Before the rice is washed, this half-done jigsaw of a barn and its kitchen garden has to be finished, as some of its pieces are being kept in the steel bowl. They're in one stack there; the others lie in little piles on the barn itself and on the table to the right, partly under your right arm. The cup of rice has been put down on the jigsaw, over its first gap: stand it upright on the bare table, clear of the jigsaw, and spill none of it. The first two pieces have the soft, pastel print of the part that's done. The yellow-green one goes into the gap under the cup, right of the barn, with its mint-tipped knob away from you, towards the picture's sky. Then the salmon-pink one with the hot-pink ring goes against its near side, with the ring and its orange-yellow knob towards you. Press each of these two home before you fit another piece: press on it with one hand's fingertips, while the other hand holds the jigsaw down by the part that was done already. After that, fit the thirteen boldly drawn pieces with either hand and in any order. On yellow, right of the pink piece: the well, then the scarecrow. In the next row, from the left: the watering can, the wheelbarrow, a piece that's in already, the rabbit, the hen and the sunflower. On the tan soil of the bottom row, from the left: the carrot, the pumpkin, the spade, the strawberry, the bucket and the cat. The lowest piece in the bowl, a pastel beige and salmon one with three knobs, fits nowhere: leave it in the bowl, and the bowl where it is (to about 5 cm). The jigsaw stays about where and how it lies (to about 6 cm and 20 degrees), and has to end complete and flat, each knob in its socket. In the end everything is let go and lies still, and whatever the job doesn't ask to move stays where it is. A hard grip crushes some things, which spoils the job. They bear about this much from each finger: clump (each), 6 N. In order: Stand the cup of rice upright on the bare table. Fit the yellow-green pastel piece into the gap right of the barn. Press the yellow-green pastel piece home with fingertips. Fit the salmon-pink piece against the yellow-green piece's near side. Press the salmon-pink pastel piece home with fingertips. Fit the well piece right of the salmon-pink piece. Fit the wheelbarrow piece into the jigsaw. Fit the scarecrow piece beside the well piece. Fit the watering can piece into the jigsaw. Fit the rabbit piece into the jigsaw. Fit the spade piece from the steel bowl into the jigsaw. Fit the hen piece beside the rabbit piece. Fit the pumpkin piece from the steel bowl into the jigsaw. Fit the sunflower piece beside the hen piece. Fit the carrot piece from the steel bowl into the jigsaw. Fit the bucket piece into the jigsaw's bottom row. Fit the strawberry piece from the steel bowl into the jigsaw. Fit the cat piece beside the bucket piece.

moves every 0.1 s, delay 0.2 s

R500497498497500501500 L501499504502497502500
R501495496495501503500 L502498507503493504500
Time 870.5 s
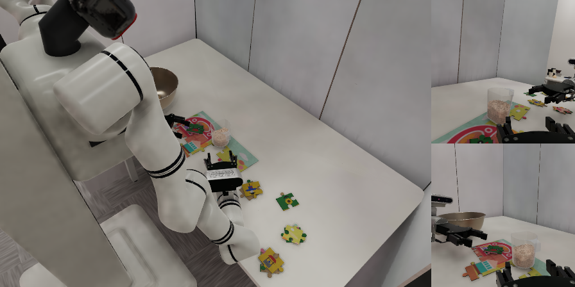C548 R503681405489518598599496512063e485622330 L475682432593513465467489406063e399619451

R496487493490502506500 L507495520505485510500
R496483488485503510500 L509494527508478514500
R504469482480508511500 L510490534507472522500
R506466474474509512500 L509489538505469527500
R507467469469511512500 L504486538502468531500
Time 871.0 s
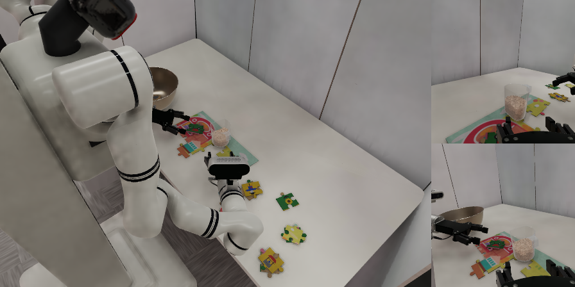C548 R504674400489539591599515506063e468624327 L477681441594534496497497400063e408607467

R505470469468512512500e513495473 L499484532497469532500
R506477468468513510500e533493470 L492481526492471531500
R509482463467514508500 L485479519489471531500
R509489466467515506500 L476478511485476531500
R509494469468516505500 L468477504480479531500e508442518
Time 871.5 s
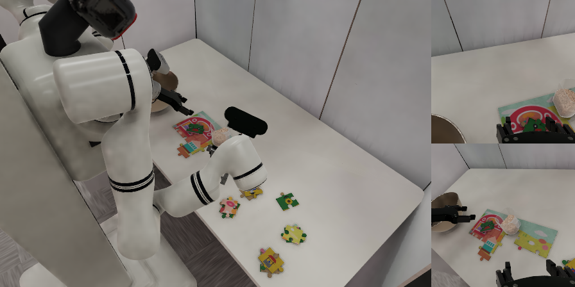C548 R506660385493580559588533466063e472621319 L475674457554577534547506412063e420588477

R509496471470517502500e559484517 L464478496477485528500
R509497472471517500500e564471503 L464479491476490524500
R511498475476514498500 L471483490480494517500
R512497478481511497500 L478488492485496512500
R507498486488507498500e529478503 L486494493490498508500
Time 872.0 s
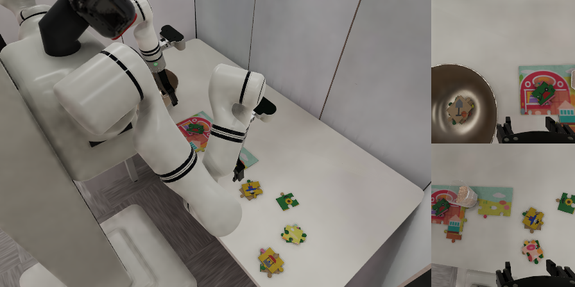C548 R508659372497599517570514430063e497615323 L460666455511599513561504420063e421568483

R506498491492504498500 L492496495494498505500
R504499496496502499500 L497498497497499502500
Re505496500
hold
hold
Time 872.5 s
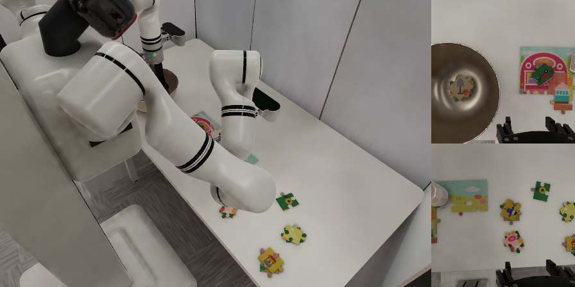C548 R510659366500600500562500422063e509607324 L454664453500600500562500422063e417564485

hold
hold
R502501509500500500460 L508502498501501499465
R503503518500500500460 L517504496502502497465
R507514540501500500460 L538509489503505492476
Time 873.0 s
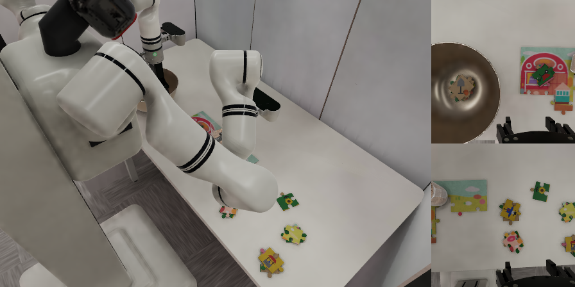C548 R511659367500600500562500422057e510606325 L455664453501600500562500422058e418565485

R510524556501500500469e511492535 L555513484504506488494
R511534568501500500481e508492544 L566518479505508485500
R514539572501500499495 L568521478506508485500
R510543566 L565519478506508486500
R506543559 L562515479506508487500
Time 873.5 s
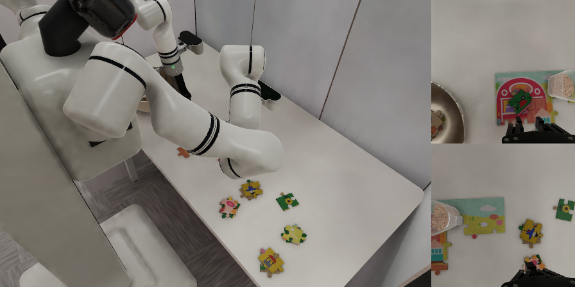C548 R516671390500600499562499421000e512604340 L479670448519598507556495417029e429571478

R502540537 L544510484504506491500
R499537522 L528507488503504494500
R498532508 L512503495502502497500
R497526504 L504501496
R498518501 L500500498
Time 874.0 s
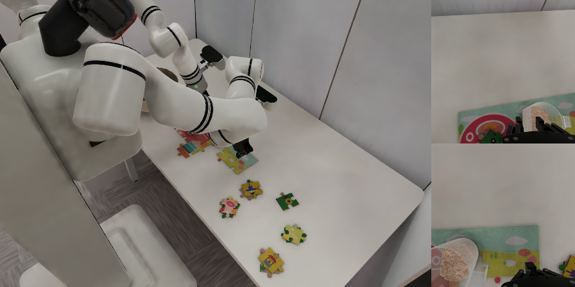C548 R519693410500600500562500421000e507604359 L502676441536592512547493412029e439579467

R498513501 L500500498
R499507501 L500500497
R498504501 L500500498
L500500498
Re503497500
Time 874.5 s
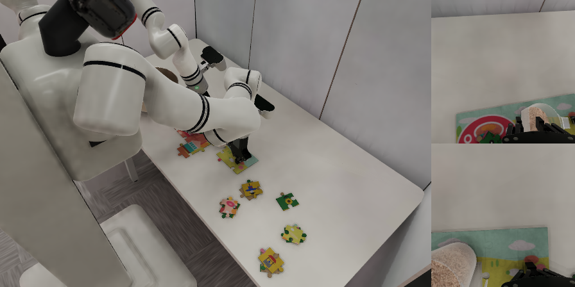C548 R519698410500600500562500421000e505605360 L502676441536592512547493412029e439580467

Re504497499
R502499501
hold
hold
hold
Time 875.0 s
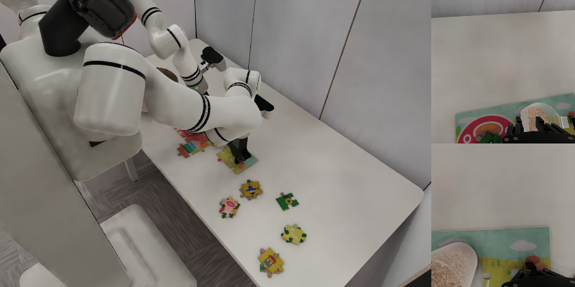C548 R519699410500600500562500422000e505605360 L502676441536592512547493412029e439580467

hold
R500501500
R500502500
R499503500
R499503500
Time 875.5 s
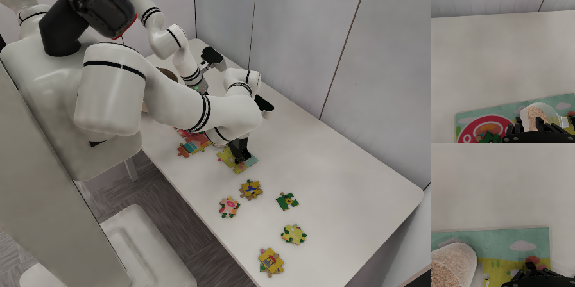C548 R519699410500600500562500422000e505604361 L502676441536592512547493412029e439580467

R498503500
R498503500
R498504500
R498504500e504496501
R500500500
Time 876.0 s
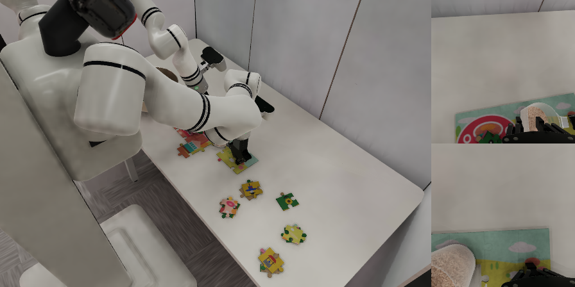C548 R519700410500600500562500421000e505604361 L502676441536592512547493412029e439580467

hold
hold
hold
hold
R500502499 L501507499500495500500
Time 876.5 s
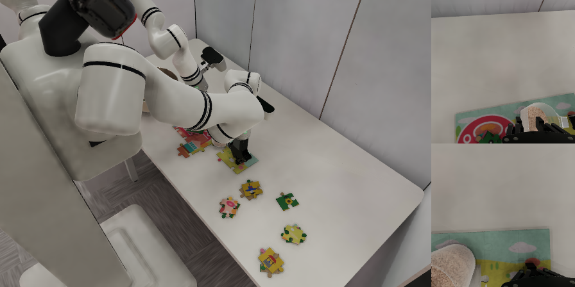C548 R519700410500600500562500422000e507603361 L502676441536592512547493412029e440581466

R500503500 L502515499499491500500
R500502500 L500520499500494501500
R500502500 L499522501
R500502500 L499515500
R500502500 L499509501
R500502500 L500504501
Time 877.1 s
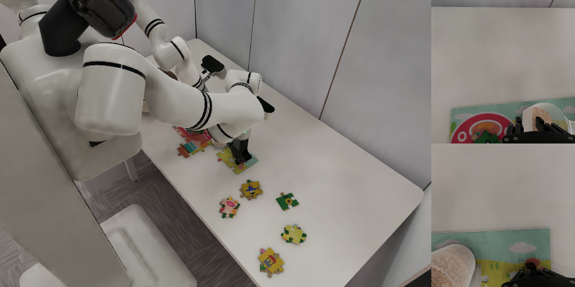C548 R519700410500600500562500422000e507603361 L503683440535592515554493416029e441585463

R500502500 L499502501
R500502500
R500502500
R500502500
R500502500
R500502500
R500502500
R500502500 L500500501500500500471
R500502500 L500500501500500500471
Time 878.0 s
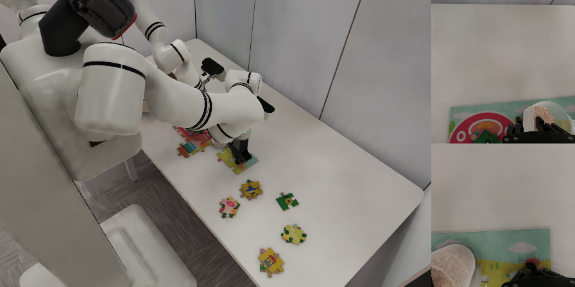C548 R519700410500600500562500422000e507603361 L502685440535593515554493416029e440586462

R500502500 L500500501500500500483
R500502500
R500502500
R500502500
R500502500
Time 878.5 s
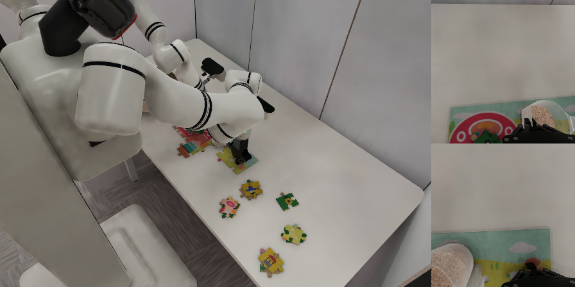C548 R519700410500600500562500422000e507603361 L502685440535593515554493416002e440585462

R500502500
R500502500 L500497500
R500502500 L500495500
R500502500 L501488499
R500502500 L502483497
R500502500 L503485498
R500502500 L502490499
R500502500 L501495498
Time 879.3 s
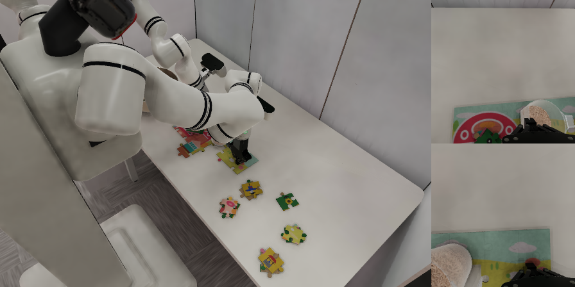C548 R519700410500600500562500422000e507603361 L502681441534593515554494416002e441583463

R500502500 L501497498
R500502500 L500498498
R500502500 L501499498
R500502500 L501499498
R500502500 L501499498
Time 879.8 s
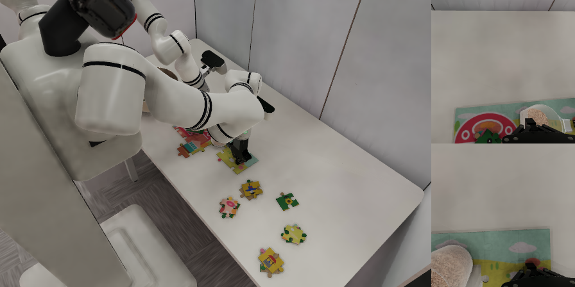C548 R519700410500600500562500422000e507603361 L502679441535593515554494416000e441582464

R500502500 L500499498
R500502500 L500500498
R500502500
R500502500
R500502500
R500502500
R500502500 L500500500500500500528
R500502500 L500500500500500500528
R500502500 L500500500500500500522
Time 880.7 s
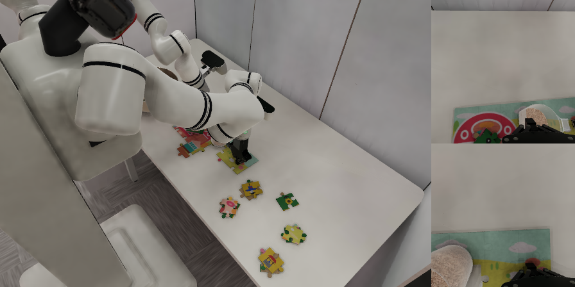C548 R519700410500600500562500422000e507603361 L502679440535593515554493416003e441582464

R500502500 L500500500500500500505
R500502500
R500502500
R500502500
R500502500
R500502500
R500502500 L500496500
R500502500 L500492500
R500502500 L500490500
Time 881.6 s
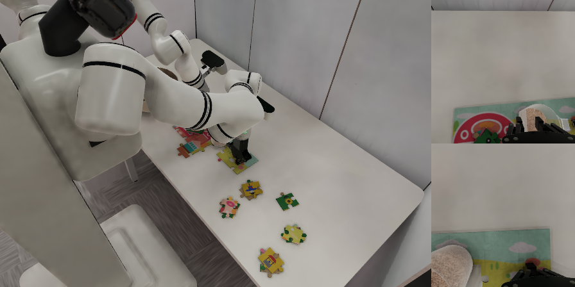C548 R519700410500600500562500422000e507603361 L502678440535593515554493416027e441582464

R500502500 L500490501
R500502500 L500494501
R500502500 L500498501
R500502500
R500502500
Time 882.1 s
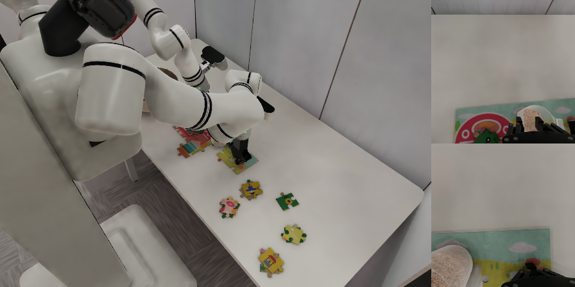C548 R519700410500600500562500422000e507603361 L503675440535593515554493416027e441580465

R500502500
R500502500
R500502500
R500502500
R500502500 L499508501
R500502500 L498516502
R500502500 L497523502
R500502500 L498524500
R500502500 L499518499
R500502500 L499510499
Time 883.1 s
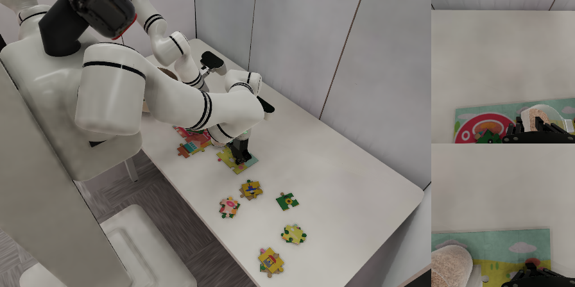C548 R519700410500600500562500422000e507603361 L502681441535593515554493416027e440583464

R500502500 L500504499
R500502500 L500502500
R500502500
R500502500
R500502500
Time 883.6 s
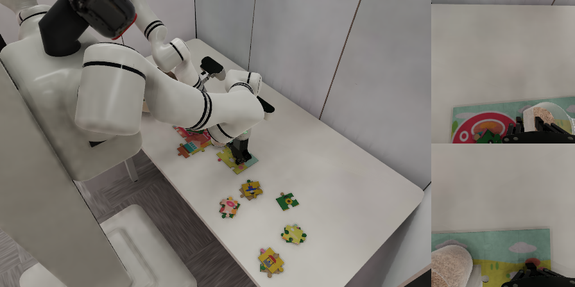C548 R519700410500600500562500422000e507603361 L502685441535593515554493416027e440586463

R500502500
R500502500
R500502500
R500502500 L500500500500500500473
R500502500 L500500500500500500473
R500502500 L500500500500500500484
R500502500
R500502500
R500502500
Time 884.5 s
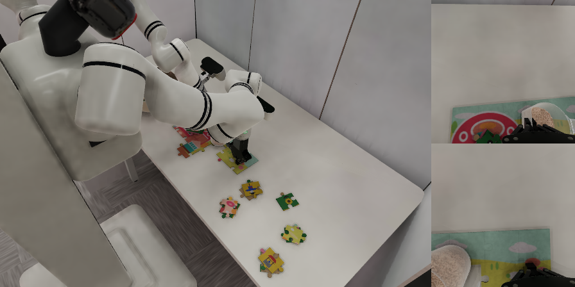C548 R519700410500600500562500422000e507603361 L502685441535593515554493416002e440585463

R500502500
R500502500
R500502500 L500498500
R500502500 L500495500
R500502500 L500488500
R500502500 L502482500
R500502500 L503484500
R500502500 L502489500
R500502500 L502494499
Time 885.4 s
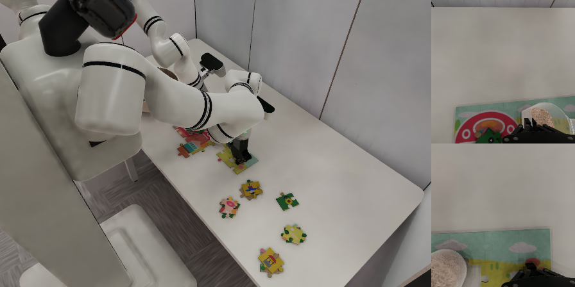C548 R519700410500600500562500422000e507603361 L501681441534593515554494416002e440583464

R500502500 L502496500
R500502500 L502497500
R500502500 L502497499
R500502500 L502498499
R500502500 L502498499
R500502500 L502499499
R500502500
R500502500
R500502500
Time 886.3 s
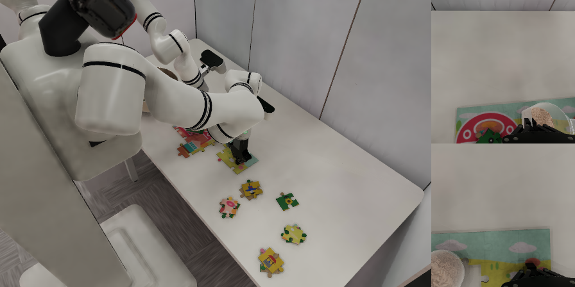C548 R519700410500600500562500422000e507603361 L502679441535593515554494416002e440582465

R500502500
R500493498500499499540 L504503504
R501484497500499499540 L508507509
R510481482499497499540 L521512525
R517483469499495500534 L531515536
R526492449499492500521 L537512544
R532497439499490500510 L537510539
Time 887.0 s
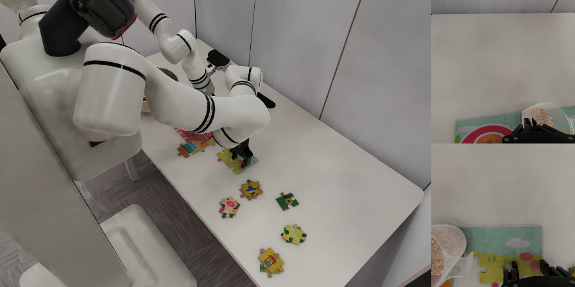C548 R521694407500600500565500424047e510602355 L508682448535593515552494415002e441583463

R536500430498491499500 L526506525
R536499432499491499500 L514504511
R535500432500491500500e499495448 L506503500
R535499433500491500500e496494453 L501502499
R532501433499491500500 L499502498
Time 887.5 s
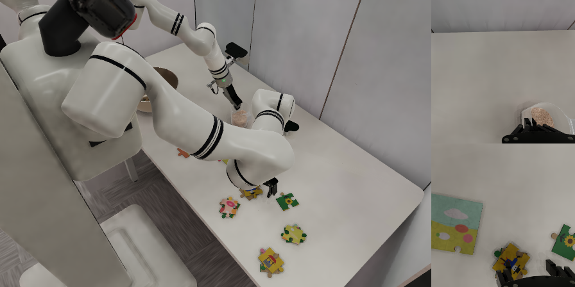C548 R536693377500600500580500439062e516600330 L521685463535592515553493416002e445586456

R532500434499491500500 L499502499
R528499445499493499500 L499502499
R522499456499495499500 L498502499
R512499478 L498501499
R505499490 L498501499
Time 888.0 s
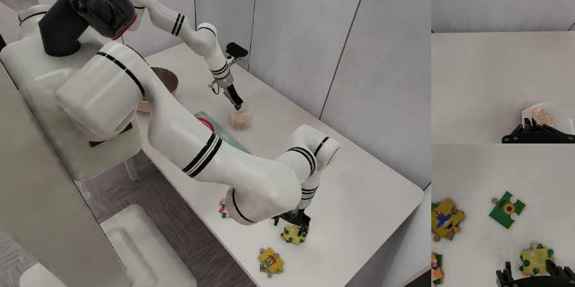C548 R551693347501600499589499455062e514595312 L522685464535592515554493416002e445586455

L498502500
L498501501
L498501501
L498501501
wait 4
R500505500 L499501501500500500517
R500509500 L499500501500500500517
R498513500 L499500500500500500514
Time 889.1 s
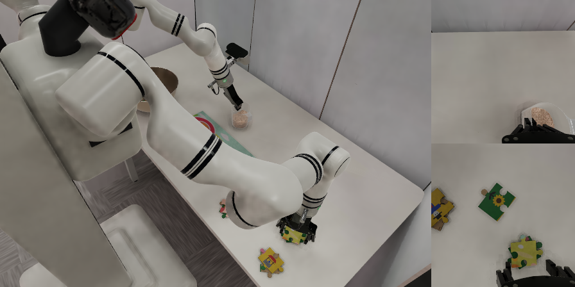C548 R553693343501600499590499456062e514595311 L522685463535592515553493416004e445586455

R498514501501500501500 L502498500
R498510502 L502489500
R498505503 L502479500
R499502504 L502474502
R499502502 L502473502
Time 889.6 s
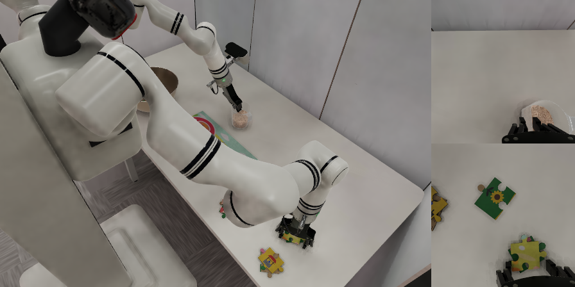C548 R553698343500600500590500455062e514596312 L521682463535593514554493416018e445584457

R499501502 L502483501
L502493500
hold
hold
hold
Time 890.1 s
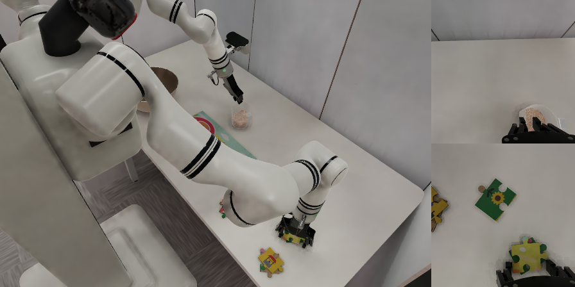C548 R553698343500600500590500455062e514596312 L521676463535593515553493416018e444580461

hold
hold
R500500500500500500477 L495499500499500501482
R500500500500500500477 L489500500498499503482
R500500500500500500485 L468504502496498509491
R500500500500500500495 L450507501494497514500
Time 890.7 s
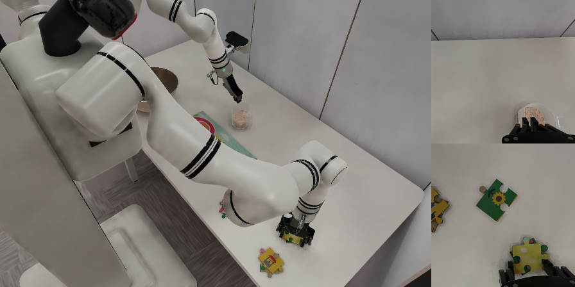C548 R553698343500600500590500456050e514597312 L520675463534593514553493416004e444580462

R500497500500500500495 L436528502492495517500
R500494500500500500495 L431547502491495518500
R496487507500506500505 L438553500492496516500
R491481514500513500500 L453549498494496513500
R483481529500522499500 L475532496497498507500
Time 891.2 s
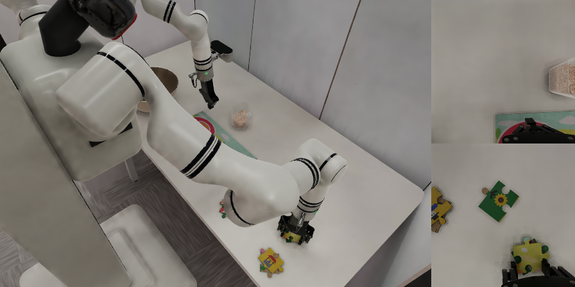C548 R552696344500600500589500454045e514596312 L494688464509600504559498419000e439583466

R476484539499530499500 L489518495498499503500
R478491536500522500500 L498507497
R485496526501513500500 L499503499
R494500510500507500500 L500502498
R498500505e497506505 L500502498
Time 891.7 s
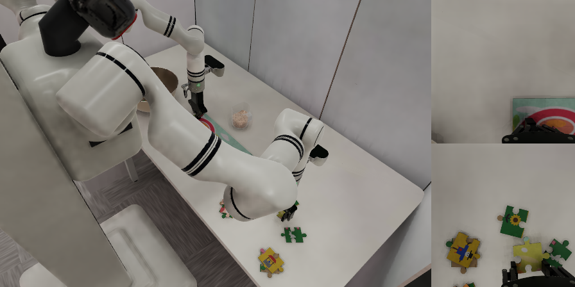C548 R542689360500600500561500421045e514598315 L484699464500600500561500421000e438590461

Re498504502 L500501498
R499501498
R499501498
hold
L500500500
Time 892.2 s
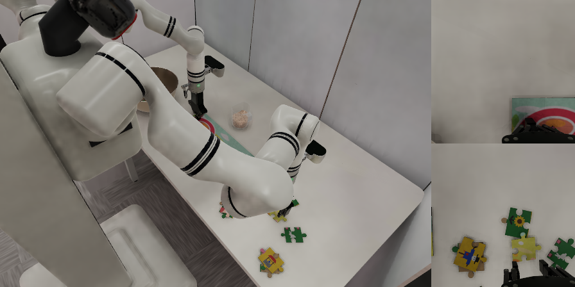C548 R542689361500600500561500421040e513600317 L484699463500600500561500421000e438591461

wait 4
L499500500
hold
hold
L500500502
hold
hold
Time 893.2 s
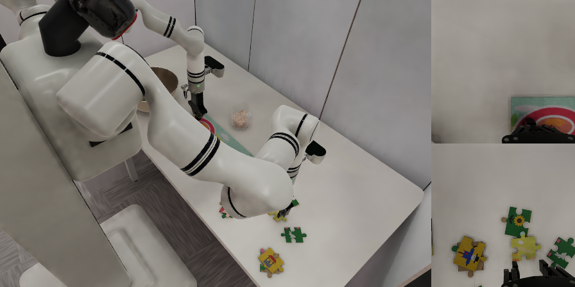C548 R542689361500600500561500420040e513600317 L484699463500600500561500421000e438591461

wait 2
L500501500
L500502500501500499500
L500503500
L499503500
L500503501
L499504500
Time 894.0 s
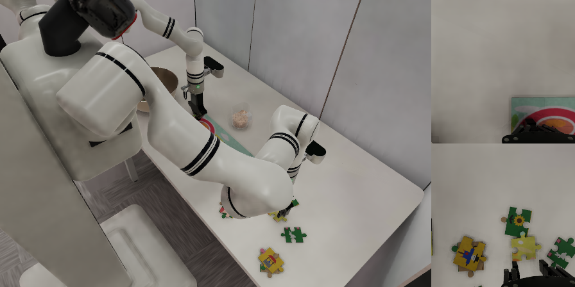C548 R542689361500600500561500420040e513600317 L484700463501600501561500421000e438591461

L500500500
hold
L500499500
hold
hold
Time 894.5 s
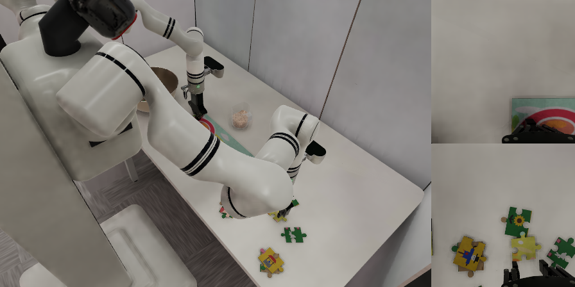C548 R542689361500600500561500420040e513600317 L484700463501600501561500421000e438591461

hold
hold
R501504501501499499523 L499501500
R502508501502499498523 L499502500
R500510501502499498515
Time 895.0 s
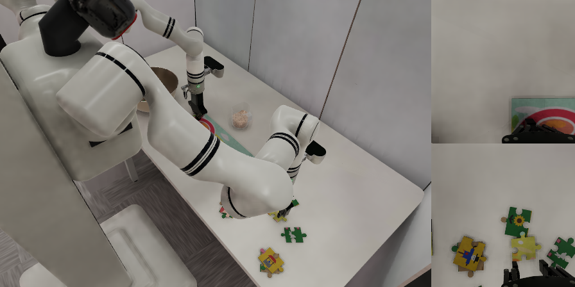C548 R542689361501600501561500421044e513600317 L484700463501600501561500421000e438591461

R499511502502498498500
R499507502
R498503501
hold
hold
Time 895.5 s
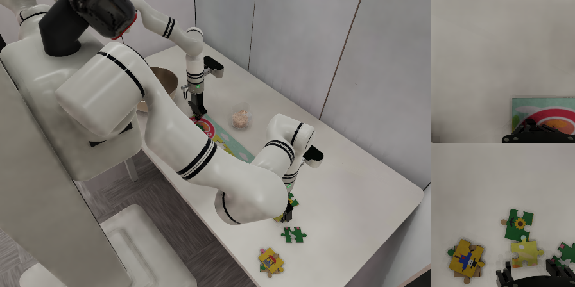C548 R543693361504600503562500422062e511602315 L484700463500600501561500421000e438591461

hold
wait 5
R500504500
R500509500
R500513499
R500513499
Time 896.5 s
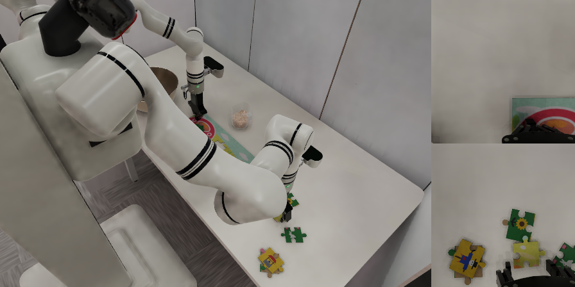C548 R543694362504600504563500422062e510602315 L484700463500600501561500421000e438591461

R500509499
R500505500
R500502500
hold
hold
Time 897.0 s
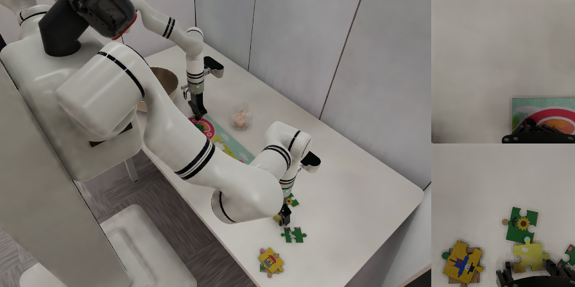C548 R542698362504600503562500422062e509604316 L484700463500600501561500421000e438591461

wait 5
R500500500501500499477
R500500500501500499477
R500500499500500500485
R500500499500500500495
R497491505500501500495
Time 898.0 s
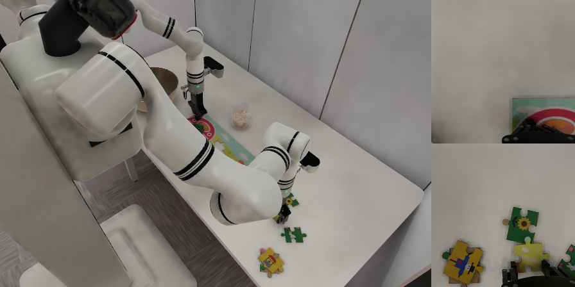C548 R543698362504600504563501422045e509604316 L484700463500600501561500421000e438591461

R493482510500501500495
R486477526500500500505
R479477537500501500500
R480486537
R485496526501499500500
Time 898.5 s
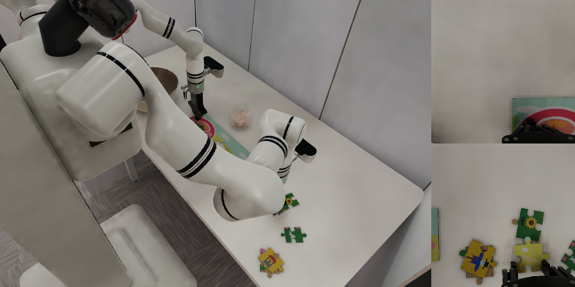C548 R537690370504600503560500420045e510604319 L484700463500600501561500421000e438591461

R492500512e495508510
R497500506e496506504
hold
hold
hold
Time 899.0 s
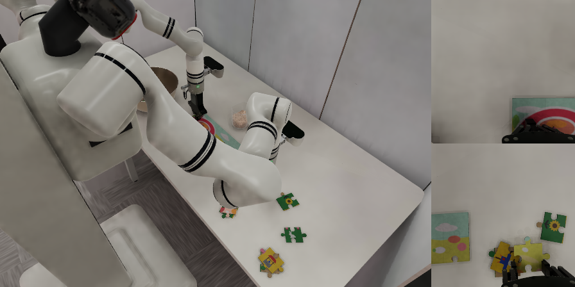C548 R533689377504600504560501420045e510606325 L484700463500600501561500421000e438591461

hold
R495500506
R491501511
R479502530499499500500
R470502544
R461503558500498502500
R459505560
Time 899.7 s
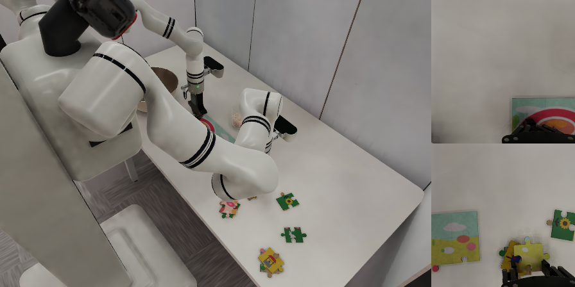C548 R528690384504600502559500420045e509607332 L484700463500600501561500421000e438591461

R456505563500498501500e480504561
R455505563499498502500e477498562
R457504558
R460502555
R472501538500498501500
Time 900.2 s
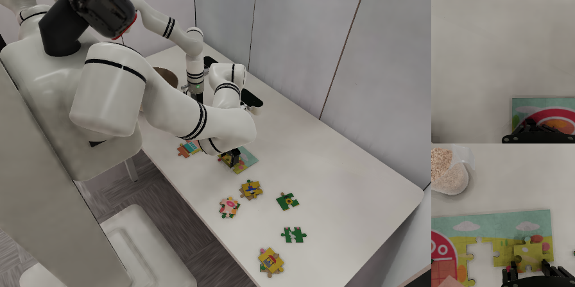C548 R506694415501600500560499420045e501608360 L484700463500600501561500421000e438591461

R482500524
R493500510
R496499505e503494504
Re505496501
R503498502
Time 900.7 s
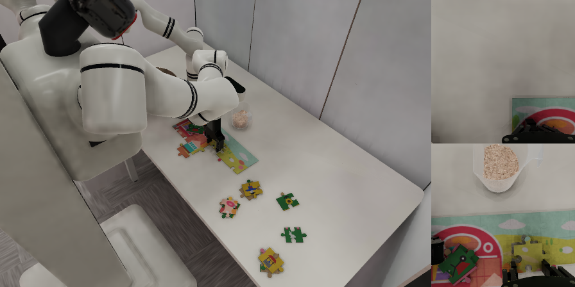C548 R498694425500600500561500421045e495603374 L484700463500600501561500421000e438591461

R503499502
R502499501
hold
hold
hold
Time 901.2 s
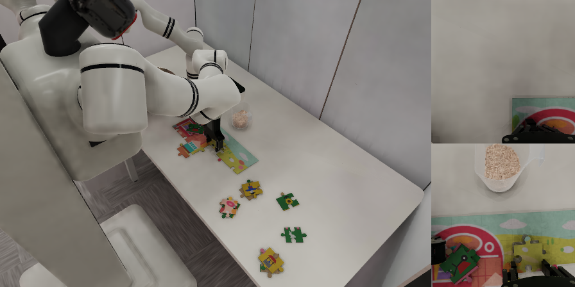C548 R498694426500600500561500421045e496603374 L484700463500600501561500421000e438591461

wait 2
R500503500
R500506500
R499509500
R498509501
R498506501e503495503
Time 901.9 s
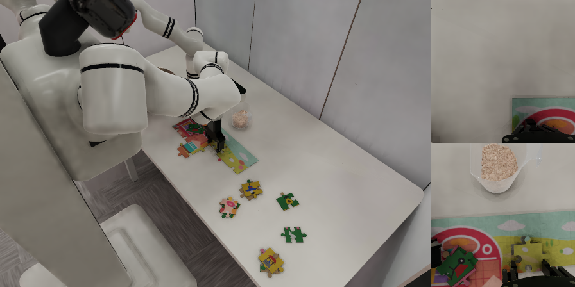C548 R499695425500600500561500420045e496602374 L484700463500600501561500421000e438591461

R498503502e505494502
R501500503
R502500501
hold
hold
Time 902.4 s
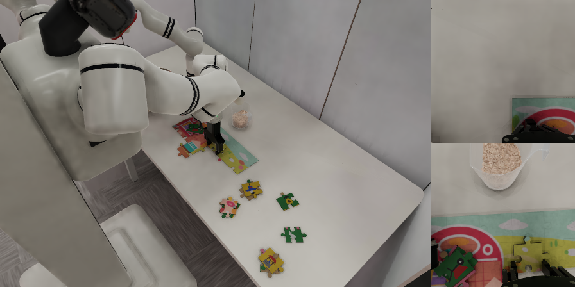C548 R498698426500600500561500421045e496601375 L484700463500600501561500421000e438591461

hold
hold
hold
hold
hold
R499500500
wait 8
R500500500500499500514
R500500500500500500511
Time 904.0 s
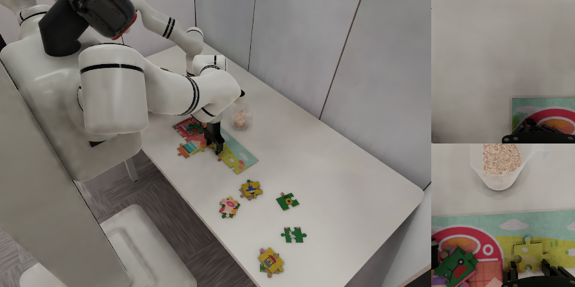C548 R498698426500600500561500421045e496601375 L484700463500600501561500421000e438591461

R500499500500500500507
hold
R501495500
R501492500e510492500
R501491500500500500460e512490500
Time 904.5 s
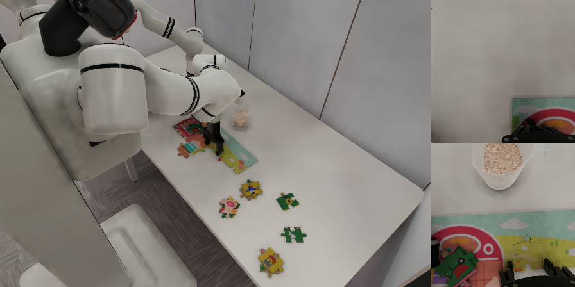C548 R498697426500600500561500421055e497601374 L484700463500600501561500421000e438591461

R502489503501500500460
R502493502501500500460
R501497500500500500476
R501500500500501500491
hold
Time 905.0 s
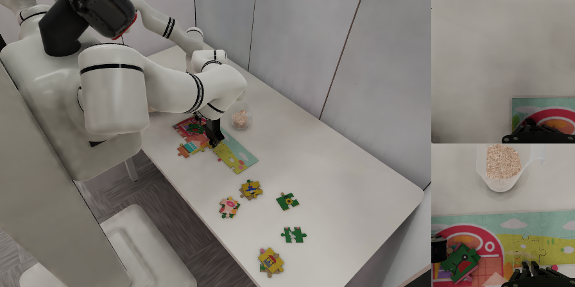C548 R498694426500600500562500421000e500599374 L484700463500600501561500421000e438591461

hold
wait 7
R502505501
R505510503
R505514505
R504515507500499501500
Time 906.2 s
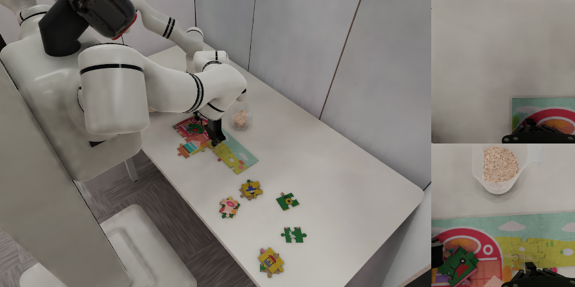C548 R500695426501600500561500421000e499599375 L484700463500600501561500421000e438591461

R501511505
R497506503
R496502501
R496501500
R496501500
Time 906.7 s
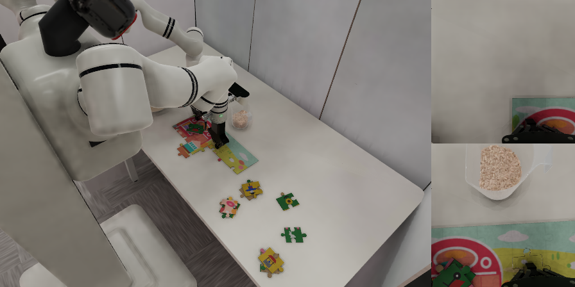C548 R502700428500600500561500421000e495597379 L484700463500600501561500421000e438591461

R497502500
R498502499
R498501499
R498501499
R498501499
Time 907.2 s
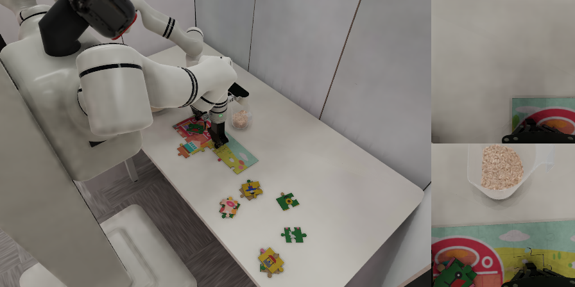C548 R502700428500600500561500421000e495598379 L484700463500600501561500421000e438591461

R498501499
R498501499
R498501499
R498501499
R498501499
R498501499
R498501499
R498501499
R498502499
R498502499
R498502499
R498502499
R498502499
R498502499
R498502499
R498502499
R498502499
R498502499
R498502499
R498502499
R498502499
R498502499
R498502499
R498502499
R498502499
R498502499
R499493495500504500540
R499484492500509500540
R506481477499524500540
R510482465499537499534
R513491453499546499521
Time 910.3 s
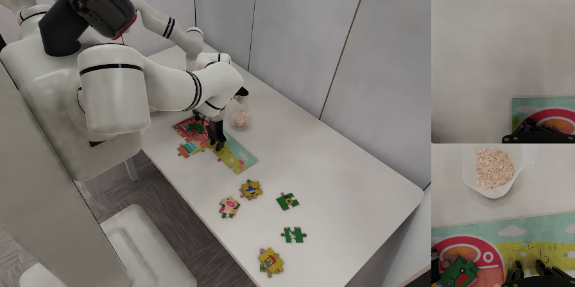C548 R500696426499600501551501414035e499599374 L484700463500600501561500421000e438591461

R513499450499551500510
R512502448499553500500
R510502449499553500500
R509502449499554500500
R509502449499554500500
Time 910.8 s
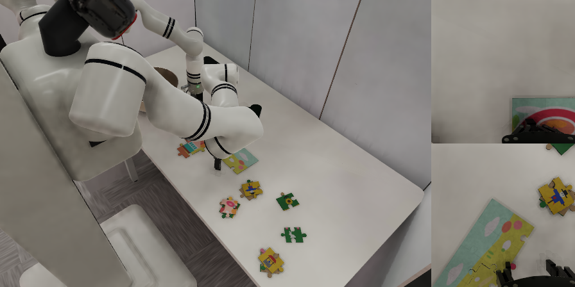C548 R505692405500600501464501407062e505608352 L484700463501600501561500421000e438591461

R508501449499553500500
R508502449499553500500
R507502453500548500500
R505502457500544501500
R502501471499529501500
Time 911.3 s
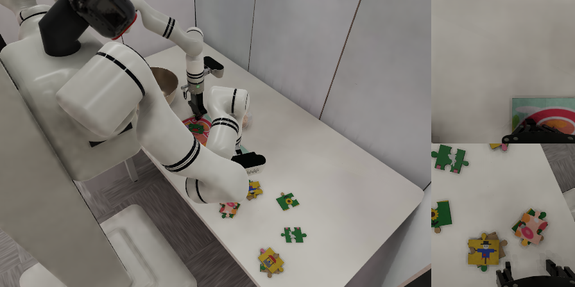C548 R510692381501600501402501479062e497617332 L484700463501600501561500421000e438591461

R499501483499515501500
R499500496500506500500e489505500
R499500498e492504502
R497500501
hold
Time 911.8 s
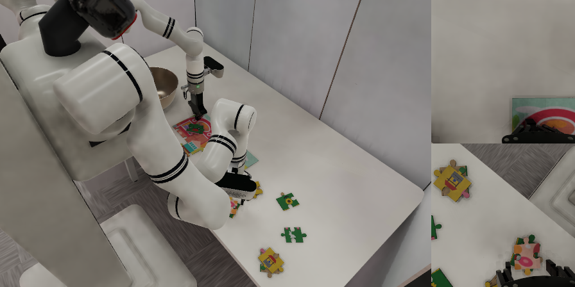C548 R511692370500600500401500517062e490619324 L484700463501600501561500421000e438591461

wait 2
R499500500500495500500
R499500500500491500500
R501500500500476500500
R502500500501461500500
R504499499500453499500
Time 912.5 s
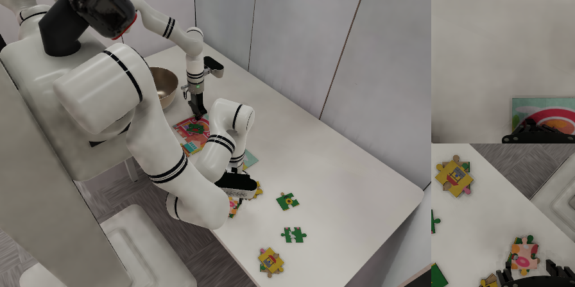C548 R510693371500600500400500504062e490619324 L484700463501600501561500421000e438591461

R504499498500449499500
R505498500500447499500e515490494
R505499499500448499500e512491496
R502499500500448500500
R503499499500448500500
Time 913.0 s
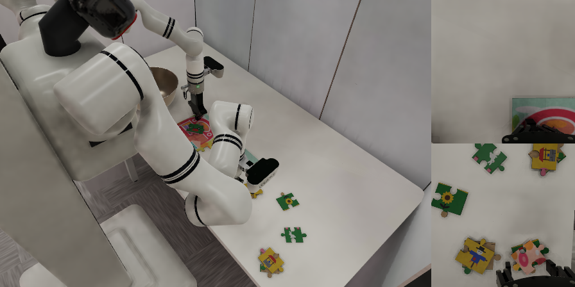C548 R510693371500600500437500423062e499613320 L484700463501600501561500421000e438591461

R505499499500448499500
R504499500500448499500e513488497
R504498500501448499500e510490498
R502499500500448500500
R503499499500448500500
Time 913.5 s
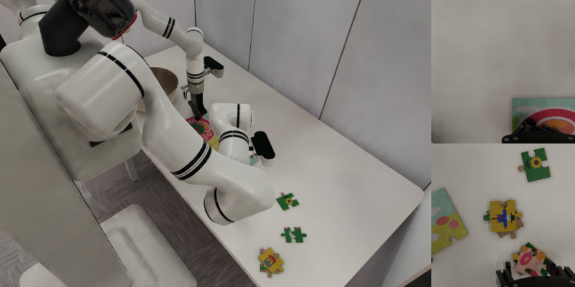C548 R510693371500600500531500405062e508606319 L484700463501600501561500421000e438591461

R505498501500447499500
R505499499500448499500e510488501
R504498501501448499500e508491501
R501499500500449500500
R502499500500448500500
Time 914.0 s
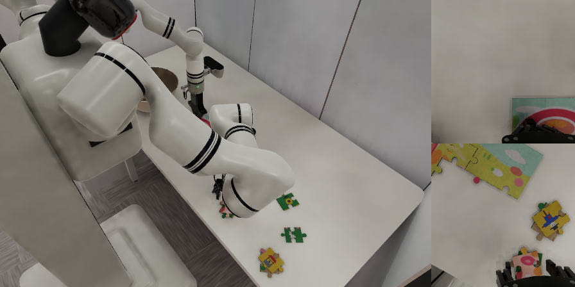C548 R510693371500600500597500476062e514599319 L484700463501600501561500421000e438591461

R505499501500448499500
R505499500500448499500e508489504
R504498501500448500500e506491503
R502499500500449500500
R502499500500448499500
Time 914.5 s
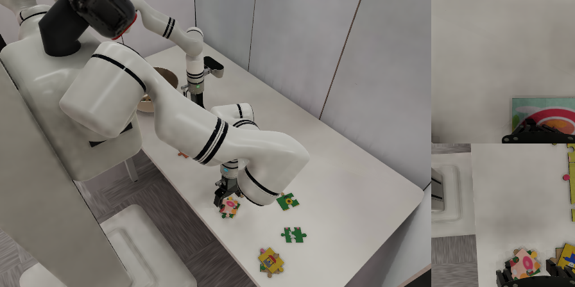C548 R510693371500600500565500576062e520592322 L484700463501600501561500421000e438591461

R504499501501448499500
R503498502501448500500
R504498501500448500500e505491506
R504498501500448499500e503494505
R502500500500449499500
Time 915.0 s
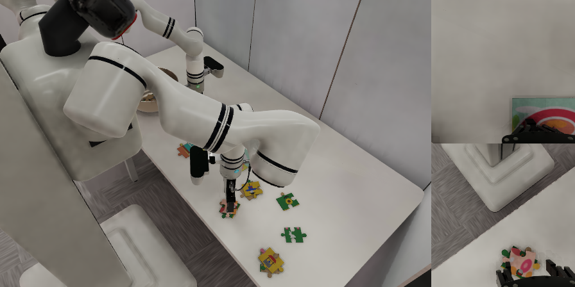C548 R510693370500600500481500598062e524585326 L484700463501600501561500421000e438591461

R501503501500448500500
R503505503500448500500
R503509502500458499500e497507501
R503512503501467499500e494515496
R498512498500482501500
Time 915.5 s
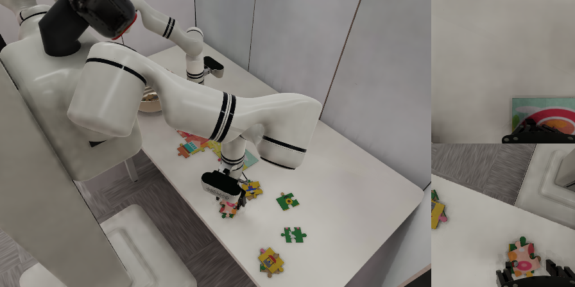C548 R511695371501600500406501533062e526582330 L484700463501600501561500421000e438591461

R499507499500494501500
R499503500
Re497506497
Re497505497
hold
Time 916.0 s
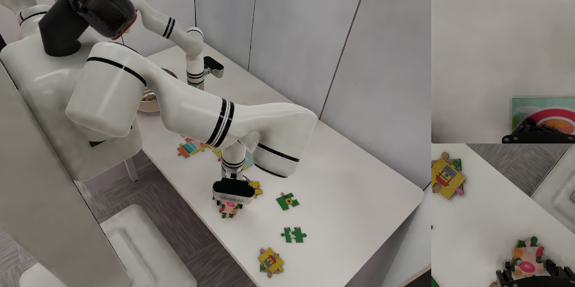C548 R511698371500600501401500516062e524586329 L484700463501600501561500421000e438591461

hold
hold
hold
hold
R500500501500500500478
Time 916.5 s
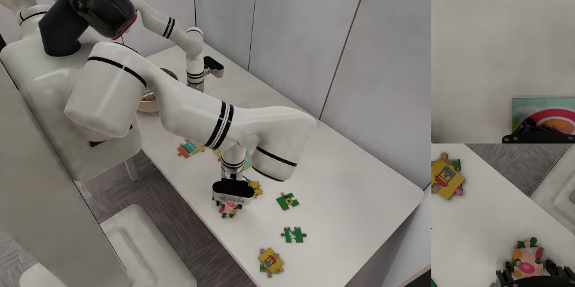C548 R511698370500600500401500517062e524587328 L484700463501600501561500421000e438591461

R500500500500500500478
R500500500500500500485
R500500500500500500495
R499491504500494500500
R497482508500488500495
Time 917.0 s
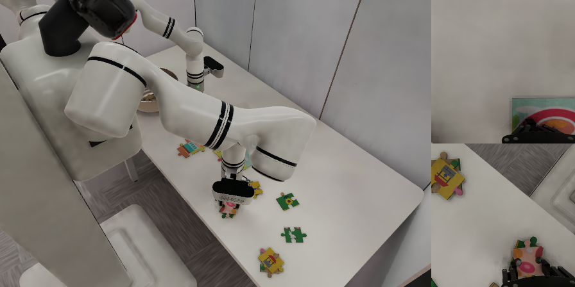C548 R511698370500600500401500517045e524586329 L484700463501600501561500421000e438591461

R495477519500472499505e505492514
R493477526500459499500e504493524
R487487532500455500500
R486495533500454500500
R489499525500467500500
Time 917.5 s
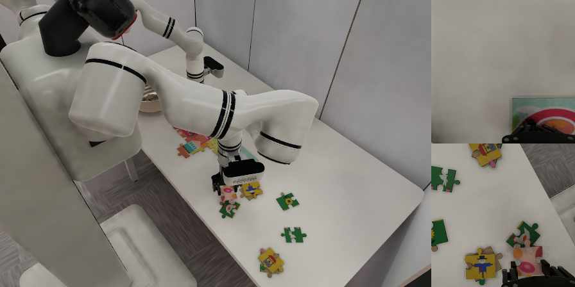C548 R507689380501600500408501462045e525583336 L484700463501600501561500421000e438591461

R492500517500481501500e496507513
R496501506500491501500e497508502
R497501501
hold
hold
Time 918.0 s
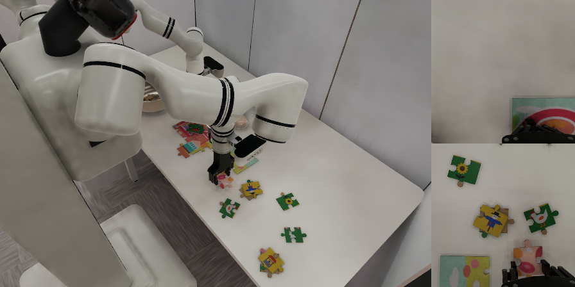C548 R504689388500600500426500433045e525584345 L484700463501600501561500421000e438591461

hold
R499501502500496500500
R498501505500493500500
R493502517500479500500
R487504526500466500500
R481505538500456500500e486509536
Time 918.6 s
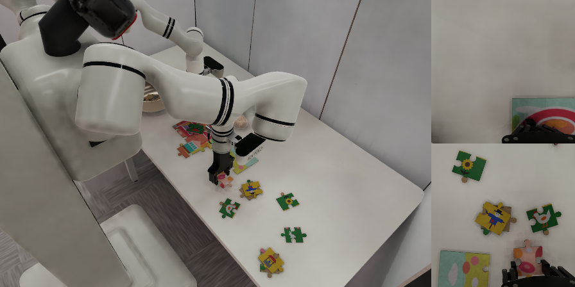C548 R504690390500600500438500422045e523584349 L484700463501600501561500421000e438591461

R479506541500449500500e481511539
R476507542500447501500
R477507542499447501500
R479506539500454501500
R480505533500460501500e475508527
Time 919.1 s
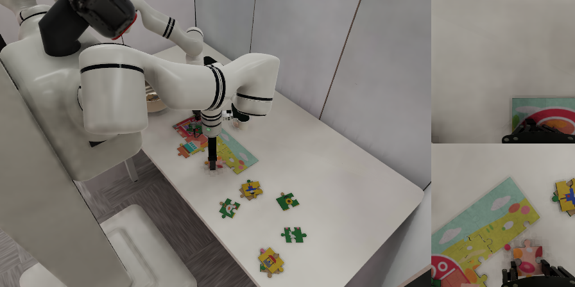C548 R496693410501600500526500403045e516586365 L484700463501600501561500421000e438591461

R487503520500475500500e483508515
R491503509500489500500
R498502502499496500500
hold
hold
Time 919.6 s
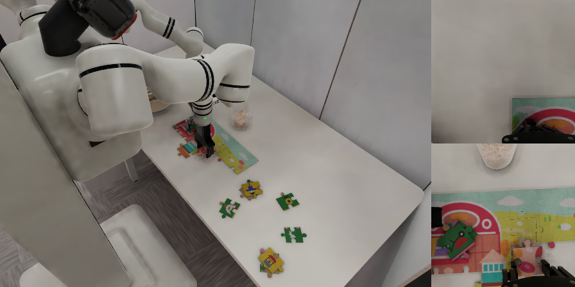C548 R491694419500600500562500421045e508588375 L484700463501600501561500421000e438591461

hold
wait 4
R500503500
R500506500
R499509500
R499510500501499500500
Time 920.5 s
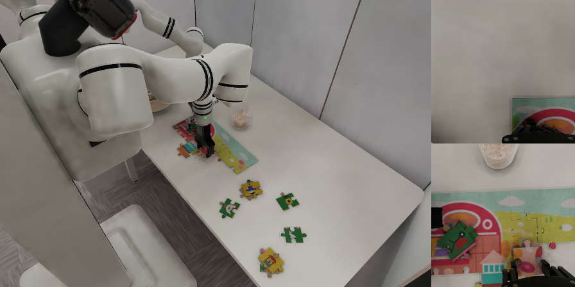C548 R490695419500600500562500421045e507588375 L484700463501600501561500421000e438591461

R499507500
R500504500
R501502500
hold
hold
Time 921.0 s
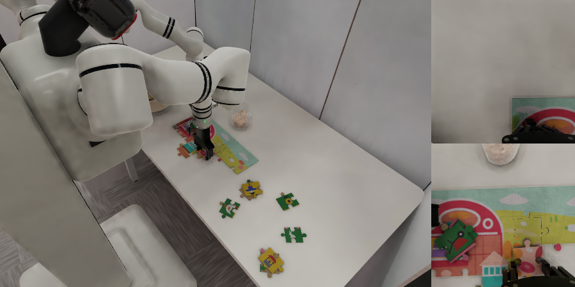C548 R490698419500600500562500422045e506590375 L484700463501600501561500421000e438591461

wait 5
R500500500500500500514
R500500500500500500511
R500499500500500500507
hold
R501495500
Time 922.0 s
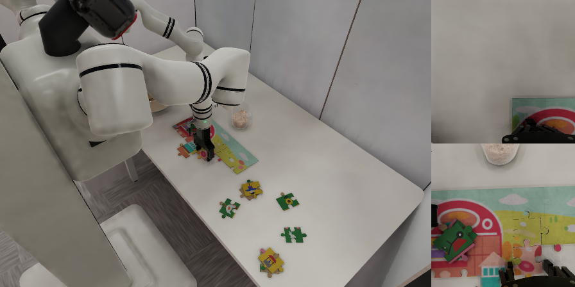C548 R490698419500600500562500422055e507590375 L484700463501600501561500421000e438591461

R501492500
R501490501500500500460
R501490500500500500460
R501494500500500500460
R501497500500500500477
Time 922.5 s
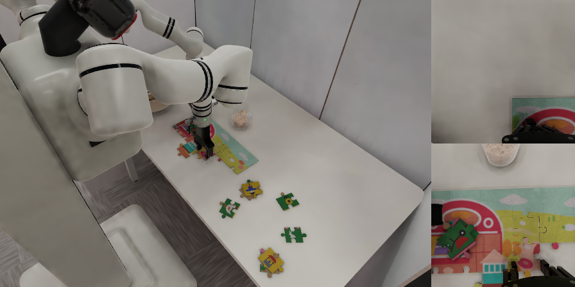C548 R490695419500600500563500422033e507589375 L484700463501600501561500421000e438591461

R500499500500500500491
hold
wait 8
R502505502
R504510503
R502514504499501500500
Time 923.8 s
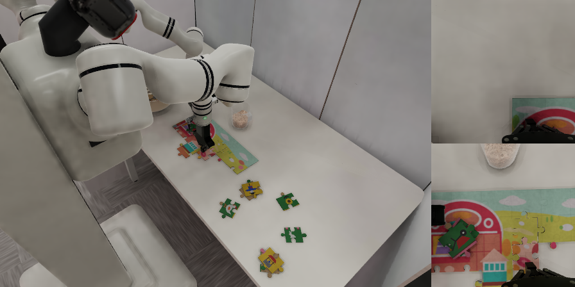C548 R491694419500600501563500422000e508588375 L484700463501600501561500421000e438591461

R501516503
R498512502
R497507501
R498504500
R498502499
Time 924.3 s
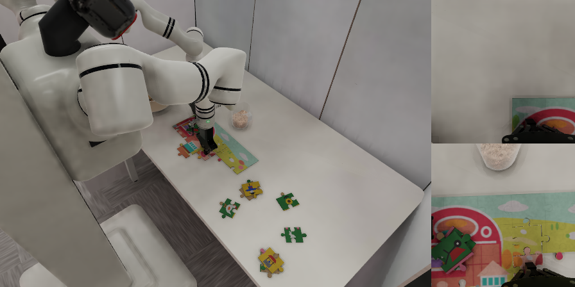C548 R492700421500600500562499421000e504591376 L484700463501600501561500421000e438591461

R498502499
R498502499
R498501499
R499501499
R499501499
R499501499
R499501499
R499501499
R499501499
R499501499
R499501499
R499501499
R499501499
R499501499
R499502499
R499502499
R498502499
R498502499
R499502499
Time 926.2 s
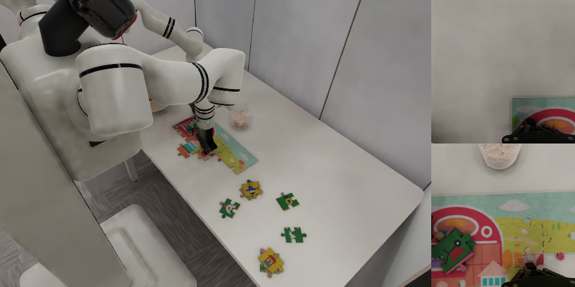C548 R492700421500600500562499422000e505591376 L484700463501600501561500421000e438591462

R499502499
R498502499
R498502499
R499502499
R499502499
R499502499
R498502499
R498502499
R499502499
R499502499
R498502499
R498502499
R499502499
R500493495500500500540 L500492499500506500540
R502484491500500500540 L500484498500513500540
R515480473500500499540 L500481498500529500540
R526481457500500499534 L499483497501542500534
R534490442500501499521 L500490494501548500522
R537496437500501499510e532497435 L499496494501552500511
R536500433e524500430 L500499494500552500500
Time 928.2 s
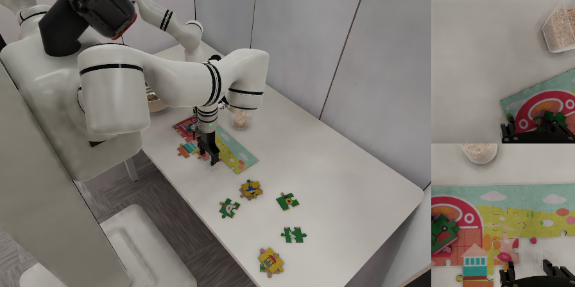C548 R497692405499600500563501422061e516586362 L483693461501600500506500400060e436587466

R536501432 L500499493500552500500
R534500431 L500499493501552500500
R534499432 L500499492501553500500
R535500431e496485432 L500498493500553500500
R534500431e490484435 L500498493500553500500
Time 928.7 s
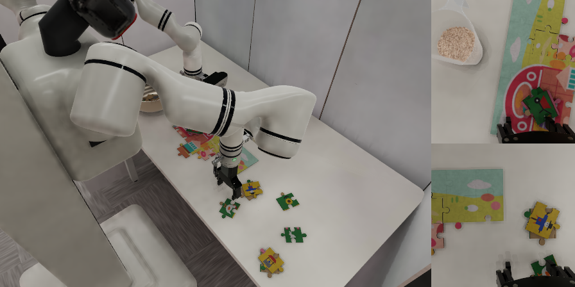C548 R510692376499600500563501423062e525582333 L483693458500600500425501433062e436586467

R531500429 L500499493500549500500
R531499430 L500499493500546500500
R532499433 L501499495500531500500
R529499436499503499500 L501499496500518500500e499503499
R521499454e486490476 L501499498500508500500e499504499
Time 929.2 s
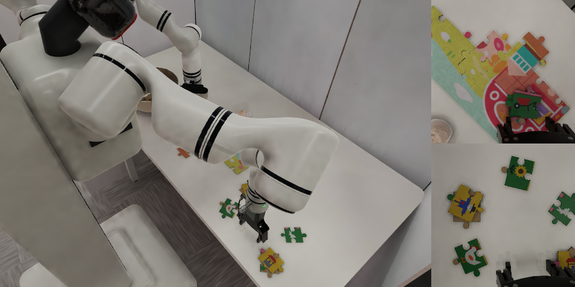C548 R526693343499600500564501423062e521573307 L482693455500600500401500517062e437585467

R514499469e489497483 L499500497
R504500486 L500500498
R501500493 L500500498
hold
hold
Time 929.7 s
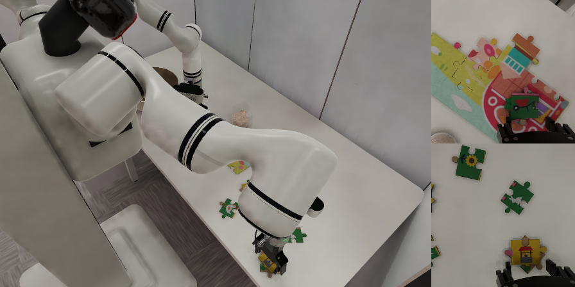C548 R533692326500600500562500422062e517569298 L482693454500600500404500528062e436586467

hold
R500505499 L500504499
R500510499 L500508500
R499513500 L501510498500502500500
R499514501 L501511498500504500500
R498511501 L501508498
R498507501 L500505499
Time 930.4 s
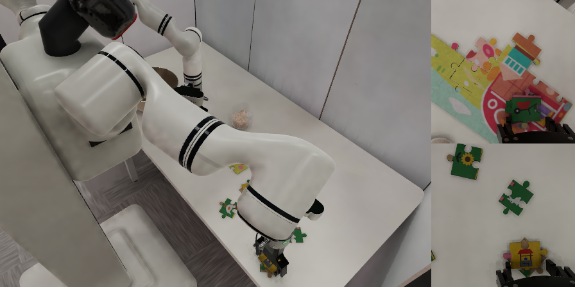C548 R534696326500600500562500421062e517571298 L483696454500600500405500530062e437588465

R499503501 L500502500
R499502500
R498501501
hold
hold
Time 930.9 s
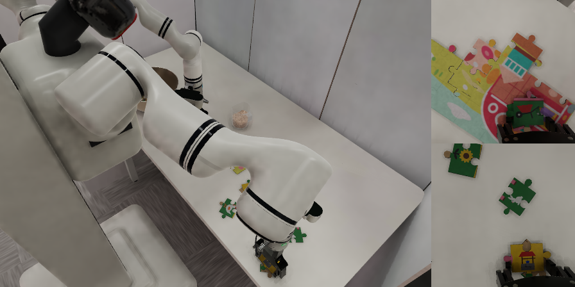C548 R534698326500600500562500422062e517573299 L483697453500600500405500531062e437589464

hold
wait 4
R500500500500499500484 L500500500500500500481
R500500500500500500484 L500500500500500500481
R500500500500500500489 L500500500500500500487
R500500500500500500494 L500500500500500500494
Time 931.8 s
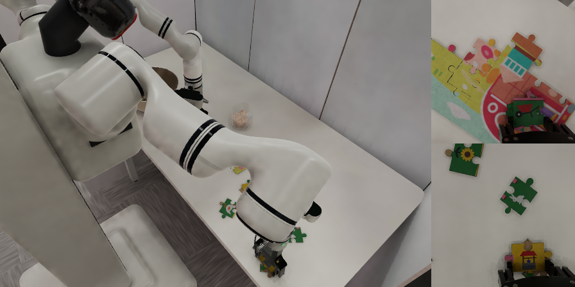C548 R534698326500600500562500422055e517573299 L483697453500600500405500531053e437589464

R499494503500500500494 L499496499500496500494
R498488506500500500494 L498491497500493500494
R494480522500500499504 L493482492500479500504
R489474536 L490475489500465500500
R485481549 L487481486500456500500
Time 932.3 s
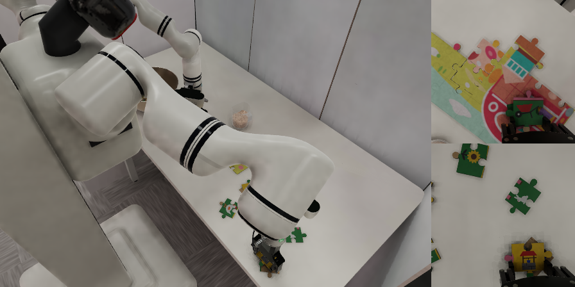C548 R531694330499600499561500421053e518572300 L481694451500600500401500513050e436588466

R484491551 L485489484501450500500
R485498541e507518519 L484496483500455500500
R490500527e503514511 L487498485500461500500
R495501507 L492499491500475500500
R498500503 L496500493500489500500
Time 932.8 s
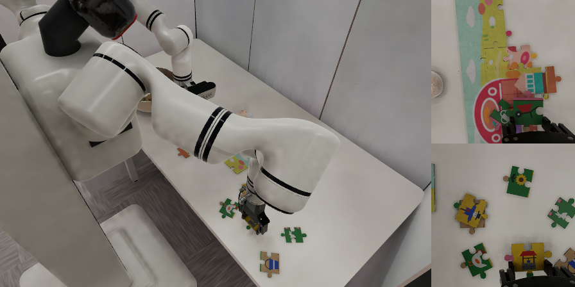C548 R524689351500600500562500421053e522574308 L474689444500600500424500434050e433586470

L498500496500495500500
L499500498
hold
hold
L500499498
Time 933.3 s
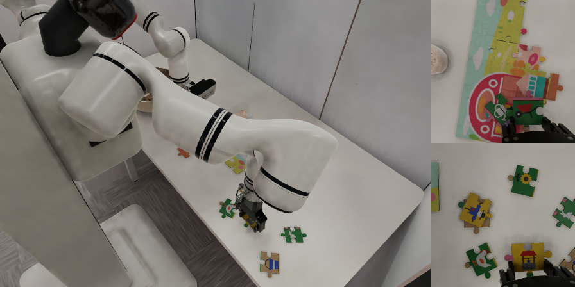C548 R523689351500600500562500422053e522575309 L473689442500600501432501427050e433587470

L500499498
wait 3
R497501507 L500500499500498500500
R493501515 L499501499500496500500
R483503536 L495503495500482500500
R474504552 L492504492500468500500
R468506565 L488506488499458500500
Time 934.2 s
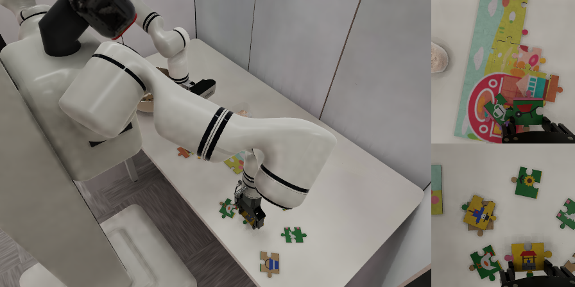C548 R522689355501600499561499421053e523577313 L473689441500600501438501422050e432588469

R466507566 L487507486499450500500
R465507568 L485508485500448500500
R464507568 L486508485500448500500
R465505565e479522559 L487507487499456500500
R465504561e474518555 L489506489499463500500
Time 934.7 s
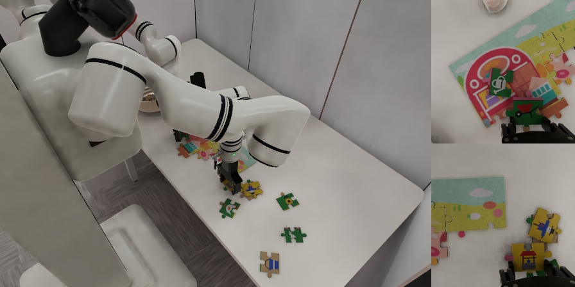C548 R508693389501600499561499421053e521590341 L466692434501600501529501404050e428596467

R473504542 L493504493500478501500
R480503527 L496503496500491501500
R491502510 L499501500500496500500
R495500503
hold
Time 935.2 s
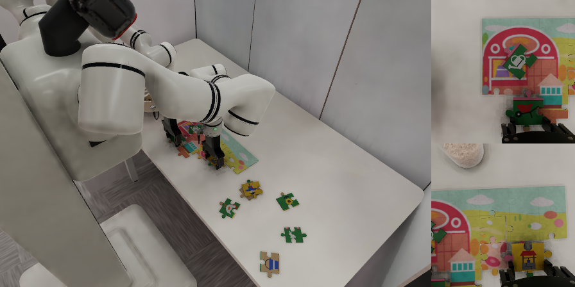C548 R498694408501600500562500421053e514595360 L463694431500600500560500420050e425602464

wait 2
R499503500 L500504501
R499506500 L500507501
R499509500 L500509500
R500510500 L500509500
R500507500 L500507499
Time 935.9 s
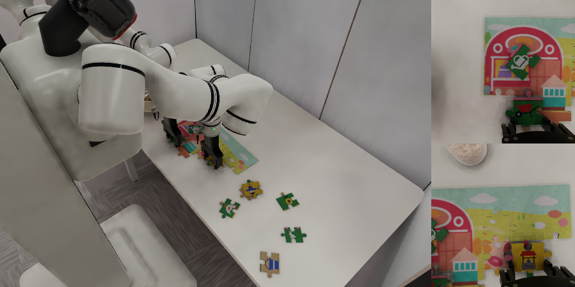C548 R497695408500600500562500422053e513596361 L463696432500600500561500421050e424602464

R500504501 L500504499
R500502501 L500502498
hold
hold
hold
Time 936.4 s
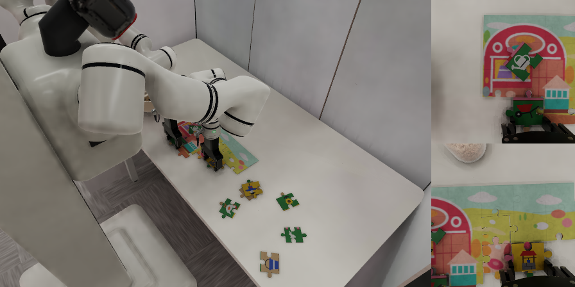C548 R497698408500600500562500422053e512597361 L464698432500600500561500421050e424603463

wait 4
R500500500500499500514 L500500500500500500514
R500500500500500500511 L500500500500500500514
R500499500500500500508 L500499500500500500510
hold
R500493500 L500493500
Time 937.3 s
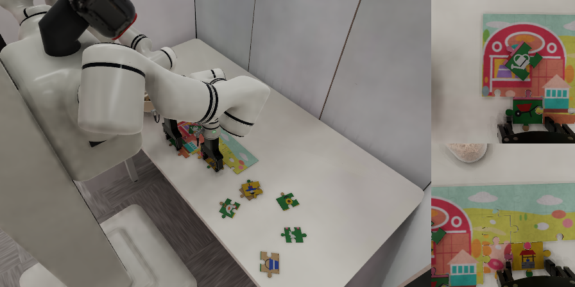C548 R497698409500600500562500422062e512597361 L464698432500600500561500421062e424603463

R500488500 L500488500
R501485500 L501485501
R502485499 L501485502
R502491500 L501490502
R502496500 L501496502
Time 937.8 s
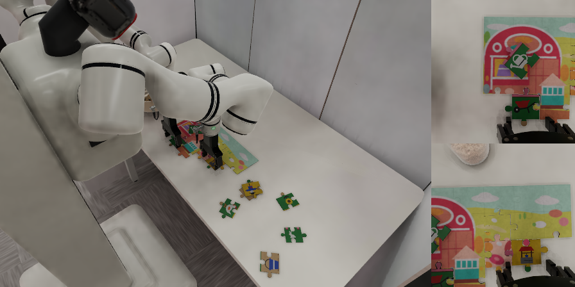C548 R496693408500600500563500422062e513596361 L463694431500600500561500421062e424602464

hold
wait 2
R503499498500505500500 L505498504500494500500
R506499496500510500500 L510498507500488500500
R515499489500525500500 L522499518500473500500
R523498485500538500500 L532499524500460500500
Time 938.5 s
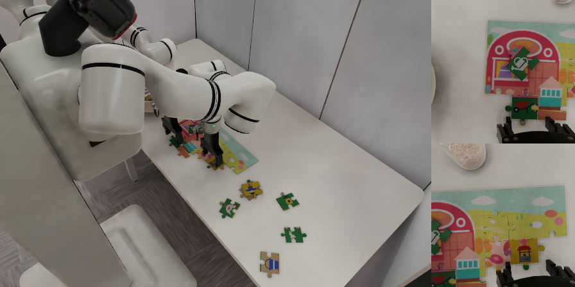C548 R497692408500600500557500418062e514595359 L465692433500600500568500426062e426601464

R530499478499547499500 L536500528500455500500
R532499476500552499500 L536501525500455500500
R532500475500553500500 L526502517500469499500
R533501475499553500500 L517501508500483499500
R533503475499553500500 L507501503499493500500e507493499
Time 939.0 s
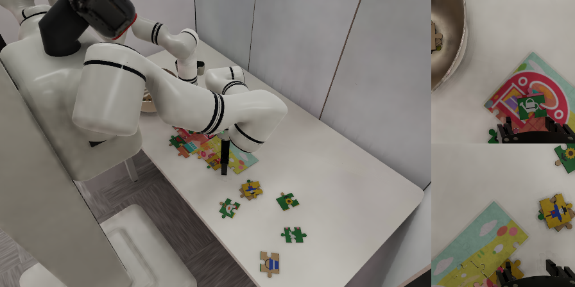C548 R509690400500600501483501401062e517597349 L480692446500600501599500486062e431600461

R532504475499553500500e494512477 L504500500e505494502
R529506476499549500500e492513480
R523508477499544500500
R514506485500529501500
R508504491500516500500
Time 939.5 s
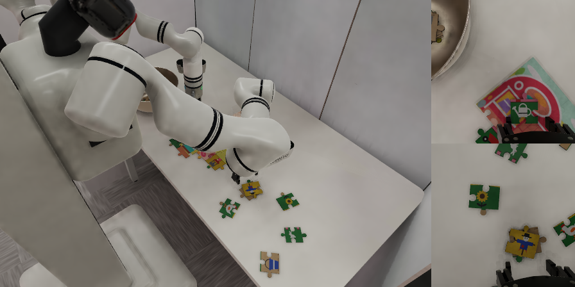C548 R525692390501600501410501456062e516601339 L483692447500600500600500496062e433598460

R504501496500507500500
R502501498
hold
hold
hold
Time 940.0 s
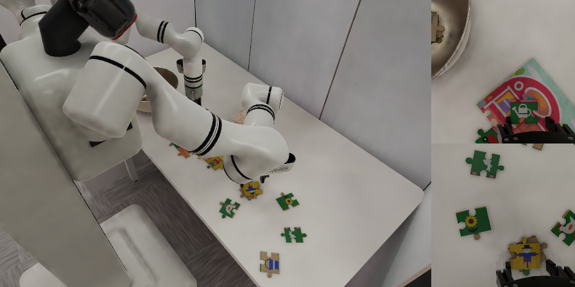C548 R528693386500600500403500477062e514602336 L483692447500600500600500496062e433598460

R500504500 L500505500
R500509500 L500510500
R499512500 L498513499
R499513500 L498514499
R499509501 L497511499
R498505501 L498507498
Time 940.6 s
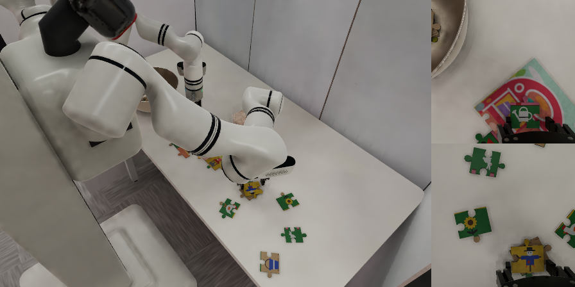C548 R529696386500600500403500477062e514603337 L483696448500600500600500496062e434599459

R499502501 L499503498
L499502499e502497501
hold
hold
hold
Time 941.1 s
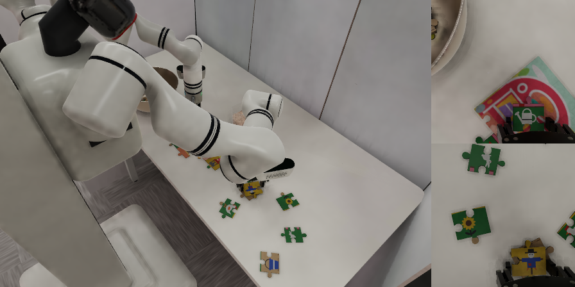C548 R528698386500600500403500477062e513604337 L483698447500600500600500496062e434600458

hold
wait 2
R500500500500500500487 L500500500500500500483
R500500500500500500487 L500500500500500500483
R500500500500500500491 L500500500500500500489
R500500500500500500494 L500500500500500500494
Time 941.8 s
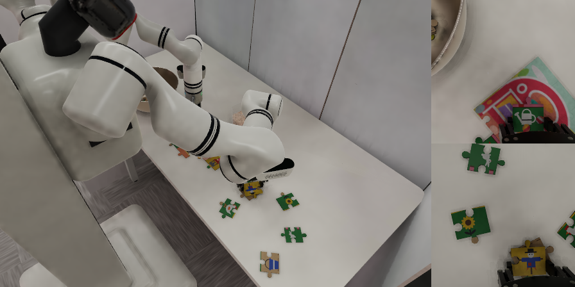C548 R528698386500600500403500477057e513604337 L483698447500600500600500496054e434599458

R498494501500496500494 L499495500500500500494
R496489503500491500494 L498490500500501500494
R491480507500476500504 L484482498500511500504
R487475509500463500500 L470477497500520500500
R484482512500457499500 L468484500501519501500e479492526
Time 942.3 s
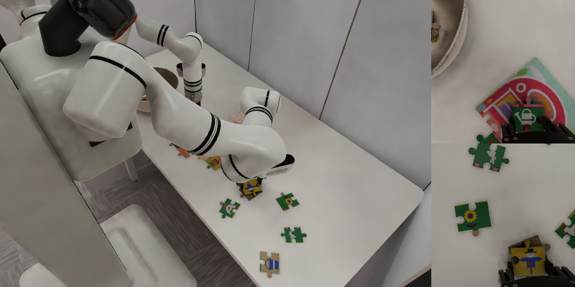C548 R526695387500600500406500465055e514603338 L482695447501600500600499492051e433598460

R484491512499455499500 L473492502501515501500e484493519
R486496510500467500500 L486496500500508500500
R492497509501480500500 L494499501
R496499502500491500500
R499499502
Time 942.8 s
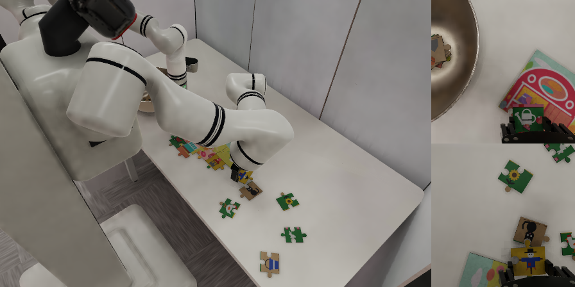C548 R519689393500600500452500412055e517598341 L471689446500600500595500468051e425596469

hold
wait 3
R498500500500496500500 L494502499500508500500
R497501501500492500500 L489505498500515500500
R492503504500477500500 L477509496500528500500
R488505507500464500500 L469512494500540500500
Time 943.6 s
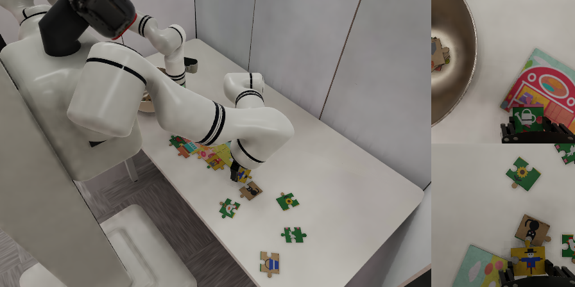C548 R518689393500600500458500409055e518598342 L469690446500600500592500460051e424596470

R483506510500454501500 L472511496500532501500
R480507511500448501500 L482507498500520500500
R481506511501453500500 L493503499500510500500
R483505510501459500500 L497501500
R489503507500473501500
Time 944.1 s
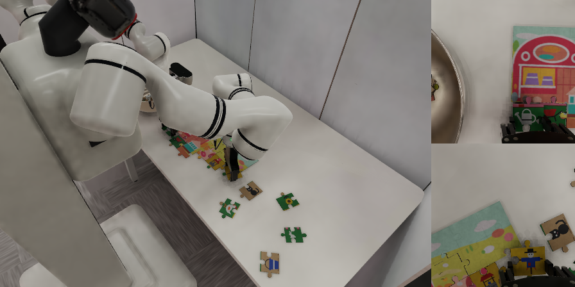C548 R511693396500600499532499405055e518596346 L458694444500600500562500421051e418596474

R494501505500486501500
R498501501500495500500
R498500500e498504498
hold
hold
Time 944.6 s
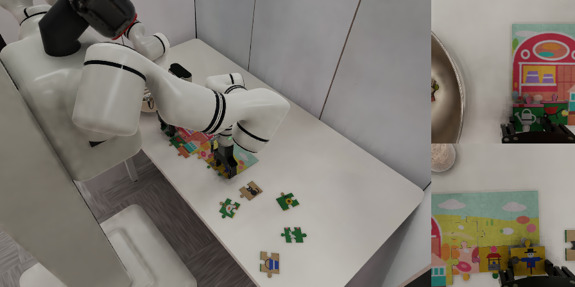C548 R507694399500600500562500422055e518595350 L457694444500600500561500420051e418596474

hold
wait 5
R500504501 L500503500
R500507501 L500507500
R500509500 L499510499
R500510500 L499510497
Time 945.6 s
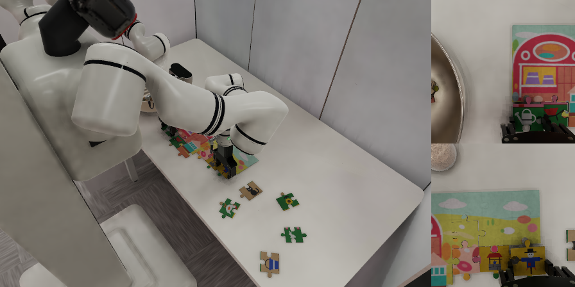C548 R507694399500600500562500422055e517597349 L458695444500600500561500420051e418596474

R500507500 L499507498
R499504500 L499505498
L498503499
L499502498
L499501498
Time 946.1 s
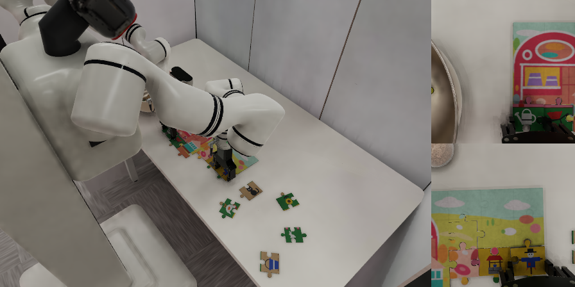C548 R507698399500600500563500422055e516598350 L458698444500600500561500421051e418598472

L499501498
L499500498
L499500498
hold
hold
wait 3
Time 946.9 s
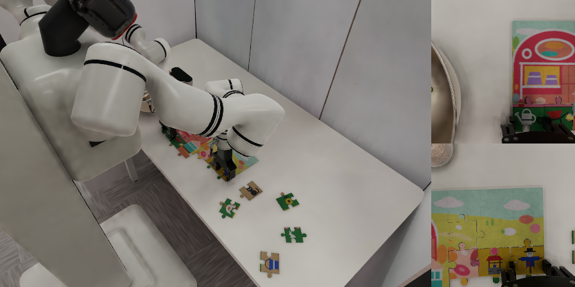C548 R507698399500600500562500422050e516598350 L458698444500600500561500420051e418598472

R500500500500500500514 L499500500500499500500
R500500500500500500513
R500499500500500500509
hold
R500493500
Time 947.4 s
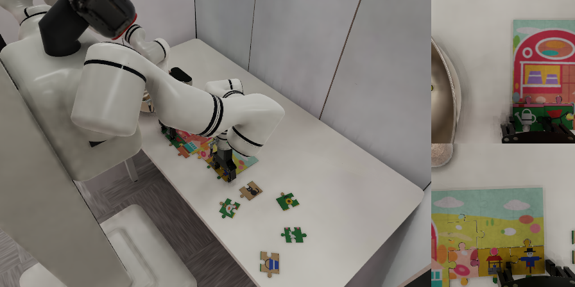C548 R507698399500600500562500422061e516598350 L458698443500600500561500421051e418598472

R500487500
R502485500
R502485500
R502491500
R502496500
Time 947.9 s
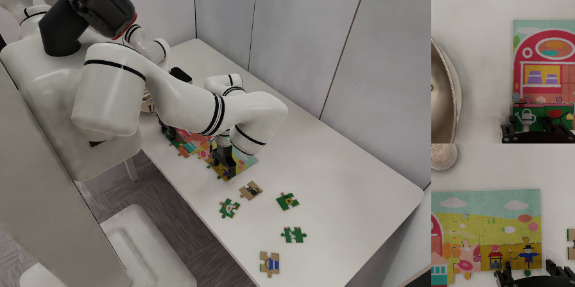C548 R506693399500600500562500422062e517596349 L458698443500600500561500421051e418598472

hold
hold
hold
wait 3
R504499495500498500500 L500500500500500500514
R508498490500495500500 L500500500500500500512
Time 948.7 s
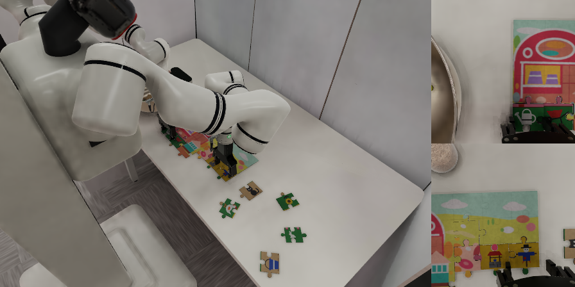C548 R507692399500600500562500422062e519595347 L458698444500600500561500421051e418598472

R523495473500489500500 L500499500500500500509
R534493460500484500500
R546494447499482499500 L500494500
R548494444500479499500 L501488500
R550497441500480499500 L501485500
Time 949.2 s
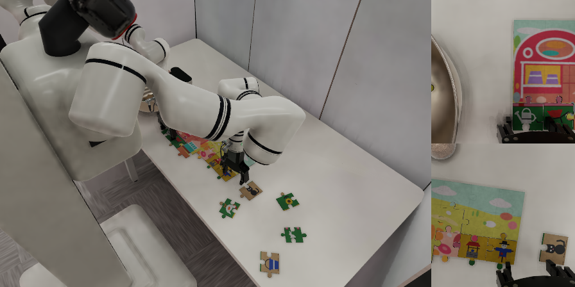C548 R518689385499600500581501441062e522589335 L457697444500600500561500421062e418597473

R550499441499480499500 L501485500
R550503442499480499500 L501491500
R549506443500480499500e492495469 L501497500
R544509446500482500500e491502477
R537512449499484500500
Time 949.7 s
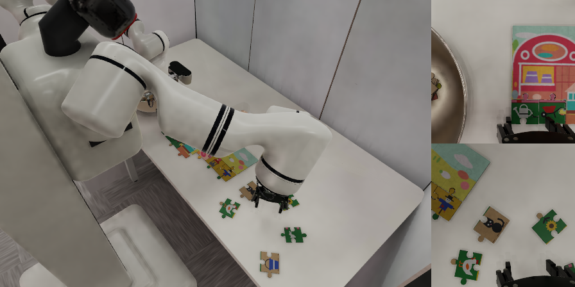C548 R540689360500600500597500478062e524581317 L457692444500600500561500421062e418595474

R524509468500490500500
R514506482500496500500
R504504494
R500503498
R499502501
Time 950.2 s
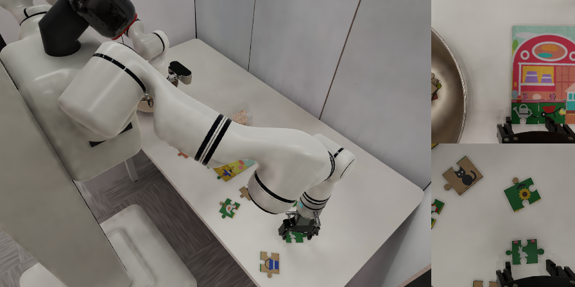C548 R555693342501600499600499500062e521582312 L458692444500600500561500421062e418595474

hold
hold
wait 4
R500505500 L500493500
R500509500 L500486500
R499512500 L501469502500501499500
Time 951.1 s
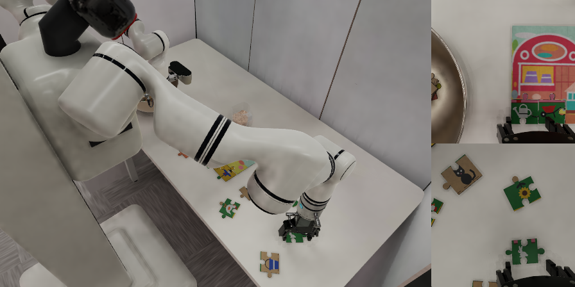C548 R555693342500600500600500499062e521583312 L457692443500600500561500421062e418594475

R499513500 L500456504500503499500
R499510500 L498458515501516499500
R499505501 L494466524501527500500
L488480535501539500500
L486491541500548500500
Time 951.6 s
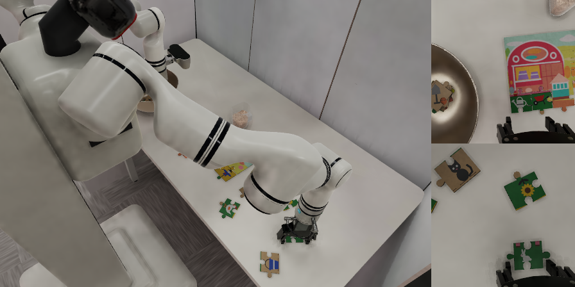C548 R554698342500600500600500499062e520586314 L456675446500600500546500411062e417585480

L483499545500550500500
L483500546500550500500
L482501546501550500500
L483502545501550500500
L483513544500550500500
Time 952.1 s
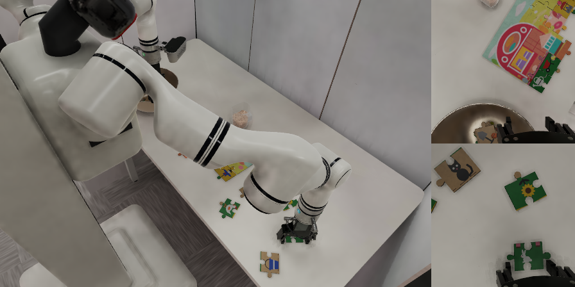C548 R554699342500600500600500499062e520586314 L448672468500600500447500416062e403572488

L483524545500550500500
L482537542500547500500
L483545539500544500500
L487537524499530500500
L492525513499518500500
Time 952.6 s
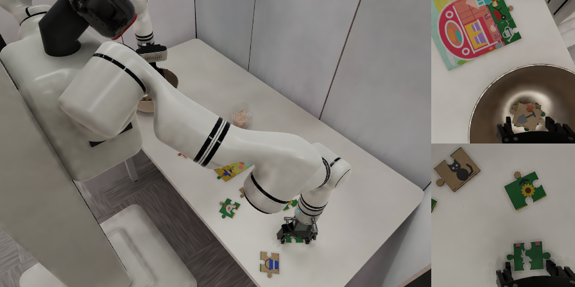C548 R554699342500600500600500499062e521586314 L441682489500600501401500486062e395572489

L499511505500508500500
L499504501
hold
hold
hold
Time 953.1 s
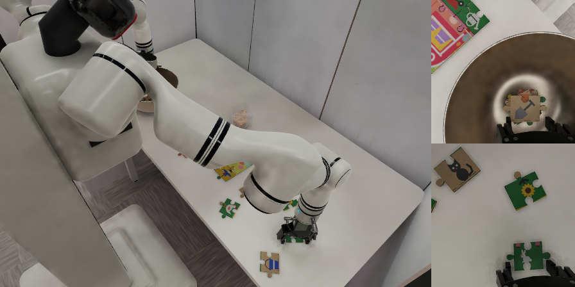C548 R554699342500600500600500499062e521586314 L438691494500600500400500510062e395577487

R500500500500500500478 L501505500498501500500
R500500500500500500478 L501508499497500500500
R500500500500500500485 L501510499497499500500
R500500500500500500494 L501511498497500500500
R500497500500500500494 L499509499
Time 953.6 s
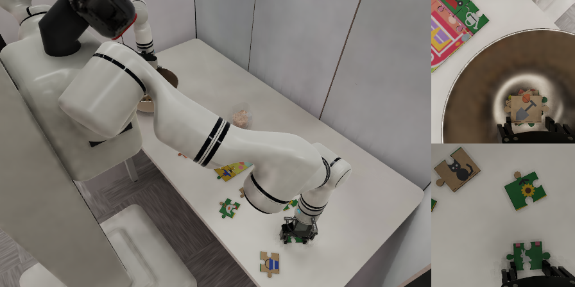C548 R554699342500600500600500499047e521586314 L439693494500600498401500511062e396579487

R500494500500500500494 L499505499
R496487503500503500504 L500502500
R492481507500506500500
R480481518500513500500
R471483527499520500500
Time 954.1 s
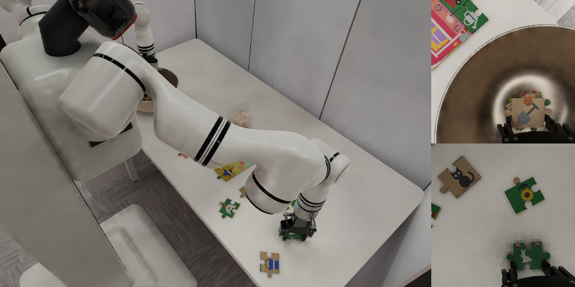C548 R553695344500600500600500496047e521584313 L438695494499600496401500511062e397582486

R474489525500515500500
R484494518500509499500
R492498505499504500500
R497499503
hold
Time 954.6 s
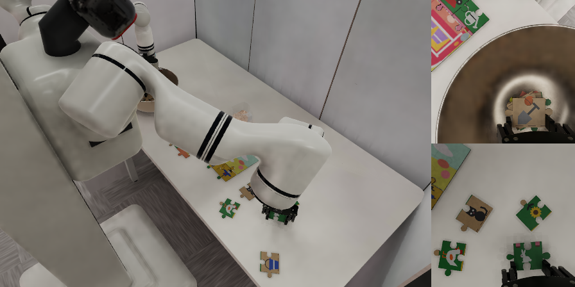C548 R542690355500600500595500470047e522581313 L439695494500600496401500511062e397582486

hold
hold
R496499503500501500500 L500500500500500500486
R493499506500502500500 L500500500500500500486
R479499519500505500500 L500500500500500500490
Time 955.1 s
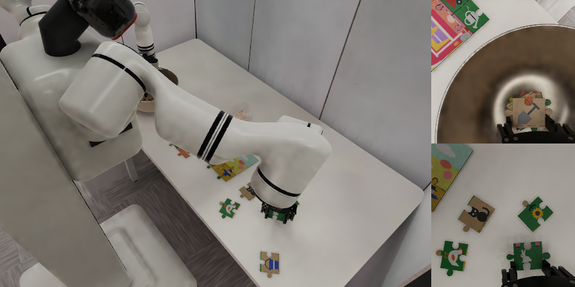C548 R542690355500600500595500469047e522581314 L439696494500600496401500511058e397582486

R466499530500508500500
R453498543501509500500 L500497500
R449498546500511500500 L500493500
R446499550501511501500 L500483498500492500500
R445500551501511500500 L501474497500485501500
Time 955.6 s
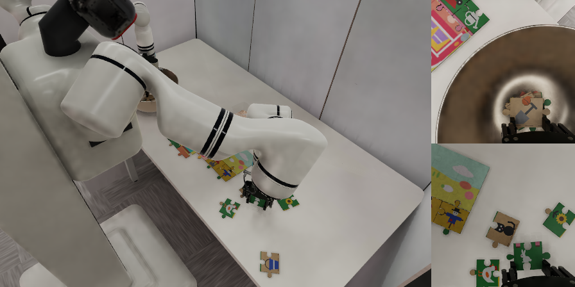C548 R527689368501600500589499453047e523585321 L439695494500600496401500511048e397581486

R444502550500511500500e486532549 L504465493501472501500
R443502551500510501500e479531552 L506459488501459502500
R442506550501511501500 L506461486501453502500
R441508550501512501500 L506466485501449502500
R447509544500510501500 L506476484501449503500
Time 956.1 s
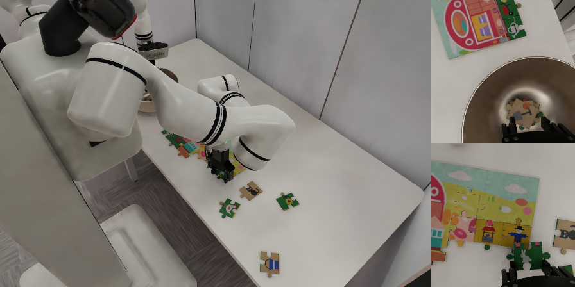C548 R498690395501600500572499431047e515598345 L441678488500600495414498449048e394571489

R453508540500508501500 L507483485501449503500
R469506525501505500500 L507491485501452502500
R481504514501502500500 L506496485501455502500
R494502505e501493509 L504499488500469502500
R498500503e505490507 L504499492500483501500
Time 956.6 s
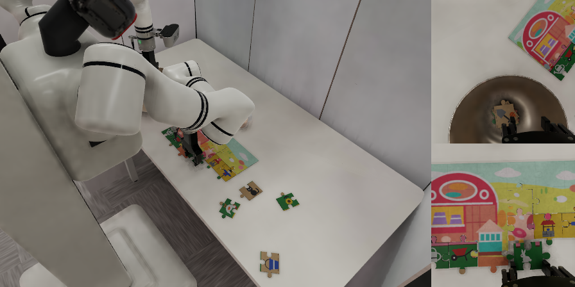C548 R480693410500600500562500422047e504604363 L443671480500600496484496401048e395567489

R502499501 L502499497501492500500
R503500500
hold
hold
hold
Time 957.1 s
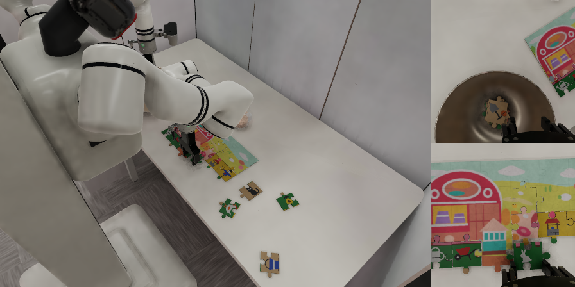C548 R479694411500600500562500421047e504603365 L444671477500600496508496400048e397568489

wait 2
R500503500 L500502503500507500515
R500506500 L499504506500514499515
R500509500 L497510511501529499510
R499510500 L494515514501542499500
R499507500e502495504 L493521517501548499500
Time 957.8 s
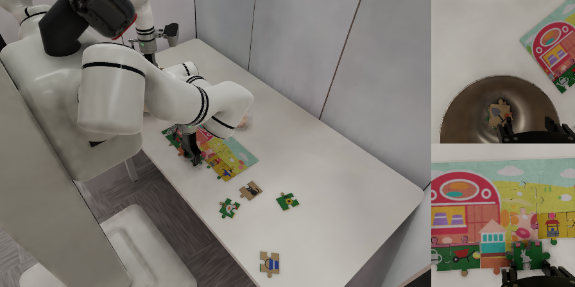C548 R480696411500600500562500421047e504603365 L444673479500600497482497402062e397569489

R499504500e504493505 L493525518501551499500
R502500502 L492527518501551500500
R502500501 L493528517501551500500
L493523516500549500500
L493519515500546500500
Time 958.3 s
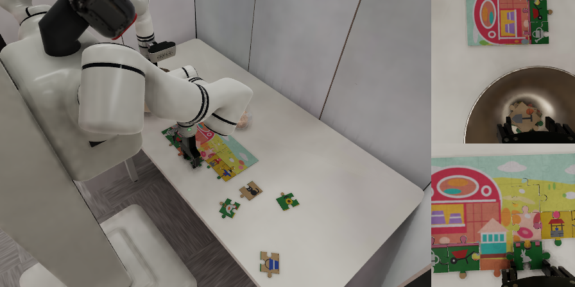C548 R479698411500600500562500421047e504602366 L442683488500600499413500451062e396573488

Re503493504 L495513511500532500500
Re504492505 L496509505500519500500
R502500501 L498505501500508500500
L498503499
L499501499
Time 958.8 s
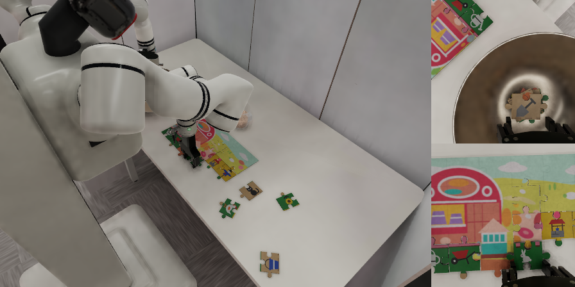C548 R479698411500600500562500421047e505600367 L440690494500600500401500511062e396577488

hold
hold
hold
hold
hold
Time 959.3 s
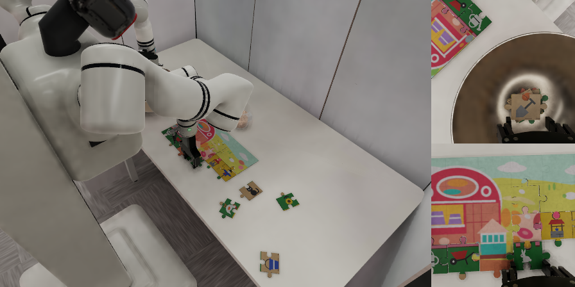C548 R479698411500600500562500421047e505600367 L440690494500600500401500512062e396577487

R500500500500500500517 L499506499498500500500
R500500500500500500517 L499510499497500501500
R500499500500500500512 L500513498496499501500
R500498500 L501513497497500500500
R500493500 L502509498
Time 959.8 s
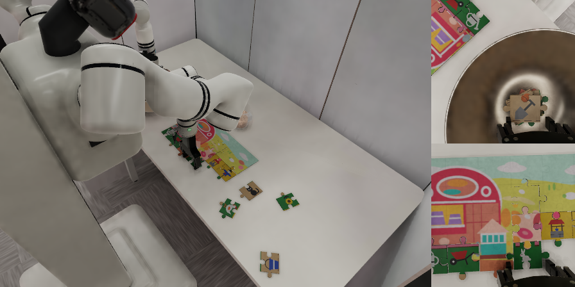C548 R479698411500600500562500421061e505600368 L439693494499600498401499512062e397579487

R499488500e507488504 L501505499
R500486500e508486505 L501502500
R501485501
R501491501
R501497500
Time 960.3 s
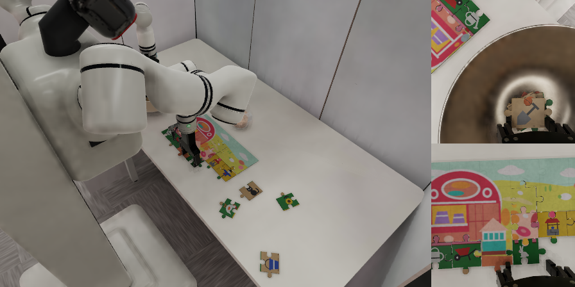C548 R479693411500600500562500421062e507596369 L440696494499600496401499512062e399582486

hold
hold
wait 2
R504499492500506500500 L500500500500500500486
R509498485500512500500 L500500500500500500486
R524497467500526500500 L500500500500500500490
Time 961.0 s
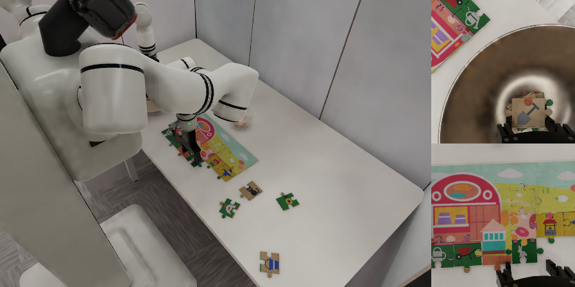C548 R479692411500600500560500420062e509595367 L440696494499600496401500512060e398582486

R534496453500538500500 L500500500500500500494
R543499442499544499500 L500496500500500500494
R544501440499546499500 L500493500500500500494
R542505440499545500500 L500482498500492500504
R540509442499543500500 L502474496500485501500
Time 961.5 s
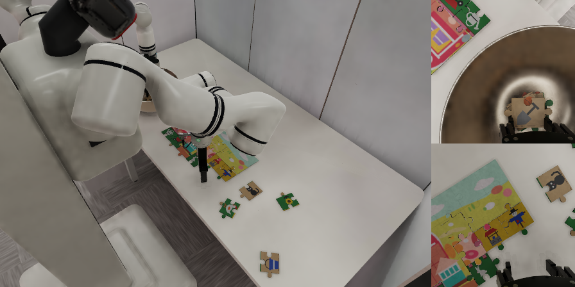C548 R492690391499600501506501400062e517597347 L440695493499600496401500512054e398581486

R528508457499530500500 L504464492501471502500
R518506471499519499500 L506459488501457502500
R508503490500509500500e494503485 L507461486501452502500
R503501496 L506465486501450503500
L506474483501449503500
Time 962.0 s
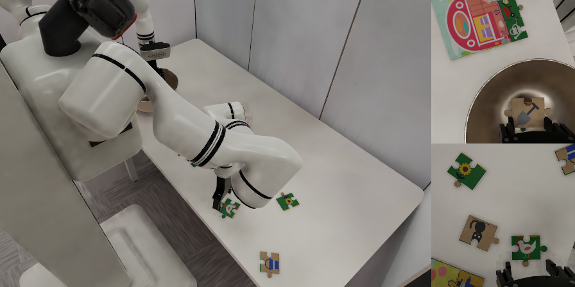C548 R506693370500600500452500412062e517596322 L441680488499600495409497458054e396572488

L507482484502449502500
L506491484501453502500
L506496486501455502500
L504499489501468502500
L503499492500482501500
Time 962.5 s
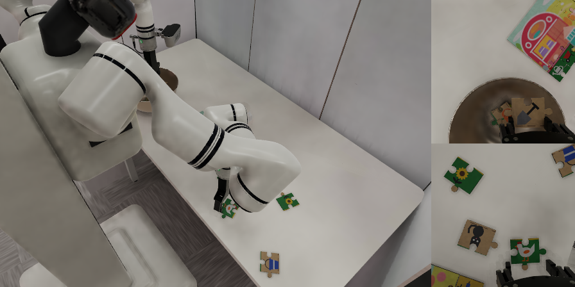C548 R507693370500600500451500413062e516597320 L444671480499600495484495401054e397567489

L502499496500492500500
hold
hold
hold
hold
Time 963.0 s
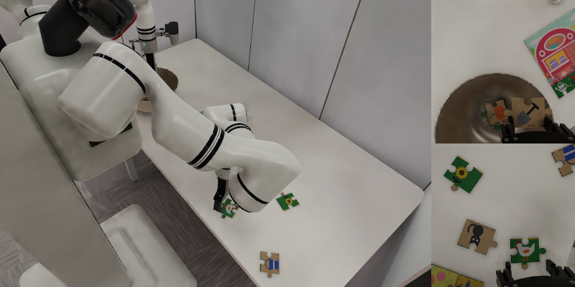C548 R507693370499600500451499413062e516597320 L445671477499600495509495400054e398568489

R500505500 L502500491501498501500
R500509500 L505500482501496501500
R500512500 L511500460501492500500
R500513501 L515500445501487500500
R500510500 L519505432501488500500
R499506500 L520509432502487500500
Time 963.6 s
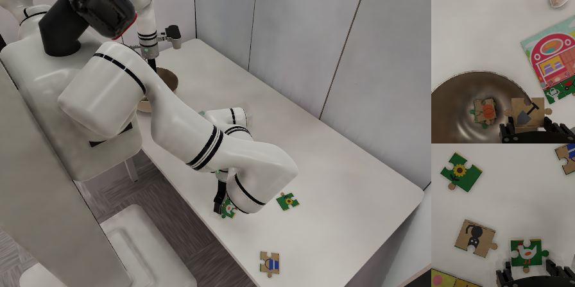C548 R507697370500600500451499413062e515599321 L448671466499600497522497403054e404571487

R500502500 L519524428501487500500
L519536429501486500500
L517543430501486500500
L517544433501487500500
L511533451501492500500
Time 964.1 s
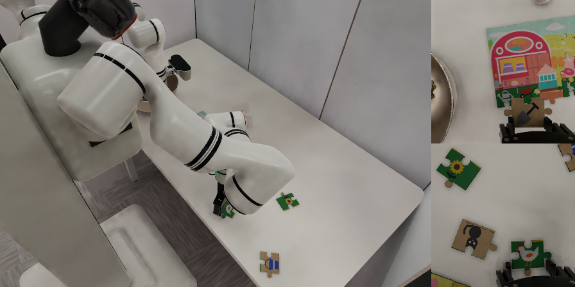C548 R506699370500600500451499413062e515600321 L458682432500600499550499414054e427586474

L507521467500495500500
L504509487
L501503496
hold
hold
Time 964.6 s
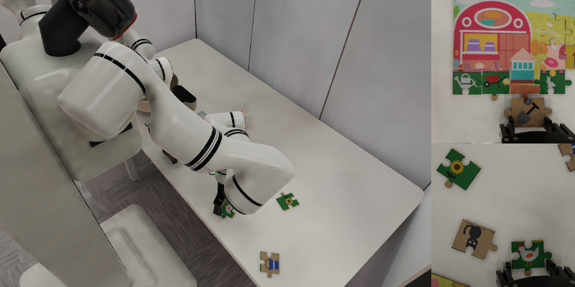C548 R506699370500600500451500413062e515600321 L462694413500600499561500421054e436598457

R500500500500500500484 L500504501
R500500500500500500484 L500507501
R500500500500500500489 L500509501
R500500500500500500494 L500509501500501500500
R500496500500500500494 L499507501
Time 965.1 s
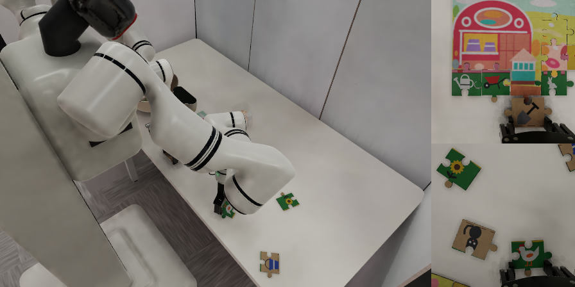C548 R507699370500600500451500413052e515600321 L463696414500600500561500421054e436599456

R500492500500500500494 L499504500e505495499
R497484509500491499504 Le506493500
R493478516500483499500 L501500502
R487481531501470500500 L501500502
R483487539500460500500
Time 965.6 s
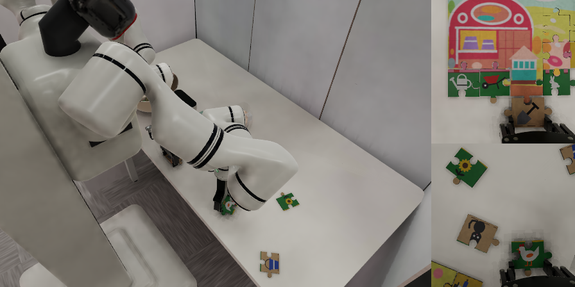C548 R505694372500600500458500409052e516598324 L462698413500600499560500420054e437598456

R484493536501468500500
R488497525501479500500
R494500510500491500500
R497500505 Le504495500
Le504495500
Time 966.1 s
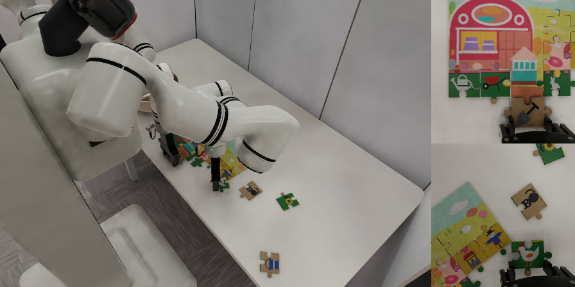C548 R500690386500600500507500400052e520595338 L463698414500600500560500420054e437598456

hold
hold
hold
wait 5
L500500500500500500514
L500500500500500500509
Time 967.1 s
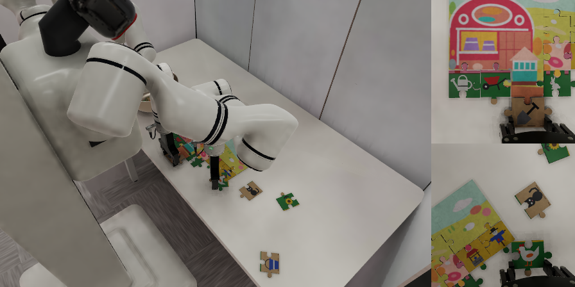C548 R499690386500600500508500400052e520595339 L463698414500600500560500420054e438597456

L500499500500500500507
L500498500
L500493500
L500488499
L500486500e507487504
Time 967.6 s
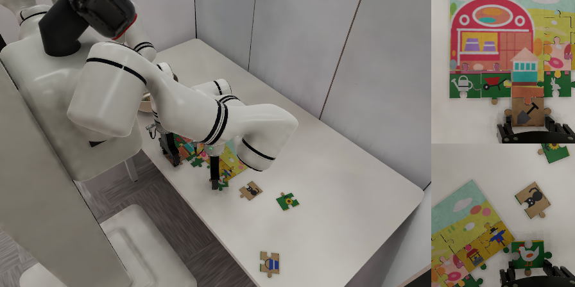C548 R499690386500600500508500400052e520595339 L463697414500600500560500420062e438596456

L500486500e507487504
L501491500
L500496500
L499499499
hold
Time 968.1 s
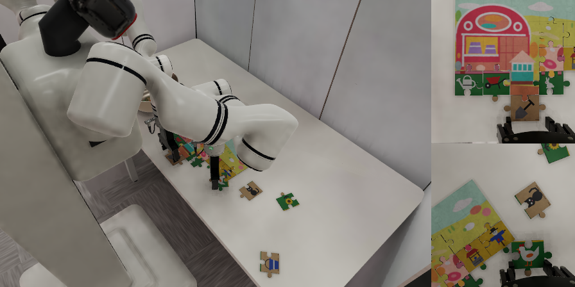C548 R499690386500600500508500400052e520595340 L463692414500600500560500420062e440592458

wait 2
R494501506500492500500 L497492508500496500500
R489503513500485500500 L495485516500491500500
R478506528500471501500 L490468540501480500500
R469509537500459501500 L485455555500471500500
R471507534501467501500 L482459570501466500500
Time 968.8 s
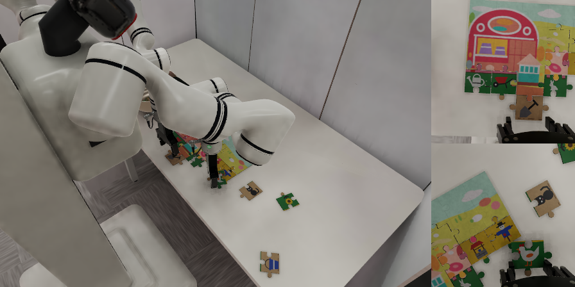C548 R497691389501600499525499403052e519595344 L461687418500600500568499427062e436589463

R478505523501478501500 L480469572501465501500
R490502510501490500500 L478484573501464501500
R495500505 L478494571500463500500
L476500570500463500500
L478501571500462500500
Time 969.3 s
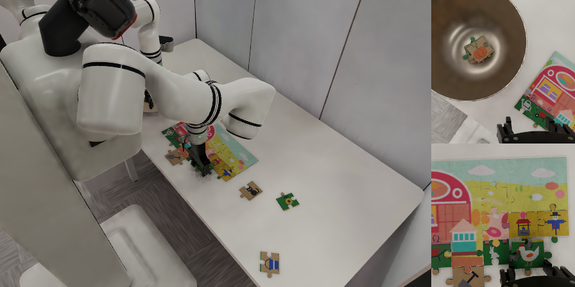C548 R487694400500600500562500421052e514596358 L452672451500600500598500478062e415577484

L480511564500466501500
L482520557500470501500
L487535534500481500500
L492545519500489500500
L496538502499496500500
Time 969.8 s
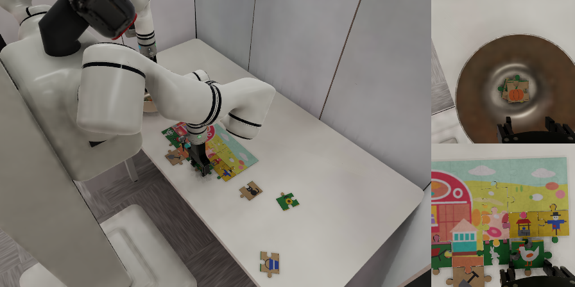C548 R487694400500600500562500421052e514596358 L443677482500600501594500535062e395575488

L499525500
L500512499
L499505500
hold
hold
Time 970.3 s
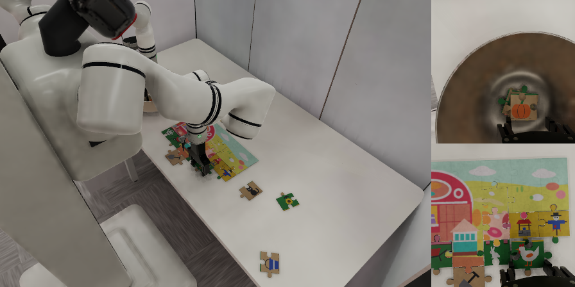C548 R487694401500600500562500421052e514596358 L442690485500600500591500541062e396583485

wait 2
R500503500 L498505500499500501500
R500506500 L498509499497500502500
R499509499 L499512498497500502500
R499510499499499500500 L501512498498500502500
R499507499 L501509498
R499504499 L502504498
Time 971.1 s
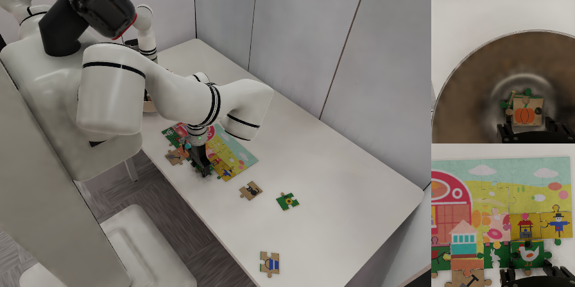C548 R487697401501600500563500422052e514597358 L441695485497600497591504540062e397586485

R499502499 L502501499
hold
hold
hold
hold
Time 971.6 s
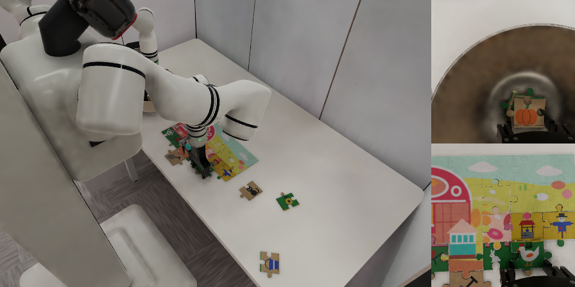C548 R487698401500600500563500422052e513597359 L441696485497600497591504541062e398587484

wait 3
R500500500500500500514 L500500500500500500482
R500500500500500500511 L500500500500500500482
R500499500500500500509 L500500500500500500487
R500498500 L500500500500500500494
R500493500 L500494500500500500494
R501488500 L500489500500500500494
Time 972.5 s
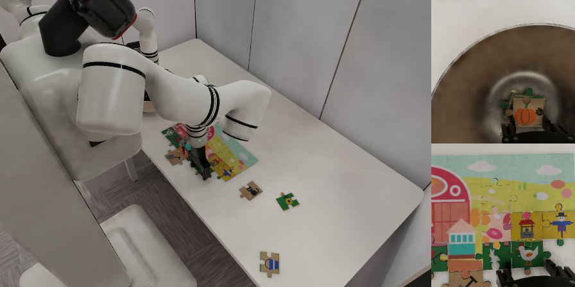C548 R487698401500600500563500422062e513597359 L441696485497600497591504540050e398586484

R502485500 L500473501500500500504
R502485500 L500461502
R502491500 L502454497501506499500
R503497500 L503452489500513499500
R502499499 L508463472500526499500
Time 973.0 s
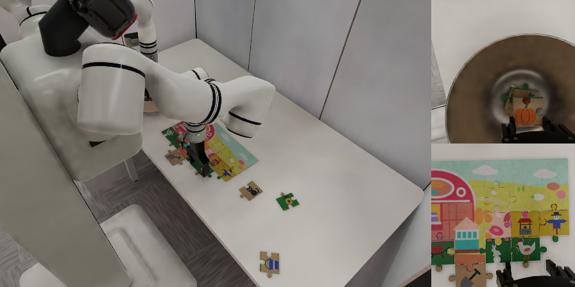C548 R486692401500600500563500422062e514595359 L442682483497600497593504537050e398579487

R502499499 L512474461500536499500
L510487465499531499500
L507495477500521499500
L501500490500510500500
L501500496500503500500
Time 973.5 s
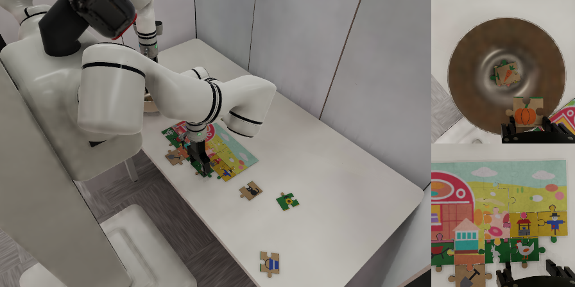C548 R487692401500600500563500422062e515595359 L446671469498600496600502494050e400572488

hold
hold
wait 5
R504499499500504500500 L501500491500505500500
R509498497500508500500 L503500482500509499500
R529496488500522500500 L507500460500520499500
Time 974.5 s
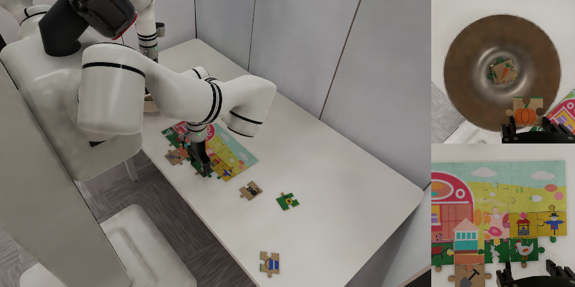C548 R487692401500600500561500421062e516594356 L446671467497600497599503486050e404573487

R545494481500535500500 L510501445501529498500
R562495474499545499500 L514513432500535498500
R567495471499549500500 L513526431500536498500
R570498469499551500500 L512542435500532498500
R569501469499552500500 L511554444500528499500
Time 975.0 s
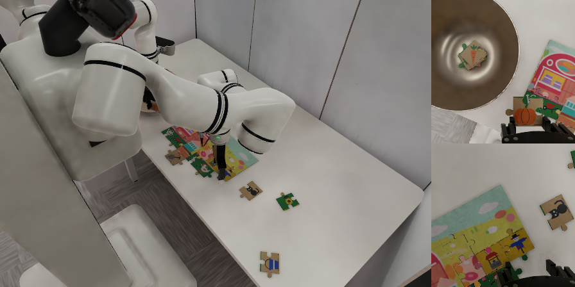C548 R506689394500600501512501401062e520593346 L450674444499600499584501446050e417579482

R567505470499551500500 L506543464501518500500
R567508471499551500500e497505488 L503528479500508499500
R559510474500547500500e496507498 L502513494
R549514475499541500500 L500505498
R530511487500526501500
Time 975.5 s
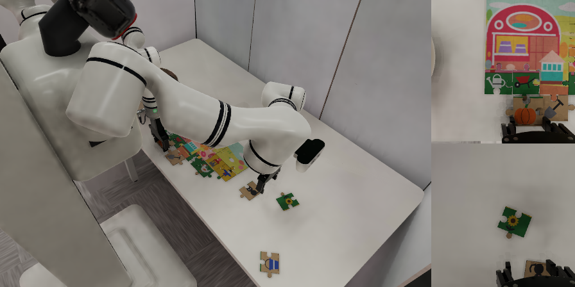C548 R545690379500600500422500437062e522592335 L454694424500600500561500421050e430593468

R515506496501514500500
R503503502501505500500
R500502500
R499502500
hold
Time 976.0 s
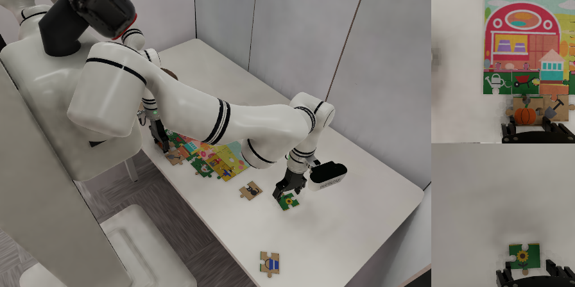C548 R554693375500600500408500460062e521592337 L454694424500600500562500421050e430594467

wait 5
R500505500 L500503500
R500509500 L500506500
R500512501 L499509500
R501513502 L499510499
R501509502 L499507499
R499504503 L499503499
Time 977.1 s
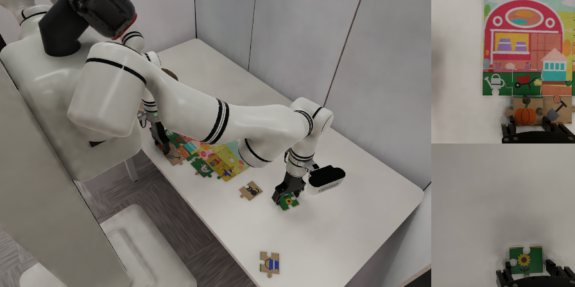C548 R554697374500600500408500460062e520594339 L454697424501600500562500421050e430595467

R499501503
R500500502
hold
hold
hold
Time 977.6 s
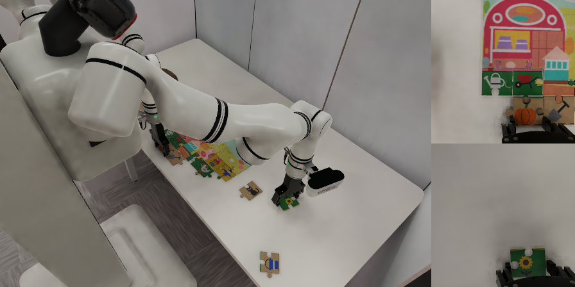C548 R554699375500600500409500460062e520595341 L454698424500600500562500421050e429596466

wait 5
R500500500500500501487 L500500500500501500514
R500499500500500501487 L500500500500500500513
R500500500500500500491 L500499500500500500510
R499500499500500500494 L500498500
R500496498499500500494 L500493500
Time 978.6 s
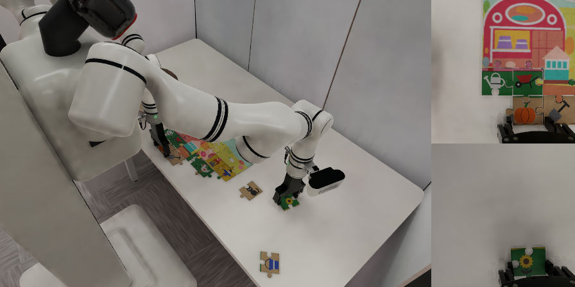C548 R554699376500600501409500460055e520594341 L454698424500600500562500421062e429595466

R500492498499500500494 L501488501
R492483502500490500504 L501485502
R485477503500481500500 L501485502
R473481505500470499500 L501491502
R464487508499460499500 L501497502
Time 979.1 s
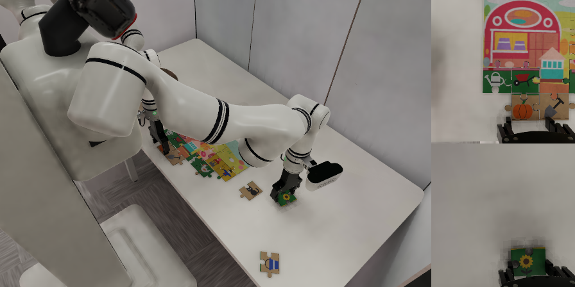C548 R550694377499600501413500451055e521594338 L454693424500600500561500421062e430594467

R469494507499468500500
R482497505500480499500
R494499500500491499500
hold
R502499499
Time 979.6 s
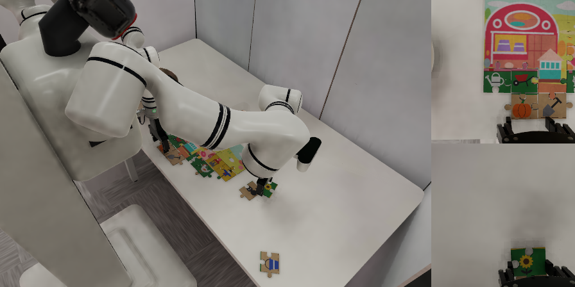C548 R537690381500600500447500415055e521592333 L454692424500600500561500421062e430593468

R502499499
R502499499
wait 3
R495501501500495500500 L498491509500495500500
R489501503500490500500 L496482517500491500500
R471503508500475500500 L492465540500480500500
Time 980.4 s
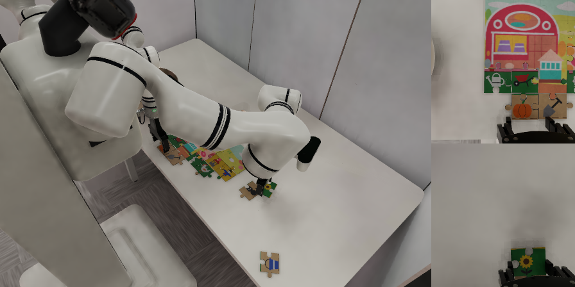C548 R536690381500600500449500414055e521592333 L454691424500600500562500422062e429591469

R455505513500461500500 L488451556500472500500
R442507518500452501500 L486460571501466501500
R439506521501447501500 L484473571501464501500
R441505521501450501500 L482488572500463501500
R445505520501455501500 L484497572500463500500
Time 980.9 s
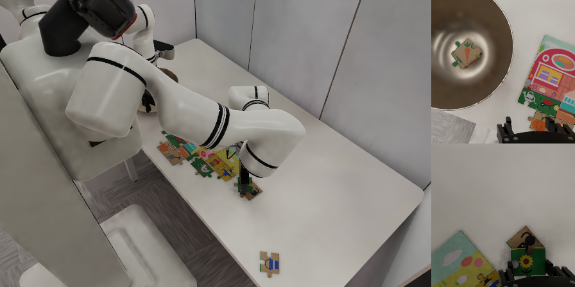C548 R514693386500600499519499402055e520594337 L448672451500600500592500461062e412578484

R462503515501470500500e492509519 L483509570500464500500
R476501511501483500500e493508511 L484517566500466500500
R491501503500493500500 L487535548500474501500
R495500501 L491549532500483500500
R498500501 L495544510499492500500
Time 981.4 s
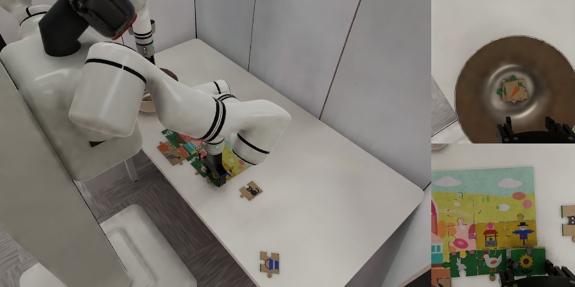C548 R498694391500600500562500421055e518597344 L441678485500600501598500519062e394575488

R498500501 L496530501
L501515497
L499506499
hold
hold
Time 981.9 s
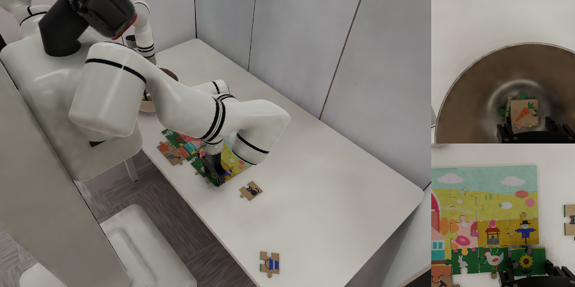C548 R498694391500600500562500422055e518597345 L440691488500600500597500526062e395583486

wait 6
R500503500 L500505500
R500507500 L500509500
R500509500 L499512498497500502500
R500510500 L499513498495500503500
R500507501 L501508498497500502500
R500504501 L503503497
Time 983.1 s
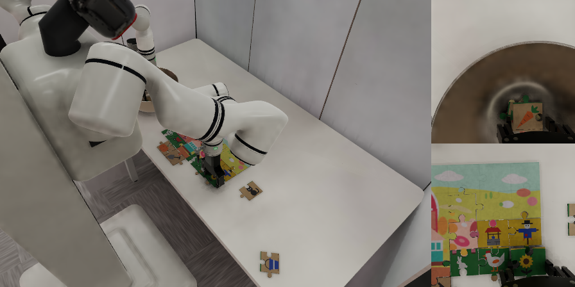C548 R498697391500600500562500422055e517598345 L439696488497600497597503525062e396585485

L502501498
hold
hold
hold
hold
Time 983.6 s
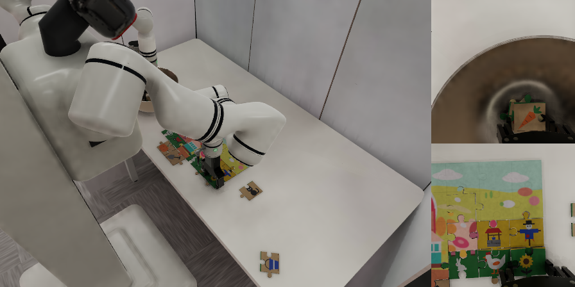C548 R498698392500600500562500422055e516599345 L440697487497600496597504525062e398587484

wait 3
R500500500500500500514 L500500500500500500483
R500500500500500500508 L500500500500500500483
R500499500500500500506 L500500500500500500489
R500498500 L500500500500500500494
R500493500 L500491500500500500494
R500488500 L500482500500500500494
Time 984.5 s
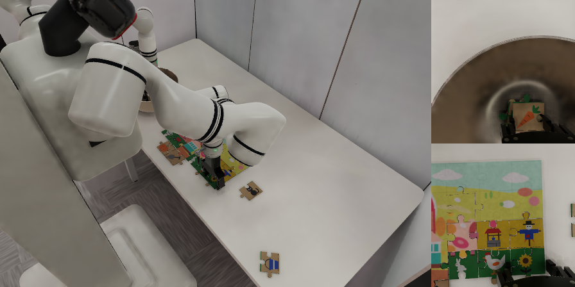C548 R498698392500600500562500422062e516599345 L440697487497600496597504525051e398586484

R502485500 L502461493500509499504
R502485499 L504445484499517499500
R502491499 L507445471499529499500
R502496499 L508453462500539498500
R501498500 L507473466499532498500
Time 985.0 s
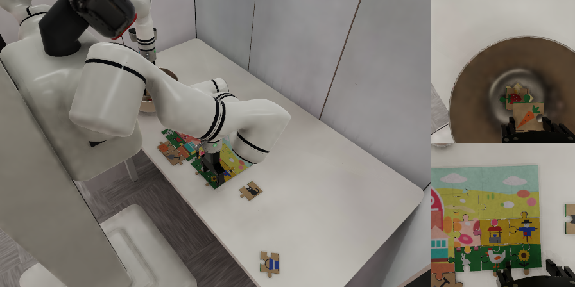C548 R497693392500600500562500422062e518597345 L441681481497600496600503507051e396577487

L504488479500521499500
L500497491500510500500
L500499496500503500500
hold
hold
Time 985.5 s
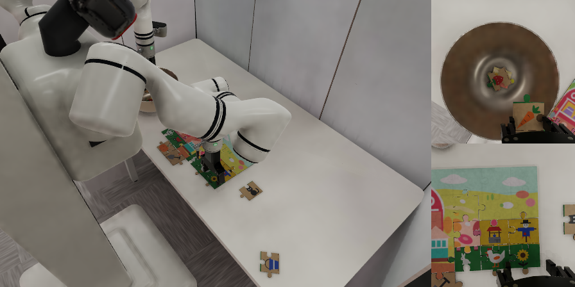C548 R498692392500600500562500422062e518596345 L443671470497600496595501468051e399571489

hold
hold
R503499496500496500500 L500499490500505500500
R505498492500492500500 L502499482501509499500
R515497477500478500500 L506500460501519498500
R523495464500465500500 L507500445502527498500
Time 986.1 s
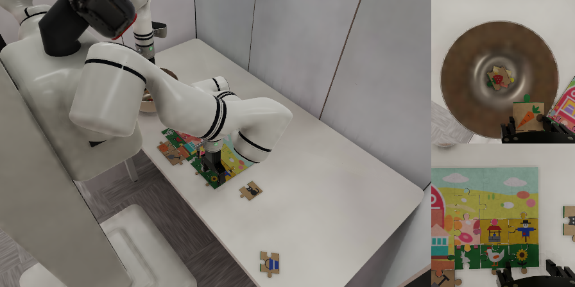C548 R499691390500600500567500426062e520593341 L444671466498600497593501462051e402572488

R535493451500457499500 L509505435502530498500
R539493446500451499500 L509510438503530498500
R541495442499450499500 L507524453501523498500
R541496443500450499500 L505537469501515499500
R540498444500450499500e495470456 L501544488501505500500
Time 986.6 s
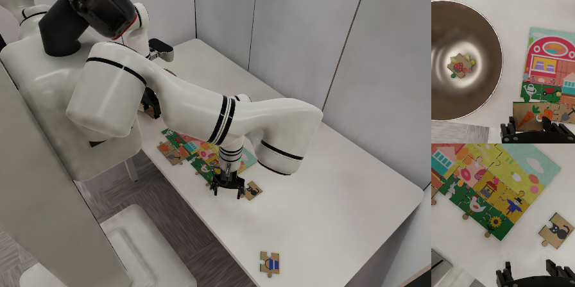C548 R510689371499600500600501493062e525581327 L447674441500600501569501427051e417579482

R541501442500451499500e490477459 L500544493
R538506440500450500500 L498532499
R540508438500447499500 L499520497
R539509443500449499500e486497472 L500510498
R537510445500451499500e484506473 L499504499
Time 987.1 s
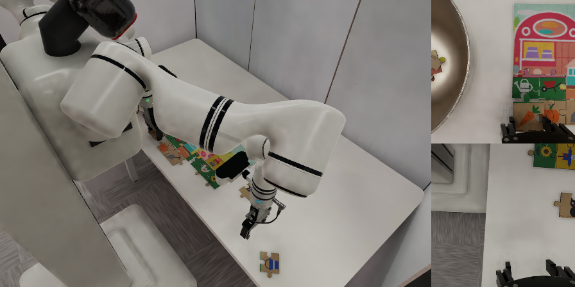C548 R529690342499600500558500581062e523569308 L448693436501600502562501422051e420591476

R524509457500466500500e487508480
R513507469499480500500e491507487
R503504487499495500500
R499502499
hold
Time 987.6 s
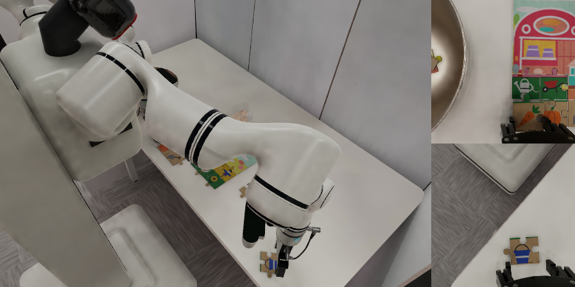C548 R540693327500600500513500599062e519569301 L448694436501600502562501422051e420592475

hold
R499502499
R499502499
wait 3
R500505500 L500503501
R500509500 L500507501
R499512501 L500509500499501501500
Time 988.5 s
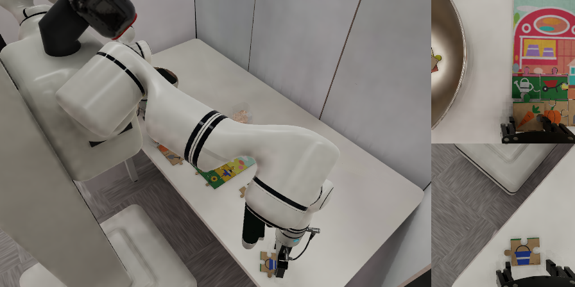C548 R540693327500600500513500599062e519570301 L448694436501600502562501422051e420593475

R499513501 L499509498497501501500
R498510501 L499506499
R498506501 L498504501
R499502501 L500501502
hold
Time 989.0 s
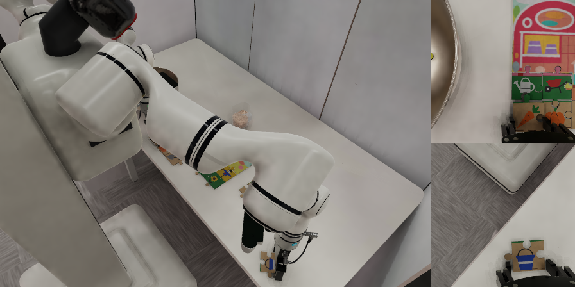C548 R540698327500600500513500599062e519574302 L447698435500600500562499421051e419594475

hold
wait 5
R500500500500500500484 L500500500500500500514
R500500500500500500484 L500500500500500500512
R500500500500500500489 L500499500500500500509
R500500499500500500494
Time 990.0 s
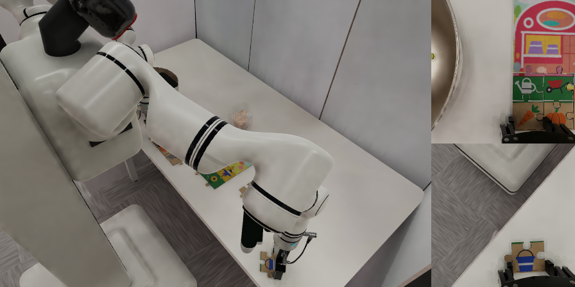C548 R540699327500600500513500599052e519574302 L447698436500600500562500421060e419594475

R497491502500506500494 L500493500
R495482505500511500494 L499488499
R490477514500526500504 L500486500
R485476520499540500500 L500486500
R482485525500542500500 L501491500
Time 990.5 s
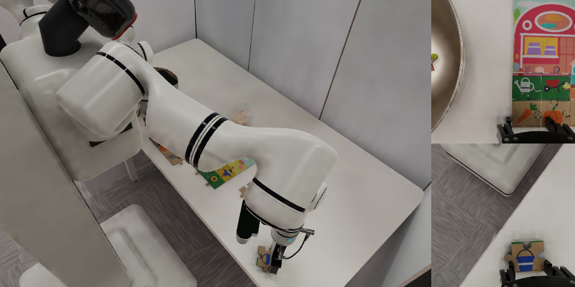C548 R537695329500600500529500596052e519571301 L447695436500600500562500421062e419592475

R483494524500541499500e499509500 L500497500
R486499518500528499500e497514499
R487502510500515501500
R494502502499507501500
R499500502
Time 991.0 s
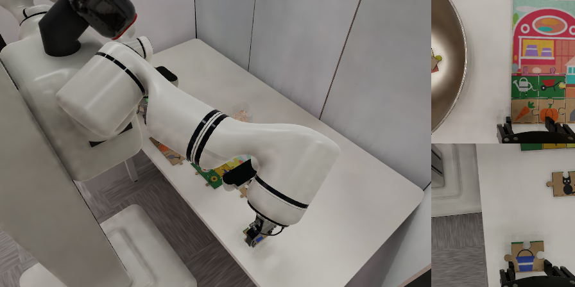C548 R529689340500600500582500557052e519570302 L447692436500600500562500421062e420591476

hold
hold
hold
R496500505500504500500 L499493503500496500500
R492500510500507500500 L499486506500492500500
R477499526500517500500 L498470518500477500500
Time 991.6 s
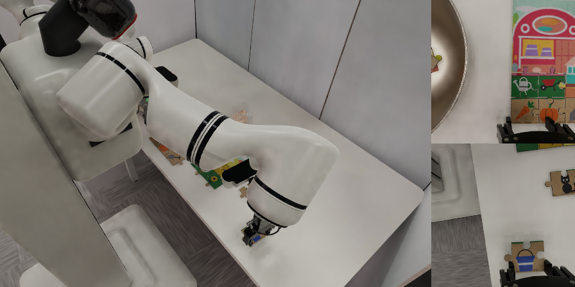C548 R528690340500600500585500552052e519572303 L447692436500600500563500422062e419590477

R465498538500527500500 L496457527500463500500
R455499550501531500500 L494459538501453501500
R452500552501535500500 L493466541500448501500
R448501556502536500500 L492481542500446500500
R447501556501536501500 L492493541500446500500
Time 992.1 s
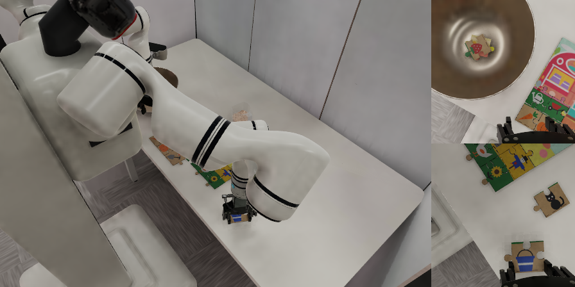C548 R512689358501600499600499499052e519585313 L445673450500600500598500481062e408581484

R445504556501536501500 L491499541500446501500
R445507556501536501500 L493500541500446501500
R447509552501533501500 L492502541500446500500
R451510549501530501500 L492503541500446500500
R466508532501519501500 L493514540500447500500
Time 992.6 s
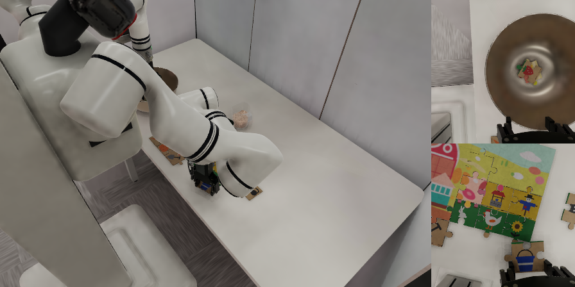C548 R490691382501600499580499440052e511606333 L442672469500600500576500565062e395579487

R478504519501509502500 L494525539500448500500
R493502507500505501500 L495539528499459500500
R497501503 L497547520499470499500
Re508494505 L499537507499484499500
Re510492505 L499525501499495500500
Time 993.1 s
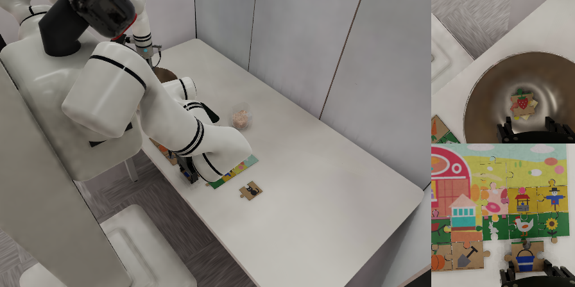C548 R478694394499600500561500421052e501613346 L439686489500600501495499600062e389585485

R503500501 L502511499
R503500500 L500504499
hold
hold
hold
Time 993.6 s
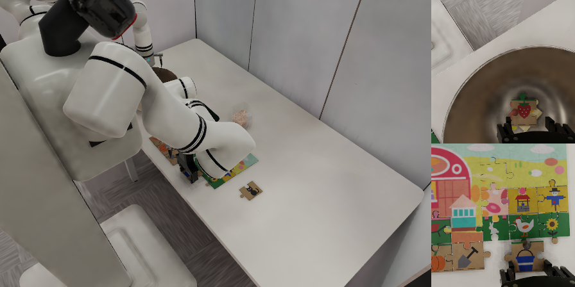C548 R478694394499600500561500421052e502612347 L439692489500600500490500600062e390590482

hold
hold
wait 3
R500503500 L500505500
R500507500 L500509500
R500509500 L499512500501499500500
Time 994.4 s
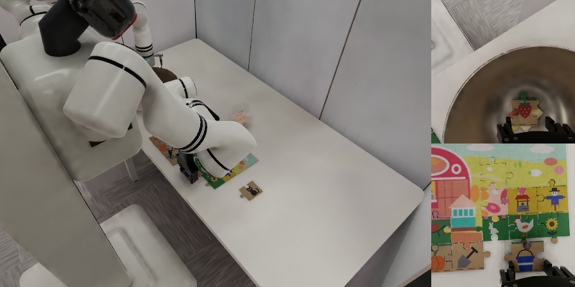C548 R478694394499600500561500421052e503612347 L439692489500600500491500600062e390590482

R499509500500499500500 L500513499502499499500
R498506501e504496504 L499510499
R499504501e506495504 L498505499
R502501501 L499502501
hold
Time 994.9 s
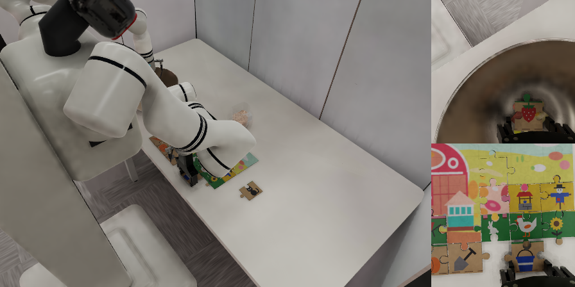C548 R478698394499600500562501422052e503611347 L439697488501600501490499599062e390593481

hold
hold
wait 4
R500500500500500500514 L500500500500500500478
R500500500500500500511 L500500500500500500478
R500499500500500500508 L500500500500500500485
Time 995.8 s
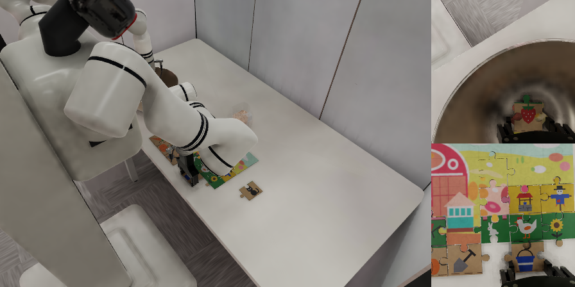C548 R478698394499600500562500421053e504611348 L439697489501600501490499599058e390593481

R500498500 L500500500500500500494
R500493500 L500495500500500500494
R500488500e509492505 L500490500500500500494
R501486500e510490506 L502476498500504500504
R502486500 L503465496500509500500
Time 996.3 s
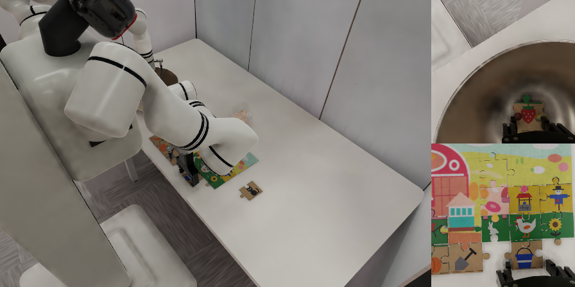C548 R478695394499600500561500421062e505610348 L439696488501600501490499599046e390591482

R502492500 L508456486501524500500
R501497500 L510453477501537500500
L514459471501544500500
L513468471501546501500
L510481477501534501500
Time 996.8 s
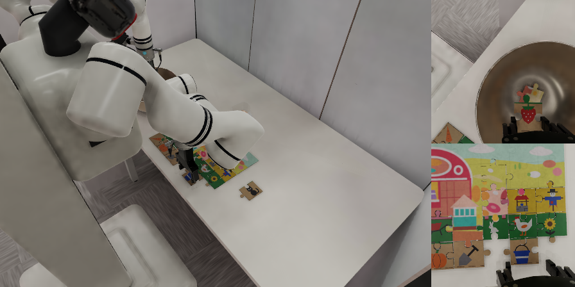C548 R478692394499600500562500421062e507608349 L442678480501600501531499595046e391583485

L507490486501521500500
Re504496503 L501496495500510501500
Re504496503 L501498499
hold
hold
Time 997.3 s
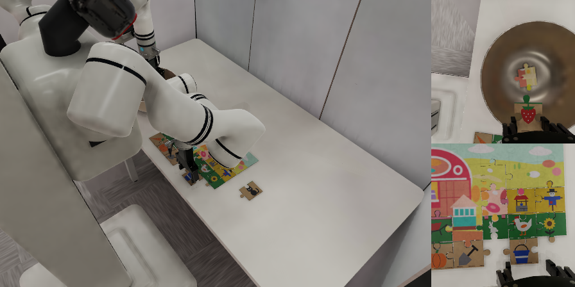C548 R479692393500600500562500421062e508607350 L446671472501600501569499572046e397578487

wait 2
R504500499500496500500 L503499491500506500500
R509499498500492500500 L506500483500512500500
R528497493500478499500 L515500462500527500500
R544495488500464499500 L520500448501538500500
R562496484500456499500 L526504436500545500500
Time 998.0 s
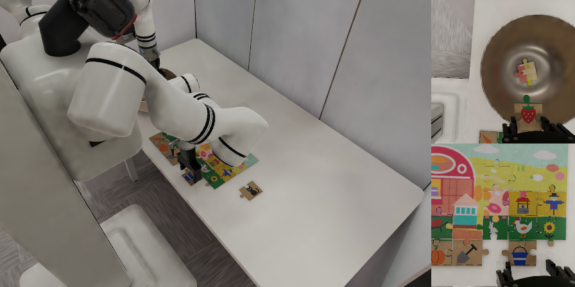C548 R482691393499600500576501435062e512602348 L448671465500600501581500558046e404580485

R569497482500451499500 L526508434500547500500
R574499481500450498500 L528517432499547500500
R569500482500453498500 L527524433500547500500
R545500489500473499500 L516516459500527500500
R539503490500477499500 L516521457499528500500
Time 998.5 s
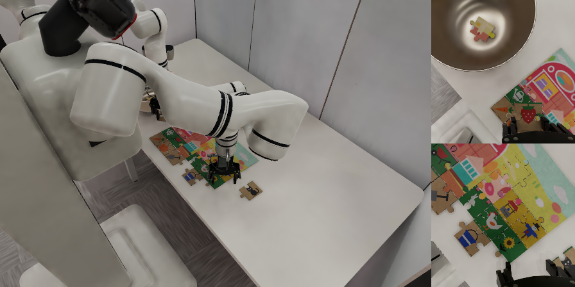C548 R513691384499600500597501523062e524587339 L461678433500600501598500478046e428585473

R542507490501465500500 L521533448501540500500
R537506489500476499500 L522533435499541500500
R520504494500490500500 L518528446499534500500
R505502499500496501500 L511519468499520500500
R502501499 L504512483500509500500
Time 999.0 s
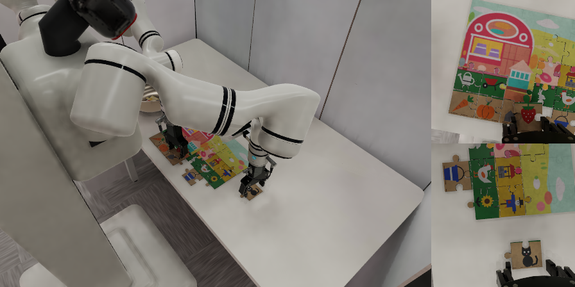C548 R529693380500600500581500559062e526582335 L470690411500600501571500430046e443591454

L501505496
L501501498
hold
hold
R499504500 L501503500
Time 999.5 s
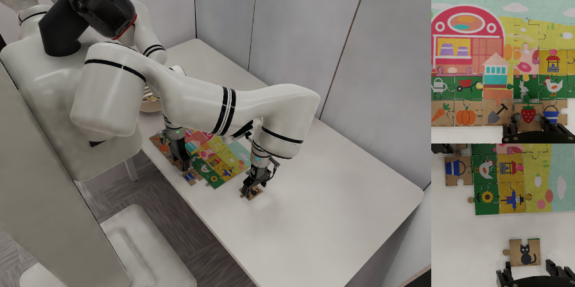C548 R530693380500600500579500561062e526582335 L472694405500600501561501421046e446593446

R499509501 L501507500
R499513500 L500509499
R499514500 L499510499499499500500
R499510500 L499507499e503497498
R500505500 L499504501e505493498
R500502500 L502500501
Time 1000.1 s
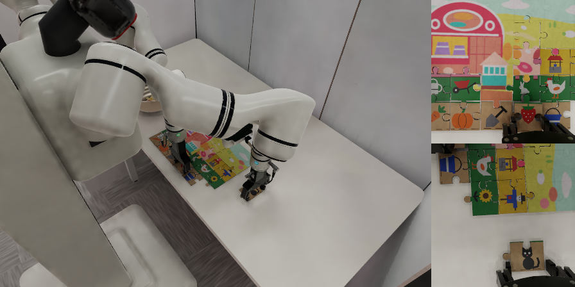C548 R530698380500600500580500560062e525585336 L472697404500600500561500421046e445594445

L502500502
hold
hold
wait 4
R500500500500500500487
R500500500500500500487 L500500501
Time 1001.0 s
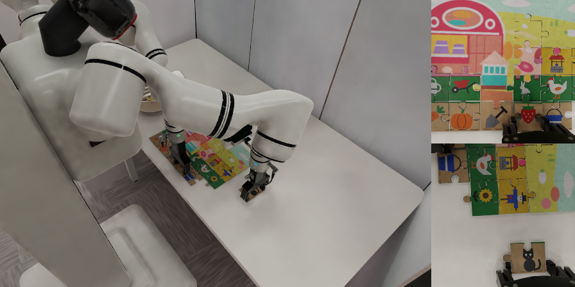C548 R530699380500600500580500561062e525586337 L472698404500600500562500421046e447592445

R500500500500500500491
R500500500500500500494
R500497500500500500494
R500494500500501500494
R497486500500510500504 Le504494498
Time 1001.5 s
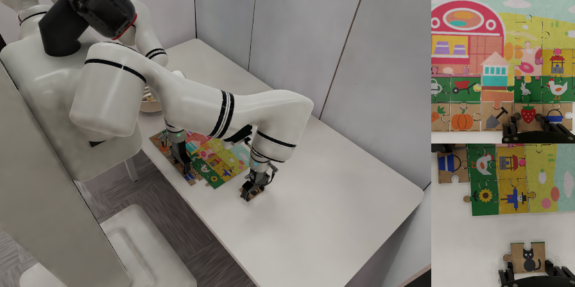C548 R529699380500600500580500561056e525585336 L472698405500600500562500421046e447592445

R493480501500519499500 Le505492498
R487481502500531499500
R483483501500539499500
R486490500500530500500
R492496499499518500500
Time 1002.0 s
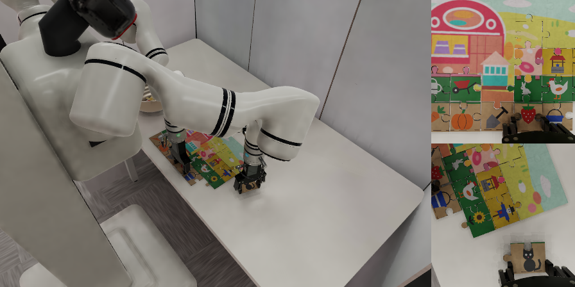C548 R524692381500600501596500526056e526583335 L472698405500600500562500421046e448591444

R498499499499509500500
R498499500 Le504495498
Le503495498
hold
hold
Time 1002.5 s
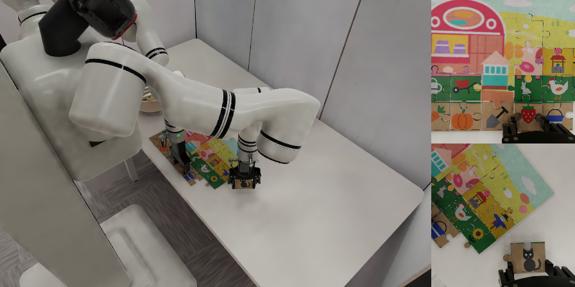C548 R521690381500600500600500503056e526583334 L472698405500600500562500421046e448590444

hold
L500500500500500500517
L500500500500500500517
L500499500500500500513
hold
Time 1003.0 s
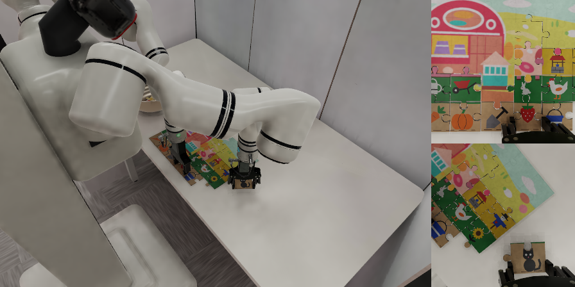C548 R521690381500600500600500503056e526583334 L472698405500600500562500421060e449589444

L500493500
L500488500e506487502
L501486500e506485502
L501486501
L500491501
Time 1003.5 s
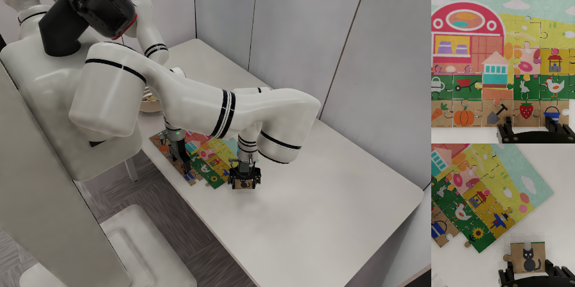C548 R521690381500600500600500503056e526583334 L472694405500600500562500421062e450586445

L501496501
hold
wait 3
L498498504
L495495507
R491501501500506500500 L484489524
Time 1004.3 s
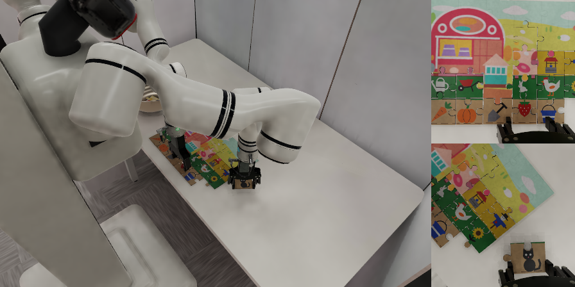C548 R521690381500600500600500503056e526583334 L472692405500600500562500421062e450583447

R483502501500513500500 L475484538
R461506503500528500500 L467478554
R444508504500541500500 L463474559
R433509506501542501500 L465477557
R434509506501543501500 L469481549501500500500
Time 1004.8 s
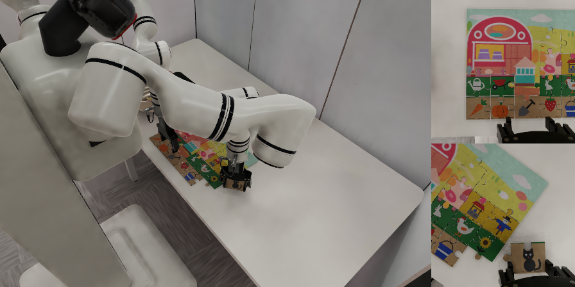C548 R511691381501600500595499468056e524588335 L460683421500600499561500421062e444576463

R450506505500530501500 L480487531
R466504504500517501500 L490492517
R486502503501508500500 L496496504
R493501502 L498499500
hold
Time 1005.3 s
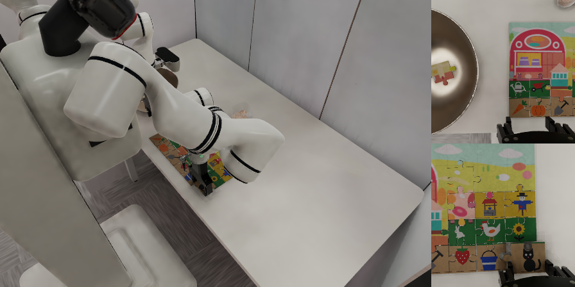C548 R488694383500600500562500422056e514602338 L450676438500600501561501421062e431566478

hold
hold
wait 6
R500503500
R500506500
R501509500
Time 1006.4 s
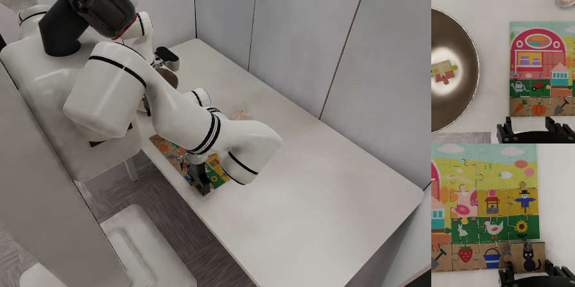C548 R487694383500600501562501422056e513604338 L450676438500600500561500421062e430566478

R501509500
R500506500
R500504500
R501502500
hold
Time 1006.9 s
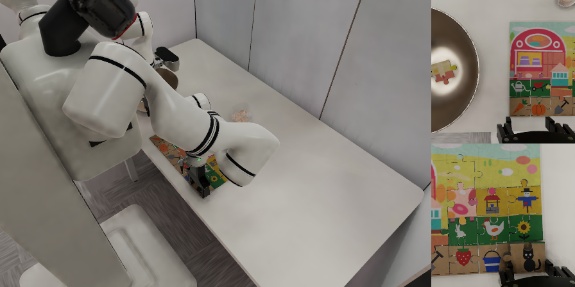C548 R487697383500600501562501422056e513605338 L450676438500600500561500421062e430566478

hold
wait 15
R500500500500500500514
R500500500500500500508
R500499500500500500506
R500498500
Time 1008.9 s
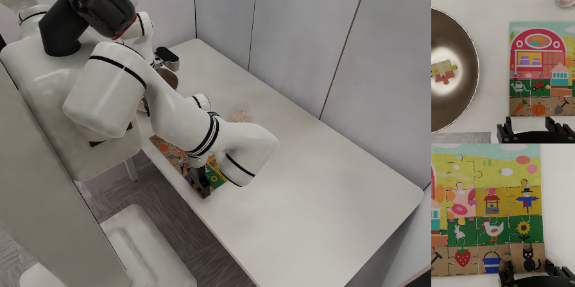C548 R487698383500600500562500422061e513604338 L450676438500600500561500421062e430566478

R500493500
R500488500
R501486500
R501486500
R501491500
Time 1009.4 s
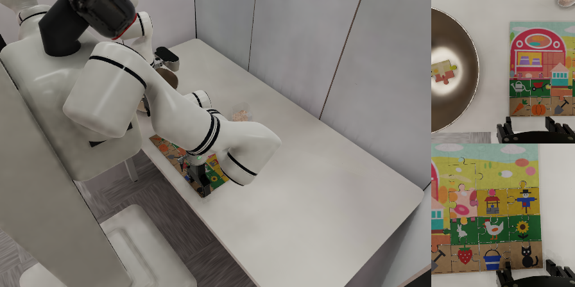C548 R487695383500600500562501421062e513604338 L450676438500600500561500421062e430566478

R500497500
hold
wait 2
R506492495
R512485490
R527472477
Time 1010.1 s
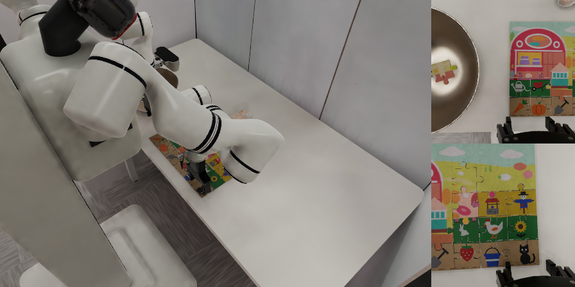C548 R487691383500600501562501422062e515601337 L450676438500600500561500421062e430566478

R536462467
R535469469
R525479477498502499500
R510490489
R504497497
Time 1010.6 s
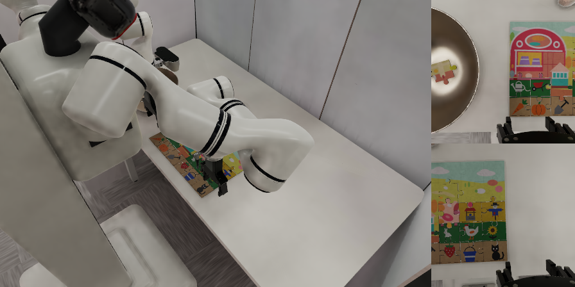C548 R499677373500600501562501422062e522590325 L450676438500600500561500421062e430566478

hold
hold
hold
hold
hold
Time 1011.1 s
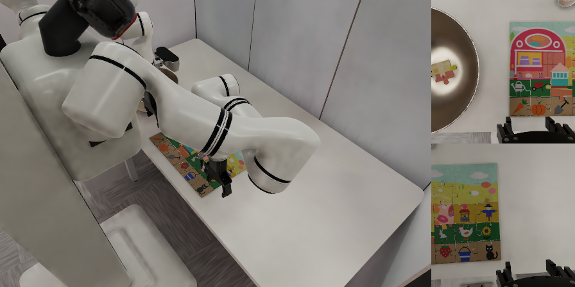C548 R501676371500600500562500421062e523588323 L450676438500600500561500421062e430566478

hold
hold
hold
hold
hold
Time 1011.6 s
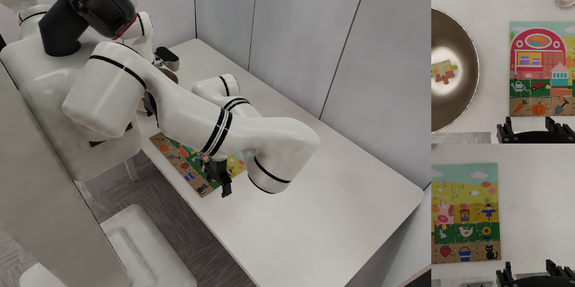C548 R501676371500600500562500421062e523588323 L450676438500600500561500421062e430566478

hold
hold
hold
hold
hold
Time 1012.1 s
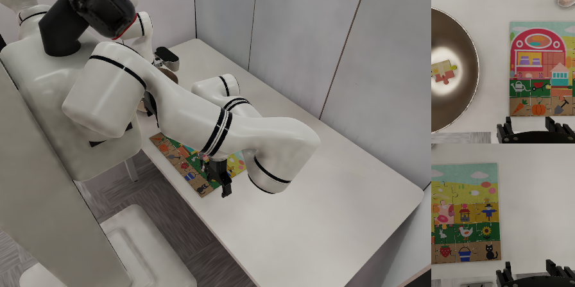C548 R501676371500600500562500421062e523588323 L450676438500600500561500421062e430566478

done
